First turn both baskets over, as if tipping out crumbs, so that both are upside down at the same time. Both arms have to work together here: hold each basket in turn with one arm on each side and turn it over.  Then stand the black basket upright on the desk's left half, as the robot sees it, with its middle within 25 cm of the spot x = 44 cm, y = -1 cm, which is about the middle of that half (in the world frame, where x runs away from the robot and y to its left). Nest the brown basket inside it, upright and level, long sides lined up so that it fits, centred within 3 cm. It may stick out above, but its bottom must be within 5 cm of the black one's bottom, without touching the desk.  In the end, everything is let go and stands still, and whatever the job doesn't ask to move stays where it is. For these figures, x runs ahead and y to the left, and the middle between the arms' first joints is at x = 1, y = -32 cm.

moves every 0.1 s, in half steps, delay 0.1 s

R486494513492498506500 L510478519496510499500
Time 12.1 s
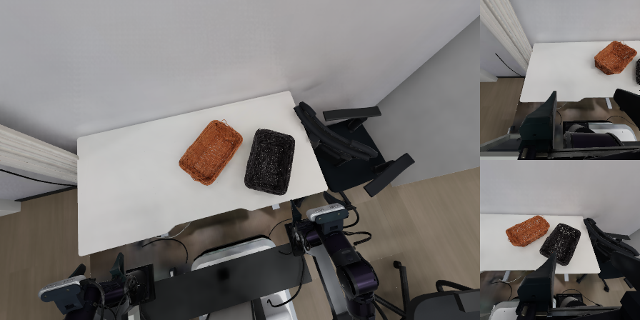C572 R550653270481557580597497525100 L399659225478565573596501528100

R473490524483498510500 L519458538492520498500
R462484534478496515500 L526440552488528497500
R456480540479498517500 L532436566491530496500
R454480542481498518500 L533440573491530494500
R454484542481500518500 L532442576493530494500
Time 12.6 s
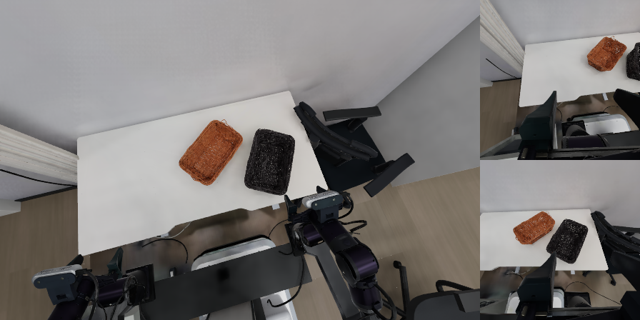C572 R544653275475567570596508527100 L403650233490571569599502513100

R465486532486500513500 L522458557495520495500
R467488533488500513500 L523462562497520495500
R462488534486502513500 L526462569497522495500
R457488538484502514500 L528458582497524495500
R467488531489502512500 L523466564499516496500
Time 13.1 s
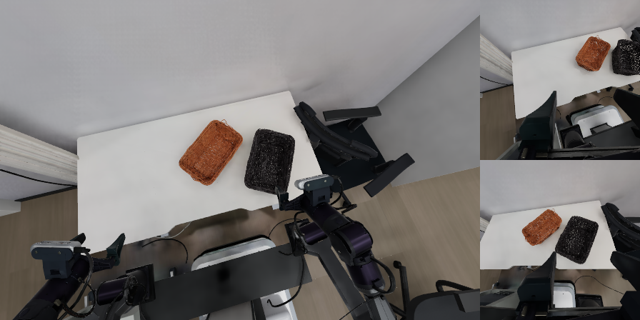C572 R536651281469573561595519525100 L407642246503575566600499497100

R467492533489502510500 L522472566499514496500
R464496536487502509500 L518478573499512496500
R458498541485504511500 L525476587497518495500
R467498533489504510500 L522480568499514496500
R465500532489504510500 L523484570499514496500
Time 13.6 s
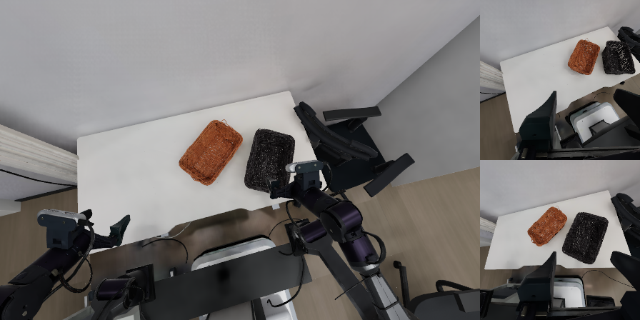C572 R530652286466577554594527521100 L411637259512577563599497486100

R462502534487504509500 L526488577498514493500
R456504540485506509500 L530490590498516493500
R465502530490504508500 L526492569500514494500
R465504532490506508500 L525496571500514494500
R462508534490506508500 L529502578500514494500
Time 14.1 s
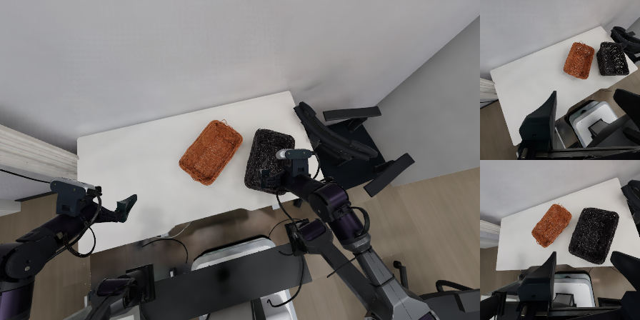C572 R524654291464581547593533515100 L415637272519579559597493478100

R457512538487508509500 L533500589500514494500
R467506531490506508500 L526502569502510494500
R467508531490506506500 L526506569502510494500
R462512534490506506500 L528508575502512494500
R457518538488508507500 L535512590500514494500
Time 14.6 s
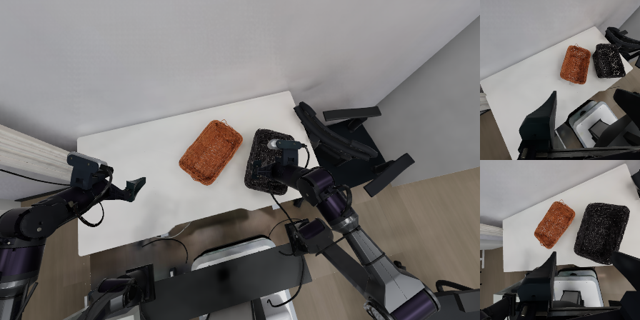C572 R517657297463583541593537508100 L419639286525579556595491471100

R467512531492506506500 L528510567500510494500
R467512531492506506500 L528516567502510494500
R465516532490506506500 L531520572502510494500
R457520536488508507500 L534524583502510492500
R468516529492508506500 L527518565502508494500
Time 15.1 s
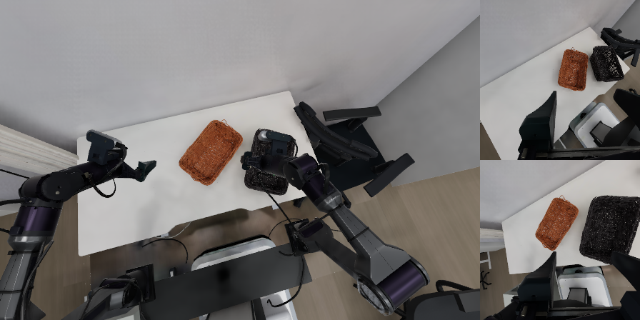C572 R510662302462586534592540500100 L424643300531579552592488464100

R468518527493508504500 L527522563502508494500
R465522530491508504500 L530526568502508494500
R460526535488510505500 L535534579502508492500
R468520529493508504500 L528528561502506494500
R468522527493508504500 L528530559502506494500
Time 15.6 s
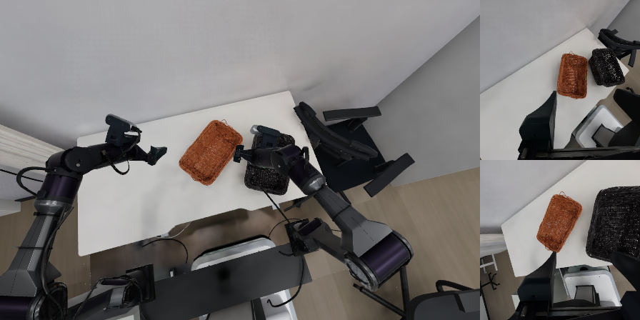C572 R504667307462588530591542492100 L428649313536579550590485459100

R466526528493508504500 L531534564502508494500
R463532532491510504500 L535542573502508492500
R471522525493508504500 L529534557502506494500
R471524525493508504500 L527538555503506495500
R468530527493510504500 L531542558503506495500
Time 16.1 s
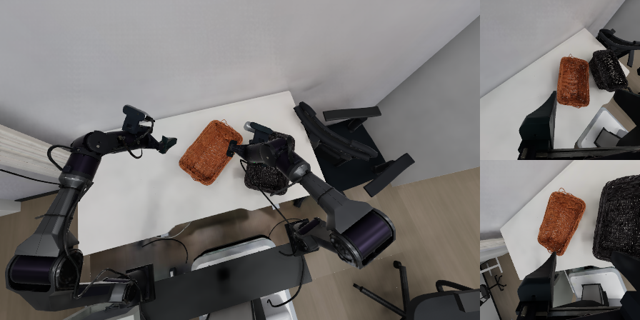C572 R499672311463589526589542485100 L433657324540578548588483455100

R463536532491512504500 L534552567503506495500
R471528525493510502500 L528540551502504494500
R471528524493508502500 L527544548503504495500
R471534525493508502500 L528548551503504495500
R466542528493510504500 L532558558503506495500
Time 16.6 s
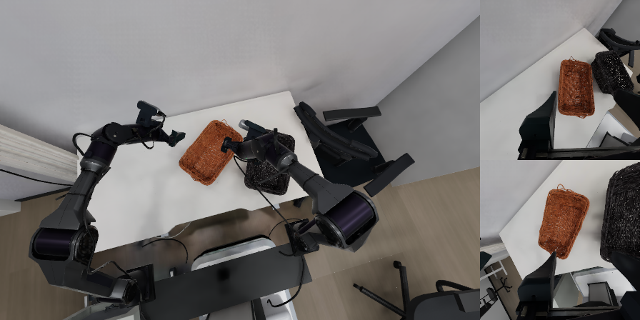C572 R493679315463590522588541476100 L437667334543577547586481452100

R474532522495510503500 L528546544502504494500
R474532520495510503500 L526548542502504494500
R472536522493510502500 L528552544503502495500
R469544525491512502500 L530564551503504495500
R474534520493508502500 L525550538
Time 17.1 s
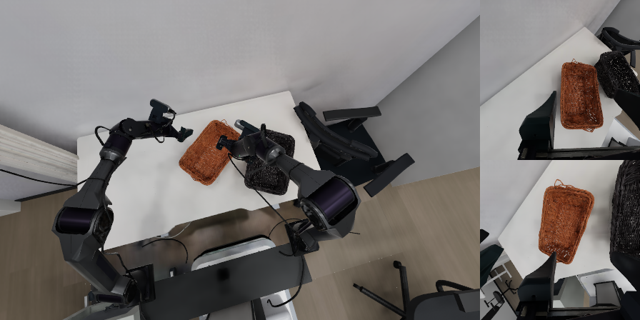C572 R488688319464591519586540468100 L441679343546576545584479450100

R477536519495510503500 L526554534
R474540520495510503500 L528558536503502497500
R471550524493512502500 L531570541503502495500
R477538519494510500500 L525554531
R479540515494510500500 L524558527503502497500
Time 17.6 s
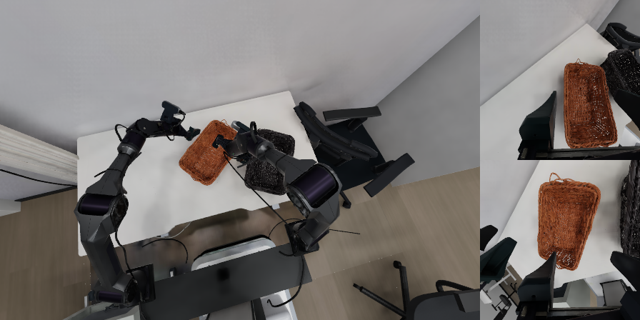C572 R484696321465592517583539460100 L445693349548576544583478448100

R478544515494510500500 L524560529
R477550517494510500500 L527568532505502495500
R479540515496510501500 L523558523
R482534512498508501500 L520550518
R484530512498508501500 L519542515503502497500
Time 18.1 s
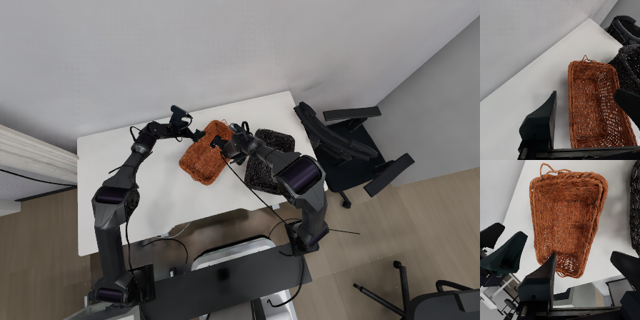C572 R481705323466593515581536453100 L448705353550575544581477447100

R487528511498506501500 L517536515
R487526509498506501500 L515534512
R490520508 L514528510
R490518508499504502500 L514522510
R492514508499504502500 L514518508
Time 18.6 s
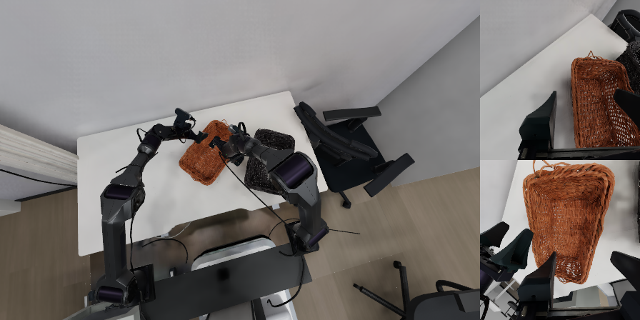C572 R479709324467593514579536450100 L449712354550575544581478446100

R492514506 L514516508
R492514506498504499500 L513516507
R492514506 L513516507
R492510506 L511512507
R497508503 L509506504
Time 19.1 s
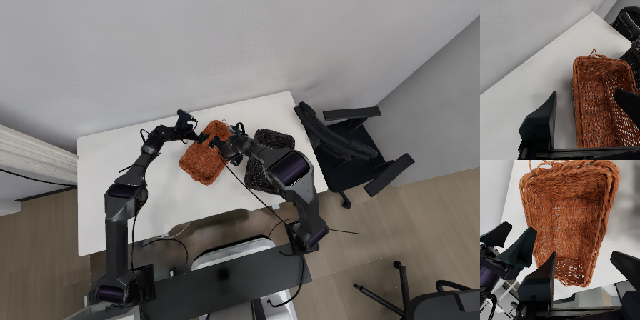C572 R478712325467593513577535447100 L450715355550574544581478446100

R497504503 L509502504
R499504502 L509500504
R499504502 L509500504
R499504502 L508500502
R499504502 L508500502
R499504502 L508502502
R499504502 L508502502
R499504502 L508502502
R499504504 L508502502
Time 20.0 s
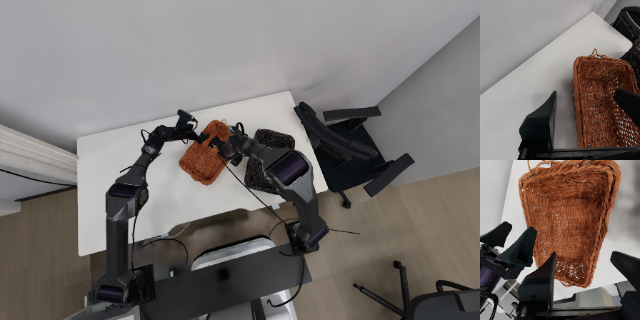C572 R478712325467593513577535447100 L450715355550574544581478445100

R499502504 L508502502
L508502502
L508502502
L508502502
L506500502
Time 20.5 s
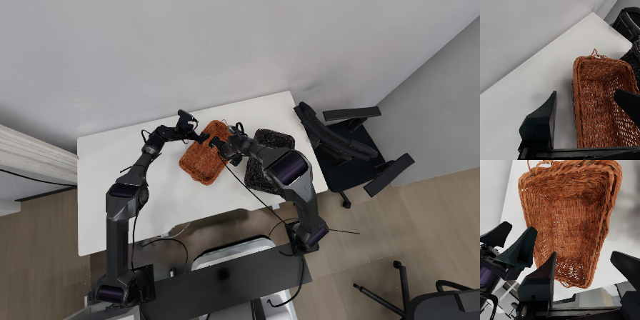C572 R478712325467593513577535447100 L451716355551574544581477446100

hold
hold
hold
L510520509501502498460
L519542515501502498460
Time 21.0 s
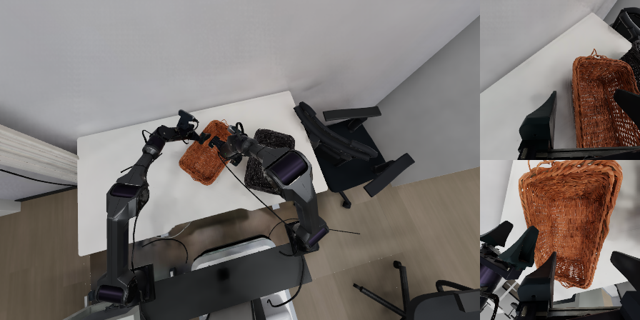C572 R478712325467593513577535447100 L451716356551573545581478445086

L523558514498502499460
L527564509496504499460
L518542501496504501460
L508522494496504501462
L502508492496502501478
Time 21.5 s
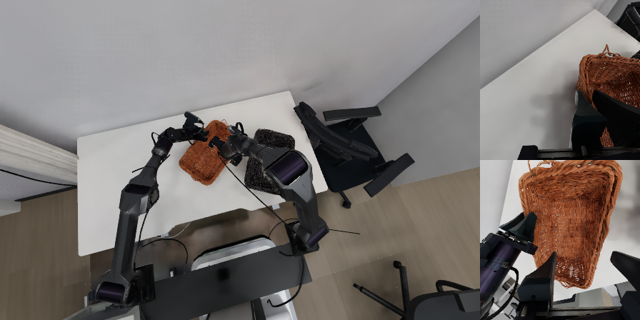C572 R478712325467593513577535447100 L455725359552573545580477444014

L499502496498502501487
L481490487498500501487
L463480476496500501487
L440492468
L424504468
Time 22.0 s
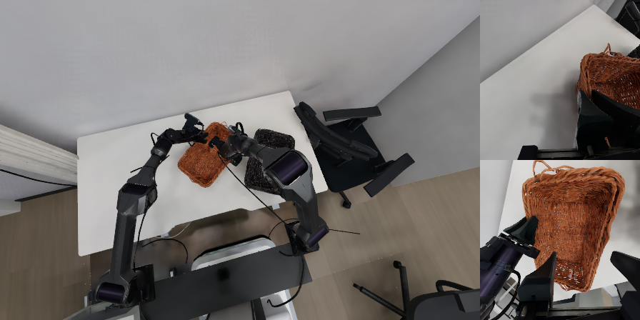C572 R478712325467593513577535447100 L453725355552574542579477443014

L425506478
R496522501 L447504488
R491542504 L470502494
R493536502 L485502496
R491536502 L487502495
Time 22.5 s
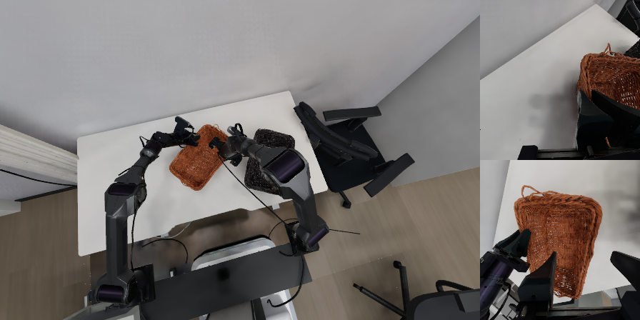C572 R478717325468594513578534448100 L445725353552573544580476444014

R489532501 L489502495
R489532503 L489502495
R489528501 L489502495
R491522502 L489502495
R491518502 L489502495
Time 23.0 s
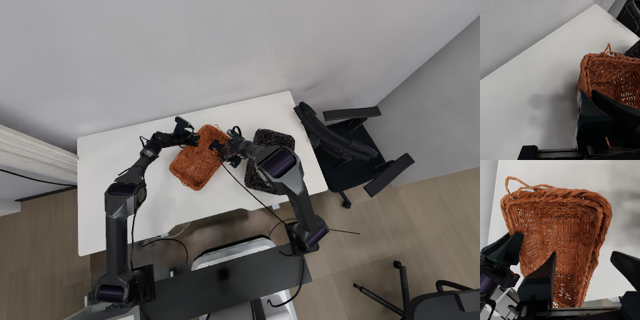C572 R476724326468594513578534448100 L445725353552573544580477444014

R493516502 L491502496
R494516500 L493502496
R494516500 L493502496
R494512500 L493502496
R494508500 L493502496
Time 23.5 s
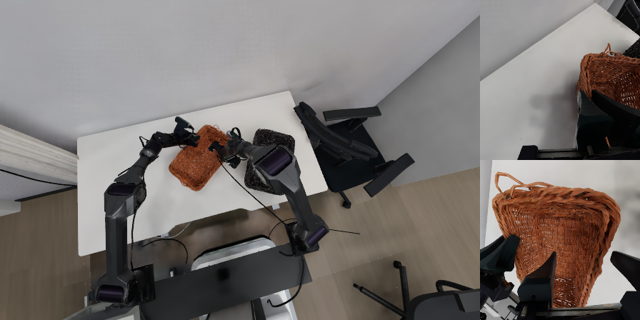C572 R476727326468594513578534448100 L445725353552573544579477443014

R494502500 L492502498
R496500499 L492502498
L492502498
L494502498
L494502498
L494502498
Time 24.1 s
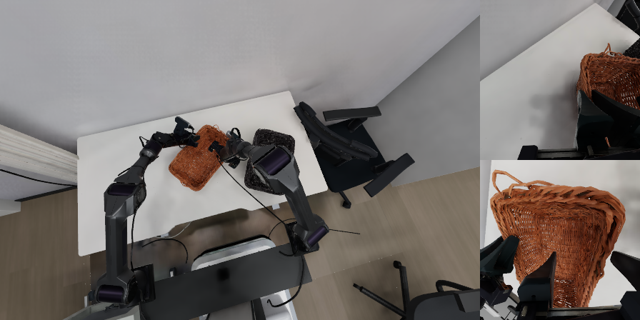C572 R475728326467594514578535448100 L445725353552573544579477443014

L494502498
L492502498
L494502498
L494502498
L494502498
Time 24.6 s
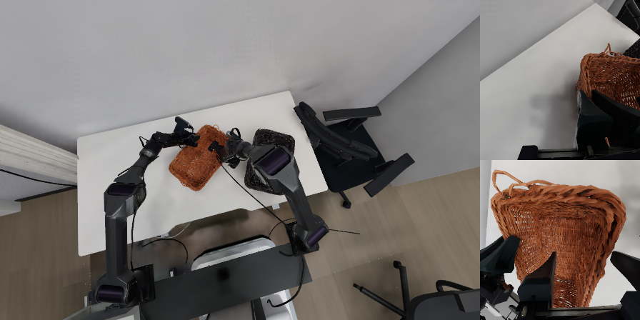C572 R475727326467593514578535448100 L445725353552573544579477444014

L494502498
L494502498
L494502498
L494502498
L494502498
L494502498
L494502498
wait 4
R501498498499502502460 L502502499500500500505
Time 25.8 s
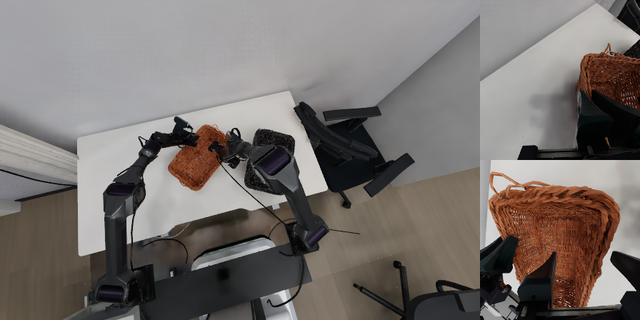C572 R475728326467593513578535448100 L444725353552573544580477444014

R499500496499504502460 L505502497
R499500498500502500460 L505502497
R498496499502502501460 L505502497
R498496501502502501460 L505502497
R499496502502500501462 L507502498
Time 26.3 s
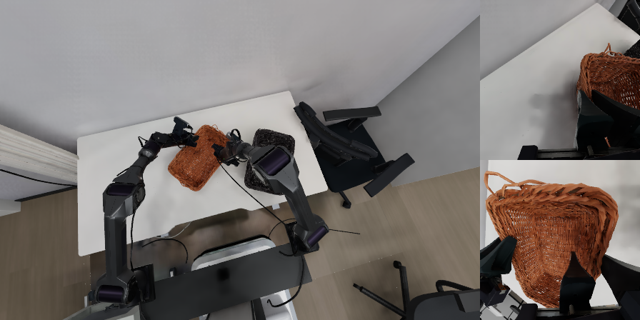C572 R475728325467593513577535446022 L444725353552573544580477445014

R499494504500500500478 L507502498
R496492507501502502489 L506502500
R490478514507498504489 L497482497500500506500
R485464519515494504489 L487464495499496512500
R476444527528486505490 L471432491498490522500
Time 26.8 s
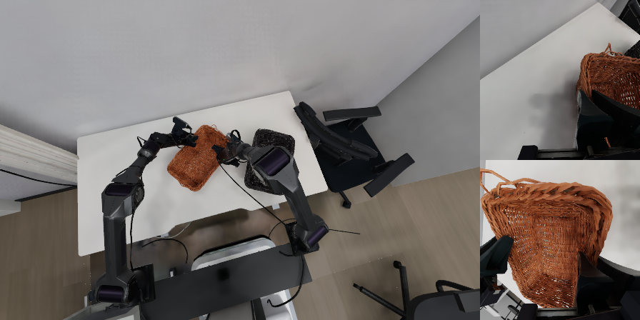C572 R475728324467594513579535449012 L442725352550575544581477447014

R469424540539480508490 L459402491499484529500
R468416545547474508490 L454394486498480531500
R469416541548474506491 L450398487498476531500
R469424531545474503491 L449412481495472526500
R469428525543476503491 L451420475494470523500
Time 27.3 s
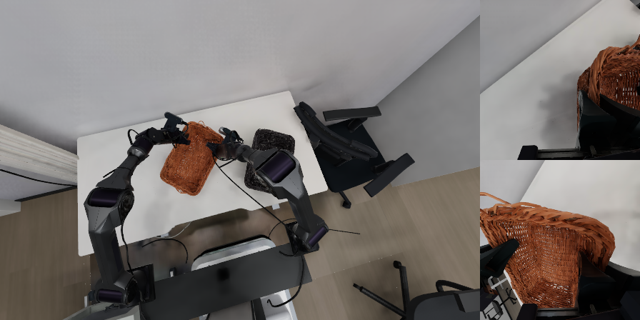C572 R469716331460586532584548476010 L433708346529585543590492457011

R470434521541474500491 L455432468489470518500
R472436520544474499491 L458442464488470515500
R473440518545472495491 L459454458485468511500
R472444513547470494491 L463462453483466508500
R472446511548470492491 L465470452481466503500
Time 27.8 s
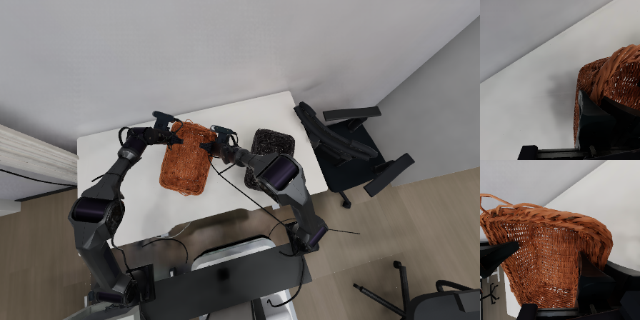C572 R464707333455576546587548506010 L425698337511592537597498476011

R471446509548472492491 L467474452482468499500
R471444507548472492491 L469476451481470495500
R470440505548472492491 L469476451481470493500
R468436504548474492491 L470474455482472491500
R470436503548476492491 L473472460484474490500
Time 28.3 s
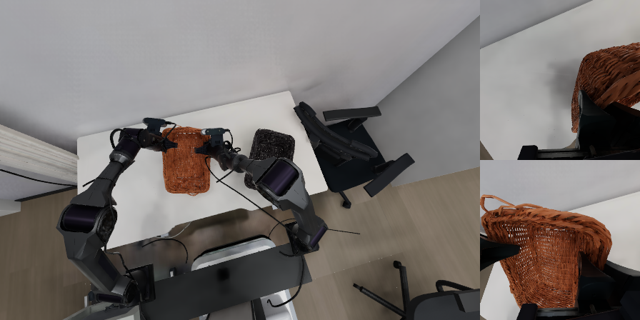C572 R459699334450565557586538533010 L420695326506597523600495493011

R475446502539480494491 L480474472488478491500
R481454501532484496491 L486474482492482492500
R485460500526488494491 L489474487494484492500
R485460500526488494491 L490474491496484491500
R484460500524486494491 L490474491496484491500
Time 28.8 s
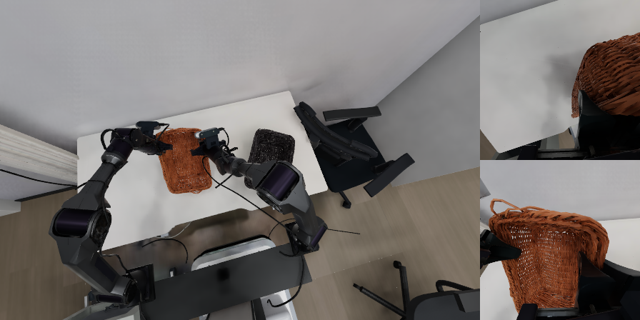C572 R456693334447556563584530545010 L417693321508598517600492500012

R486462498524486494491 L489474493498484493500
R486464498524486494491 L489476493496484493500
R484464498526486494491 L487478493496484493500
R486468496522486493491 L489480495498484493500
R488472497520488493491 L490480499499486496500
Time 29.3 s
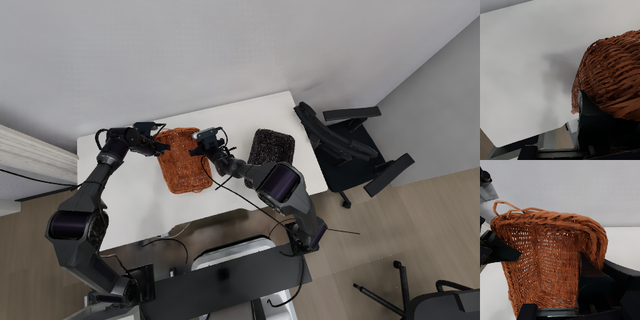C572 R455690334445552565583527549010 L417691319510598514599490502012

R490476497516490494491 L491482502501486496500
R490480497516490494491 L491484504501488496500
R490480497514490493491 L491486504501488496500
R491482496514490493491 L491486504501488496500
R491482496514490493491 L490486506501488496500
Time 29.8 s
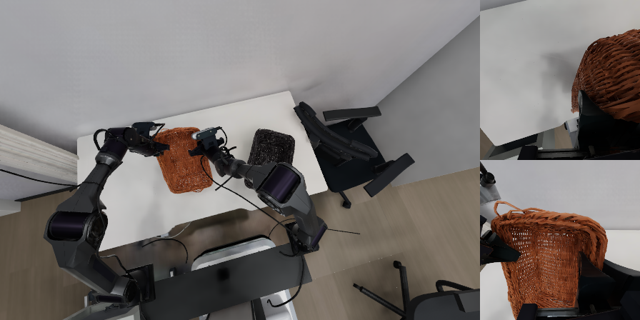C572 R455689335445552566583526550010 L417691319510598514599489503012

R491482496514490495491 L490486506501488496500
R491482496514490495491 L492486506501490496500
R492482498514490495491 L492486506501490496500
R490482497512490495491 L492484506501490496500
R490482497512492495491 L492484506503490497500
R492482498514492495491 L492484508503490497500
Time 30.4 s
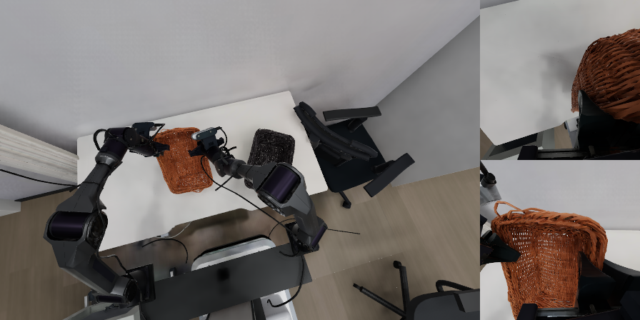C572 R455689334445552565583526550010 L417691318510599513599489504012

R492482498514490495491 L492486508502490499500
R492482498514490495491 L492484508502490499500
R492482498512492495491 L492484508503488497500
R492482498514492495491 L492484508503488497500
R492482498514490493491 L492484508503490497500
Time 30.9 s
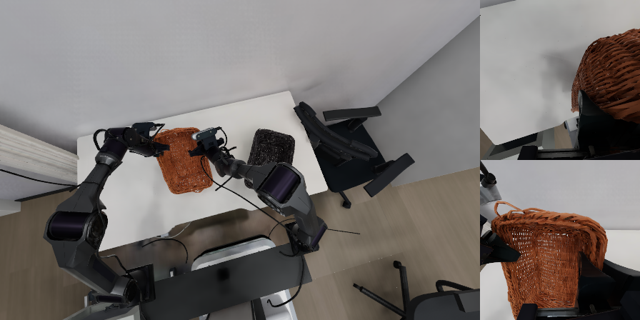C572 R455689334445551565583526550010 L417691318511599513599489504012

R492482498514490495491 L492484508503490497500
R492482498514492495491 L492484508503490497500
R492482498514492495491 L492484508503490497500
R492482498514490493491 L491484510503490497500
R492482498512490495491 L492486508502490499500
R492482498512492495491 L492486508502490499500
R492482498512492495491 L491486510502490499500
R492482498512492495491 L491486510502490499500
R491484502514490493508 L490488514506490500490
R489486503514490493500 L488490515508490500490
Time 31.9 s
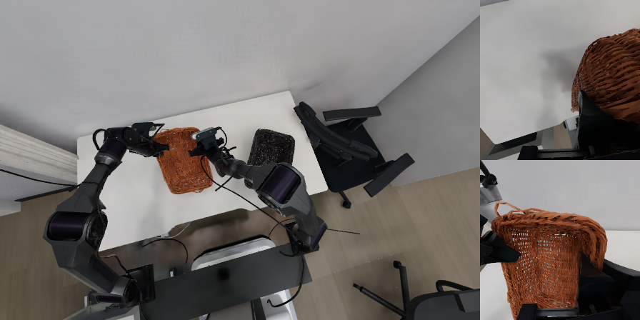C572 R455689334444551566583526550010 L417691318511599513599489504012

R476488523521488491500 L476494535522490502490
R463492540527488491500 L463498554538490506490
R455496552532488490500 L455502571549490511490
R455498552530488489500 L453500579554494514490
R456496549528490489500 L452494581558498515490
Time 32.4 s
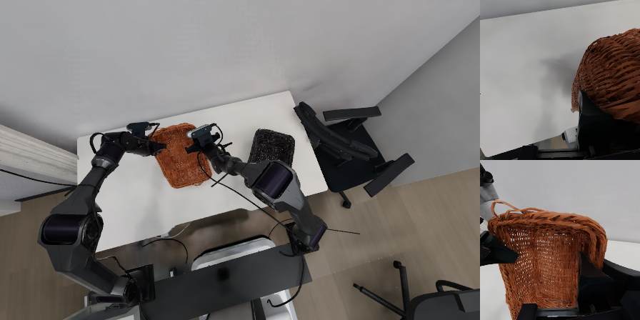C572 R449689342443544570581516556010 L412693323508595529599489509012

R455494544527492491500 L451486578560502517490
R456494540527494491500 L451482576561504520490
R457494536525498492500 L452478574560506522490
R459494531523500491500 L453474568560506522490
R460494525522502493500 L452472564560508522490
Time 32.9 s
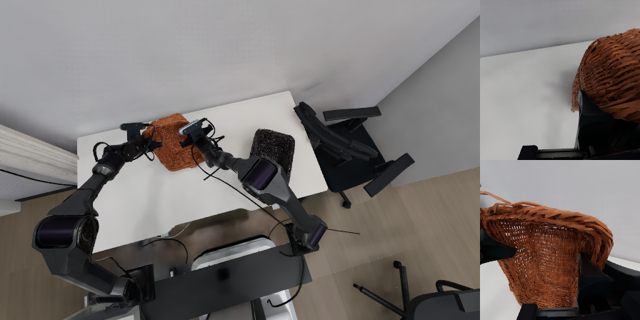C572 R441690350444536575580503559011 L403695333500582557600494508012

R462496519520502493500 L456470557562508524490
R465496516520504493500 L459470553562508524490
R468502510518506492500 L466474545560508522490
R470506505517508492500 L467478539560510522490
R474514495515508491500 L472486530559512521490
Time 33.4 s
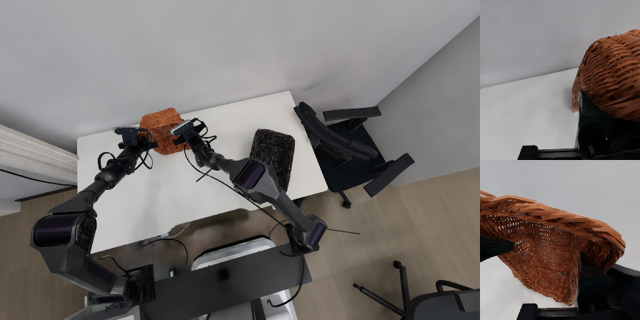C572 R435690354448528581583492556011 L396693340494558582600503505012

R476520490513510491500 L476490523557512521490
R478528482511510490500 L478498513555510520490
R477530477509510490500 L478500505555510518490
R478536472506510491500 L482506497553508518490
R479538470506508493500 L483508494547506516490
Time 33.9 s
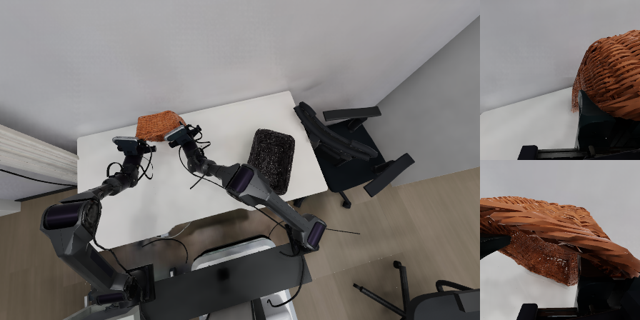C572 R431694352457522588586479547011 L391697341496525597600509502012

R483530477501506496500 L489502495535504515490
R488530484 L496504499523502514490
R490530489 L499506502515502512490
R492530492495500503500 L503508503512502511490
R492534492493498504500 L503512505507502512490
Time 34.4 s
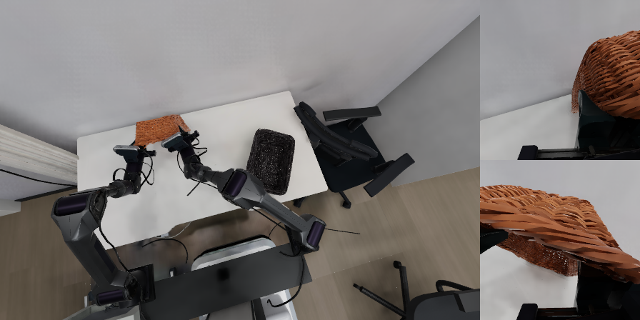C572 R430696350460520590586475544012 L390699340496515599599510502012

R491538494493498504500 L505516505505502512490
R493542494491498502500 L505520505506502510490
R492544492491498502500 L505524503504502509490
R492540490489496501500 L506524502502502509490
R492540490489496501500 L506522502502502507490
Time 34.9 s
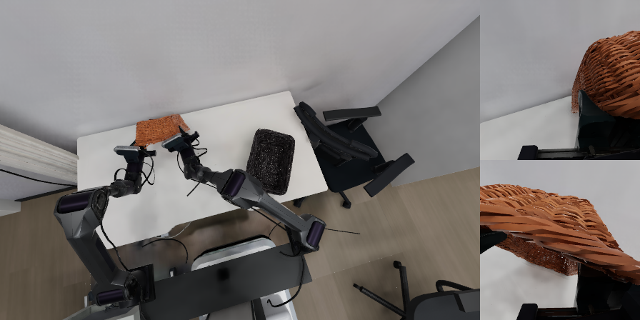C572 R430697351461518590587476543012 L389699341496512599599511502012

R492538490489496501500 L506520500502502507490
R494538490489496501500 L506520500502502507490
R492538490487496501500 L506520500500502506490
R493538488487496501500 L506518500500500506490
R493536488487496501500 L505518497500500506490
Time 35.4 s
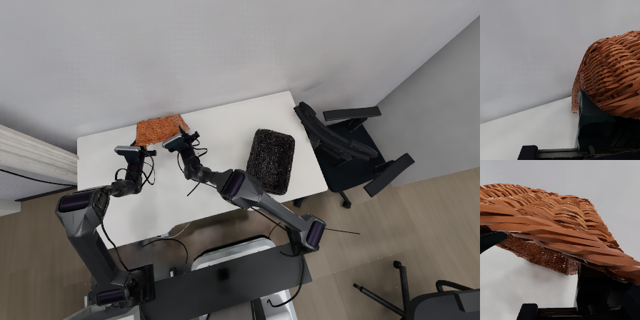C572 R430698351461517590587476542012 L389699341497511599599512502012

R493536488487496501500 L505518497500500506490
R493536488487496501500 L505518497500500506490
R493536488487496501500 L505518497498500506490
R493536488487496501500 L505518497498500506490
R493536488487496501500 L505518497498500506490
R493536488487496501500 L505518497498500506490
R494532490489496501500 L505518497498500506490
R492530490489496501500 L507518498498500506490
R494528490489496501500 L507518498498500506490
R494528490489496501500 L505518497498500506490
R494528490489496501500 L507518498498500506490
R494528490489496501500 L505518497498500506490
R494528490489496501500 L505518497498500506490
R494528490489496501500 L505518497498500506490
R494528490489496501500 L505518497498500506490
R494528490491498502500 L507518498498500506490
R497522489489496503540 L504518499495500505490
R498516485488496505540 L504518499495500505490
R504486485494494507540 L507518498495500505490
R508440492506494510540 L509518496495502505490
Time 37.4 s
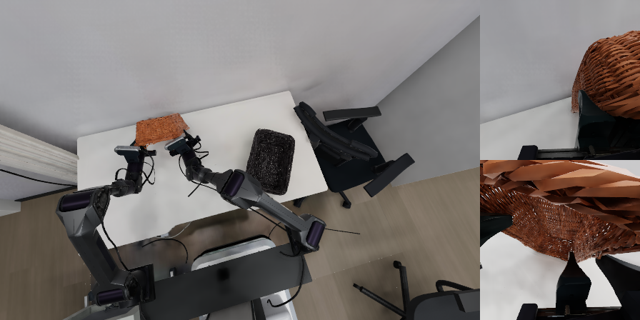C572 R430709346457531585586485549057 L389699341496511599599512503012

R509408504511496513540 L509516496495502505490
R504388516516498517525 L509518496495502505490
R501390521519498515509 L509518496495502505490
R504400526519500513500 L509516496495502505490
R506408526518500511500 L509516496495502505490
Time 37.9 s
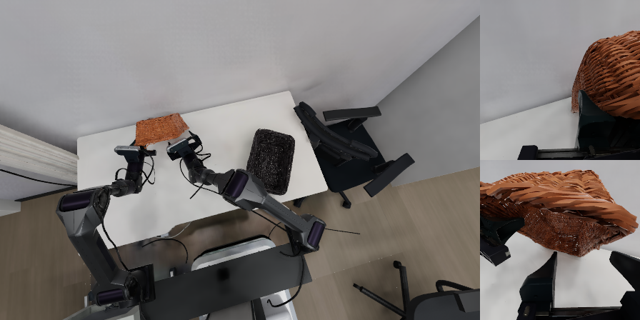C572 R430704342451532581585495553097 L389699342496511599599512503012

R505408528518500511500 L509518496495502505490
R505408528518500511500 L509516496495502505490
R505408528520500511500 L509518496495502505490
R505414528523502508500 L509518496495502505490
R505420528523502506500 L509516496495502505490
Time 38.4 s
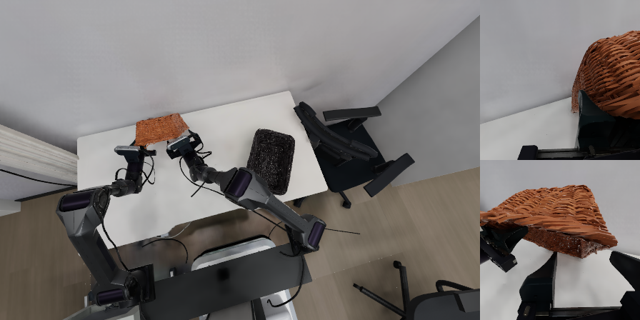C572 R430701342449532579584502554097 L389699342496511599599512503012

R505424528524502504500 L509516496495502505490
R507424529524504502500 L510518494495502505490
R507424529524504502500 L509518496495502505490
R505424528524504502500 L509516496495502505490
R505424528524504504500 L509516496495502505490
R505424528524504504500 L510518494495502505490
R505424528524504504500 L509516496495502505490
R505424528524504502500 L509516496495502505490
R505424528524504502500 L510518494495502505490
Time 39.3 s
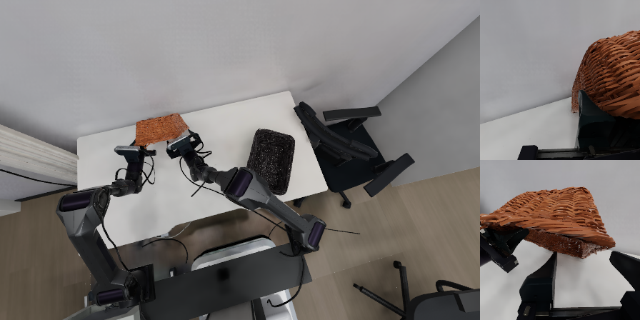C572 R430700342448532579584502554097 L389699342496511599599512503012

R506432526522504504500 L510518494495502505490
R506440524520504503500 L509516496495502505490
R506442524520504503500 L509516496495502505490
R506442524520504503500 L509516496495502505490
R507442522520504503500 L510518494495502505490
R505442522520504503500 L510516494495502505490
R505444522520504503500 L509516496495502505490
R505444522520504503500 L509516496495502505490
R505444522520504503500 L509516496495502505490
R505444522520504503500 L509516496495502505490
R505444522520504503500 L509516496495502505490
R503450519516504502500 L507516496495502505490
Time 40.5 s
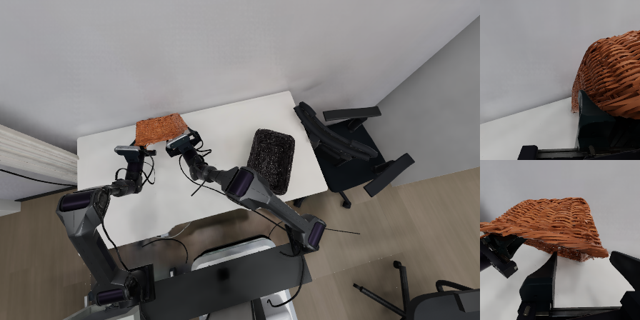C572 R431696344449528581584499554097 L389699342496511599599512503012

R503464513512502503500 L505516495495502505490
R500480508506500502500 L503514495495502505490
R499490504 L503514495495502505490
R499494502 L505514495495502505490
R499494502 L505514495495502505490
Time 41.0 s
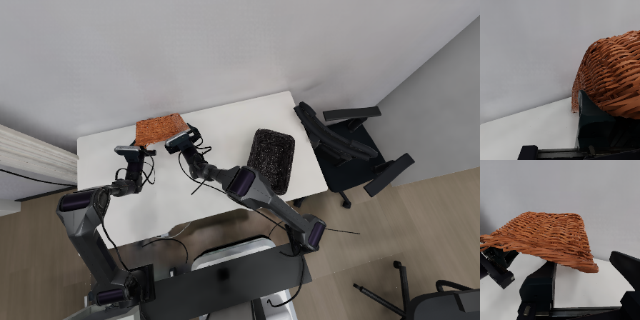C572 R431693345449524582585497553097 L389699342496511599599512503012

R499494502 L505514495495502505490
R500496500 L505506487491506502540
R501496498 L506498479487510501540
R502498494 L509472473484520492540
R503500490 L509426480489526480540
R504510476 L512422478490528477540
R505522464498502499500 L518440470487528478529
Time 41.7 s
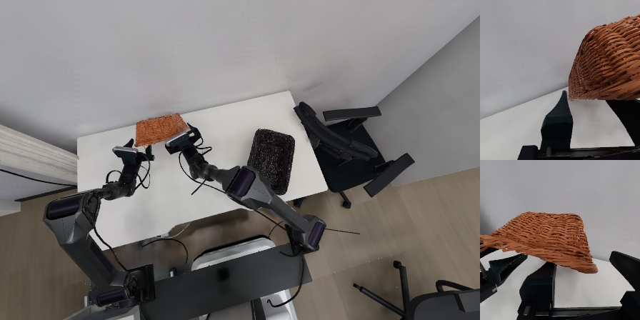C572 R432693345449524583585497553097 L389699336506527596599511490085

R507540448 L524482455486524484513
R508552436494502498500 L526512447487520488500
R508550444494502500500 L522514454492514490500
R512560445492504498500 L519520457494512492500
R514572446492504498500 L520526456494512492500
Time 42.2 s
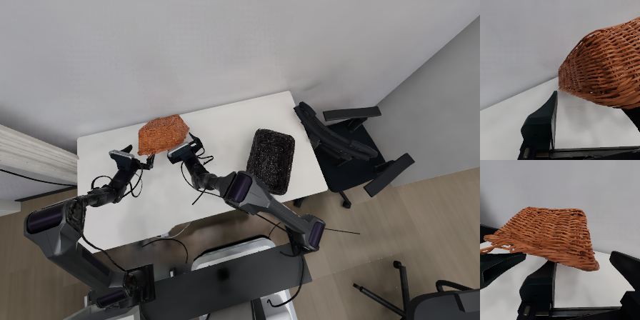C572 R433700335449526582585497553097 L391705326519540590597506477097

R514568452494504498500 L520524462496510493500
R514574452493504496500 L522530464498512493500
R514578452493504496500 L521534466497512495500
R514570460494504498500 L518528472498510493500
R514574462494504498500 L518532470495512495500
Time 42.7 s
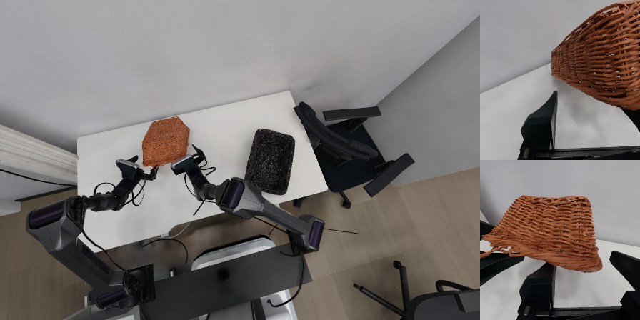C572 R435712325451530582585497552097 L394717317524549584595505470097

R516578463495504497500 L518538470495512495500
R514570469495504497500 L517532473497510495500
R511568472494504498500 L516534469498508493500
R510566476494504498500 L517536465498508493500
R507552481496506501500 L516528469500508494500
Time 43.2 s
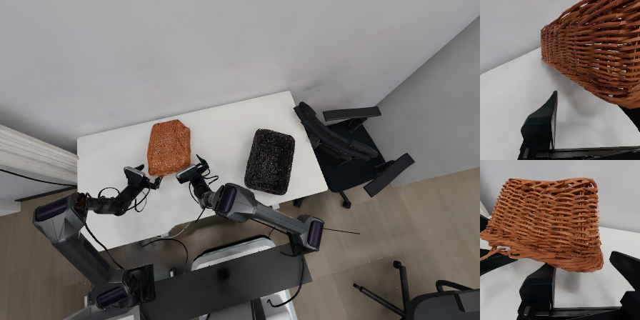C572 R437726319452534581585496552097 L395730309528556578593504463097

R505556483496506501500 L515530467500508494500
R505560483496506501500 L516534463497508495500
R504554485 L512526468500506494500
R508554477 L513512474499506496500
R508550471498504501500 L511500480499506496500
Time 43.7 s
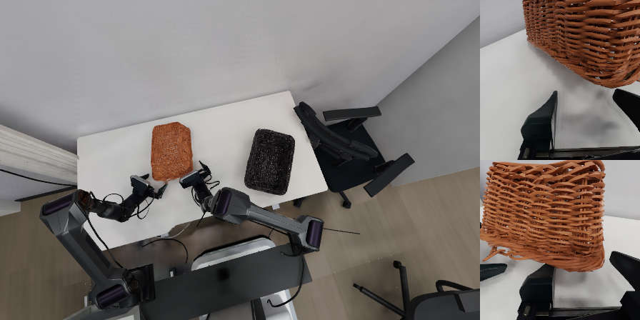C572 R438737316454538580586496551097 L397741300531563571590504457097

R510534461 L511488488502504494500
R510518455 L510486492502502492500
R512506454 L508482492503500490500
R517502451 L509480490504498491500
R523492452 L512470476504498491500
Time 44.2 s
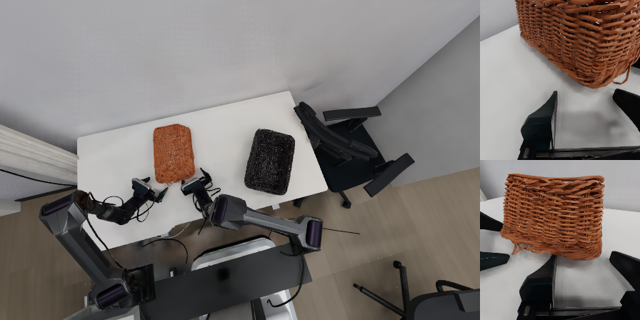C572 R439741306454538580586496551097 L397742295533565569589504454097

R524480457500504500500 L515460467504496491500
R529450476493502496500 L517432465500492492500
R537430491484500490500 L518406472495490495500
R546424508471498486500 L529402485489492501500
R551430519461496484500 L541412492482492506500
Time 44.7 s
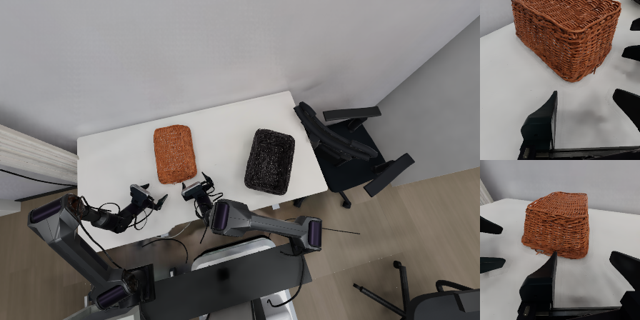C572 R443729302455544578586498551097 L400733287531569565589503454097

R563450527461498484500 L557428502484496506500
R572464527465498485500 L564436508486498505500
R574474525469500486500 L564442515491500502500
R578480524472502487500 L567446520496500499500
R579482523476502490500 L569450522499500498500
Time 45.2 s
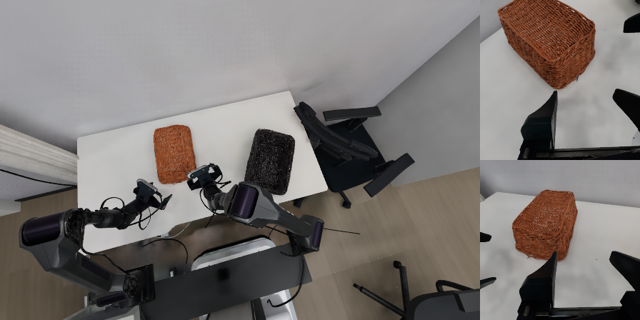C572 R456717310460563566587504550097 L412723286527579555586505450097

R581484523478504490500 L572452527501502498500
R583486522477506492500 L574452532
R583486522479508493500 L576450540505500495500
R586486520479508493500 L577450545506500493500
R586488520481508495500 L577450547506498491500
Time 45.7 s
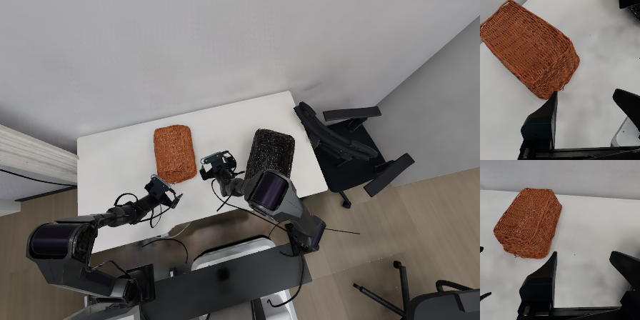C572 R472711317465572560590507543097 L425719288527583549583507444097

R586490518481510495500 L579452547507498489500
R586492518480510497500 L581452546507496489500
R584492518482512497500 L583454546505496487500
R585492516482512497500 L583454546505494487500
R585494516484514498500 L583454546504494486500
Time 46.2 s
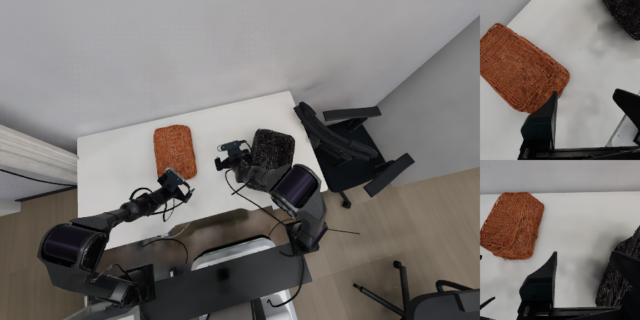C572 R489706323471578555594511534097 L439715294528583548581506442097

R587494514484514500500 L584460544504494486500
R588496512483516502500 L584464542502492486500
R586496512483516502500 L584466542502492486500
R584498509483516502500 L586466543500490485500
R586500510483516502500 L586468543500490485500
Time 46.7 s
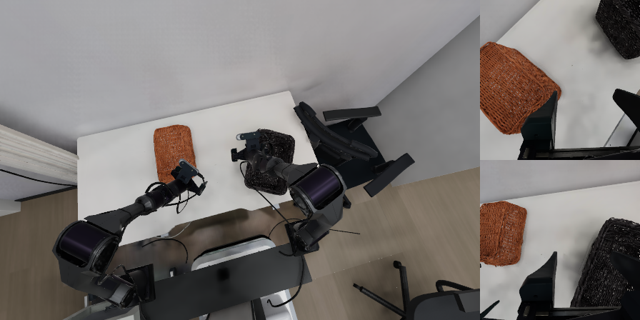C572 R507703329476582552597515520097 L453712301529583548583503445097

R587500508483516502500 L588468543500490485500
R585502506483516502500 L587468545500488484500
R586504504483516504500 L589468546505484483500
R554506498487510503500 L566470534504488485500
R524508494491502502500 L543472519504492486500
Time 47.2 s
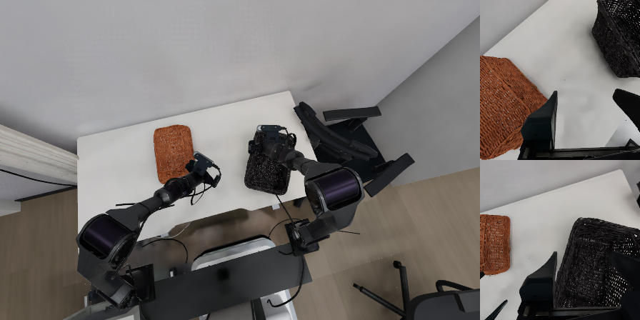C572 R525701333482586548598517507097 L467711308528582549586501449097

R502506492 L524474512503494488500
R496506491 L520474511503494488500
R496506493 L520472511504494486500
R498506493 L522472512504496486500
R496506493 L522472512505496487500
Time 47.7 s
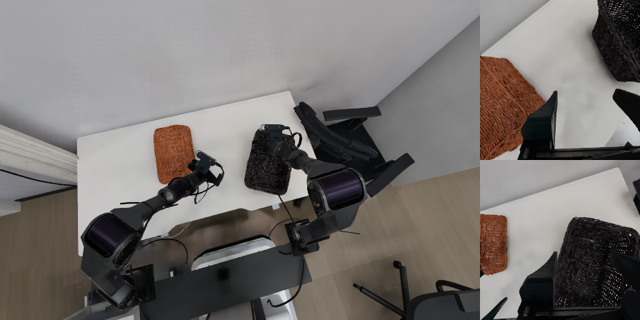C572 R525702333481586548598517508097 L467711308527583549587500451097

R498506493 L522472512505496489500
R496506493 L522472512505496489500
R496506491 L522472512505498487500
R496506493 L522472510505498487500
R496506491 L522472510505498487500
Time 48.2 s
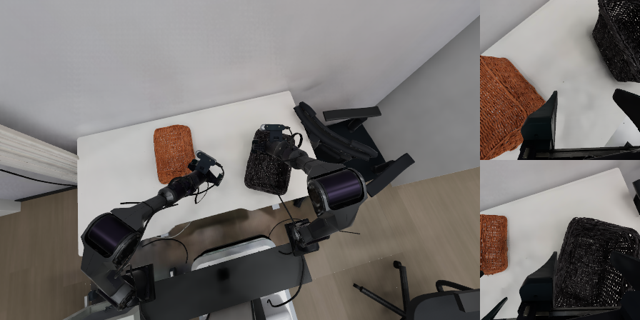C572 R525701333481586548598517508097 L467711308527583549587501451097

R496506491 L522472510505496487500
R496506491 L522472510505496487500
R496506491 L522472510505496487500
R496506491 L522472510505498487500
R496506491 L522472510505498487500
R498506493 L522472510505498487500
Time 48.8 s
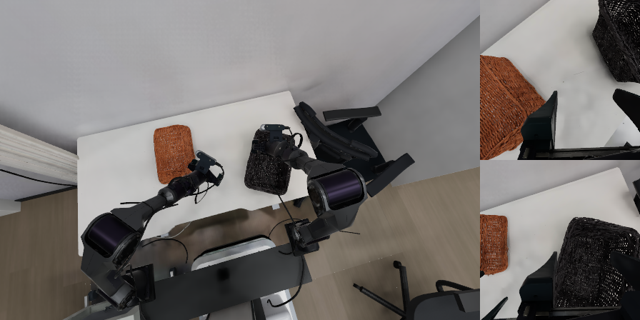C572 R525702333481586548598518507097 L467711309527583549587500451097

R499504496 L522472510505498487500
R499504496 L522472510505498487500
R501504496 L522472510505498487500
R501504498 L522472510505498487500
R501504498 L522472510505498487500
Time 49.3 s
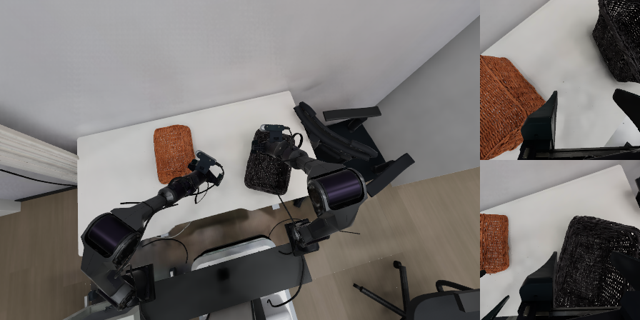C572 R524702332480586547598518507097 L467711309527583549587500451097

R501504498 L522472510505498487500
R501502498 L520474509505498489500
R501504498 L516476508504500491500
R501504498 L511480507503500495500
L509484506
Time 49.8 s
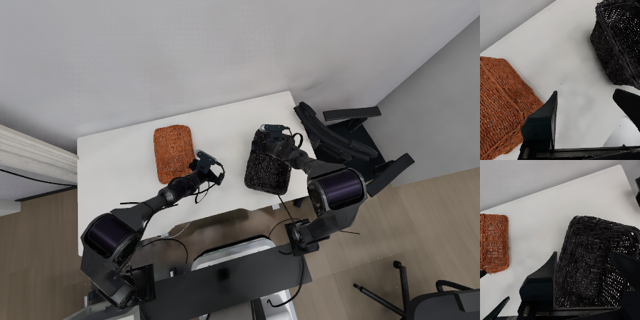C572 R524702332480586547598519507097 L469710309530581550588497452097

L507484506
L507486506
L505486505
L505486505
L505486505
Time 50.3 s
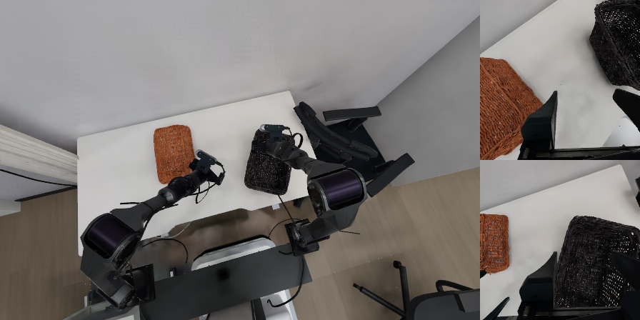C572 R524702332480586547598519507097 L469710309530581550588497452097

L505486505
L505486505
L505486505
L505486505
L505486505
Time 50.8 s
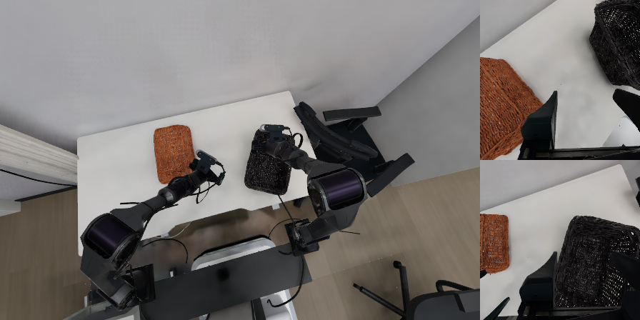C572 R524702332480586547598519507097 L469710309530581550588497452097

L505486505
L505486505
L505486505
R521500499493504502500 L525466508499488496500
R541502500488506505500 L546448512496476493500
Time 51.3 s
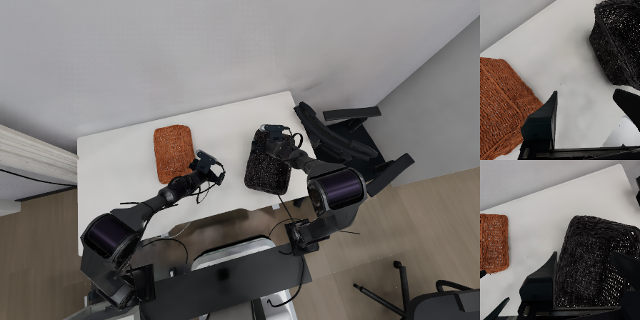C572 R525702332480587546598519506097 L470709309530581550588497453097

R565508498484510506500 L564450523492474490500
R576508501484512504500 L572462533489474487500
R574508503484512504500 L565480535489480487500
R573508505486514505500 L563498535487482488500
R573506505488514505500 L564504539487484486500
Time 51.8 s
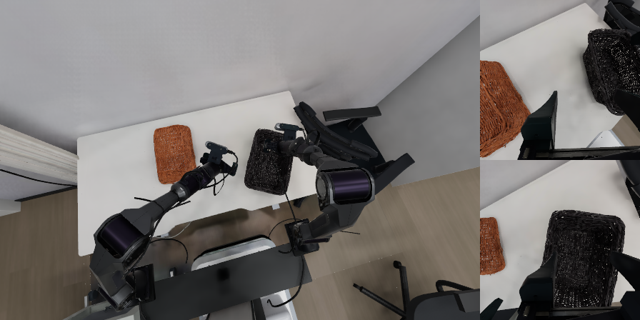C572 R540705331481591536597523493097 L484701317529581551594487467097

R569504505490514506500 L560504538487486486500
R565506504490512506500 L559508542486488484500
R559506505488508505500 L553512541484488481500
R550508505490506506500 L547514535484490481500
R536504505493502504500 L530512526487492486500
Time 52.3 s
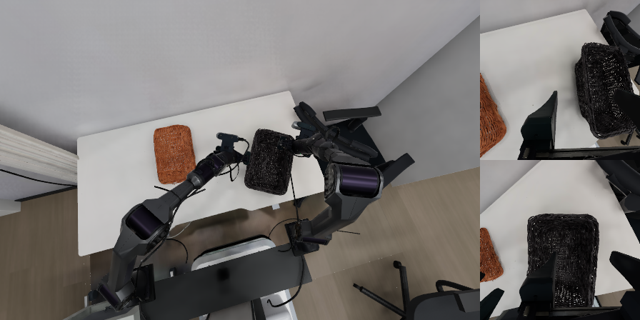C572 R554707331481593531595526481097 L497703326534581548594474477097

R521512499493502504500 L521508524494494492500
R509518496491498504500 L515504522499496496500
R504520493491498504500 L513504522501498496500
R503516495493498502500 L511504520
R503514497495498503500 L511502515501498496500
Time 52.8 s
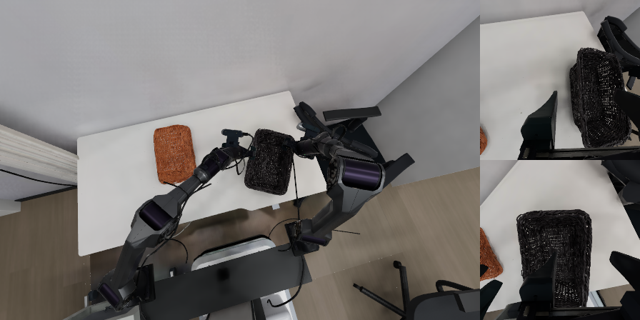C572 R557711329478595524593528477097 L502704330537580548593470479097

R504512499496498501500 L509502513
R504512501496498501500 L509502513501498496500
R502510501496498501500 L511500513
R502508501 L508500508501500496500
R501502502 L505500505
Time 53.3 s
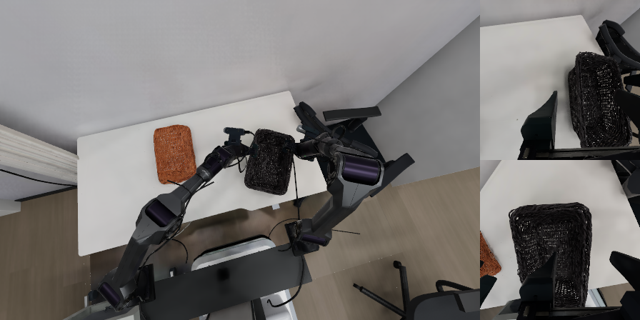C572 R557714327477595520593528477097 L504705333538578549592469479097

R502498507
R500496506
R500496506
R500496506 L499496502
R500496506
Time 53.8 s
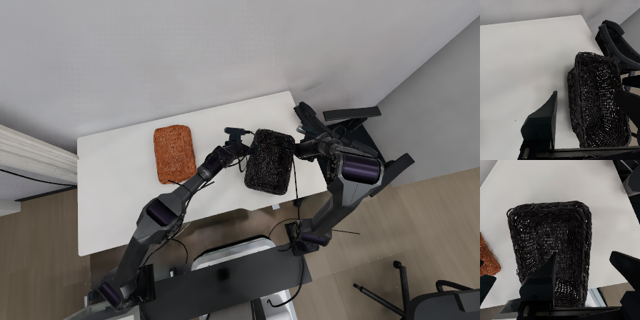C572 R557714327477595520593528476097 L504705332539578549592468479097

R500496506
R500498506
R501498504
hold
hold
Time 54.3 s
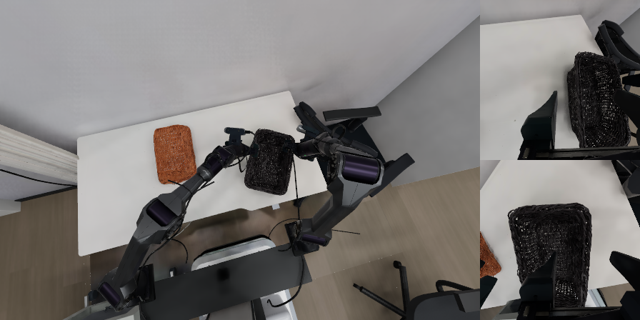C572 R557714328477595520593528477097 L504705333539578549592467479097

hold
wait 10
R497524503499500502460 L498506499
R497548505499500502460 L496510499
R496560507500502500460 L496514499
R499560512502504499460 L494514498
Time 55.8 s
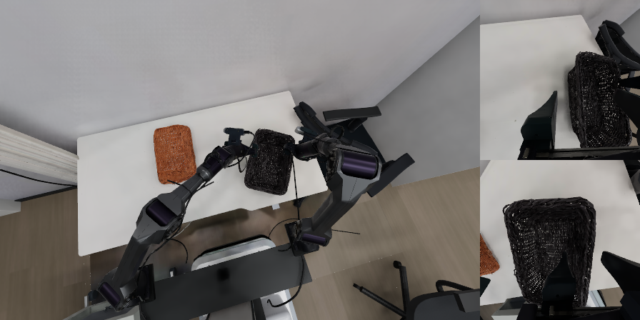C572 R556720327475595517593529478052 L504706332539578549592467479097

R501536513505504497460 L494514498
R499516512505504497465 L494514498
R500502508502502499481 L498506499
R498500506501504498487
R488492499500504500487 L502496501
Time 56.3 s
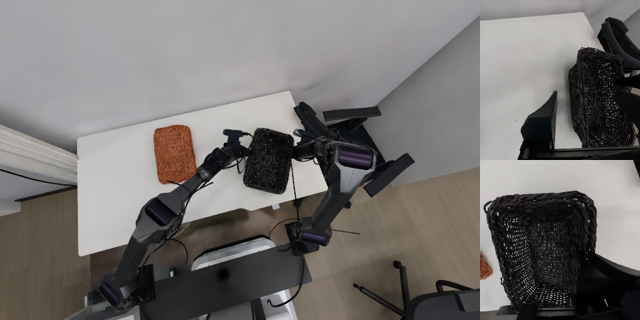C572 R557725328476595519594528479014 L503708332539578549592467479097

R477482494500504500487 L502496501
R456494480500502500490 L504494501
R434506468502500501490 L504494501
R445508473 L504494501
R467504483 L510512509
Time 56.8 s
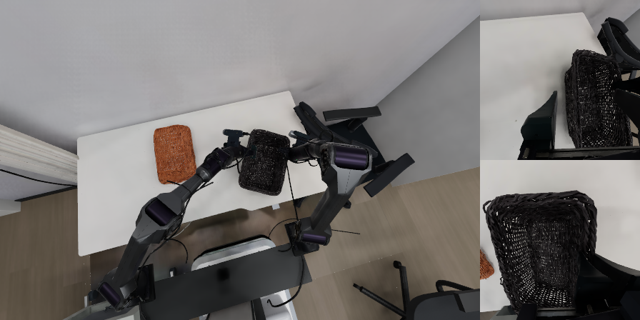C572 R549725326476595520593528479014 L503708332539578549592467479097

R485504486 L515530514
R493504486 L513532512
R495504486 L509544506
R495504486 L509544506
R495504486 L509540506
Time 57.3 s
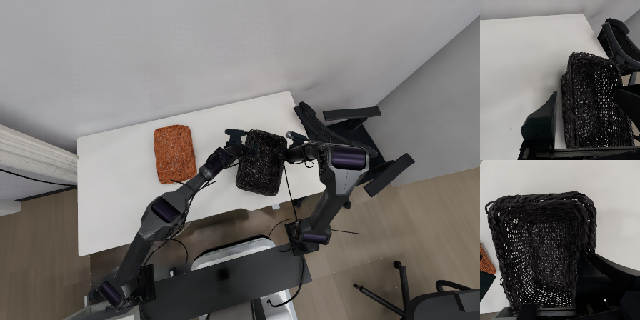C572 R548725326476595521593529479014 L505712335540577550592467478097

R495504486 L507536504
R495504486 L505532503
R495502488 L505528503
R495502488 L505526503
R495502488 L504526501
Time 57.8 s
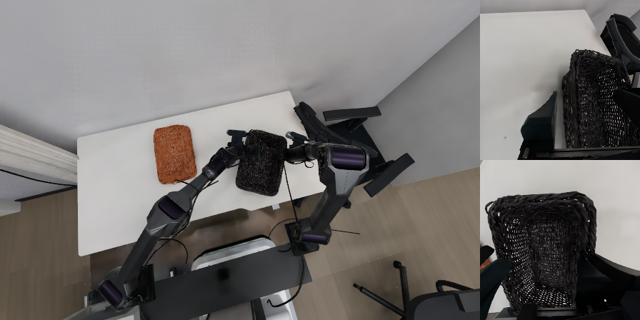C572 R548725326476595521593528479014 L507717337540577550592467478097

R495504486 L504526501
R495504486 L502522501
R497502489 L501516498
R497502489 L499512498
R497504489 L499510498
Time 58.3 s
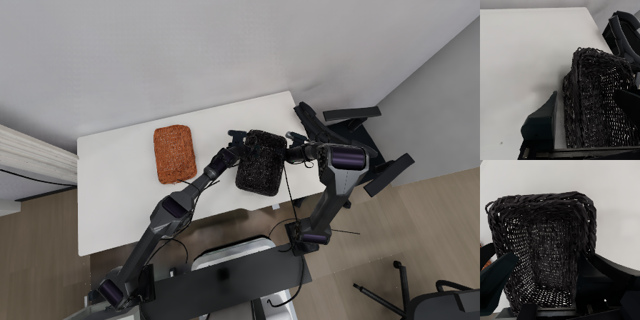C572 R548725326476595521593528479014 L507719337540577550592467478097

R495504486 L499510498
R495504486 L499510496
R497504487 L499510496
R497502489 L499510498
R497502489 L499508498
R497502489 L499506498
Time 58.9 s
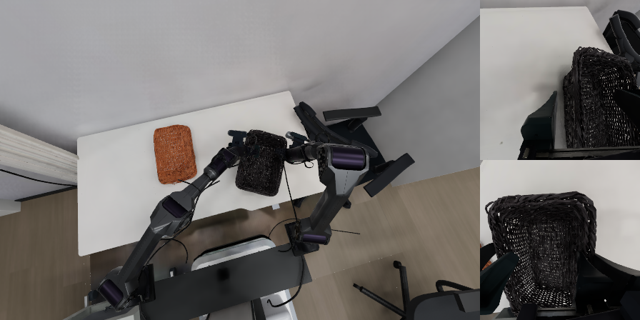C572 R548725326476595521593528479014 L507720337539578549592467479097

R497504489 L499506498
R495504486 L499506498
R497502489 L499506498
R497504487 L499506498
R497504489 L499506498
R495504488 L499506498
R495504486 L501506498
R497504487 L501504498
R497504487
R497502489
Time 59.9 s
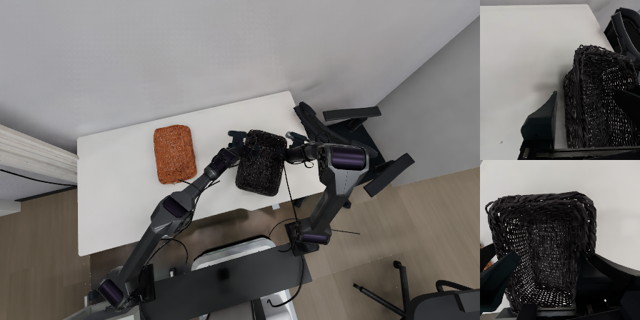C572 R548725326476595521593528479014 L507721337539578549592467479097

R497502489
R495504486
R495504488
R497504489
R497502489
R497504487
R497504489496502499508 L501500504500500500460
R496504493 L502500509500502500460
R496504493 L498506506500502500460
R496504491 L496510501499502502460
R496504493 L492514500499500502460
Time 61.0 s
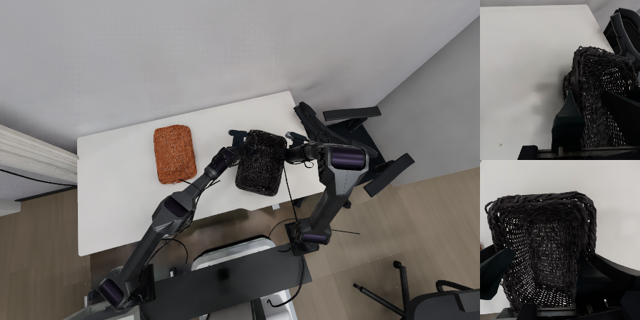C572 R548725326477595521593528478014 L507721338539578549592467478036

R496504493 L495518497500500500464
R496502493 L506512491502502501480
R496502491 L513508489502502499486
R494494498 L512498495503500497487
R490484506498498499500 L508488502505500495487
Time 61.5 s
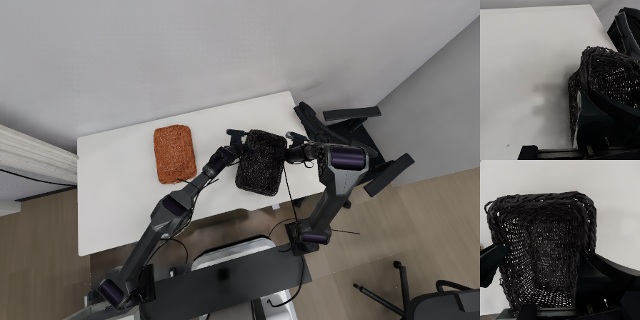C572 R548725326477595521593528478014 L505722339538578549592469478014

R482452530503496497500 L499456527519498490490
R474420553507492496500 L489422551533498486490
R465398570512492495500 L481396572544496482490
R460390574512492495500 L477380579553498481490
R458398566510492494500 L477382575554500483490
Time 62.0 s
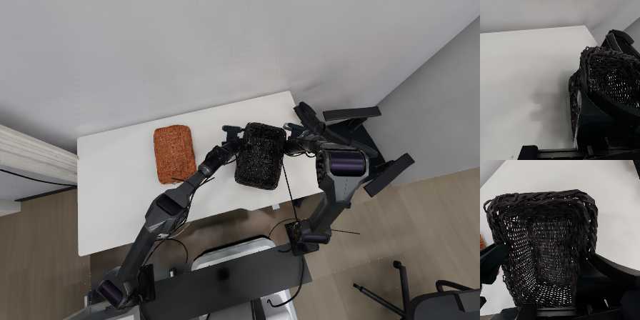C572 R545713336481595524596524485014 L501712347542566562591466475014

R456406557508494494500 L476386570556500484490
R456414551508494494500 L475390564556500484490
R453420546510494494500 L472394559554500481490
R449428536508496494500 L470398552556502482490
R444434531507496496500 L467400547556504482490
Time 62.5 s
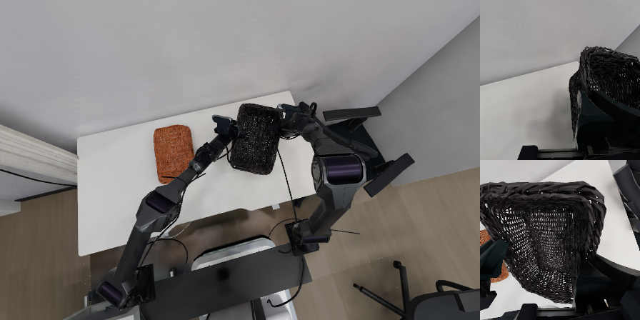C572 R538698348485594530598519491014 L494698360546540579588469465014

R443442522507498496500 L465404540556504482490
R444448518507498496500 L464406534556504482490
R442456508505498495500 L466414526558504482490
R442462501503500495500 L466418520558504482490
R440468493503500495500 L464422511559506480490
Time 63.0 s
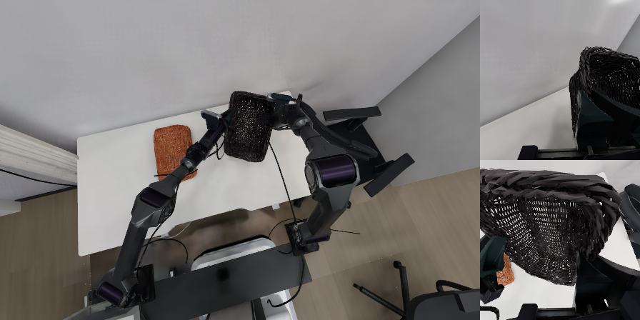C572 R529690353489593535599514493014 L485688367549509586585476454014

R439472486505500495500 L462424505559506480490
R441476481505502495500 L464424497556508482490
R445476480505502495500 L469424492554506483490
R453478482505502497500 L476424490547506485490
R462482480504502499500 L483428487540504488490
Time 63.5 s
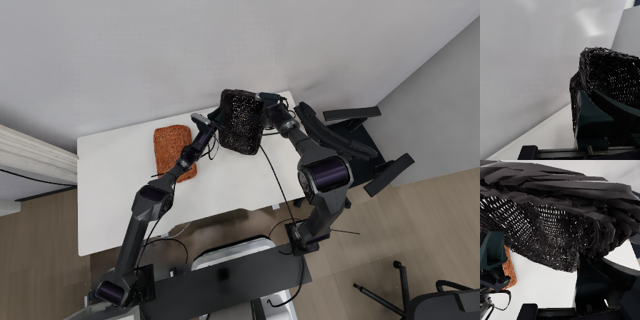C572 R520687352494592539599509494014 L477685368552481584582483445014

R466484481504502499500 L488430484536504489490
R470486480 L491432485534504490490
R472490480502502501500 L492436483532504490490
R473492478502502501500 L492436483532506490490
R473492478504502501500 L492436483532506490490
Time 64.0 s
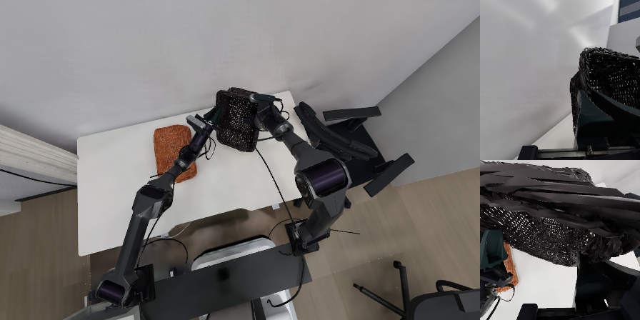C572 R517685350496591541599507493014 L474682367552469580581487442014

R476492481 L496438484525504490490
R481492487 L499442487520502493490
R484492492 L503444490517502492490
R484494492 L502446492515502491490
R484494492 L502446492515502491490
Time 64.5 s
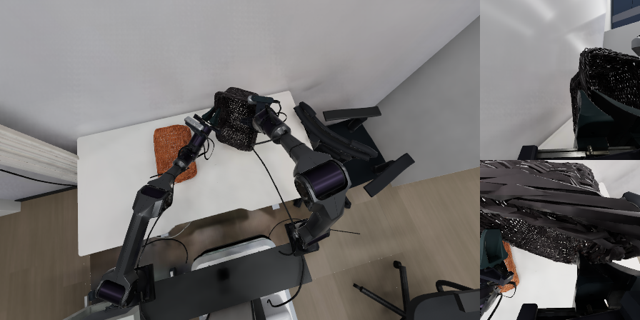C572 R516685348498591541599507491014 L473681366553465577580490441014

R486494492 L502446492514502493490
R486494492 L504446493514502493490
R486494492 L504446493514502493490
R486494492 L504446493514502493490
R486494492 L502446492514502493490
R486494492 L502446492514502493490
R487496495 L504450493512502493490
R488498497 L504452493512502493490
R490500497 L505454495510502494490
R490500497 L505454495510502494490
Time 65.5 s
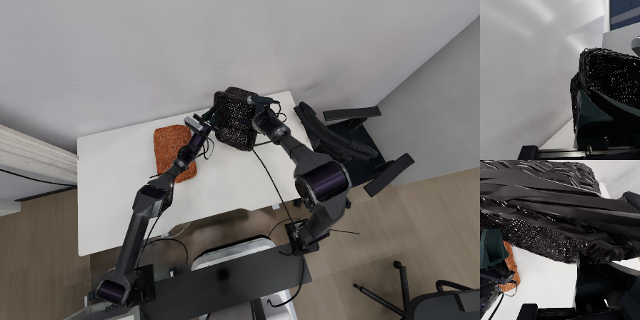C572 R515684348497591542599507491014 L473680366552463577580491441014

R490500497 L506454493510502494490
R492500498 L506454493510502494490
R492500498 L506454493510502494490
R492500498 L506456493510502494490
R492500498 L506456493510502494490
R492500498 L506458493510502494490
R492500498 L506460493510502494490
R492500498 L505460495510502494490
R492502498 L508460494508502494490
R494502498 L508460494508502494490
R494502498 L508462494508502494490
R494502498 L508462494508502494490
R494502498500498500490 L509456496508502494508
R494502498 L511450497508502494500
R494502521512488501490 L510448503505494503500
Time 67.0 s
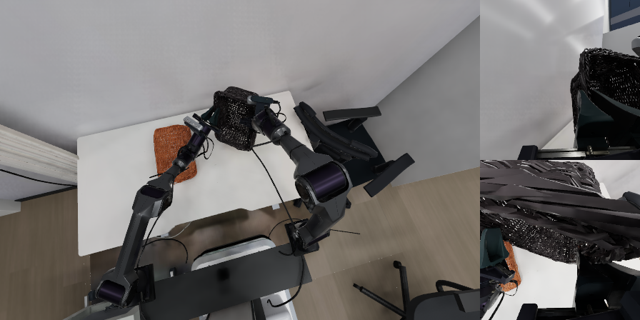C572 R515684347497591542599508490014 L472680366552463577581491441014

R499504545525478500490 L508446508502486515500
R503506561533468498490 L508452508498480522500
R508506566538464495490 L511462505496476524500
R510510565539462492490 L515480498490474522500
R513516561540462490490 L518492492487472519500
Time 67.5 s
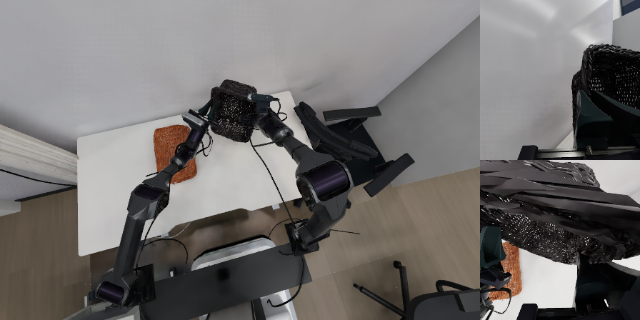C572 R513684356486580558599514505014 L470674369544471585589503455015

R512518559540462488490 L520500487485472517500
R508516556542462490490 L521504483484470514500
R507516551542462490490 L520510478482470512500
R504516547544462491490 L523514475480470511500
R504518542543464493490 L525522469479470509500
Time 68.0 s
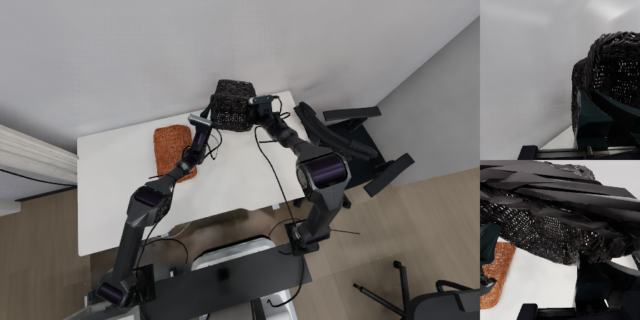C572 R514688366473565571595507530014 L469679367525487596597510476014

R503520538545464495490 L527528468477468509500
R502522533547466496490 L530532464478470507500
R503522530546466497490 L532538463476470506500
R504520526548468500490 L536538464476472504500
R507518522549470502490 L542540465477472502500
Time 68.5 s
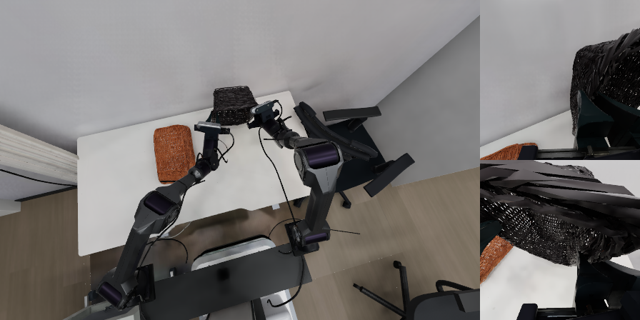C572 R514695371457544578587497550014 L470687362500505600599514500014

R510518519547476502490 L543542468481478503500
R509516515541480502490 L542540472484484504500
R507510512535484501490 L539532479489490503500
R505506514525488500490 L535524486493498502500
R503502511519492499490 L531518492
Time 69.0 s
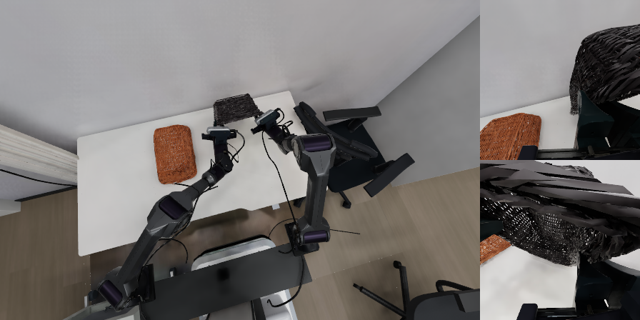C572 R515702372447527580581489557014 L472695358484516597598516514013

R501502511513494497490 L531516493500506500500
R501502511511496497490 L531516493502508501500
R502504509511496497490 L531518493502508501500
R502510507509496496490 L531520493502508501500
R502512507507496498490 L531522493499510502500
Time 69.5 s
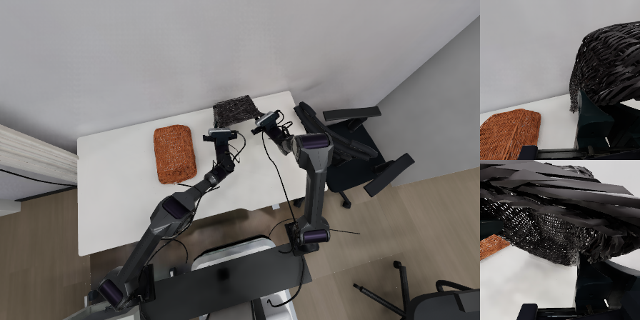C572 R515703373446524581581487558014 L472697358482515597598515516013

R505510505505496497490 L531518493499510502500
R505508505 L533516494499510502500
R505508505 L533514494499510502500
R505508503 L533514494499512502500
R505508503 L533514494498512501500
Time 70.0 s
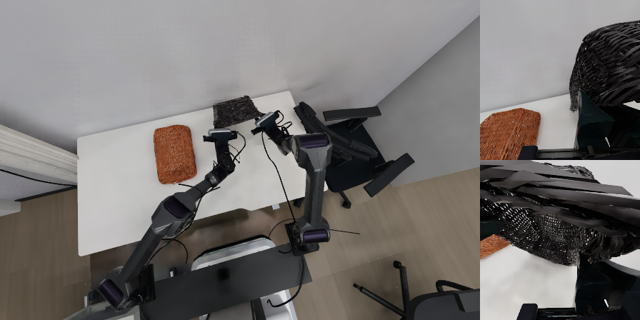C572 R515704373446523581580486558014 L472698358481514597598515516013

R505508503 L533514492498512501500
R505508503 L533514492497512503500
R505508503 L533514492497512503500
R505508503 L533514492497512503500
R506506502 L533514492497512503500
R506506502 L533512494498512501500
R504506501 L529512493498510501500
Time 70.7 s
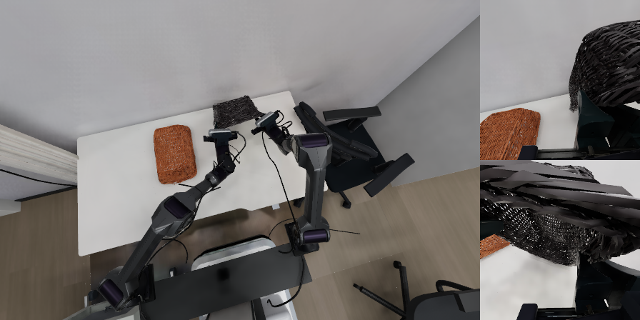C572 R515704374445522580580486559014 L473698358482514597598515516013

R502506501 L526510494498508501500
R502506499 L524510494498508501500
R502504501 L524510494498508501500
R502504501 L524510494498508501500
R502506501 L524510494498508501500
R502506499 L524510494498508501500
R502504499 L524510494498508501500
R502506501 L522508493499508502500
R502506501 L520508493499506502500
R500504500 L518508494498506501500
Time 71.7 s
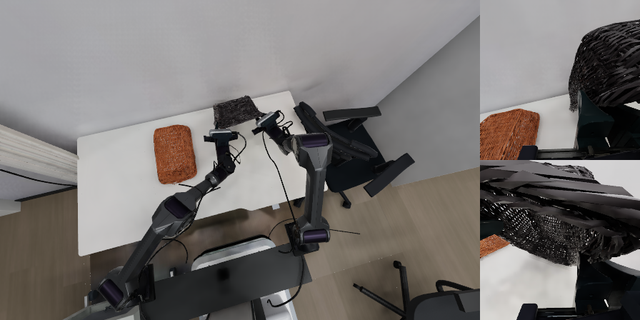C572 R515704374445522580580485559014 L473698358483514598598516515013

R498504499 L516506494
R498504499 L516506494
R498504499 L518506494
R498506499 L517500490496506499540
R498506499 L516494486497508497540
R500506500 L506474483496510491540
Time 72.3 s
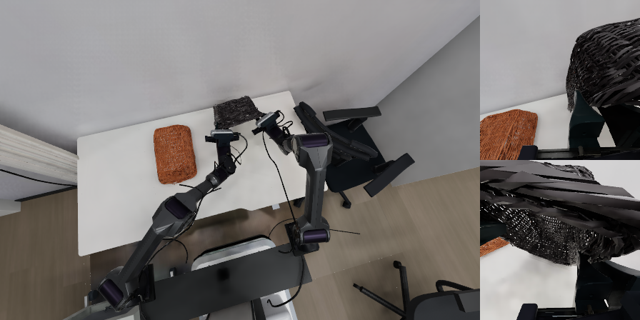C572 R515704373444522580579483559014 L477699357488516598598516509046

R502506501 L489460487495506486540
R506506502 L475454493496504484539
R508506502495504503490 L465470501499498489523
R508506502495504503490 L459482506498496491508
R508506502495504503490 L454490509496494493500
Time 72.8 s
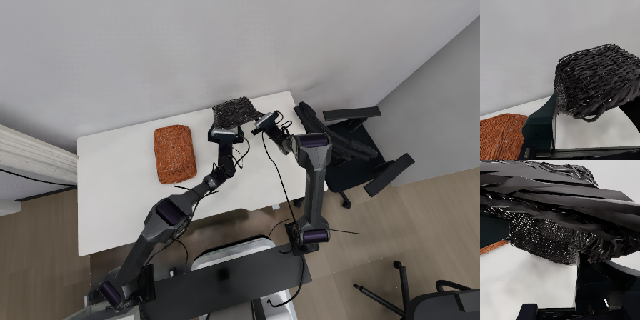C572 R514704373444522580578482560014 L482691353499518598600508499097

R508508502495504503490 L451488512496494493500
R508508502497504503490 L449484514496492493500
R506506502 L448484516498492493500
R506506500 L447484515498492493500
R506506500 L446478517500492492500
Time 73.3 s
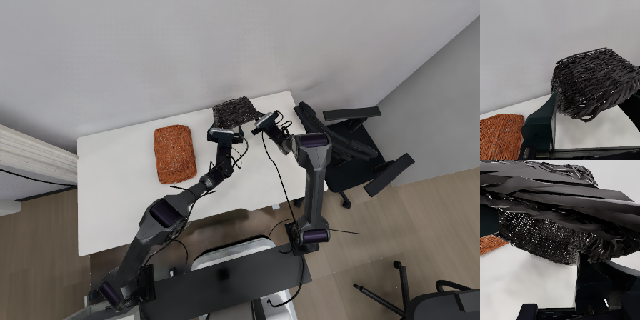C572 R514704373444521580578483560014 L483690352504522597600504495097

R506506500 L446480519502490492500
R506506500 L447480519503488495500
R506506500 L446480519503486495500
R504506499 L445482521503484497500
R504506499 L445482521505484497500
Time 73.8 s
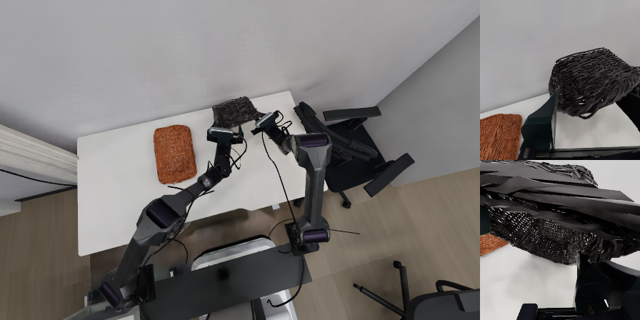C572 R514704374444521580579484559014 L483689352507524597600502492097

R502506499 L445482521505484497500
R502504499 L443482520505484497500
R502504499 L443482520505484497500
R504504499 L443482522505484497500
R504504499 L443482520505484497500
R504504499 L443482520505484497500
R502504499 L443482520505484497500
R502504499 L443482520505484497500
R502504499 L443482520505484497500
R502504499 L450482518505486497500
R501504498 L459482516505486497500
R501504498 L470484511505490497500
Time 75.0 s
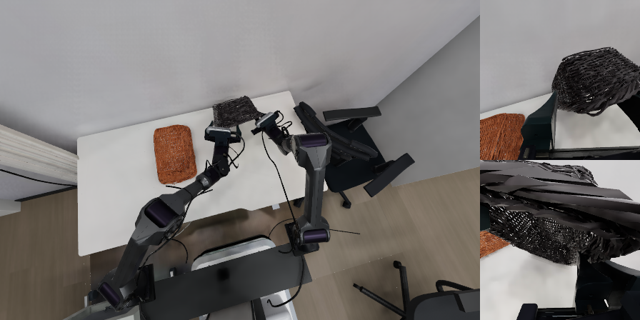C572 R515704374445521581580486559014 L480689353504524597600502495097

R501504498 L479484509505492497500
R501504498 L482484508505492497500
R501504498 L482484508505494497500
R501504498 L482482508505494497500
R501504498 L482482508505492497500
R501504498 L483482508505494497500
R501504498 L483482508505494497500
R501504498 L483482508505494497500
R505494489496498499540 L484484506505494497500
R507484481496496501540 L484484504505494497500
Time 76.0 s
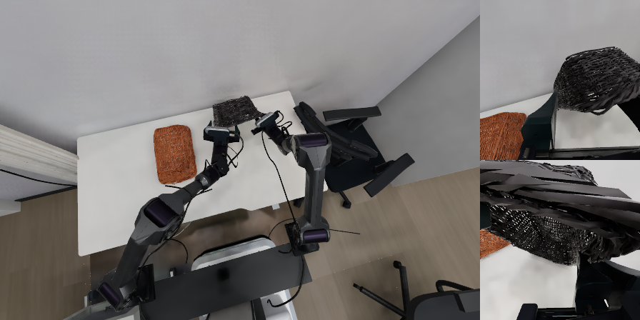C572 R515705373445522580579485559023 L479689353503523597600501496097

R509454473490494508540 L490490499505494497500
R506408477490492516540 L500506492
R507402475491492520540 L512528478498502501500
R507420467489490518527 L521542466495504503500
R511468457489490512510 L532560448493506504500
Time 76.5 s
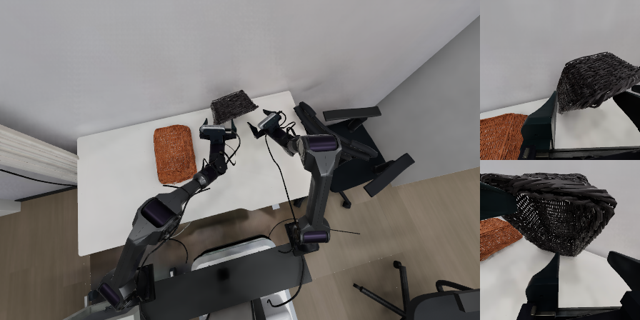C572 R516701365439531573575492566097 L475687353499520598600499501097

R516500453490492506500 L539570438493508504500
R515510458493494504500 L538568442493508502500
R514518462495494503500 L535574445493508502500
R514526462496492501500 L532582446493508502500
R512524468497494503500 L530582450493508504500
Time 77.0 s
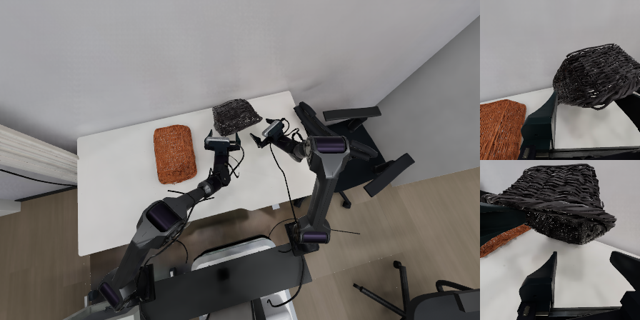C572 R520709354436541565570495571098 L480696343503523597600498498097

R510530470497494503500 L528590449493508504500
R509536471497492503500 L528594449492508506500
R508530477499494504500 L524588455493508504500
R510534476498494501500 L524590457493508504500
R510538476498494501500 L521592460493506504500
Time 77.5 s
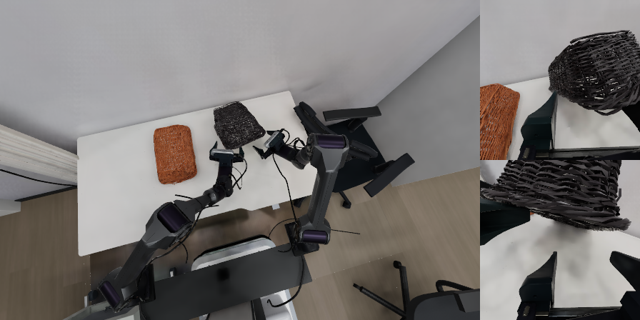C572 R523722345435549558565496576098 L485709336506526596600499494097

R509534480499496504500 L517584465495506505500
R512536478499496504500 L517582467495506505500
R514538477499498502500 L517574473495506503500
R513530481501498502500 L518562478498506501500
R516532479499498502500 L520568480498506501500
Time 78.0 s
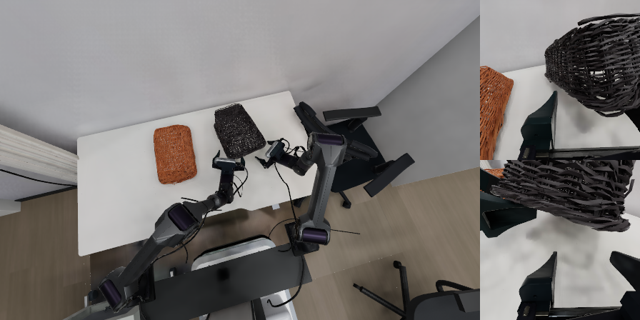C572 R526735336435556551559496580098 L486724331508530595600500491097

R519536476498496501500 L520576480498506501500
R517526482499498502500 L517570482498506501500
R513512491499500502500 L520560472498506501500
R510498501501500502500 L524546463
R509490506 L529530454
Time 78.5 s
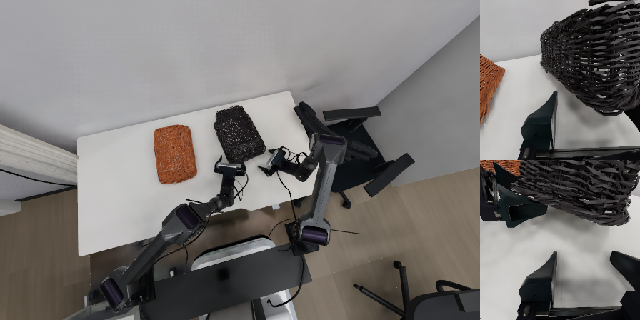C572 R529743329434559546555497583098 L488735327510533594599500489097

R507486506503504505500 L529518445
R509484498501506504500 L523512442
R511484488501506504500 L517512440
R512478487501506504500 L516484446495502497500
R513474491503506505500 L515458450489506493500
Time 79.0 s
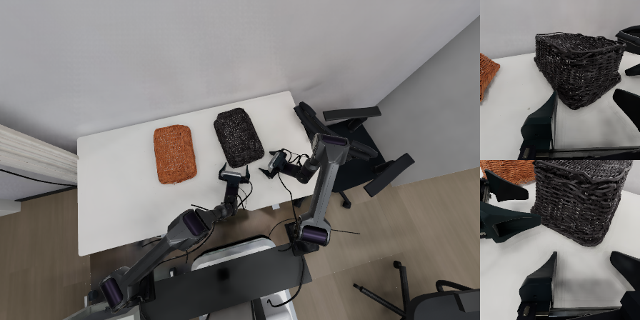C572 R530743326434560545555497584098 L493735318512531594599499487097

R510460503505506505500 L504440460485508488500
R509448515509506504500 L496436468480508482500
R506436524511508505500 L491438473476510481500
R504446524511508507500 L489468479480508489500
R505424530515506506500 L466464487475504483500
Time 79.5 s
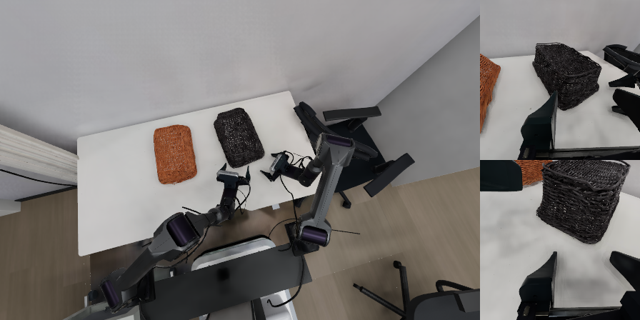C572 R531739323435560546554495584098 L493716314520536591597484484097

R505396538522506504500 L439454495471500478500
R503380546526506503500 L429456504470496474500
R502382550528504503500 L429466512474494475500
R500390549526504505500 L436484514474494479500
R498400557518502509500 L437502519472492480500
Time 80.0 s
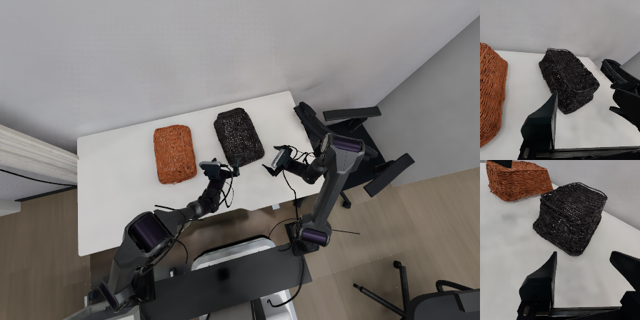C572 R532722329436555554553481583098 L480703318524544587593464493097

R496410565509500513500 L437510529473490478500
R497426559502500515500 L445518527474490481500
R503446577501498513500 L457528530475492483500
R506462590499498512500 L471532534479494486500
R509472601497498510500 L480532538479494484500
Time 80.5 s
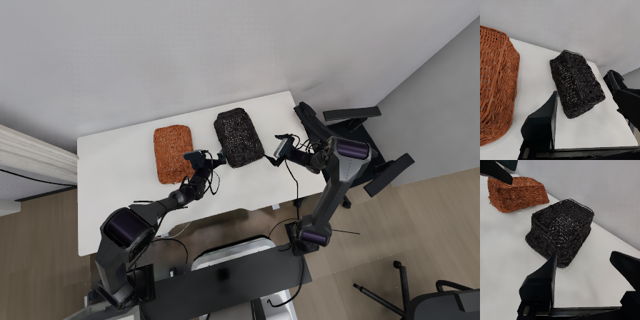C572 R533713340433552553551481584098 L468702327523552582586450507097

R504478573497500510500 L488534524484498490500
R503492567494502509500 L492544516485498494500
R504502573494502507500 L494550517486498498500
R508510589494504507500 L494552523488498499500
R505500567496502507500 L496546515490500499500
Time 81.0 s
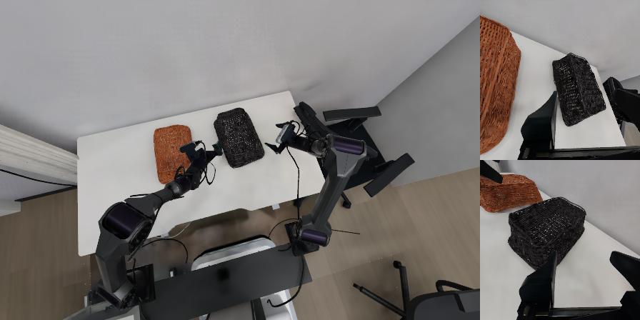C572 R535717354432555550550484585098 L466705333524554580582444514097

R504506565494504507500 L496546515492500500500
R505514569494504507500 L495548517493498502500
R507518576492504506500 L495550519493498502500
R504508563494504507500 L496546514493500504500
R501504554497504505500 L497546510493500504500
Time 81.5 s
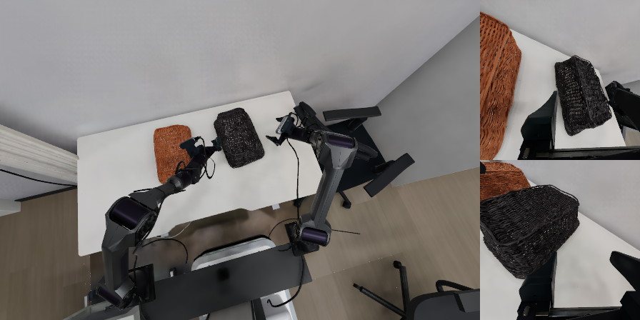C572 R538725365433558547550487586098 L464708339523554581580442516097

R498502549498504506500 L500546508493500502500
R496498547500504506500 L500546506495500503500
R495494542500504506500 L501544504493500502500
R495488536500504506500 L501540504493500502500
R495486534500504506500 L501536502495500503500
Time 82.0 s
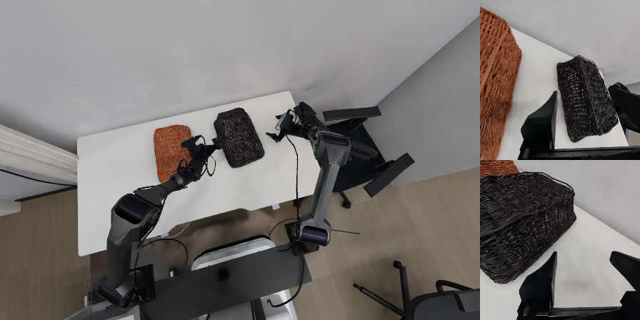C572 R538731371435559547550487586098 L464712342522554581580442516097

R496482532500504508500 L502536501495502503500
R494482530500504508500 L501538498493502502500
R494482530502502509500 L500536500493500502500
R494482530502502507500 L502534501495500503500
R493478525502502507500 L503534497495502505500
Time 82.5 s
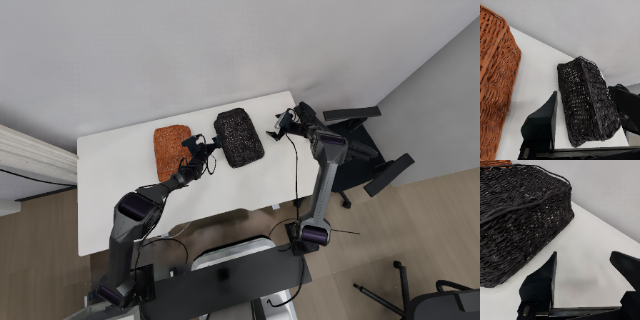C572 R539733374435560547550487586098 L463713344522553582579442517097

R493472521500504508500 L502532494493502504500
R491468518500504508500 L502530492493502504500
R494468517502504509500 L502530492493502504500
R494468517502502509500 L501530490493502504500
R494468517502502509500 L501530490493502504500
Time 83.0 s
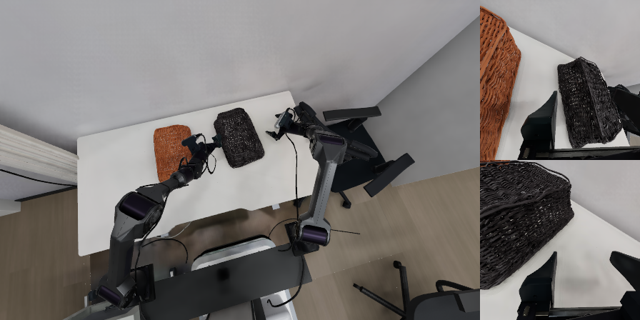C572 R539734375435560547550487586098 L463713344522553582580442517097

R494468517502504509500 L501530490493502504500
R494468517502504509500 L501530490493502504500
R494468517502504509500 L501530490493502504500
R494468517502504509500 L501530490493502502500
R494468517502504509500 L501530490493502504500
R494468517502504509500 L500526492493502502500
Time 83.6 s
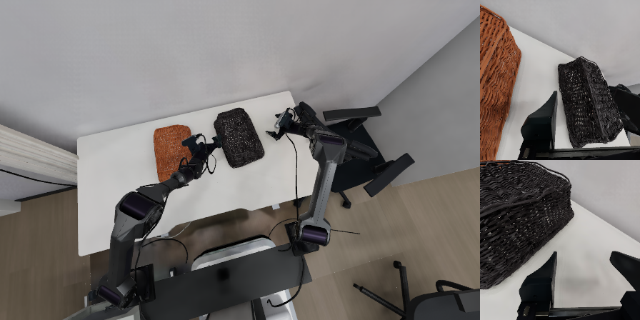C572 R539734375435560547550487586098 L463714344522554581580442517097

R494468517502504509500 L502524492
R494468517502504509500 L502522492
R494470515502502509500 L502520492
R493472513502502507500 L502520494
R496478509 L502520494
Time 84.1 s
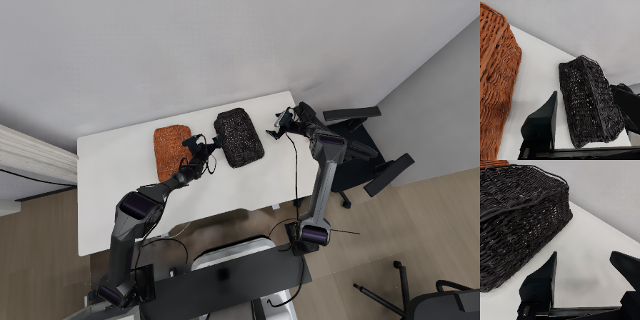C572 R538733376435559547551489585098 L463715344522555581580443517097

R496482507 L502520494
R497484505 L502520494
R497484505 L502518494
R497484505 L502518494
R497484505 L503518495
R497484505 L502518492
R497486503 L502518494
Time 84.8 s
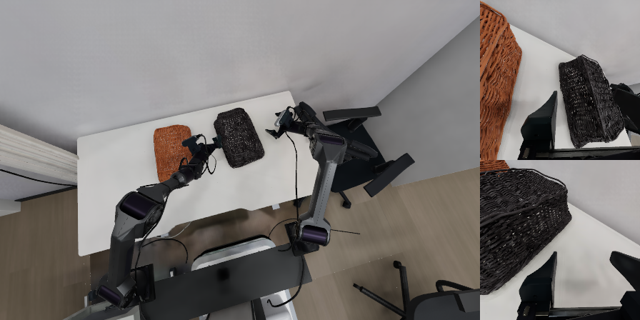C572 R538732376434558548552488585098 L463715344522555581580443517097

R498492501 L502518494
R498496501 L502518494
L504518493
L503518495
L502518494
L502518494
R486516515501498502500 L502544509496498501500
R471530532503496505500 L502570525496496501500
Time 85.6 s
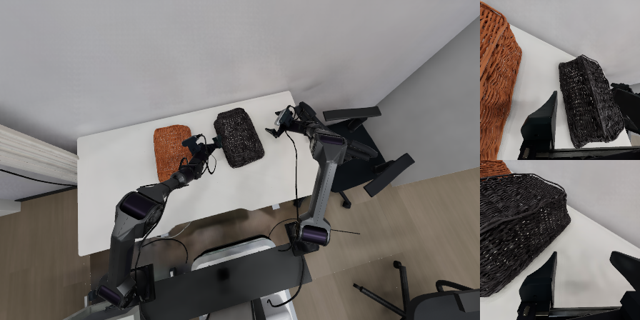C572 R538730377434557548552488585098 L464715344522554581580443517097

R460546541504496507500 L501590535496494501500
R449560528500496506500 L505590530493494502500
R447564515498498506500 L510582525493496502500
R450552502 L517566515493498502500
R458538493 L523552506
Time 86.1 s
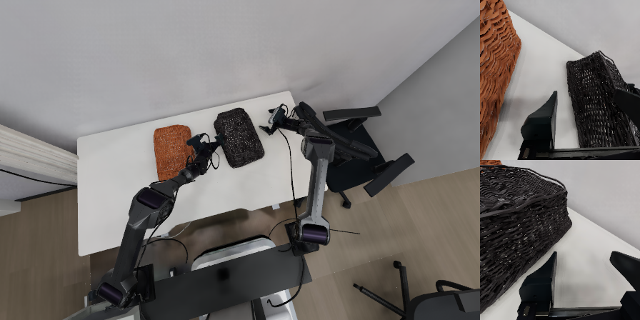C572 R528738383430553548550488586098 L464729352518555581579443521097

R471528491 L533534500495500497500
R484524492 L544520499496498493500
R494524490 L553498495495494478500
R501524490 L562484491494490467500
R499524487 L573476488495490457500
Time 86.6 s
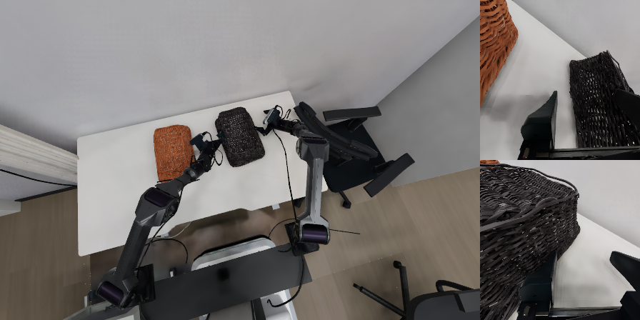C572 R524739384430552550551488585098 L467730354517554582571436528097

R498524485 L583468491498490452500
R498522485 L587466492498492450500
R494524484 L589464492498494452500
R492524482497496497500 L589468490497496454500
R490524481497496497500 L586476487497496454500
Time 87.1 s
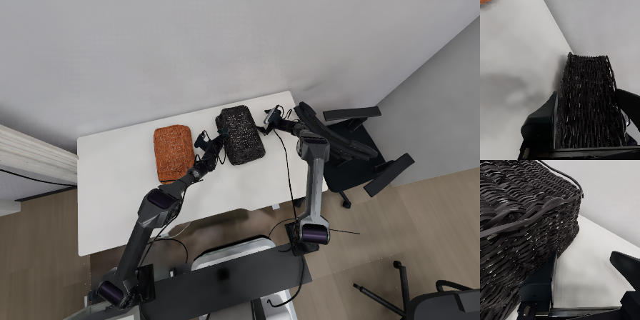C572 R525739385431552551553488584098 L476724356523548585540416537097

R490524481497496497500 L582482488496496453500
R489524480497496497500 L578488487491494454500
R487524480494494498500 L575484489490494452500
R487524478494494498500 L573478490490492452500
R487522478494494498500 L558464490498500467500
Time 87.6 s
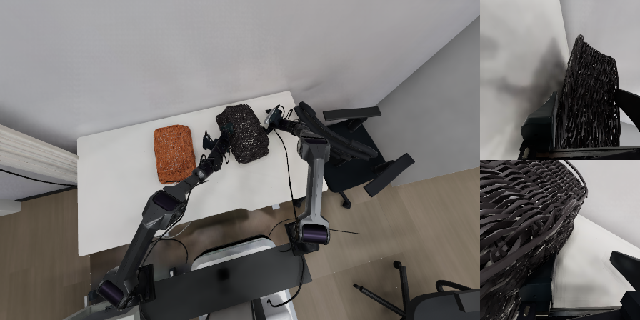C572 R527739385432552552554486583098 L485719357530543585509410542098

R483522479496492499500 L552444491507508481500
R481522477496492499500 L549422496517514492500
R483522479496492499500 L545406503523516500500
R498514468496492499500 L546418514524514502500
R515508458494492500500 L546438520521510506500
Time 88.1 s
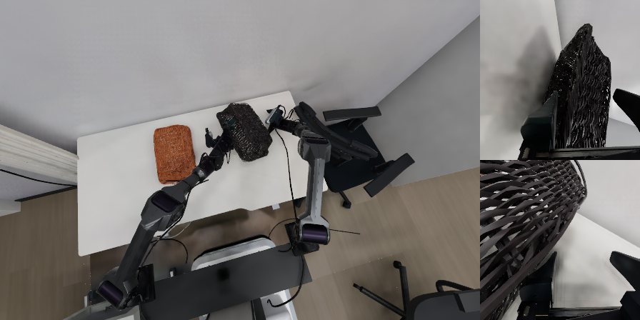C572 R528740385432553552553487583098 L490708358536535586504407536098

R534498441496492501500 L541460517515508506500
R545484437498494499500 L535486507509506506500
R550478441 L528506497503504505500
R536486458 L522516493
R530490464 L520516493499504504500
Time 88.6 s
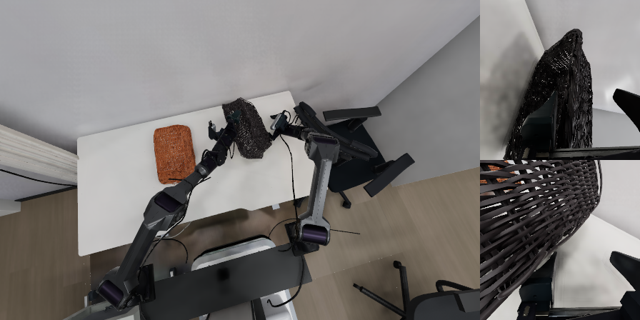C572 R534737374430553548551489585098 L494700363537527589506404526098

R527492468 L520514493499504504500
R527492468 L520514493499506504500
R526494472 L521516491499506504500
R521496474 L519516490497504503500
R516496477 L519516490497504503500
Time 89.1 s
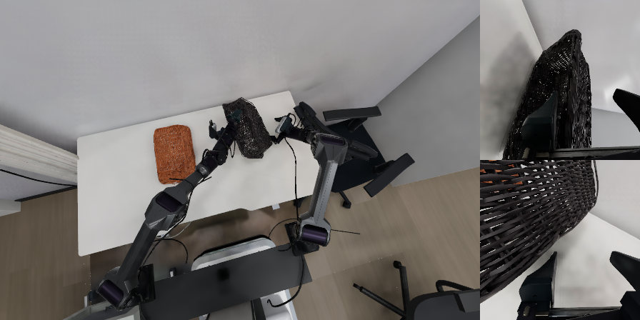C572 R538735370430553548551488585098 L495700363538525589507403525098

R514498477 L519516490497504503500
R516498479 L519516490497504503500
R516498479 L519518490499504504500
R513500481 L520518489499506504500
R508502484 L520518489497506503500
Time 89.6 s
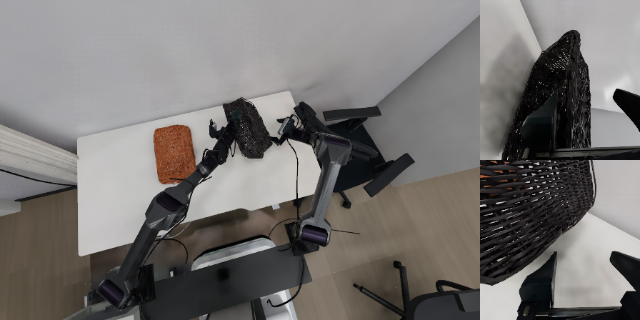C572 R540733367431553549551488585098 L495699364537525589507403524098

R505504487 L520518489497504503500
R505506489 L518518488497504503500
R505506489 L518518488497504503500
R504506491 L518518488497504503500
R502504492 L518518488497504503500
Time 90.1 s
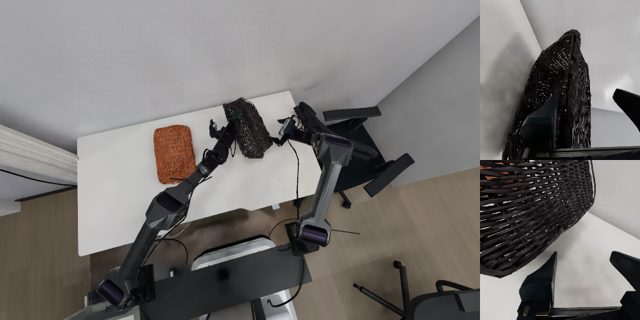C572 R541733367431553549551488585098 L495699364537525589507403524098

R502504492 L518518488497504503500
R500504492 L518518488497504503500
R502504492 L518518488497504503500
R502504492 L518518488497506503500
R500504492 L518518488497506503500
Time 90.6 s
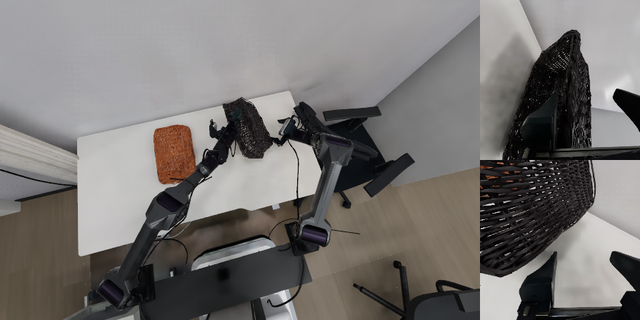C572 R541733367431553549551488585098 L495699364537525589507403524098

R502504492 L518518488
R502504492 L518518488497504503500
R502504494 L516518488
R502504494 L515518489497504503500
R502504494 L517518490
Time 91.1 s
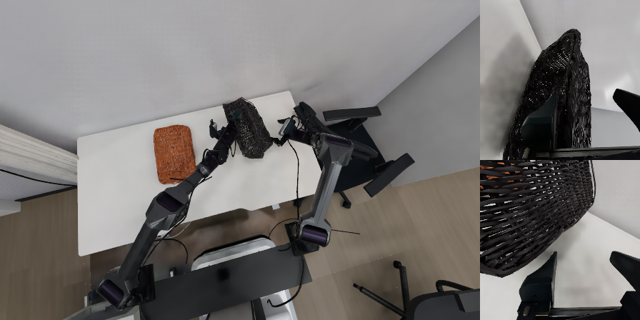C572 R541733367431553549551488585098 L496699364538525589507403524098

R502504494 L518518488
R502504494 L516518488497504503500
R502504494 L516518488497504503500
R502504494 L516518488497504503500
R501502496 L516518488
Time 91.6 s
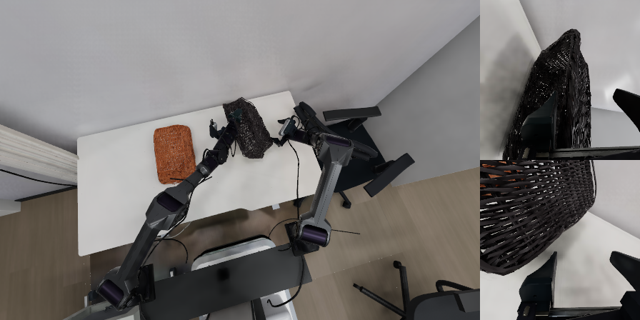C572 R541733366430553548550488586098 L496699364538525589508403524098

L516520488
L516518488
L515518489
L513518491
L511518490
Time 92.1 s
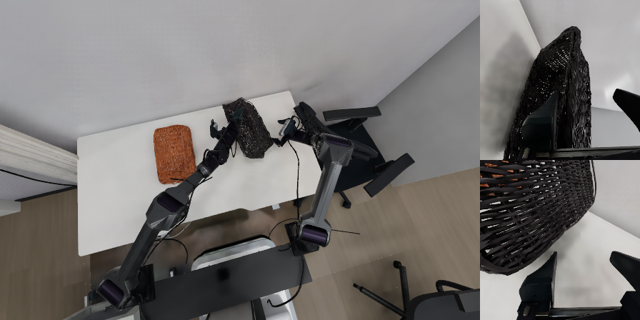C572 R541734366430553548550488586098 L496699363538525589508403524098

L510516492
L510514492
L510516492
R509494473 L517516492498504501460
R520486445 L522518493498502501460
R524482438 L527516492498502501460
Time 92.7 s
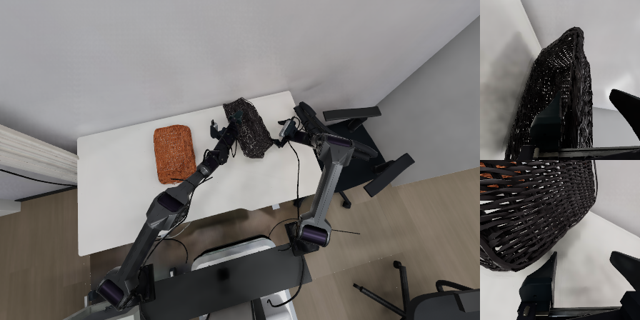C572 R542733362430554547550489586098 L497701363538526589509403524065

R529478435 L528510495498502501460
R530476433 L530506495498504499460
R526478439 L526506496500504500464
R520484454 L523506490494502500478
R515488467 L525518482487504501488
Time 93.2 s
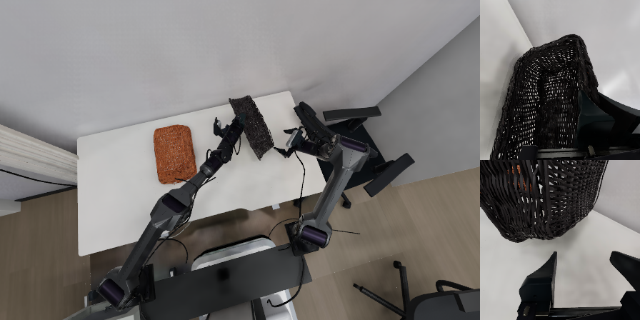C572 R548729349431553548551489585098 L500696365538522590508402520012

R511490474 L528498480489504501488
R509492473 L530482481490504499488
R508492475 L527464476488504499490
R506494477 L524448471490506499490
R504496486 L506440454488506507490
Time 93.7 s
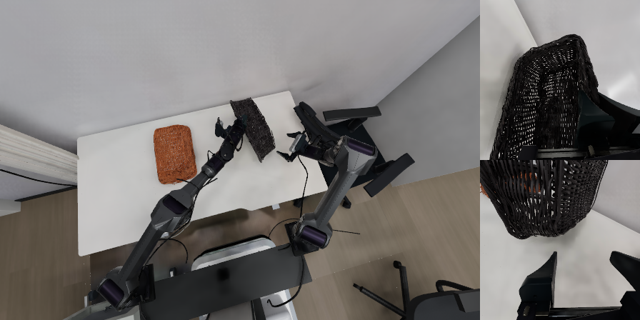C572 R550727344431553549551488585098 L502694362537529588511404527012

R502498494 L486436441490506516490
L477438438491504518490
L472434439498504522490
L470430439504504526490
L469428436506504526490
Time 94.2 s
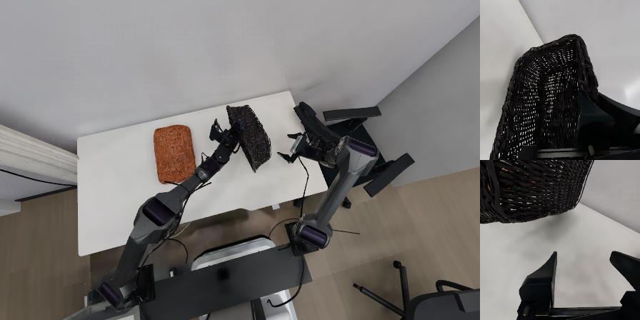C572 R550726343430553548551488585098 L497687349535542584527410534012

L481438454508504518490
L475442454508502518490
L466446450507502520490
L455444441508502527490
L466448456508502518490
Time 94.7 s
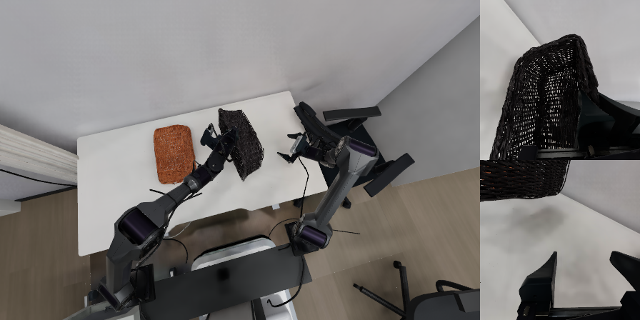C572 R550726343430553548550488586098 L490679338530546584543415531012

L460450456508502518490
L452452454508500518490
L444452446508502525490
L457458460508502518490
L454460463508500518490
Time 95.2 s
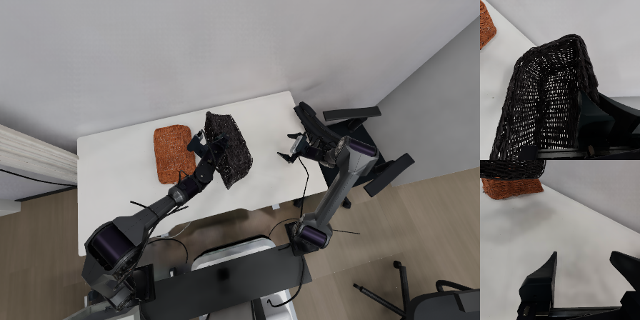C572 R550726343430553548550488586098 L480672329524547585555421528012

L446462461507500520490
L433462454509498523490
L447466466508498518490
L442468470508496518490
L433470470507496520490
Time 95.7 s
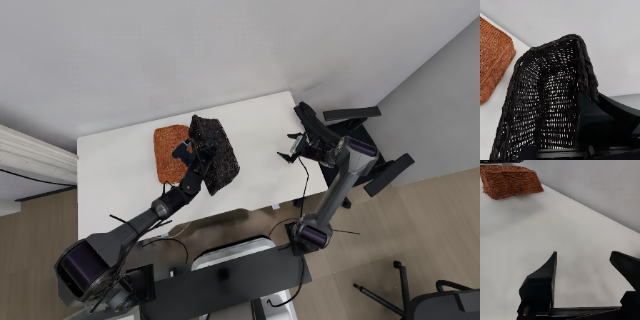C572 R550726343430553548550488586098 L468667320517548586566429526012

L420472465507496522490
L434476475506496518490
L429480479505494520490
L423482480505492522490
L411484475504490524490
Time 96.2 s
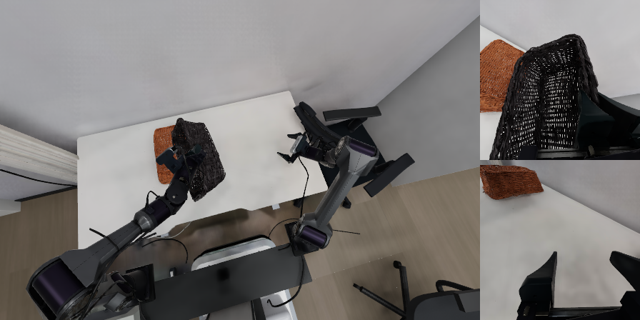C572 R550726343430553548550488586098 L456665314510549587573437526012

L428486483505492520490
L427490485503490519490
L422492484503490521490
L410494481502488525490
L427494485503490519490
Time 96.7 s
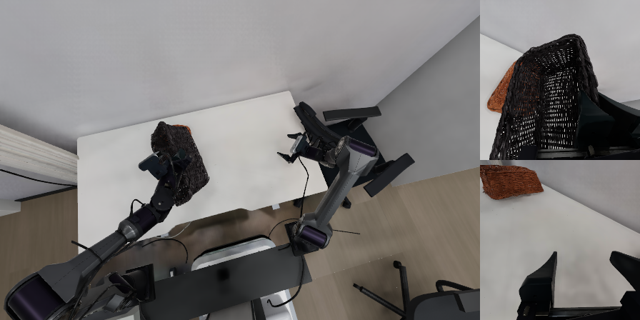C572 R550726343430553548550488586098 L441665310499549587580448531012

L425498487501488521490
L421502486498488522490
L411504483497488526490
L425500487499488520490
L425504487497488520490
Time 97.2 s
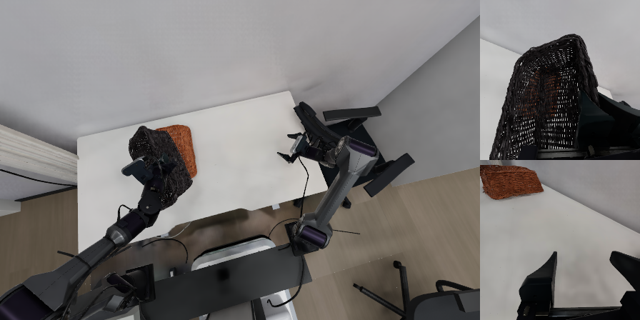C572 R550726343430553548550488586098 L426667307486550585583459538012

L421508486496486522490
L412514481493484525490
L427508485494486521490
L427510485492488523490
L422514484490486524490
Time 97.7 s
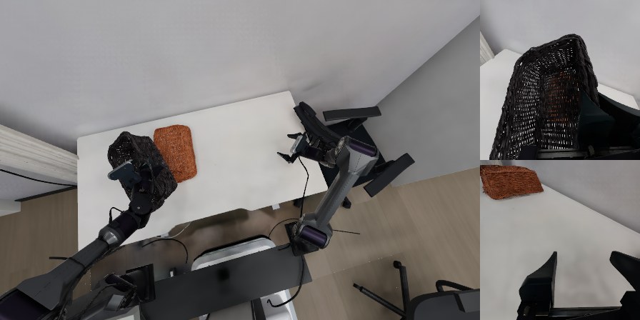C572 R550726343430553548550488586098 L413670304473552581584471547012

L412522479487484528490
L430516484490488522490
L432522484488488522490
L428530481483486525490
L421534479480486528490
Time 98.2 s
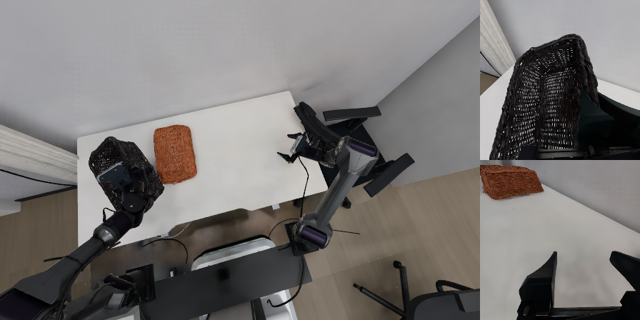C572 R550726343430553548550488586098 L399674301459554574582485556012

L415540476476486529490
L413542475474484530490
L423540478475486526490
L425542478472488528490
L423544480470488529490
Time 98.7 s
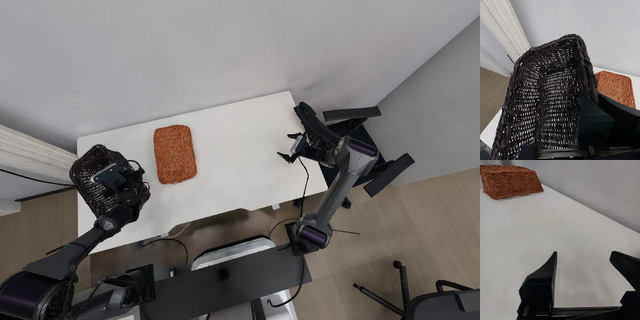C572 R550726343430553548550488586098 L384683296444557560577508564012

L436536485475490526490
L436538492473490526490
L433542497470492529490
L444532500475494525490
L446536492476492521490
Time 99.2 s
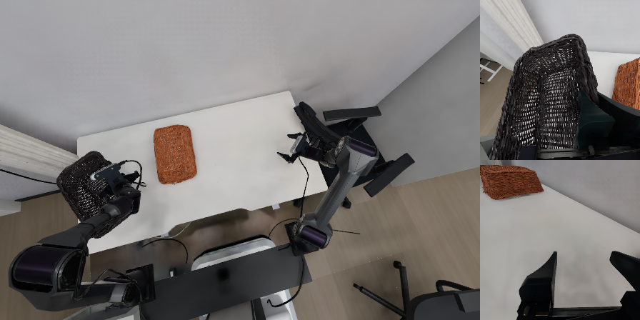C572 R550726343430553548550488586098 L372693294433559545570532564012

L446542486475490516490
L444546484475490516490
L454546480476492512490
L464540480481494510490
L473532483486494507490
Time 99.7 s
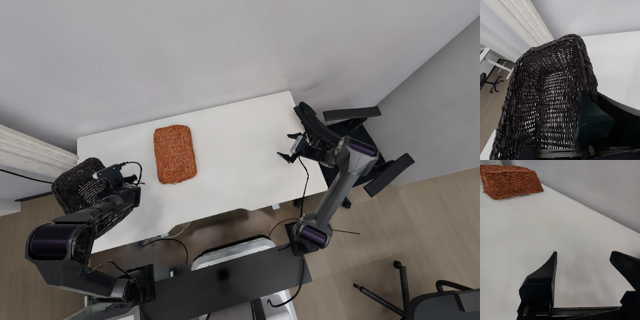C572 R550726343430553548550488586098 L364703290428561532565545561012

L477526486488494507490
L480520489490496508490
L482516491492496506490
L482512491492498506490
L484510492494498507490
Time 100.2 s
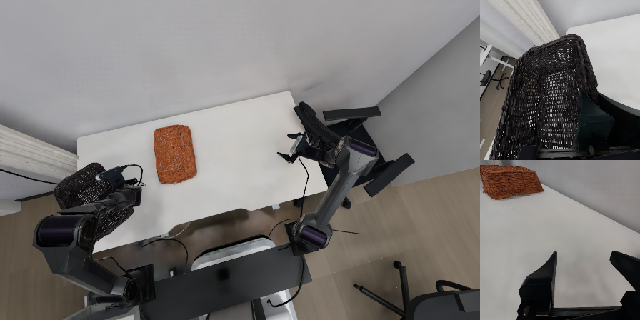C572 R550726343430553548550488586098 L362709288427563527564548560012

L484510492494498507490
L485510494494498507490
L485506496494498507490
L486500498496498507490
L487496501498500508490
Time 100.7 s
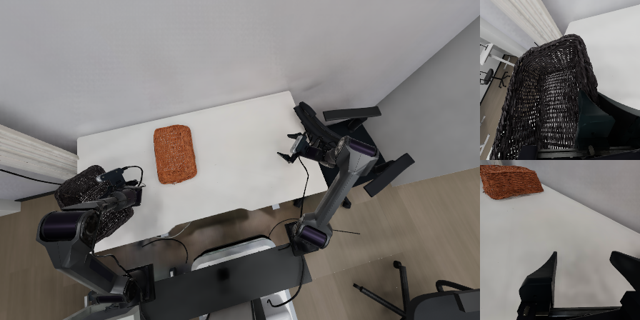C572 R550726343430553548550488586098 L361712287427564524563550560012

L488496499498500508490
L488494499498500508490
L488494499498500506490
L490494499498500506490
L490494499498500506490
L492494500498500506490
L492494500498500506490
L492494500498500506490
L490494499498500506490
L492494500498500506490
L492494500498500506490
L492494500498500506490
L492494500498500506490
L492494500498500506490
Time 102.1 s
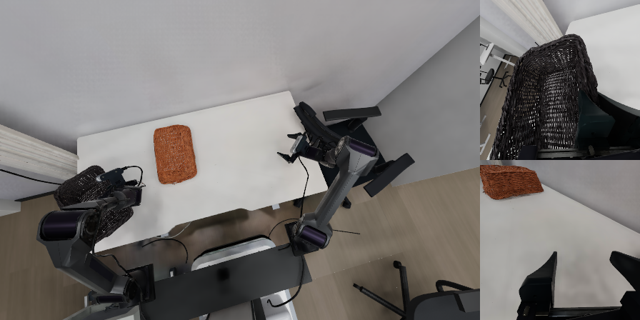C572 R550726343430553548550488586098 L361712287426563524562551560012

L494496500
L496498501
hold
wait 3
L490510499510504492490
L483520502523508481490
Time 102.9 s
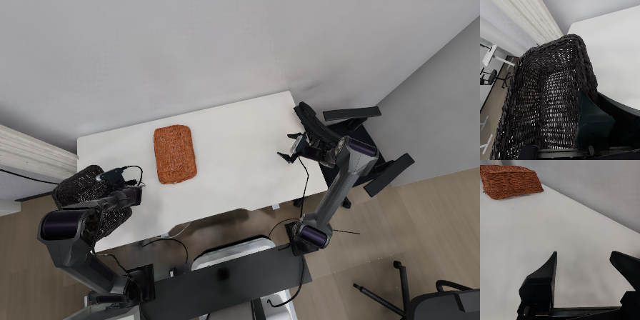C572 R550726343430553548550488586098 L359711287425561524562552560012

L485538502529510476490
L495548503525510475490
L503542503517508482490
L509542498507506487490
L510538494502502492490
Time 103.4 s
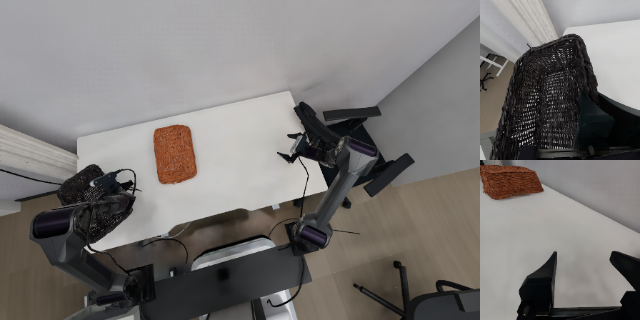C572 R550726343430553548550488586098 L356717289433564538569534563012

L508536492
L504528491
L503522495
L502518499
L502518499
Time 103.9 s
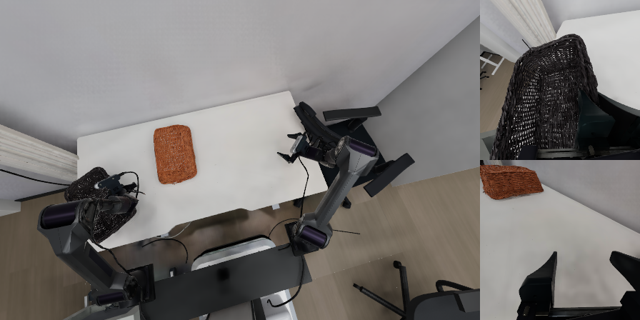C572 R550726343430553548550488586098 L357724287435566537570534563012

L502516501
L501510502
L503506503
L503504503
L503504503
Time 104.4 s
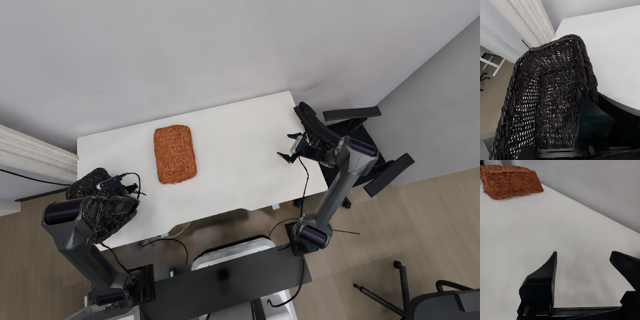C572 R550726343430553548550488586098 L357725287434565537570535562012

L504504501
L504502501
L504502501
L504502501
L504504501
L504502501
L504502501
L504502501
L504502501
L504502501
L504502501
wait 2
L500502500501498496540
L500502500501498498540
L502504499498500499540
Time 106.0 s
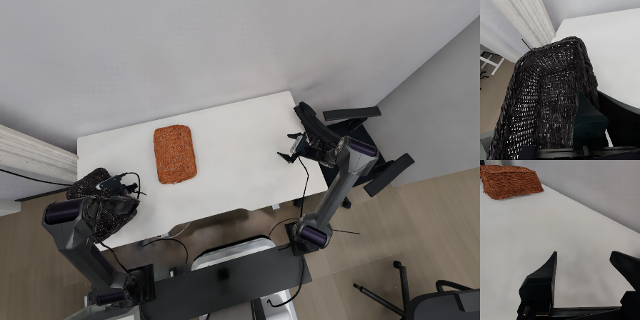C572 R550726343430553548550488586098 L357725288434565538569532565040

L503504497496504501540
L502504494494504500540
L502504494494504500529
L503504495494504500512
L503504495494504500500
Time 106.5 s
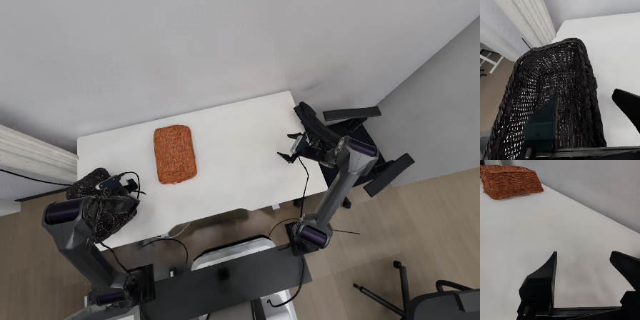C572 R550726343430553548550488586098 L357725288434565538569531566097

L503504495491506502500
L502504494491506502500
L502504494491506502500
L508492492491506502500
L513478489491506502500
L522454481491506502500
L533440469490504499500
R474490506495500497500 L542442472497512495500
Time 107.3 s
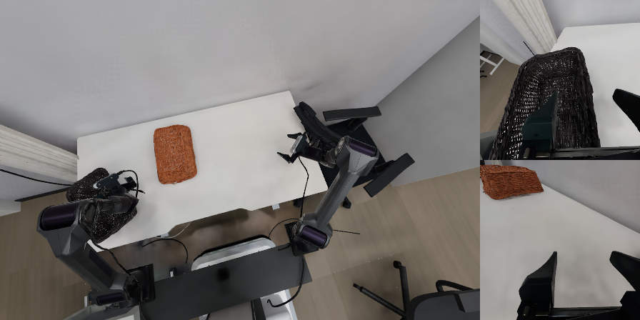C572 R550726343430553548550488586098 L358717289433563540569530566097

R448480511492500492500 L545448477504520491500
R422486507488498491500 L543468493511526488500
R412500504486498492500 L544482507514528487500
R411512500486498492500 L542492513514528485500
R444512500489500495500 L528498505506520491500
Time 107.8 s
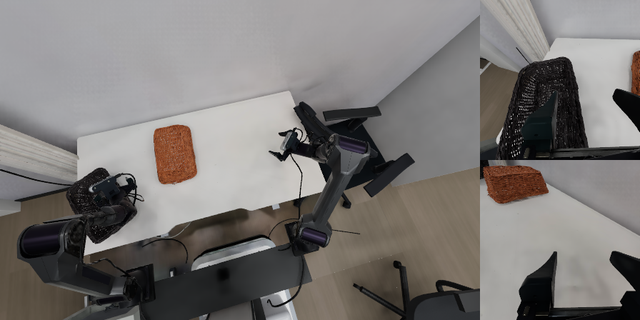C572 R536724343431559542546491588098 L366709289444562555578517560097

R445510498491498494500 L524500510504518491500
R439512497491496494500 L525500517507518489500
R423514494491494494500 L527500524510520486500
R437512494493494494500 L525502517507518489500
R436510498493496494500 L523504523507518489500
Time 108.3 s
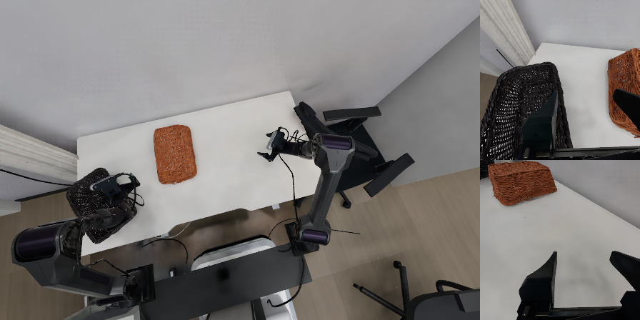C572 R522725342430562535541494591098 L371708294457561567585503552097

R432508499495496495500 L524506529507520487500
R421508502496494493500 L523506539510520484500
R438504507500494494500 L519508530507518489500
R438504509502496494500 L516510533507518489500
R433504512502496494500 L517512539507518487500
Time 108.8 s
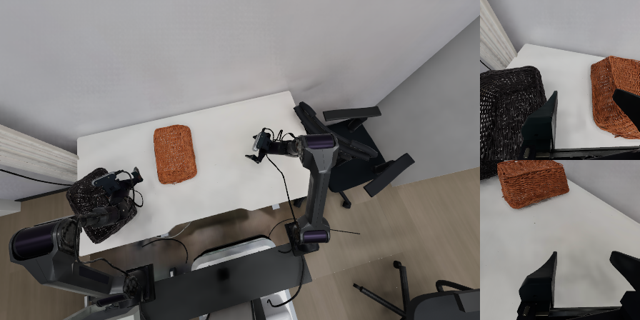C572 R509727340430565529535496594098 L375708301470559575589489544097

R422504513502496494500 L517512548510520484500
R440504509 L514510535506518491500
R440504509501498498500 L510510534505518489500
R433506512501498496500 L508512539505520487500
R422506515503498497500 L508516548506522483500
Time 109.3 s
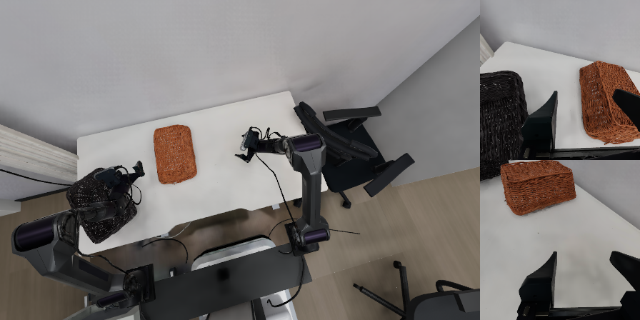C572 R495726341430566527531493595098 L377708311485555582591474533097

R414506515 L510520550506526483500
R413506517502502499500 L508522550505526483500
R416506520504502499500 L504520547505526483500
R417504524504506501500 L501522544502530484500
R416504528504508501500 L497524543500532485500
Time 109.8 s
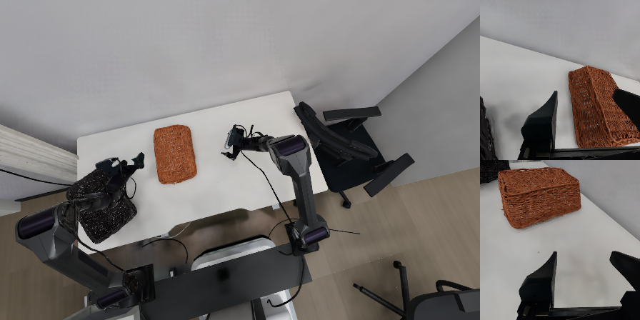C572 R477725344429565528528490595098 L379711322507551586589457518097

R425504528502508501500 L497524536499532487500
R428508531501512502500 L496528530494534490500
R436510533499514502500 L496530522491536494500
R444512531499514502500 L496528515488534497500
R457516530499512502500 L496530507489526501500
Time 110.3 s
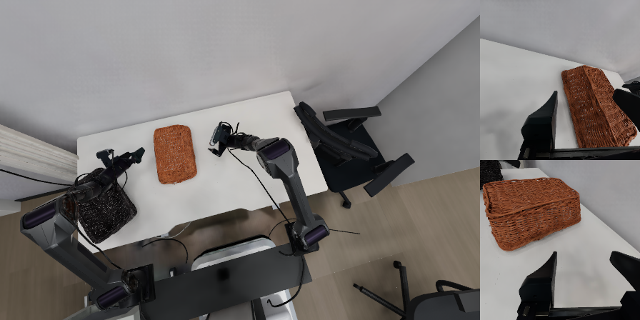C572 R462725349429562533533488593098 L378716330531551580585448500097

R466520526499510502500 L498528501493518504500
R474522522499510502500 L496526499495512505500
R478520519498508499500 L496522499497510505500
R479518515498508499500 L494520498497508505500
R482514514500506500500 L494518498498506506500
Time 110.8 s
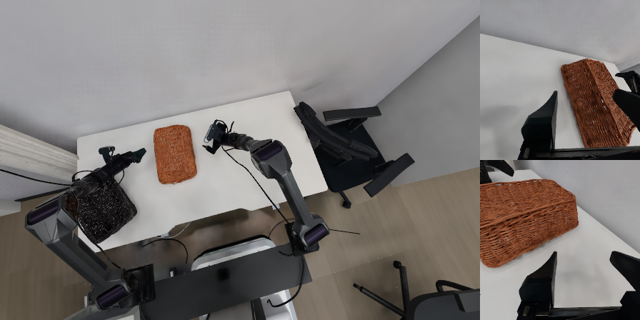C572 R457728354430561537538489592098 L378720331538554575585447496097

R483514510 L494516498498506506500
R483514510500506500500 L494516498498506506500
R484514512500506500500 L492514498498506506500
R489512510 L495512497500506506500
R492510506 L495508497500504506500
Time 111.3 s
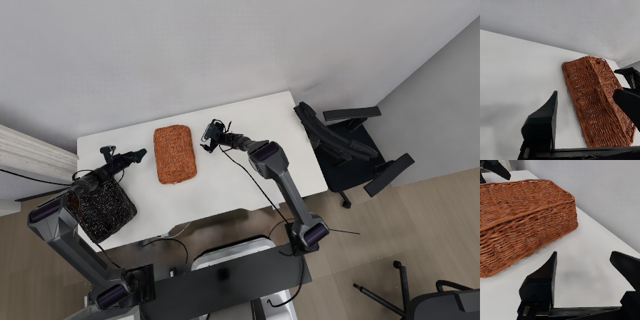C572 R454729355430560538540488591098 L378722331540556573584446495097

R495508503 L495506497502504507500
R497506503 L494506498502502507500
R498508501 L494506498502502507500
R498508501 L494506498502502507500
R498508501 L494506498502502507500
R498508501 L494506498502502507500
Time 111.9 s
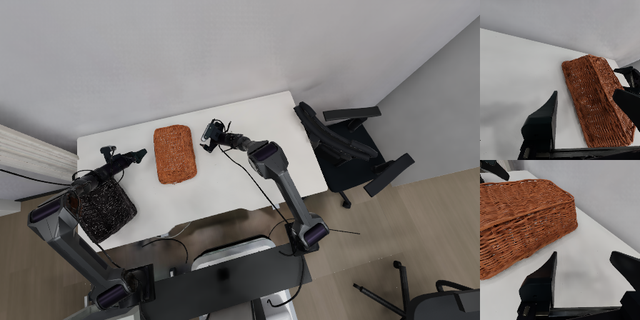C572 R454729355430560538540489591098 L378722331540556572584446495097

R498508501 L494506498502502507500
R498506501 L494506498502502507500
R498504501 L494504498502502507500
R495502503 L494504498
R498502501 L494502498
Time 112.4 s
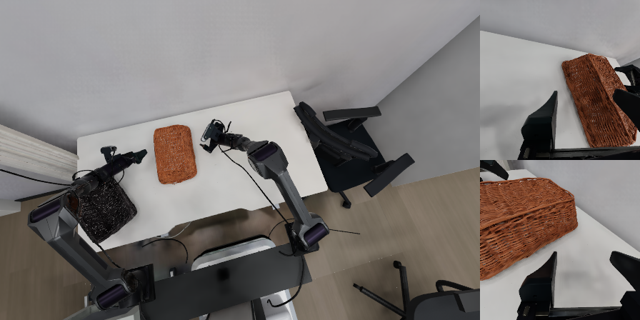C572 R454730355430560539540489591098 L378722330540556572585448492097

L496502499
L496502499
L496502499
L496502499
L496502499
L496502499
L496502499
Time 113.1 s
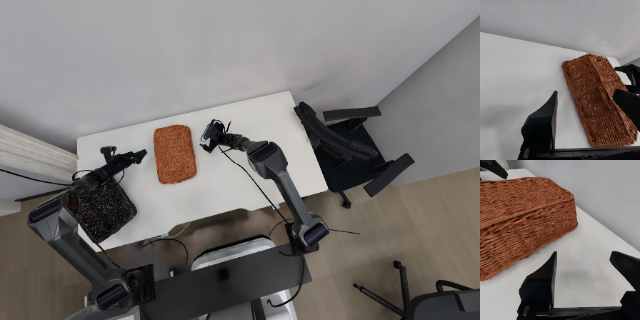C572 R454730355431561539541489591098 L377722330540556572585449492097

hold
hold
hold
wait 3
R483522508498500499500 L510524517496502499500
R469544517497502497500 L518548534494506498500
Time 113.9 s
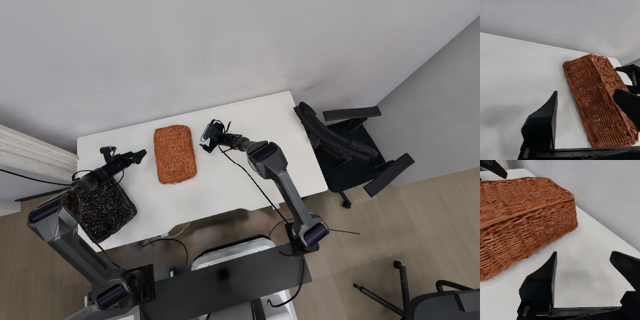C572 R453731356431560539541489590098 L377723331539556573586449493097

R466550518 L523554539494506500500
R463552507 L531544533496508501500
R459548500 L535532526498506501500
R458536495 L532520519
R461524492 L532514512
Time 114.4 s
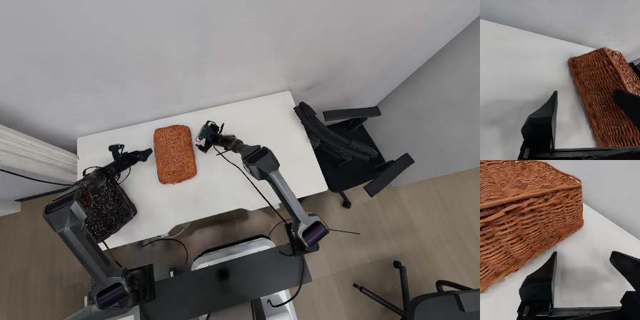C572 R445741358432562539542490590098 L380733336541559570586449493097

R471512492 L534502511499498496500
R480506497 L539494510499496489500
R487504495 L545482501493488478500
R488504489 L557470496490482468500
R489504487 L567462497488480460500
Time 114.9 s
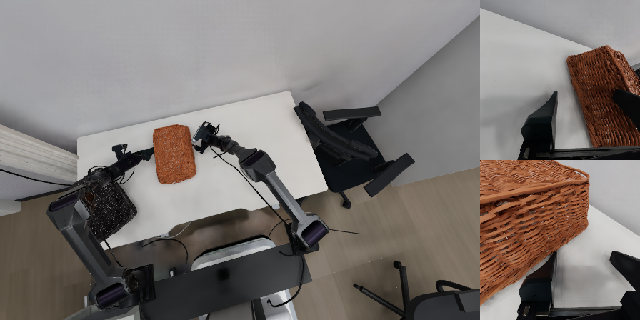C572 R442742359433562541544489589098 L383733336539558571581442503097

R489504487 L573458498491480456500
R489504485 L577460499493482455500
R489504485 L581462500496484453500
R489504485 L582464501496486453500
R489504485 L585466499494486453500
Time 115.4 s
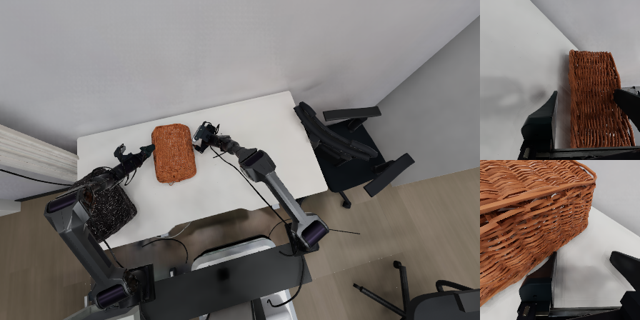C572 R443742359433562541544489589098 L389728335538553576559423524097

R489504485501494498500 L585468497494486453500
R489504485501494498500 L585470497492488452500
R489504485 L585472497491488454500
R489504485 L584474495491490454500
R490504483 L582472494491490456500
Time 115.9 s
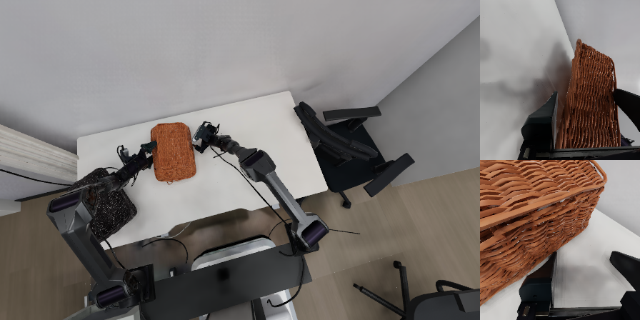C572 R443742360433562541544489589098 L397723335540546579528411537097

R490504483 L578470493491492456500
R490504483500494500500 L569450497500498469500
R487504480500492500500 L563430504511504480500
R491504479500492500500 L553414510521510491500
R495504480498492499500 L542408515526510496500
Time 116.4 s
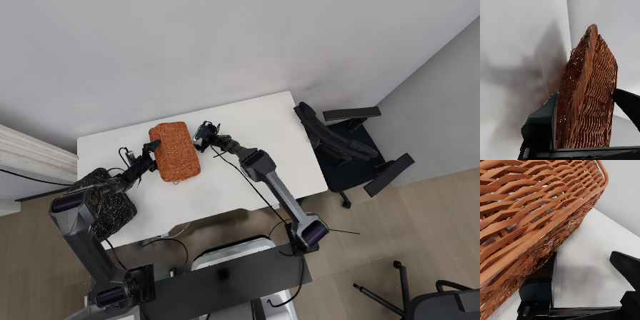C572 R443742360433562541545489589098 L406717334543541581511409540097

R510498468498492499500 L540420523527510501500
R527490453498494499500 L543436526524508502500
R537482437 L542454521520508501500
R539474436 L534460519516506500500
R533466443 L527464517515506500500
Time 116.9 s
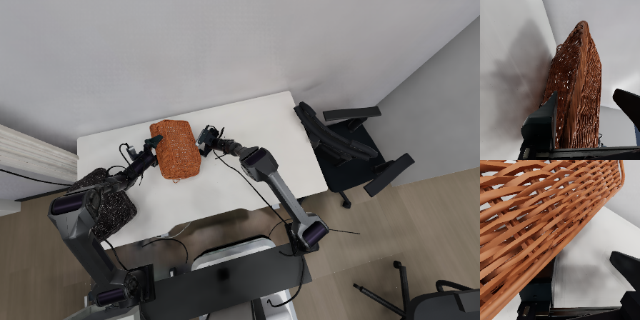C572 R450742349434565538542490590098 L411709337545533583514406531097

R518466463505498503500 L521468514513504499500
R512466470505498505500 L519468513513506499500
R511470472503498505500 L517468513511506499500
R511472472 L517468513511506499500
R510474476 L519470513511504499500
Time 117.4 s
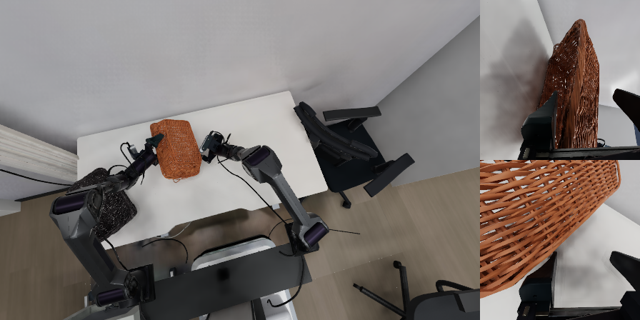C572 R454738343434564538542490590098 L411708338545532584514405529097

R507476479 L520472511511506499500
R506478483 L518472511511506499500
R505480483 L518472511511504499500
R504480485 L518472511511504499500
R504478485 L518472511511506499500
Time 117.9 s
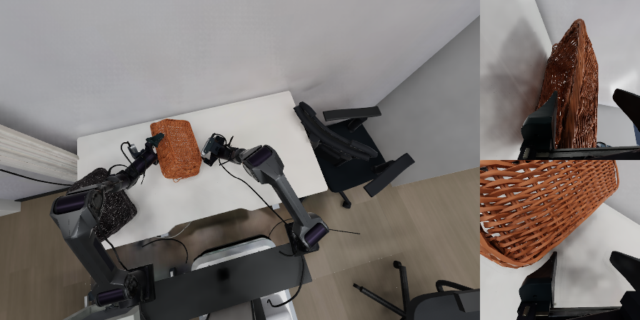C572 R456737340433564538542490590098 L412708338545531584514405528097

R503480488 L516474508509506498500
R500482492 L516474508509506498500
R497484495 L516476508509506498500
R497486497 L516476508509506498500
R497486497 L516476508509506498500
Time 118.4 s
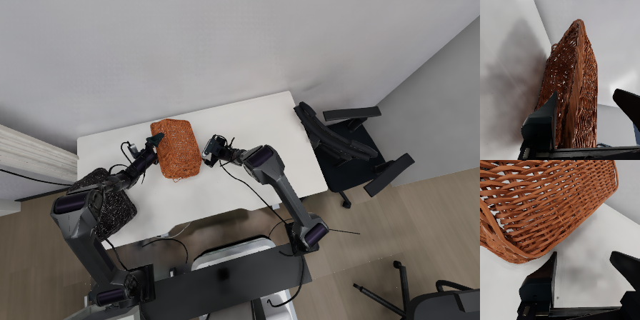C572 R457736339433564538542490590098 L412707338545531584514405527097

R497486497 L516476508509506498500
R497486497 L517476506509506498500
R497486497 L513480505507504498500
R497486497 L510488503
R496488499 L508490502
R498492499 L506490502
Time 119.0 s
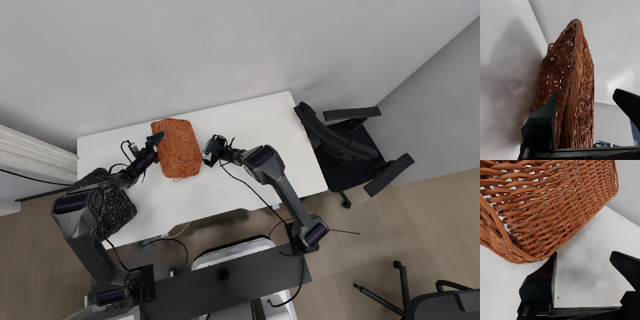C572 R456735339432563538542490590098 L413705339546528584513404525097

L506492502
L506492502
L506492502
L506492502
L506492502
L504492501
L504494501
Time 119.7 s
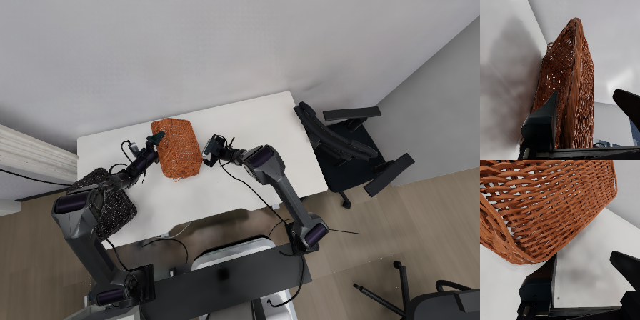C572 R456734338432563538542490590098 L414705339546528584513404524097

L502494501
L499494502
L499496502
L499496502
L499496502
L499496502
L499496502
L500496500
R508492471 L506498502500500500460
R513484443 L512500503500500500460
R512482437 L514500504500500500460
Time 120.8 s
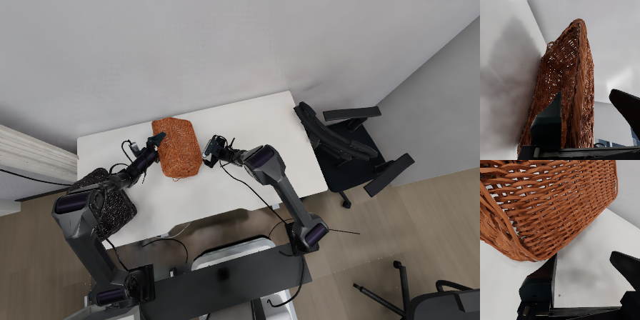C572 R458733335432563538541490591098 L415705339547527584513404524065

R511480433 L511502505499498502460
R514478429 L509504506499498502460
R515480436 L507506506499498502464
R511484451 L503514497491496502477
R507488465 L497524487481494503489
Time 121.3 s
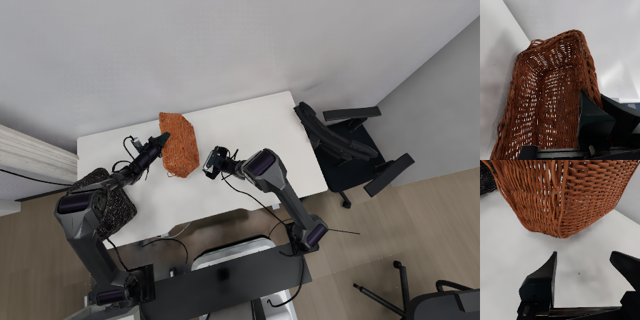C572 R460729321432563538541490591098 L420698342550519584514402514012

R505490472 L497510489481492501489
R507492475 L499494487482492499489
R507492475 L503480490486494498490
R507494475 L506466493490496497490
R504496485 L503460482502492509490
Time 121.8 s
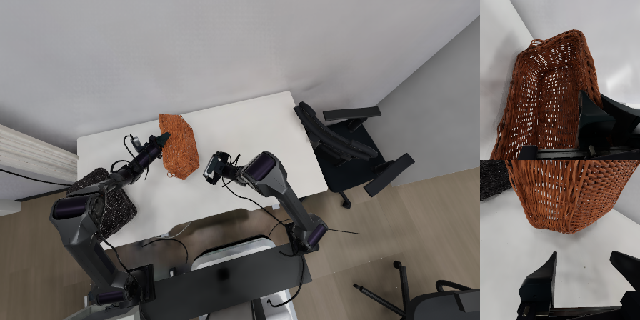C572 R461727315432563538541489591098 L420695341547527584515404522012

R502498492 L499458471511486521490
L489464462516482533490
L479470461517478539490
L467468460516478541490
L463466459516476543490
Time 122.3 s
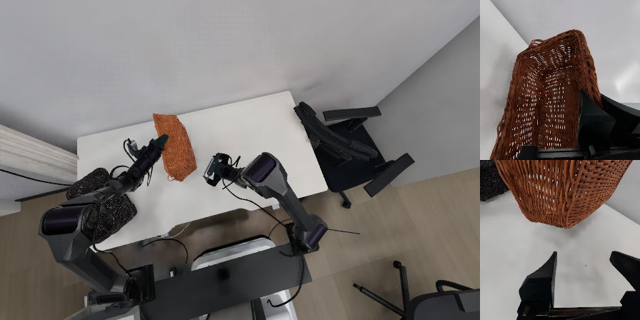C572 R462726314432562538541489591098 L420688334533528590534407516012

L457462458514476543490
L455458457514476543490
L451454458511478544490
L449452458511478544490
L447450459509476544490
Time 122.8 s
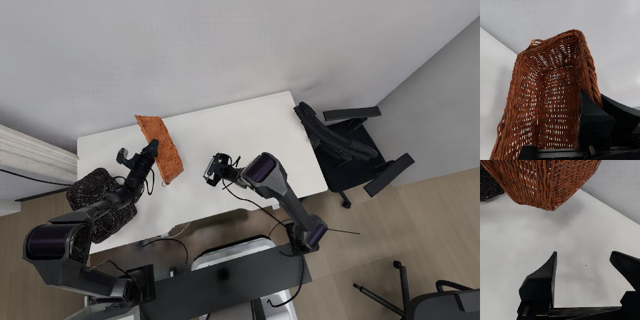C572 R462726314432562538541489590098 L412680326512526596558420515012

L445450457509476544490
L443450458507474545490
L441450458505474545490
L437450457503472544490
L435454454501472544490
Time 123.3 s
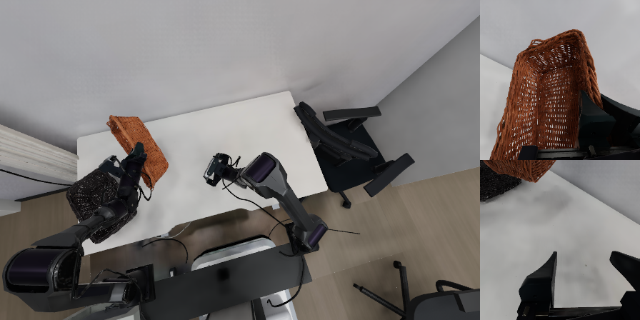C572 R462726314432562538541489590098 L401669319489521597577440522012

L433460454495472542490
L432462453493470542490
L432468453489470541490
L432476453486470540490
L433488454480470538490
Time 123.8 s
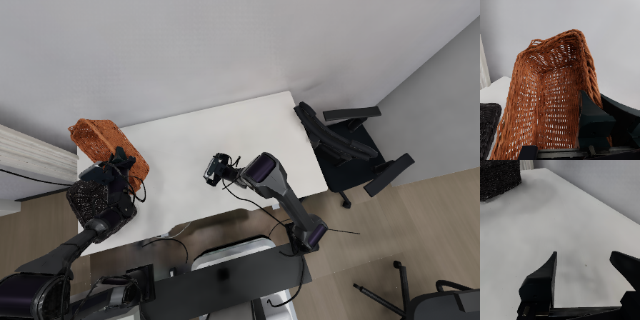C572 R462726314432562538541489590098 L388661310465519592584463540012

L433496456474470535490
L437506457471472534490
L439512457467472531490
L442520460464474528490
L444522463462476525490
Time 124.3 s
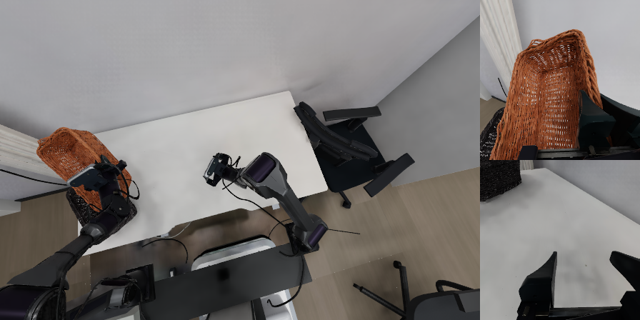C572 R462726314432562538541489590098 L376663302443526578579491560012

L446526468461478521490
L450532469458480518490
L454544471455482515490
L456552470451482514490
L462558472449484512490
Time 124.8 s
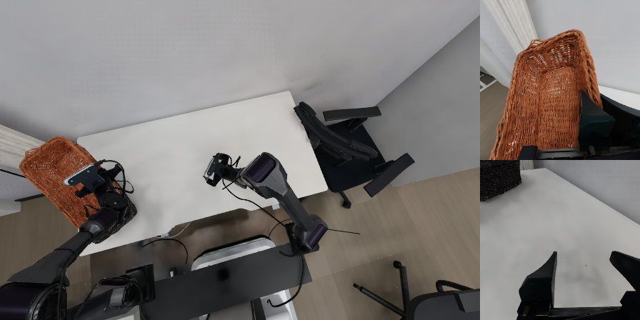C572 R462726314432562538541489590098 L367669296431537561570518569012

L466558473448486509490
L469560475449488505490
L475558477451490504490
L482546483463494501490
L487540486471496501490
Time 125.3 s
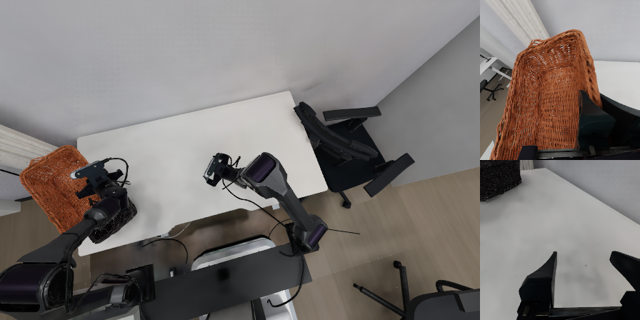C572 R462726314432562538541489590098 L363680291425551541564541565012

L490534489477498500490
L492532490480500499490
L492528490484500500490
L492526492485500500490
L492526492485500500490
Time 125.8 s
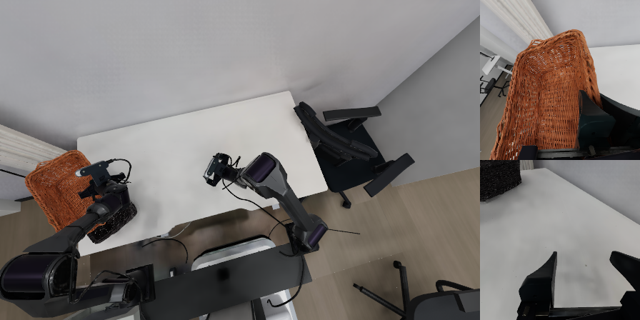C572 R462726314432562538541489590098 L362685289425556535564548560012

L492524492485500500490
L492524492485500500490
L493520494490500499490
L493514496494500500490
L494508498
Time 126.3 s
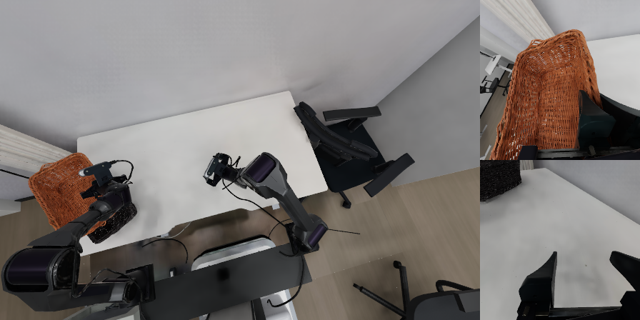C572 R462726314432562538541489590098 L362688288425558531564551558012

L494506498
L494506498
L494506498
L494506498
L494506498
L494506498
L494506498
L494506498
L496504499
hold
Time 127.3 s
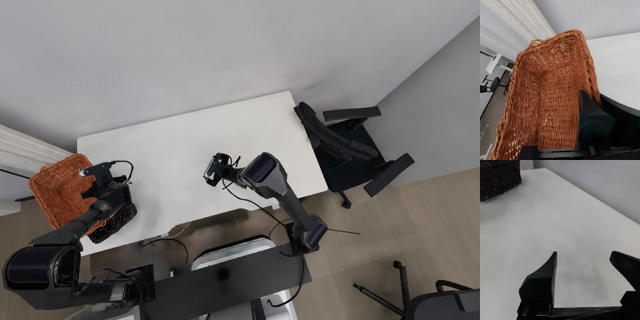C572 R462726314432562538541489590098 L361689288425558530563552558012

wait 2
L495518495507502487490
L492536490515504475490
L494558484520504470490
L496566483523504469490
L501572490516502479490
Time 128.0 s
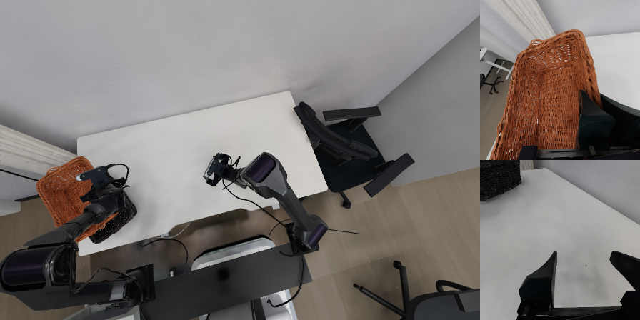C572 R462726314432562538541489590098 L359696286433565537570538560012

L504580493507502487490
L505578495
L503568495
L498552493
L498530493
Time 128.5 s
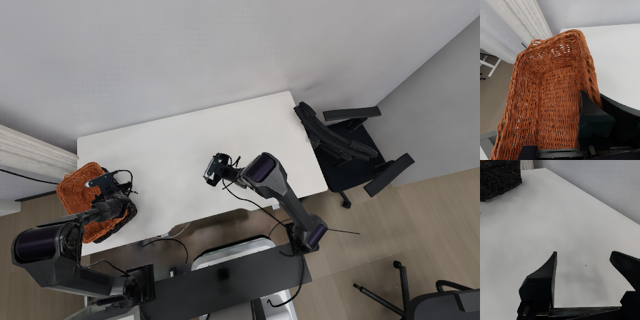C572 R462726314432562538541489590098 L360711286438568539573532560012

L498522493
L500520494
L500522494
L499520496
L499516498
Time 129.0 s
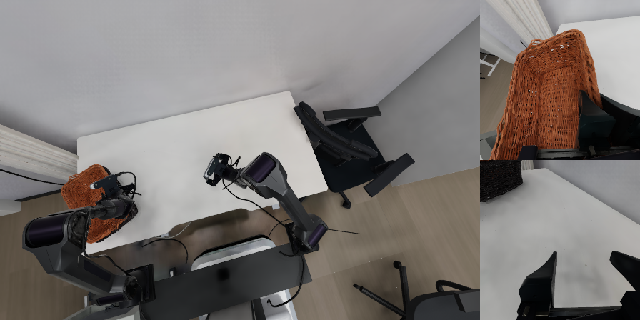C572 R462726314432562538541489590098 L360716286438568539573532560012

L499514498
L498514499
L500512500
L501510498
L501510496
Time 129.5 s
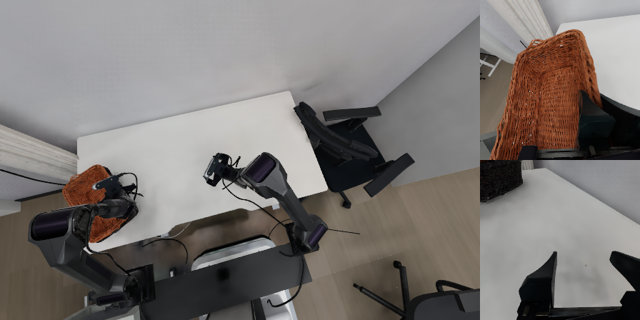C572 R462726314432562538541489590098 L359718286437567540572532561012

L503510495
L503510495
L503510495
L504510493
L505510495
L505510495
L503510495
L504510493
L504510493
L503510495
L504510493
L504510493
L503510495
L504510493
L504510493
L503510495
L503510495
L505510495
L505510495
L506510493
L504510493
L504510493
L504510493
L504510493498498499534
L504510493498498499534
L504510493497498497526
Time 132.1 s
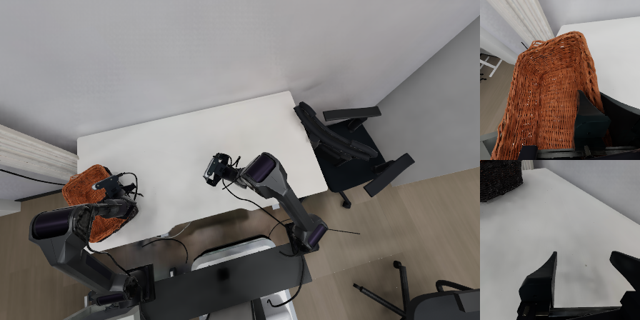C572 R462726314432562538541489590098 L358717287435565540571533562037

L509514490495498495507
L508512492497498495500
L506512491
L506512491
L511500488
L514490485497498495500
L526460478497498495500
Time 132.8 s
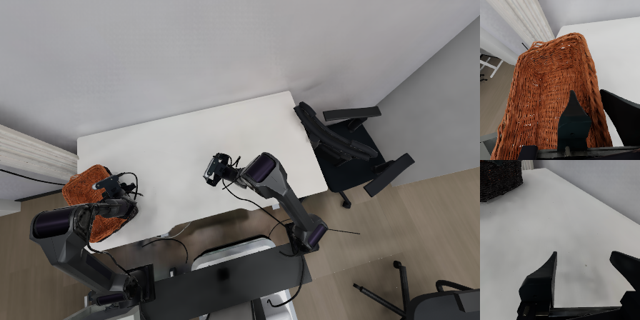C572 R462726314432562538541489590098 L359717287436565540572533561044

L535430470
L536412466497498495500
L531408467497498495500
L529408468495498495500
L526408470495498495500
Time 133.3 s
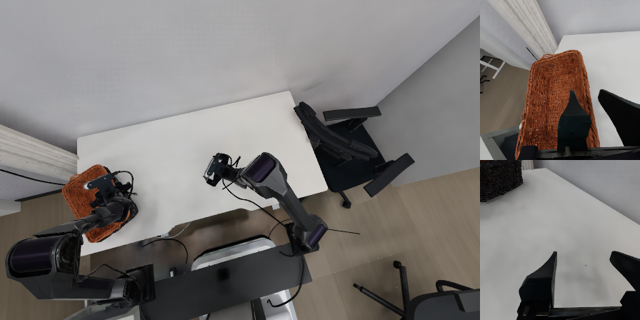C572 R462726314432562538541489590098 L363698284435564541572533561044

L521442474495498495500
L517476484498498493500
L514498495500500494500
L513502499502500494500
L512502501502500494500
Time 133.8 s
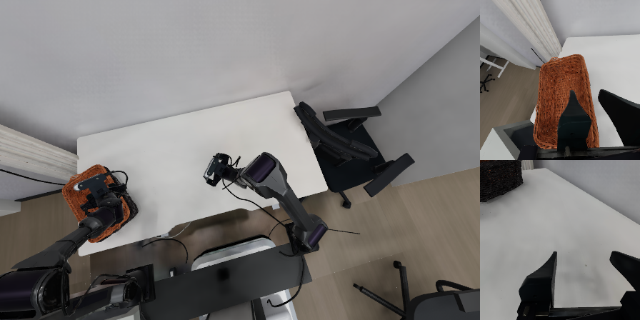C572 R462726314432562538541489590098 L365691281435566538571535561044

L512500501504500493500
L512500501503500495500
L512500501503500495500
L510502501503500495500
L510502501503498495500
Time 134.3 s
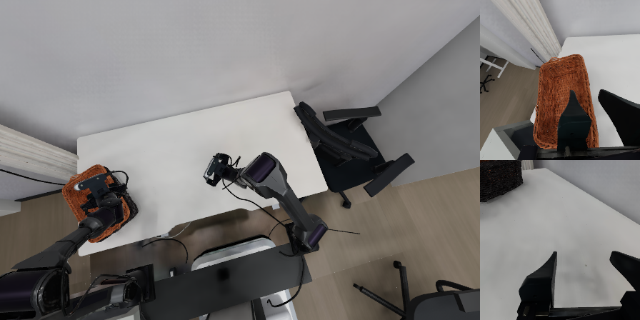C572 R462726314432562538541489590098 L365691281435566538571535560044

L510502501503498495500
L510500501503498495500
L508500500503498495500
L508502500503498495500
L508500500503500495500
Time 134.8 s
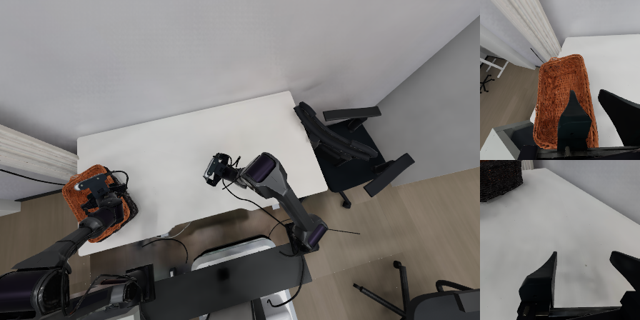C572 R462726314432562538541489590098 L365691281435566538571535561044

L508500500503498495500
L508500500503498495500
L508500500503500495500
L508500500503500495500
L508500500503498495500
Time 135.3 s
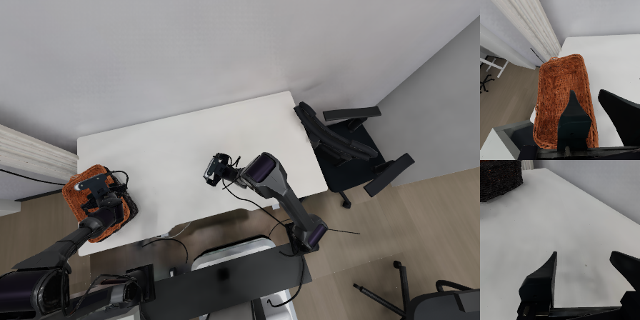C572 R462726314432562538541489590098 L365691281435566538571535561044

L508502500503500495500
L508502500503500495500
L508502500503498495500
L508502500503498495500
L508500500503500495500
L508502500503500495500
L508502500503498495500
L508502500503498495500
L508500500503500495500
L508500500503500495500
L508502500503500495500
L508502500503498495500
L508502500503498495500
L508502500503500495500
L508502500503500495500
done
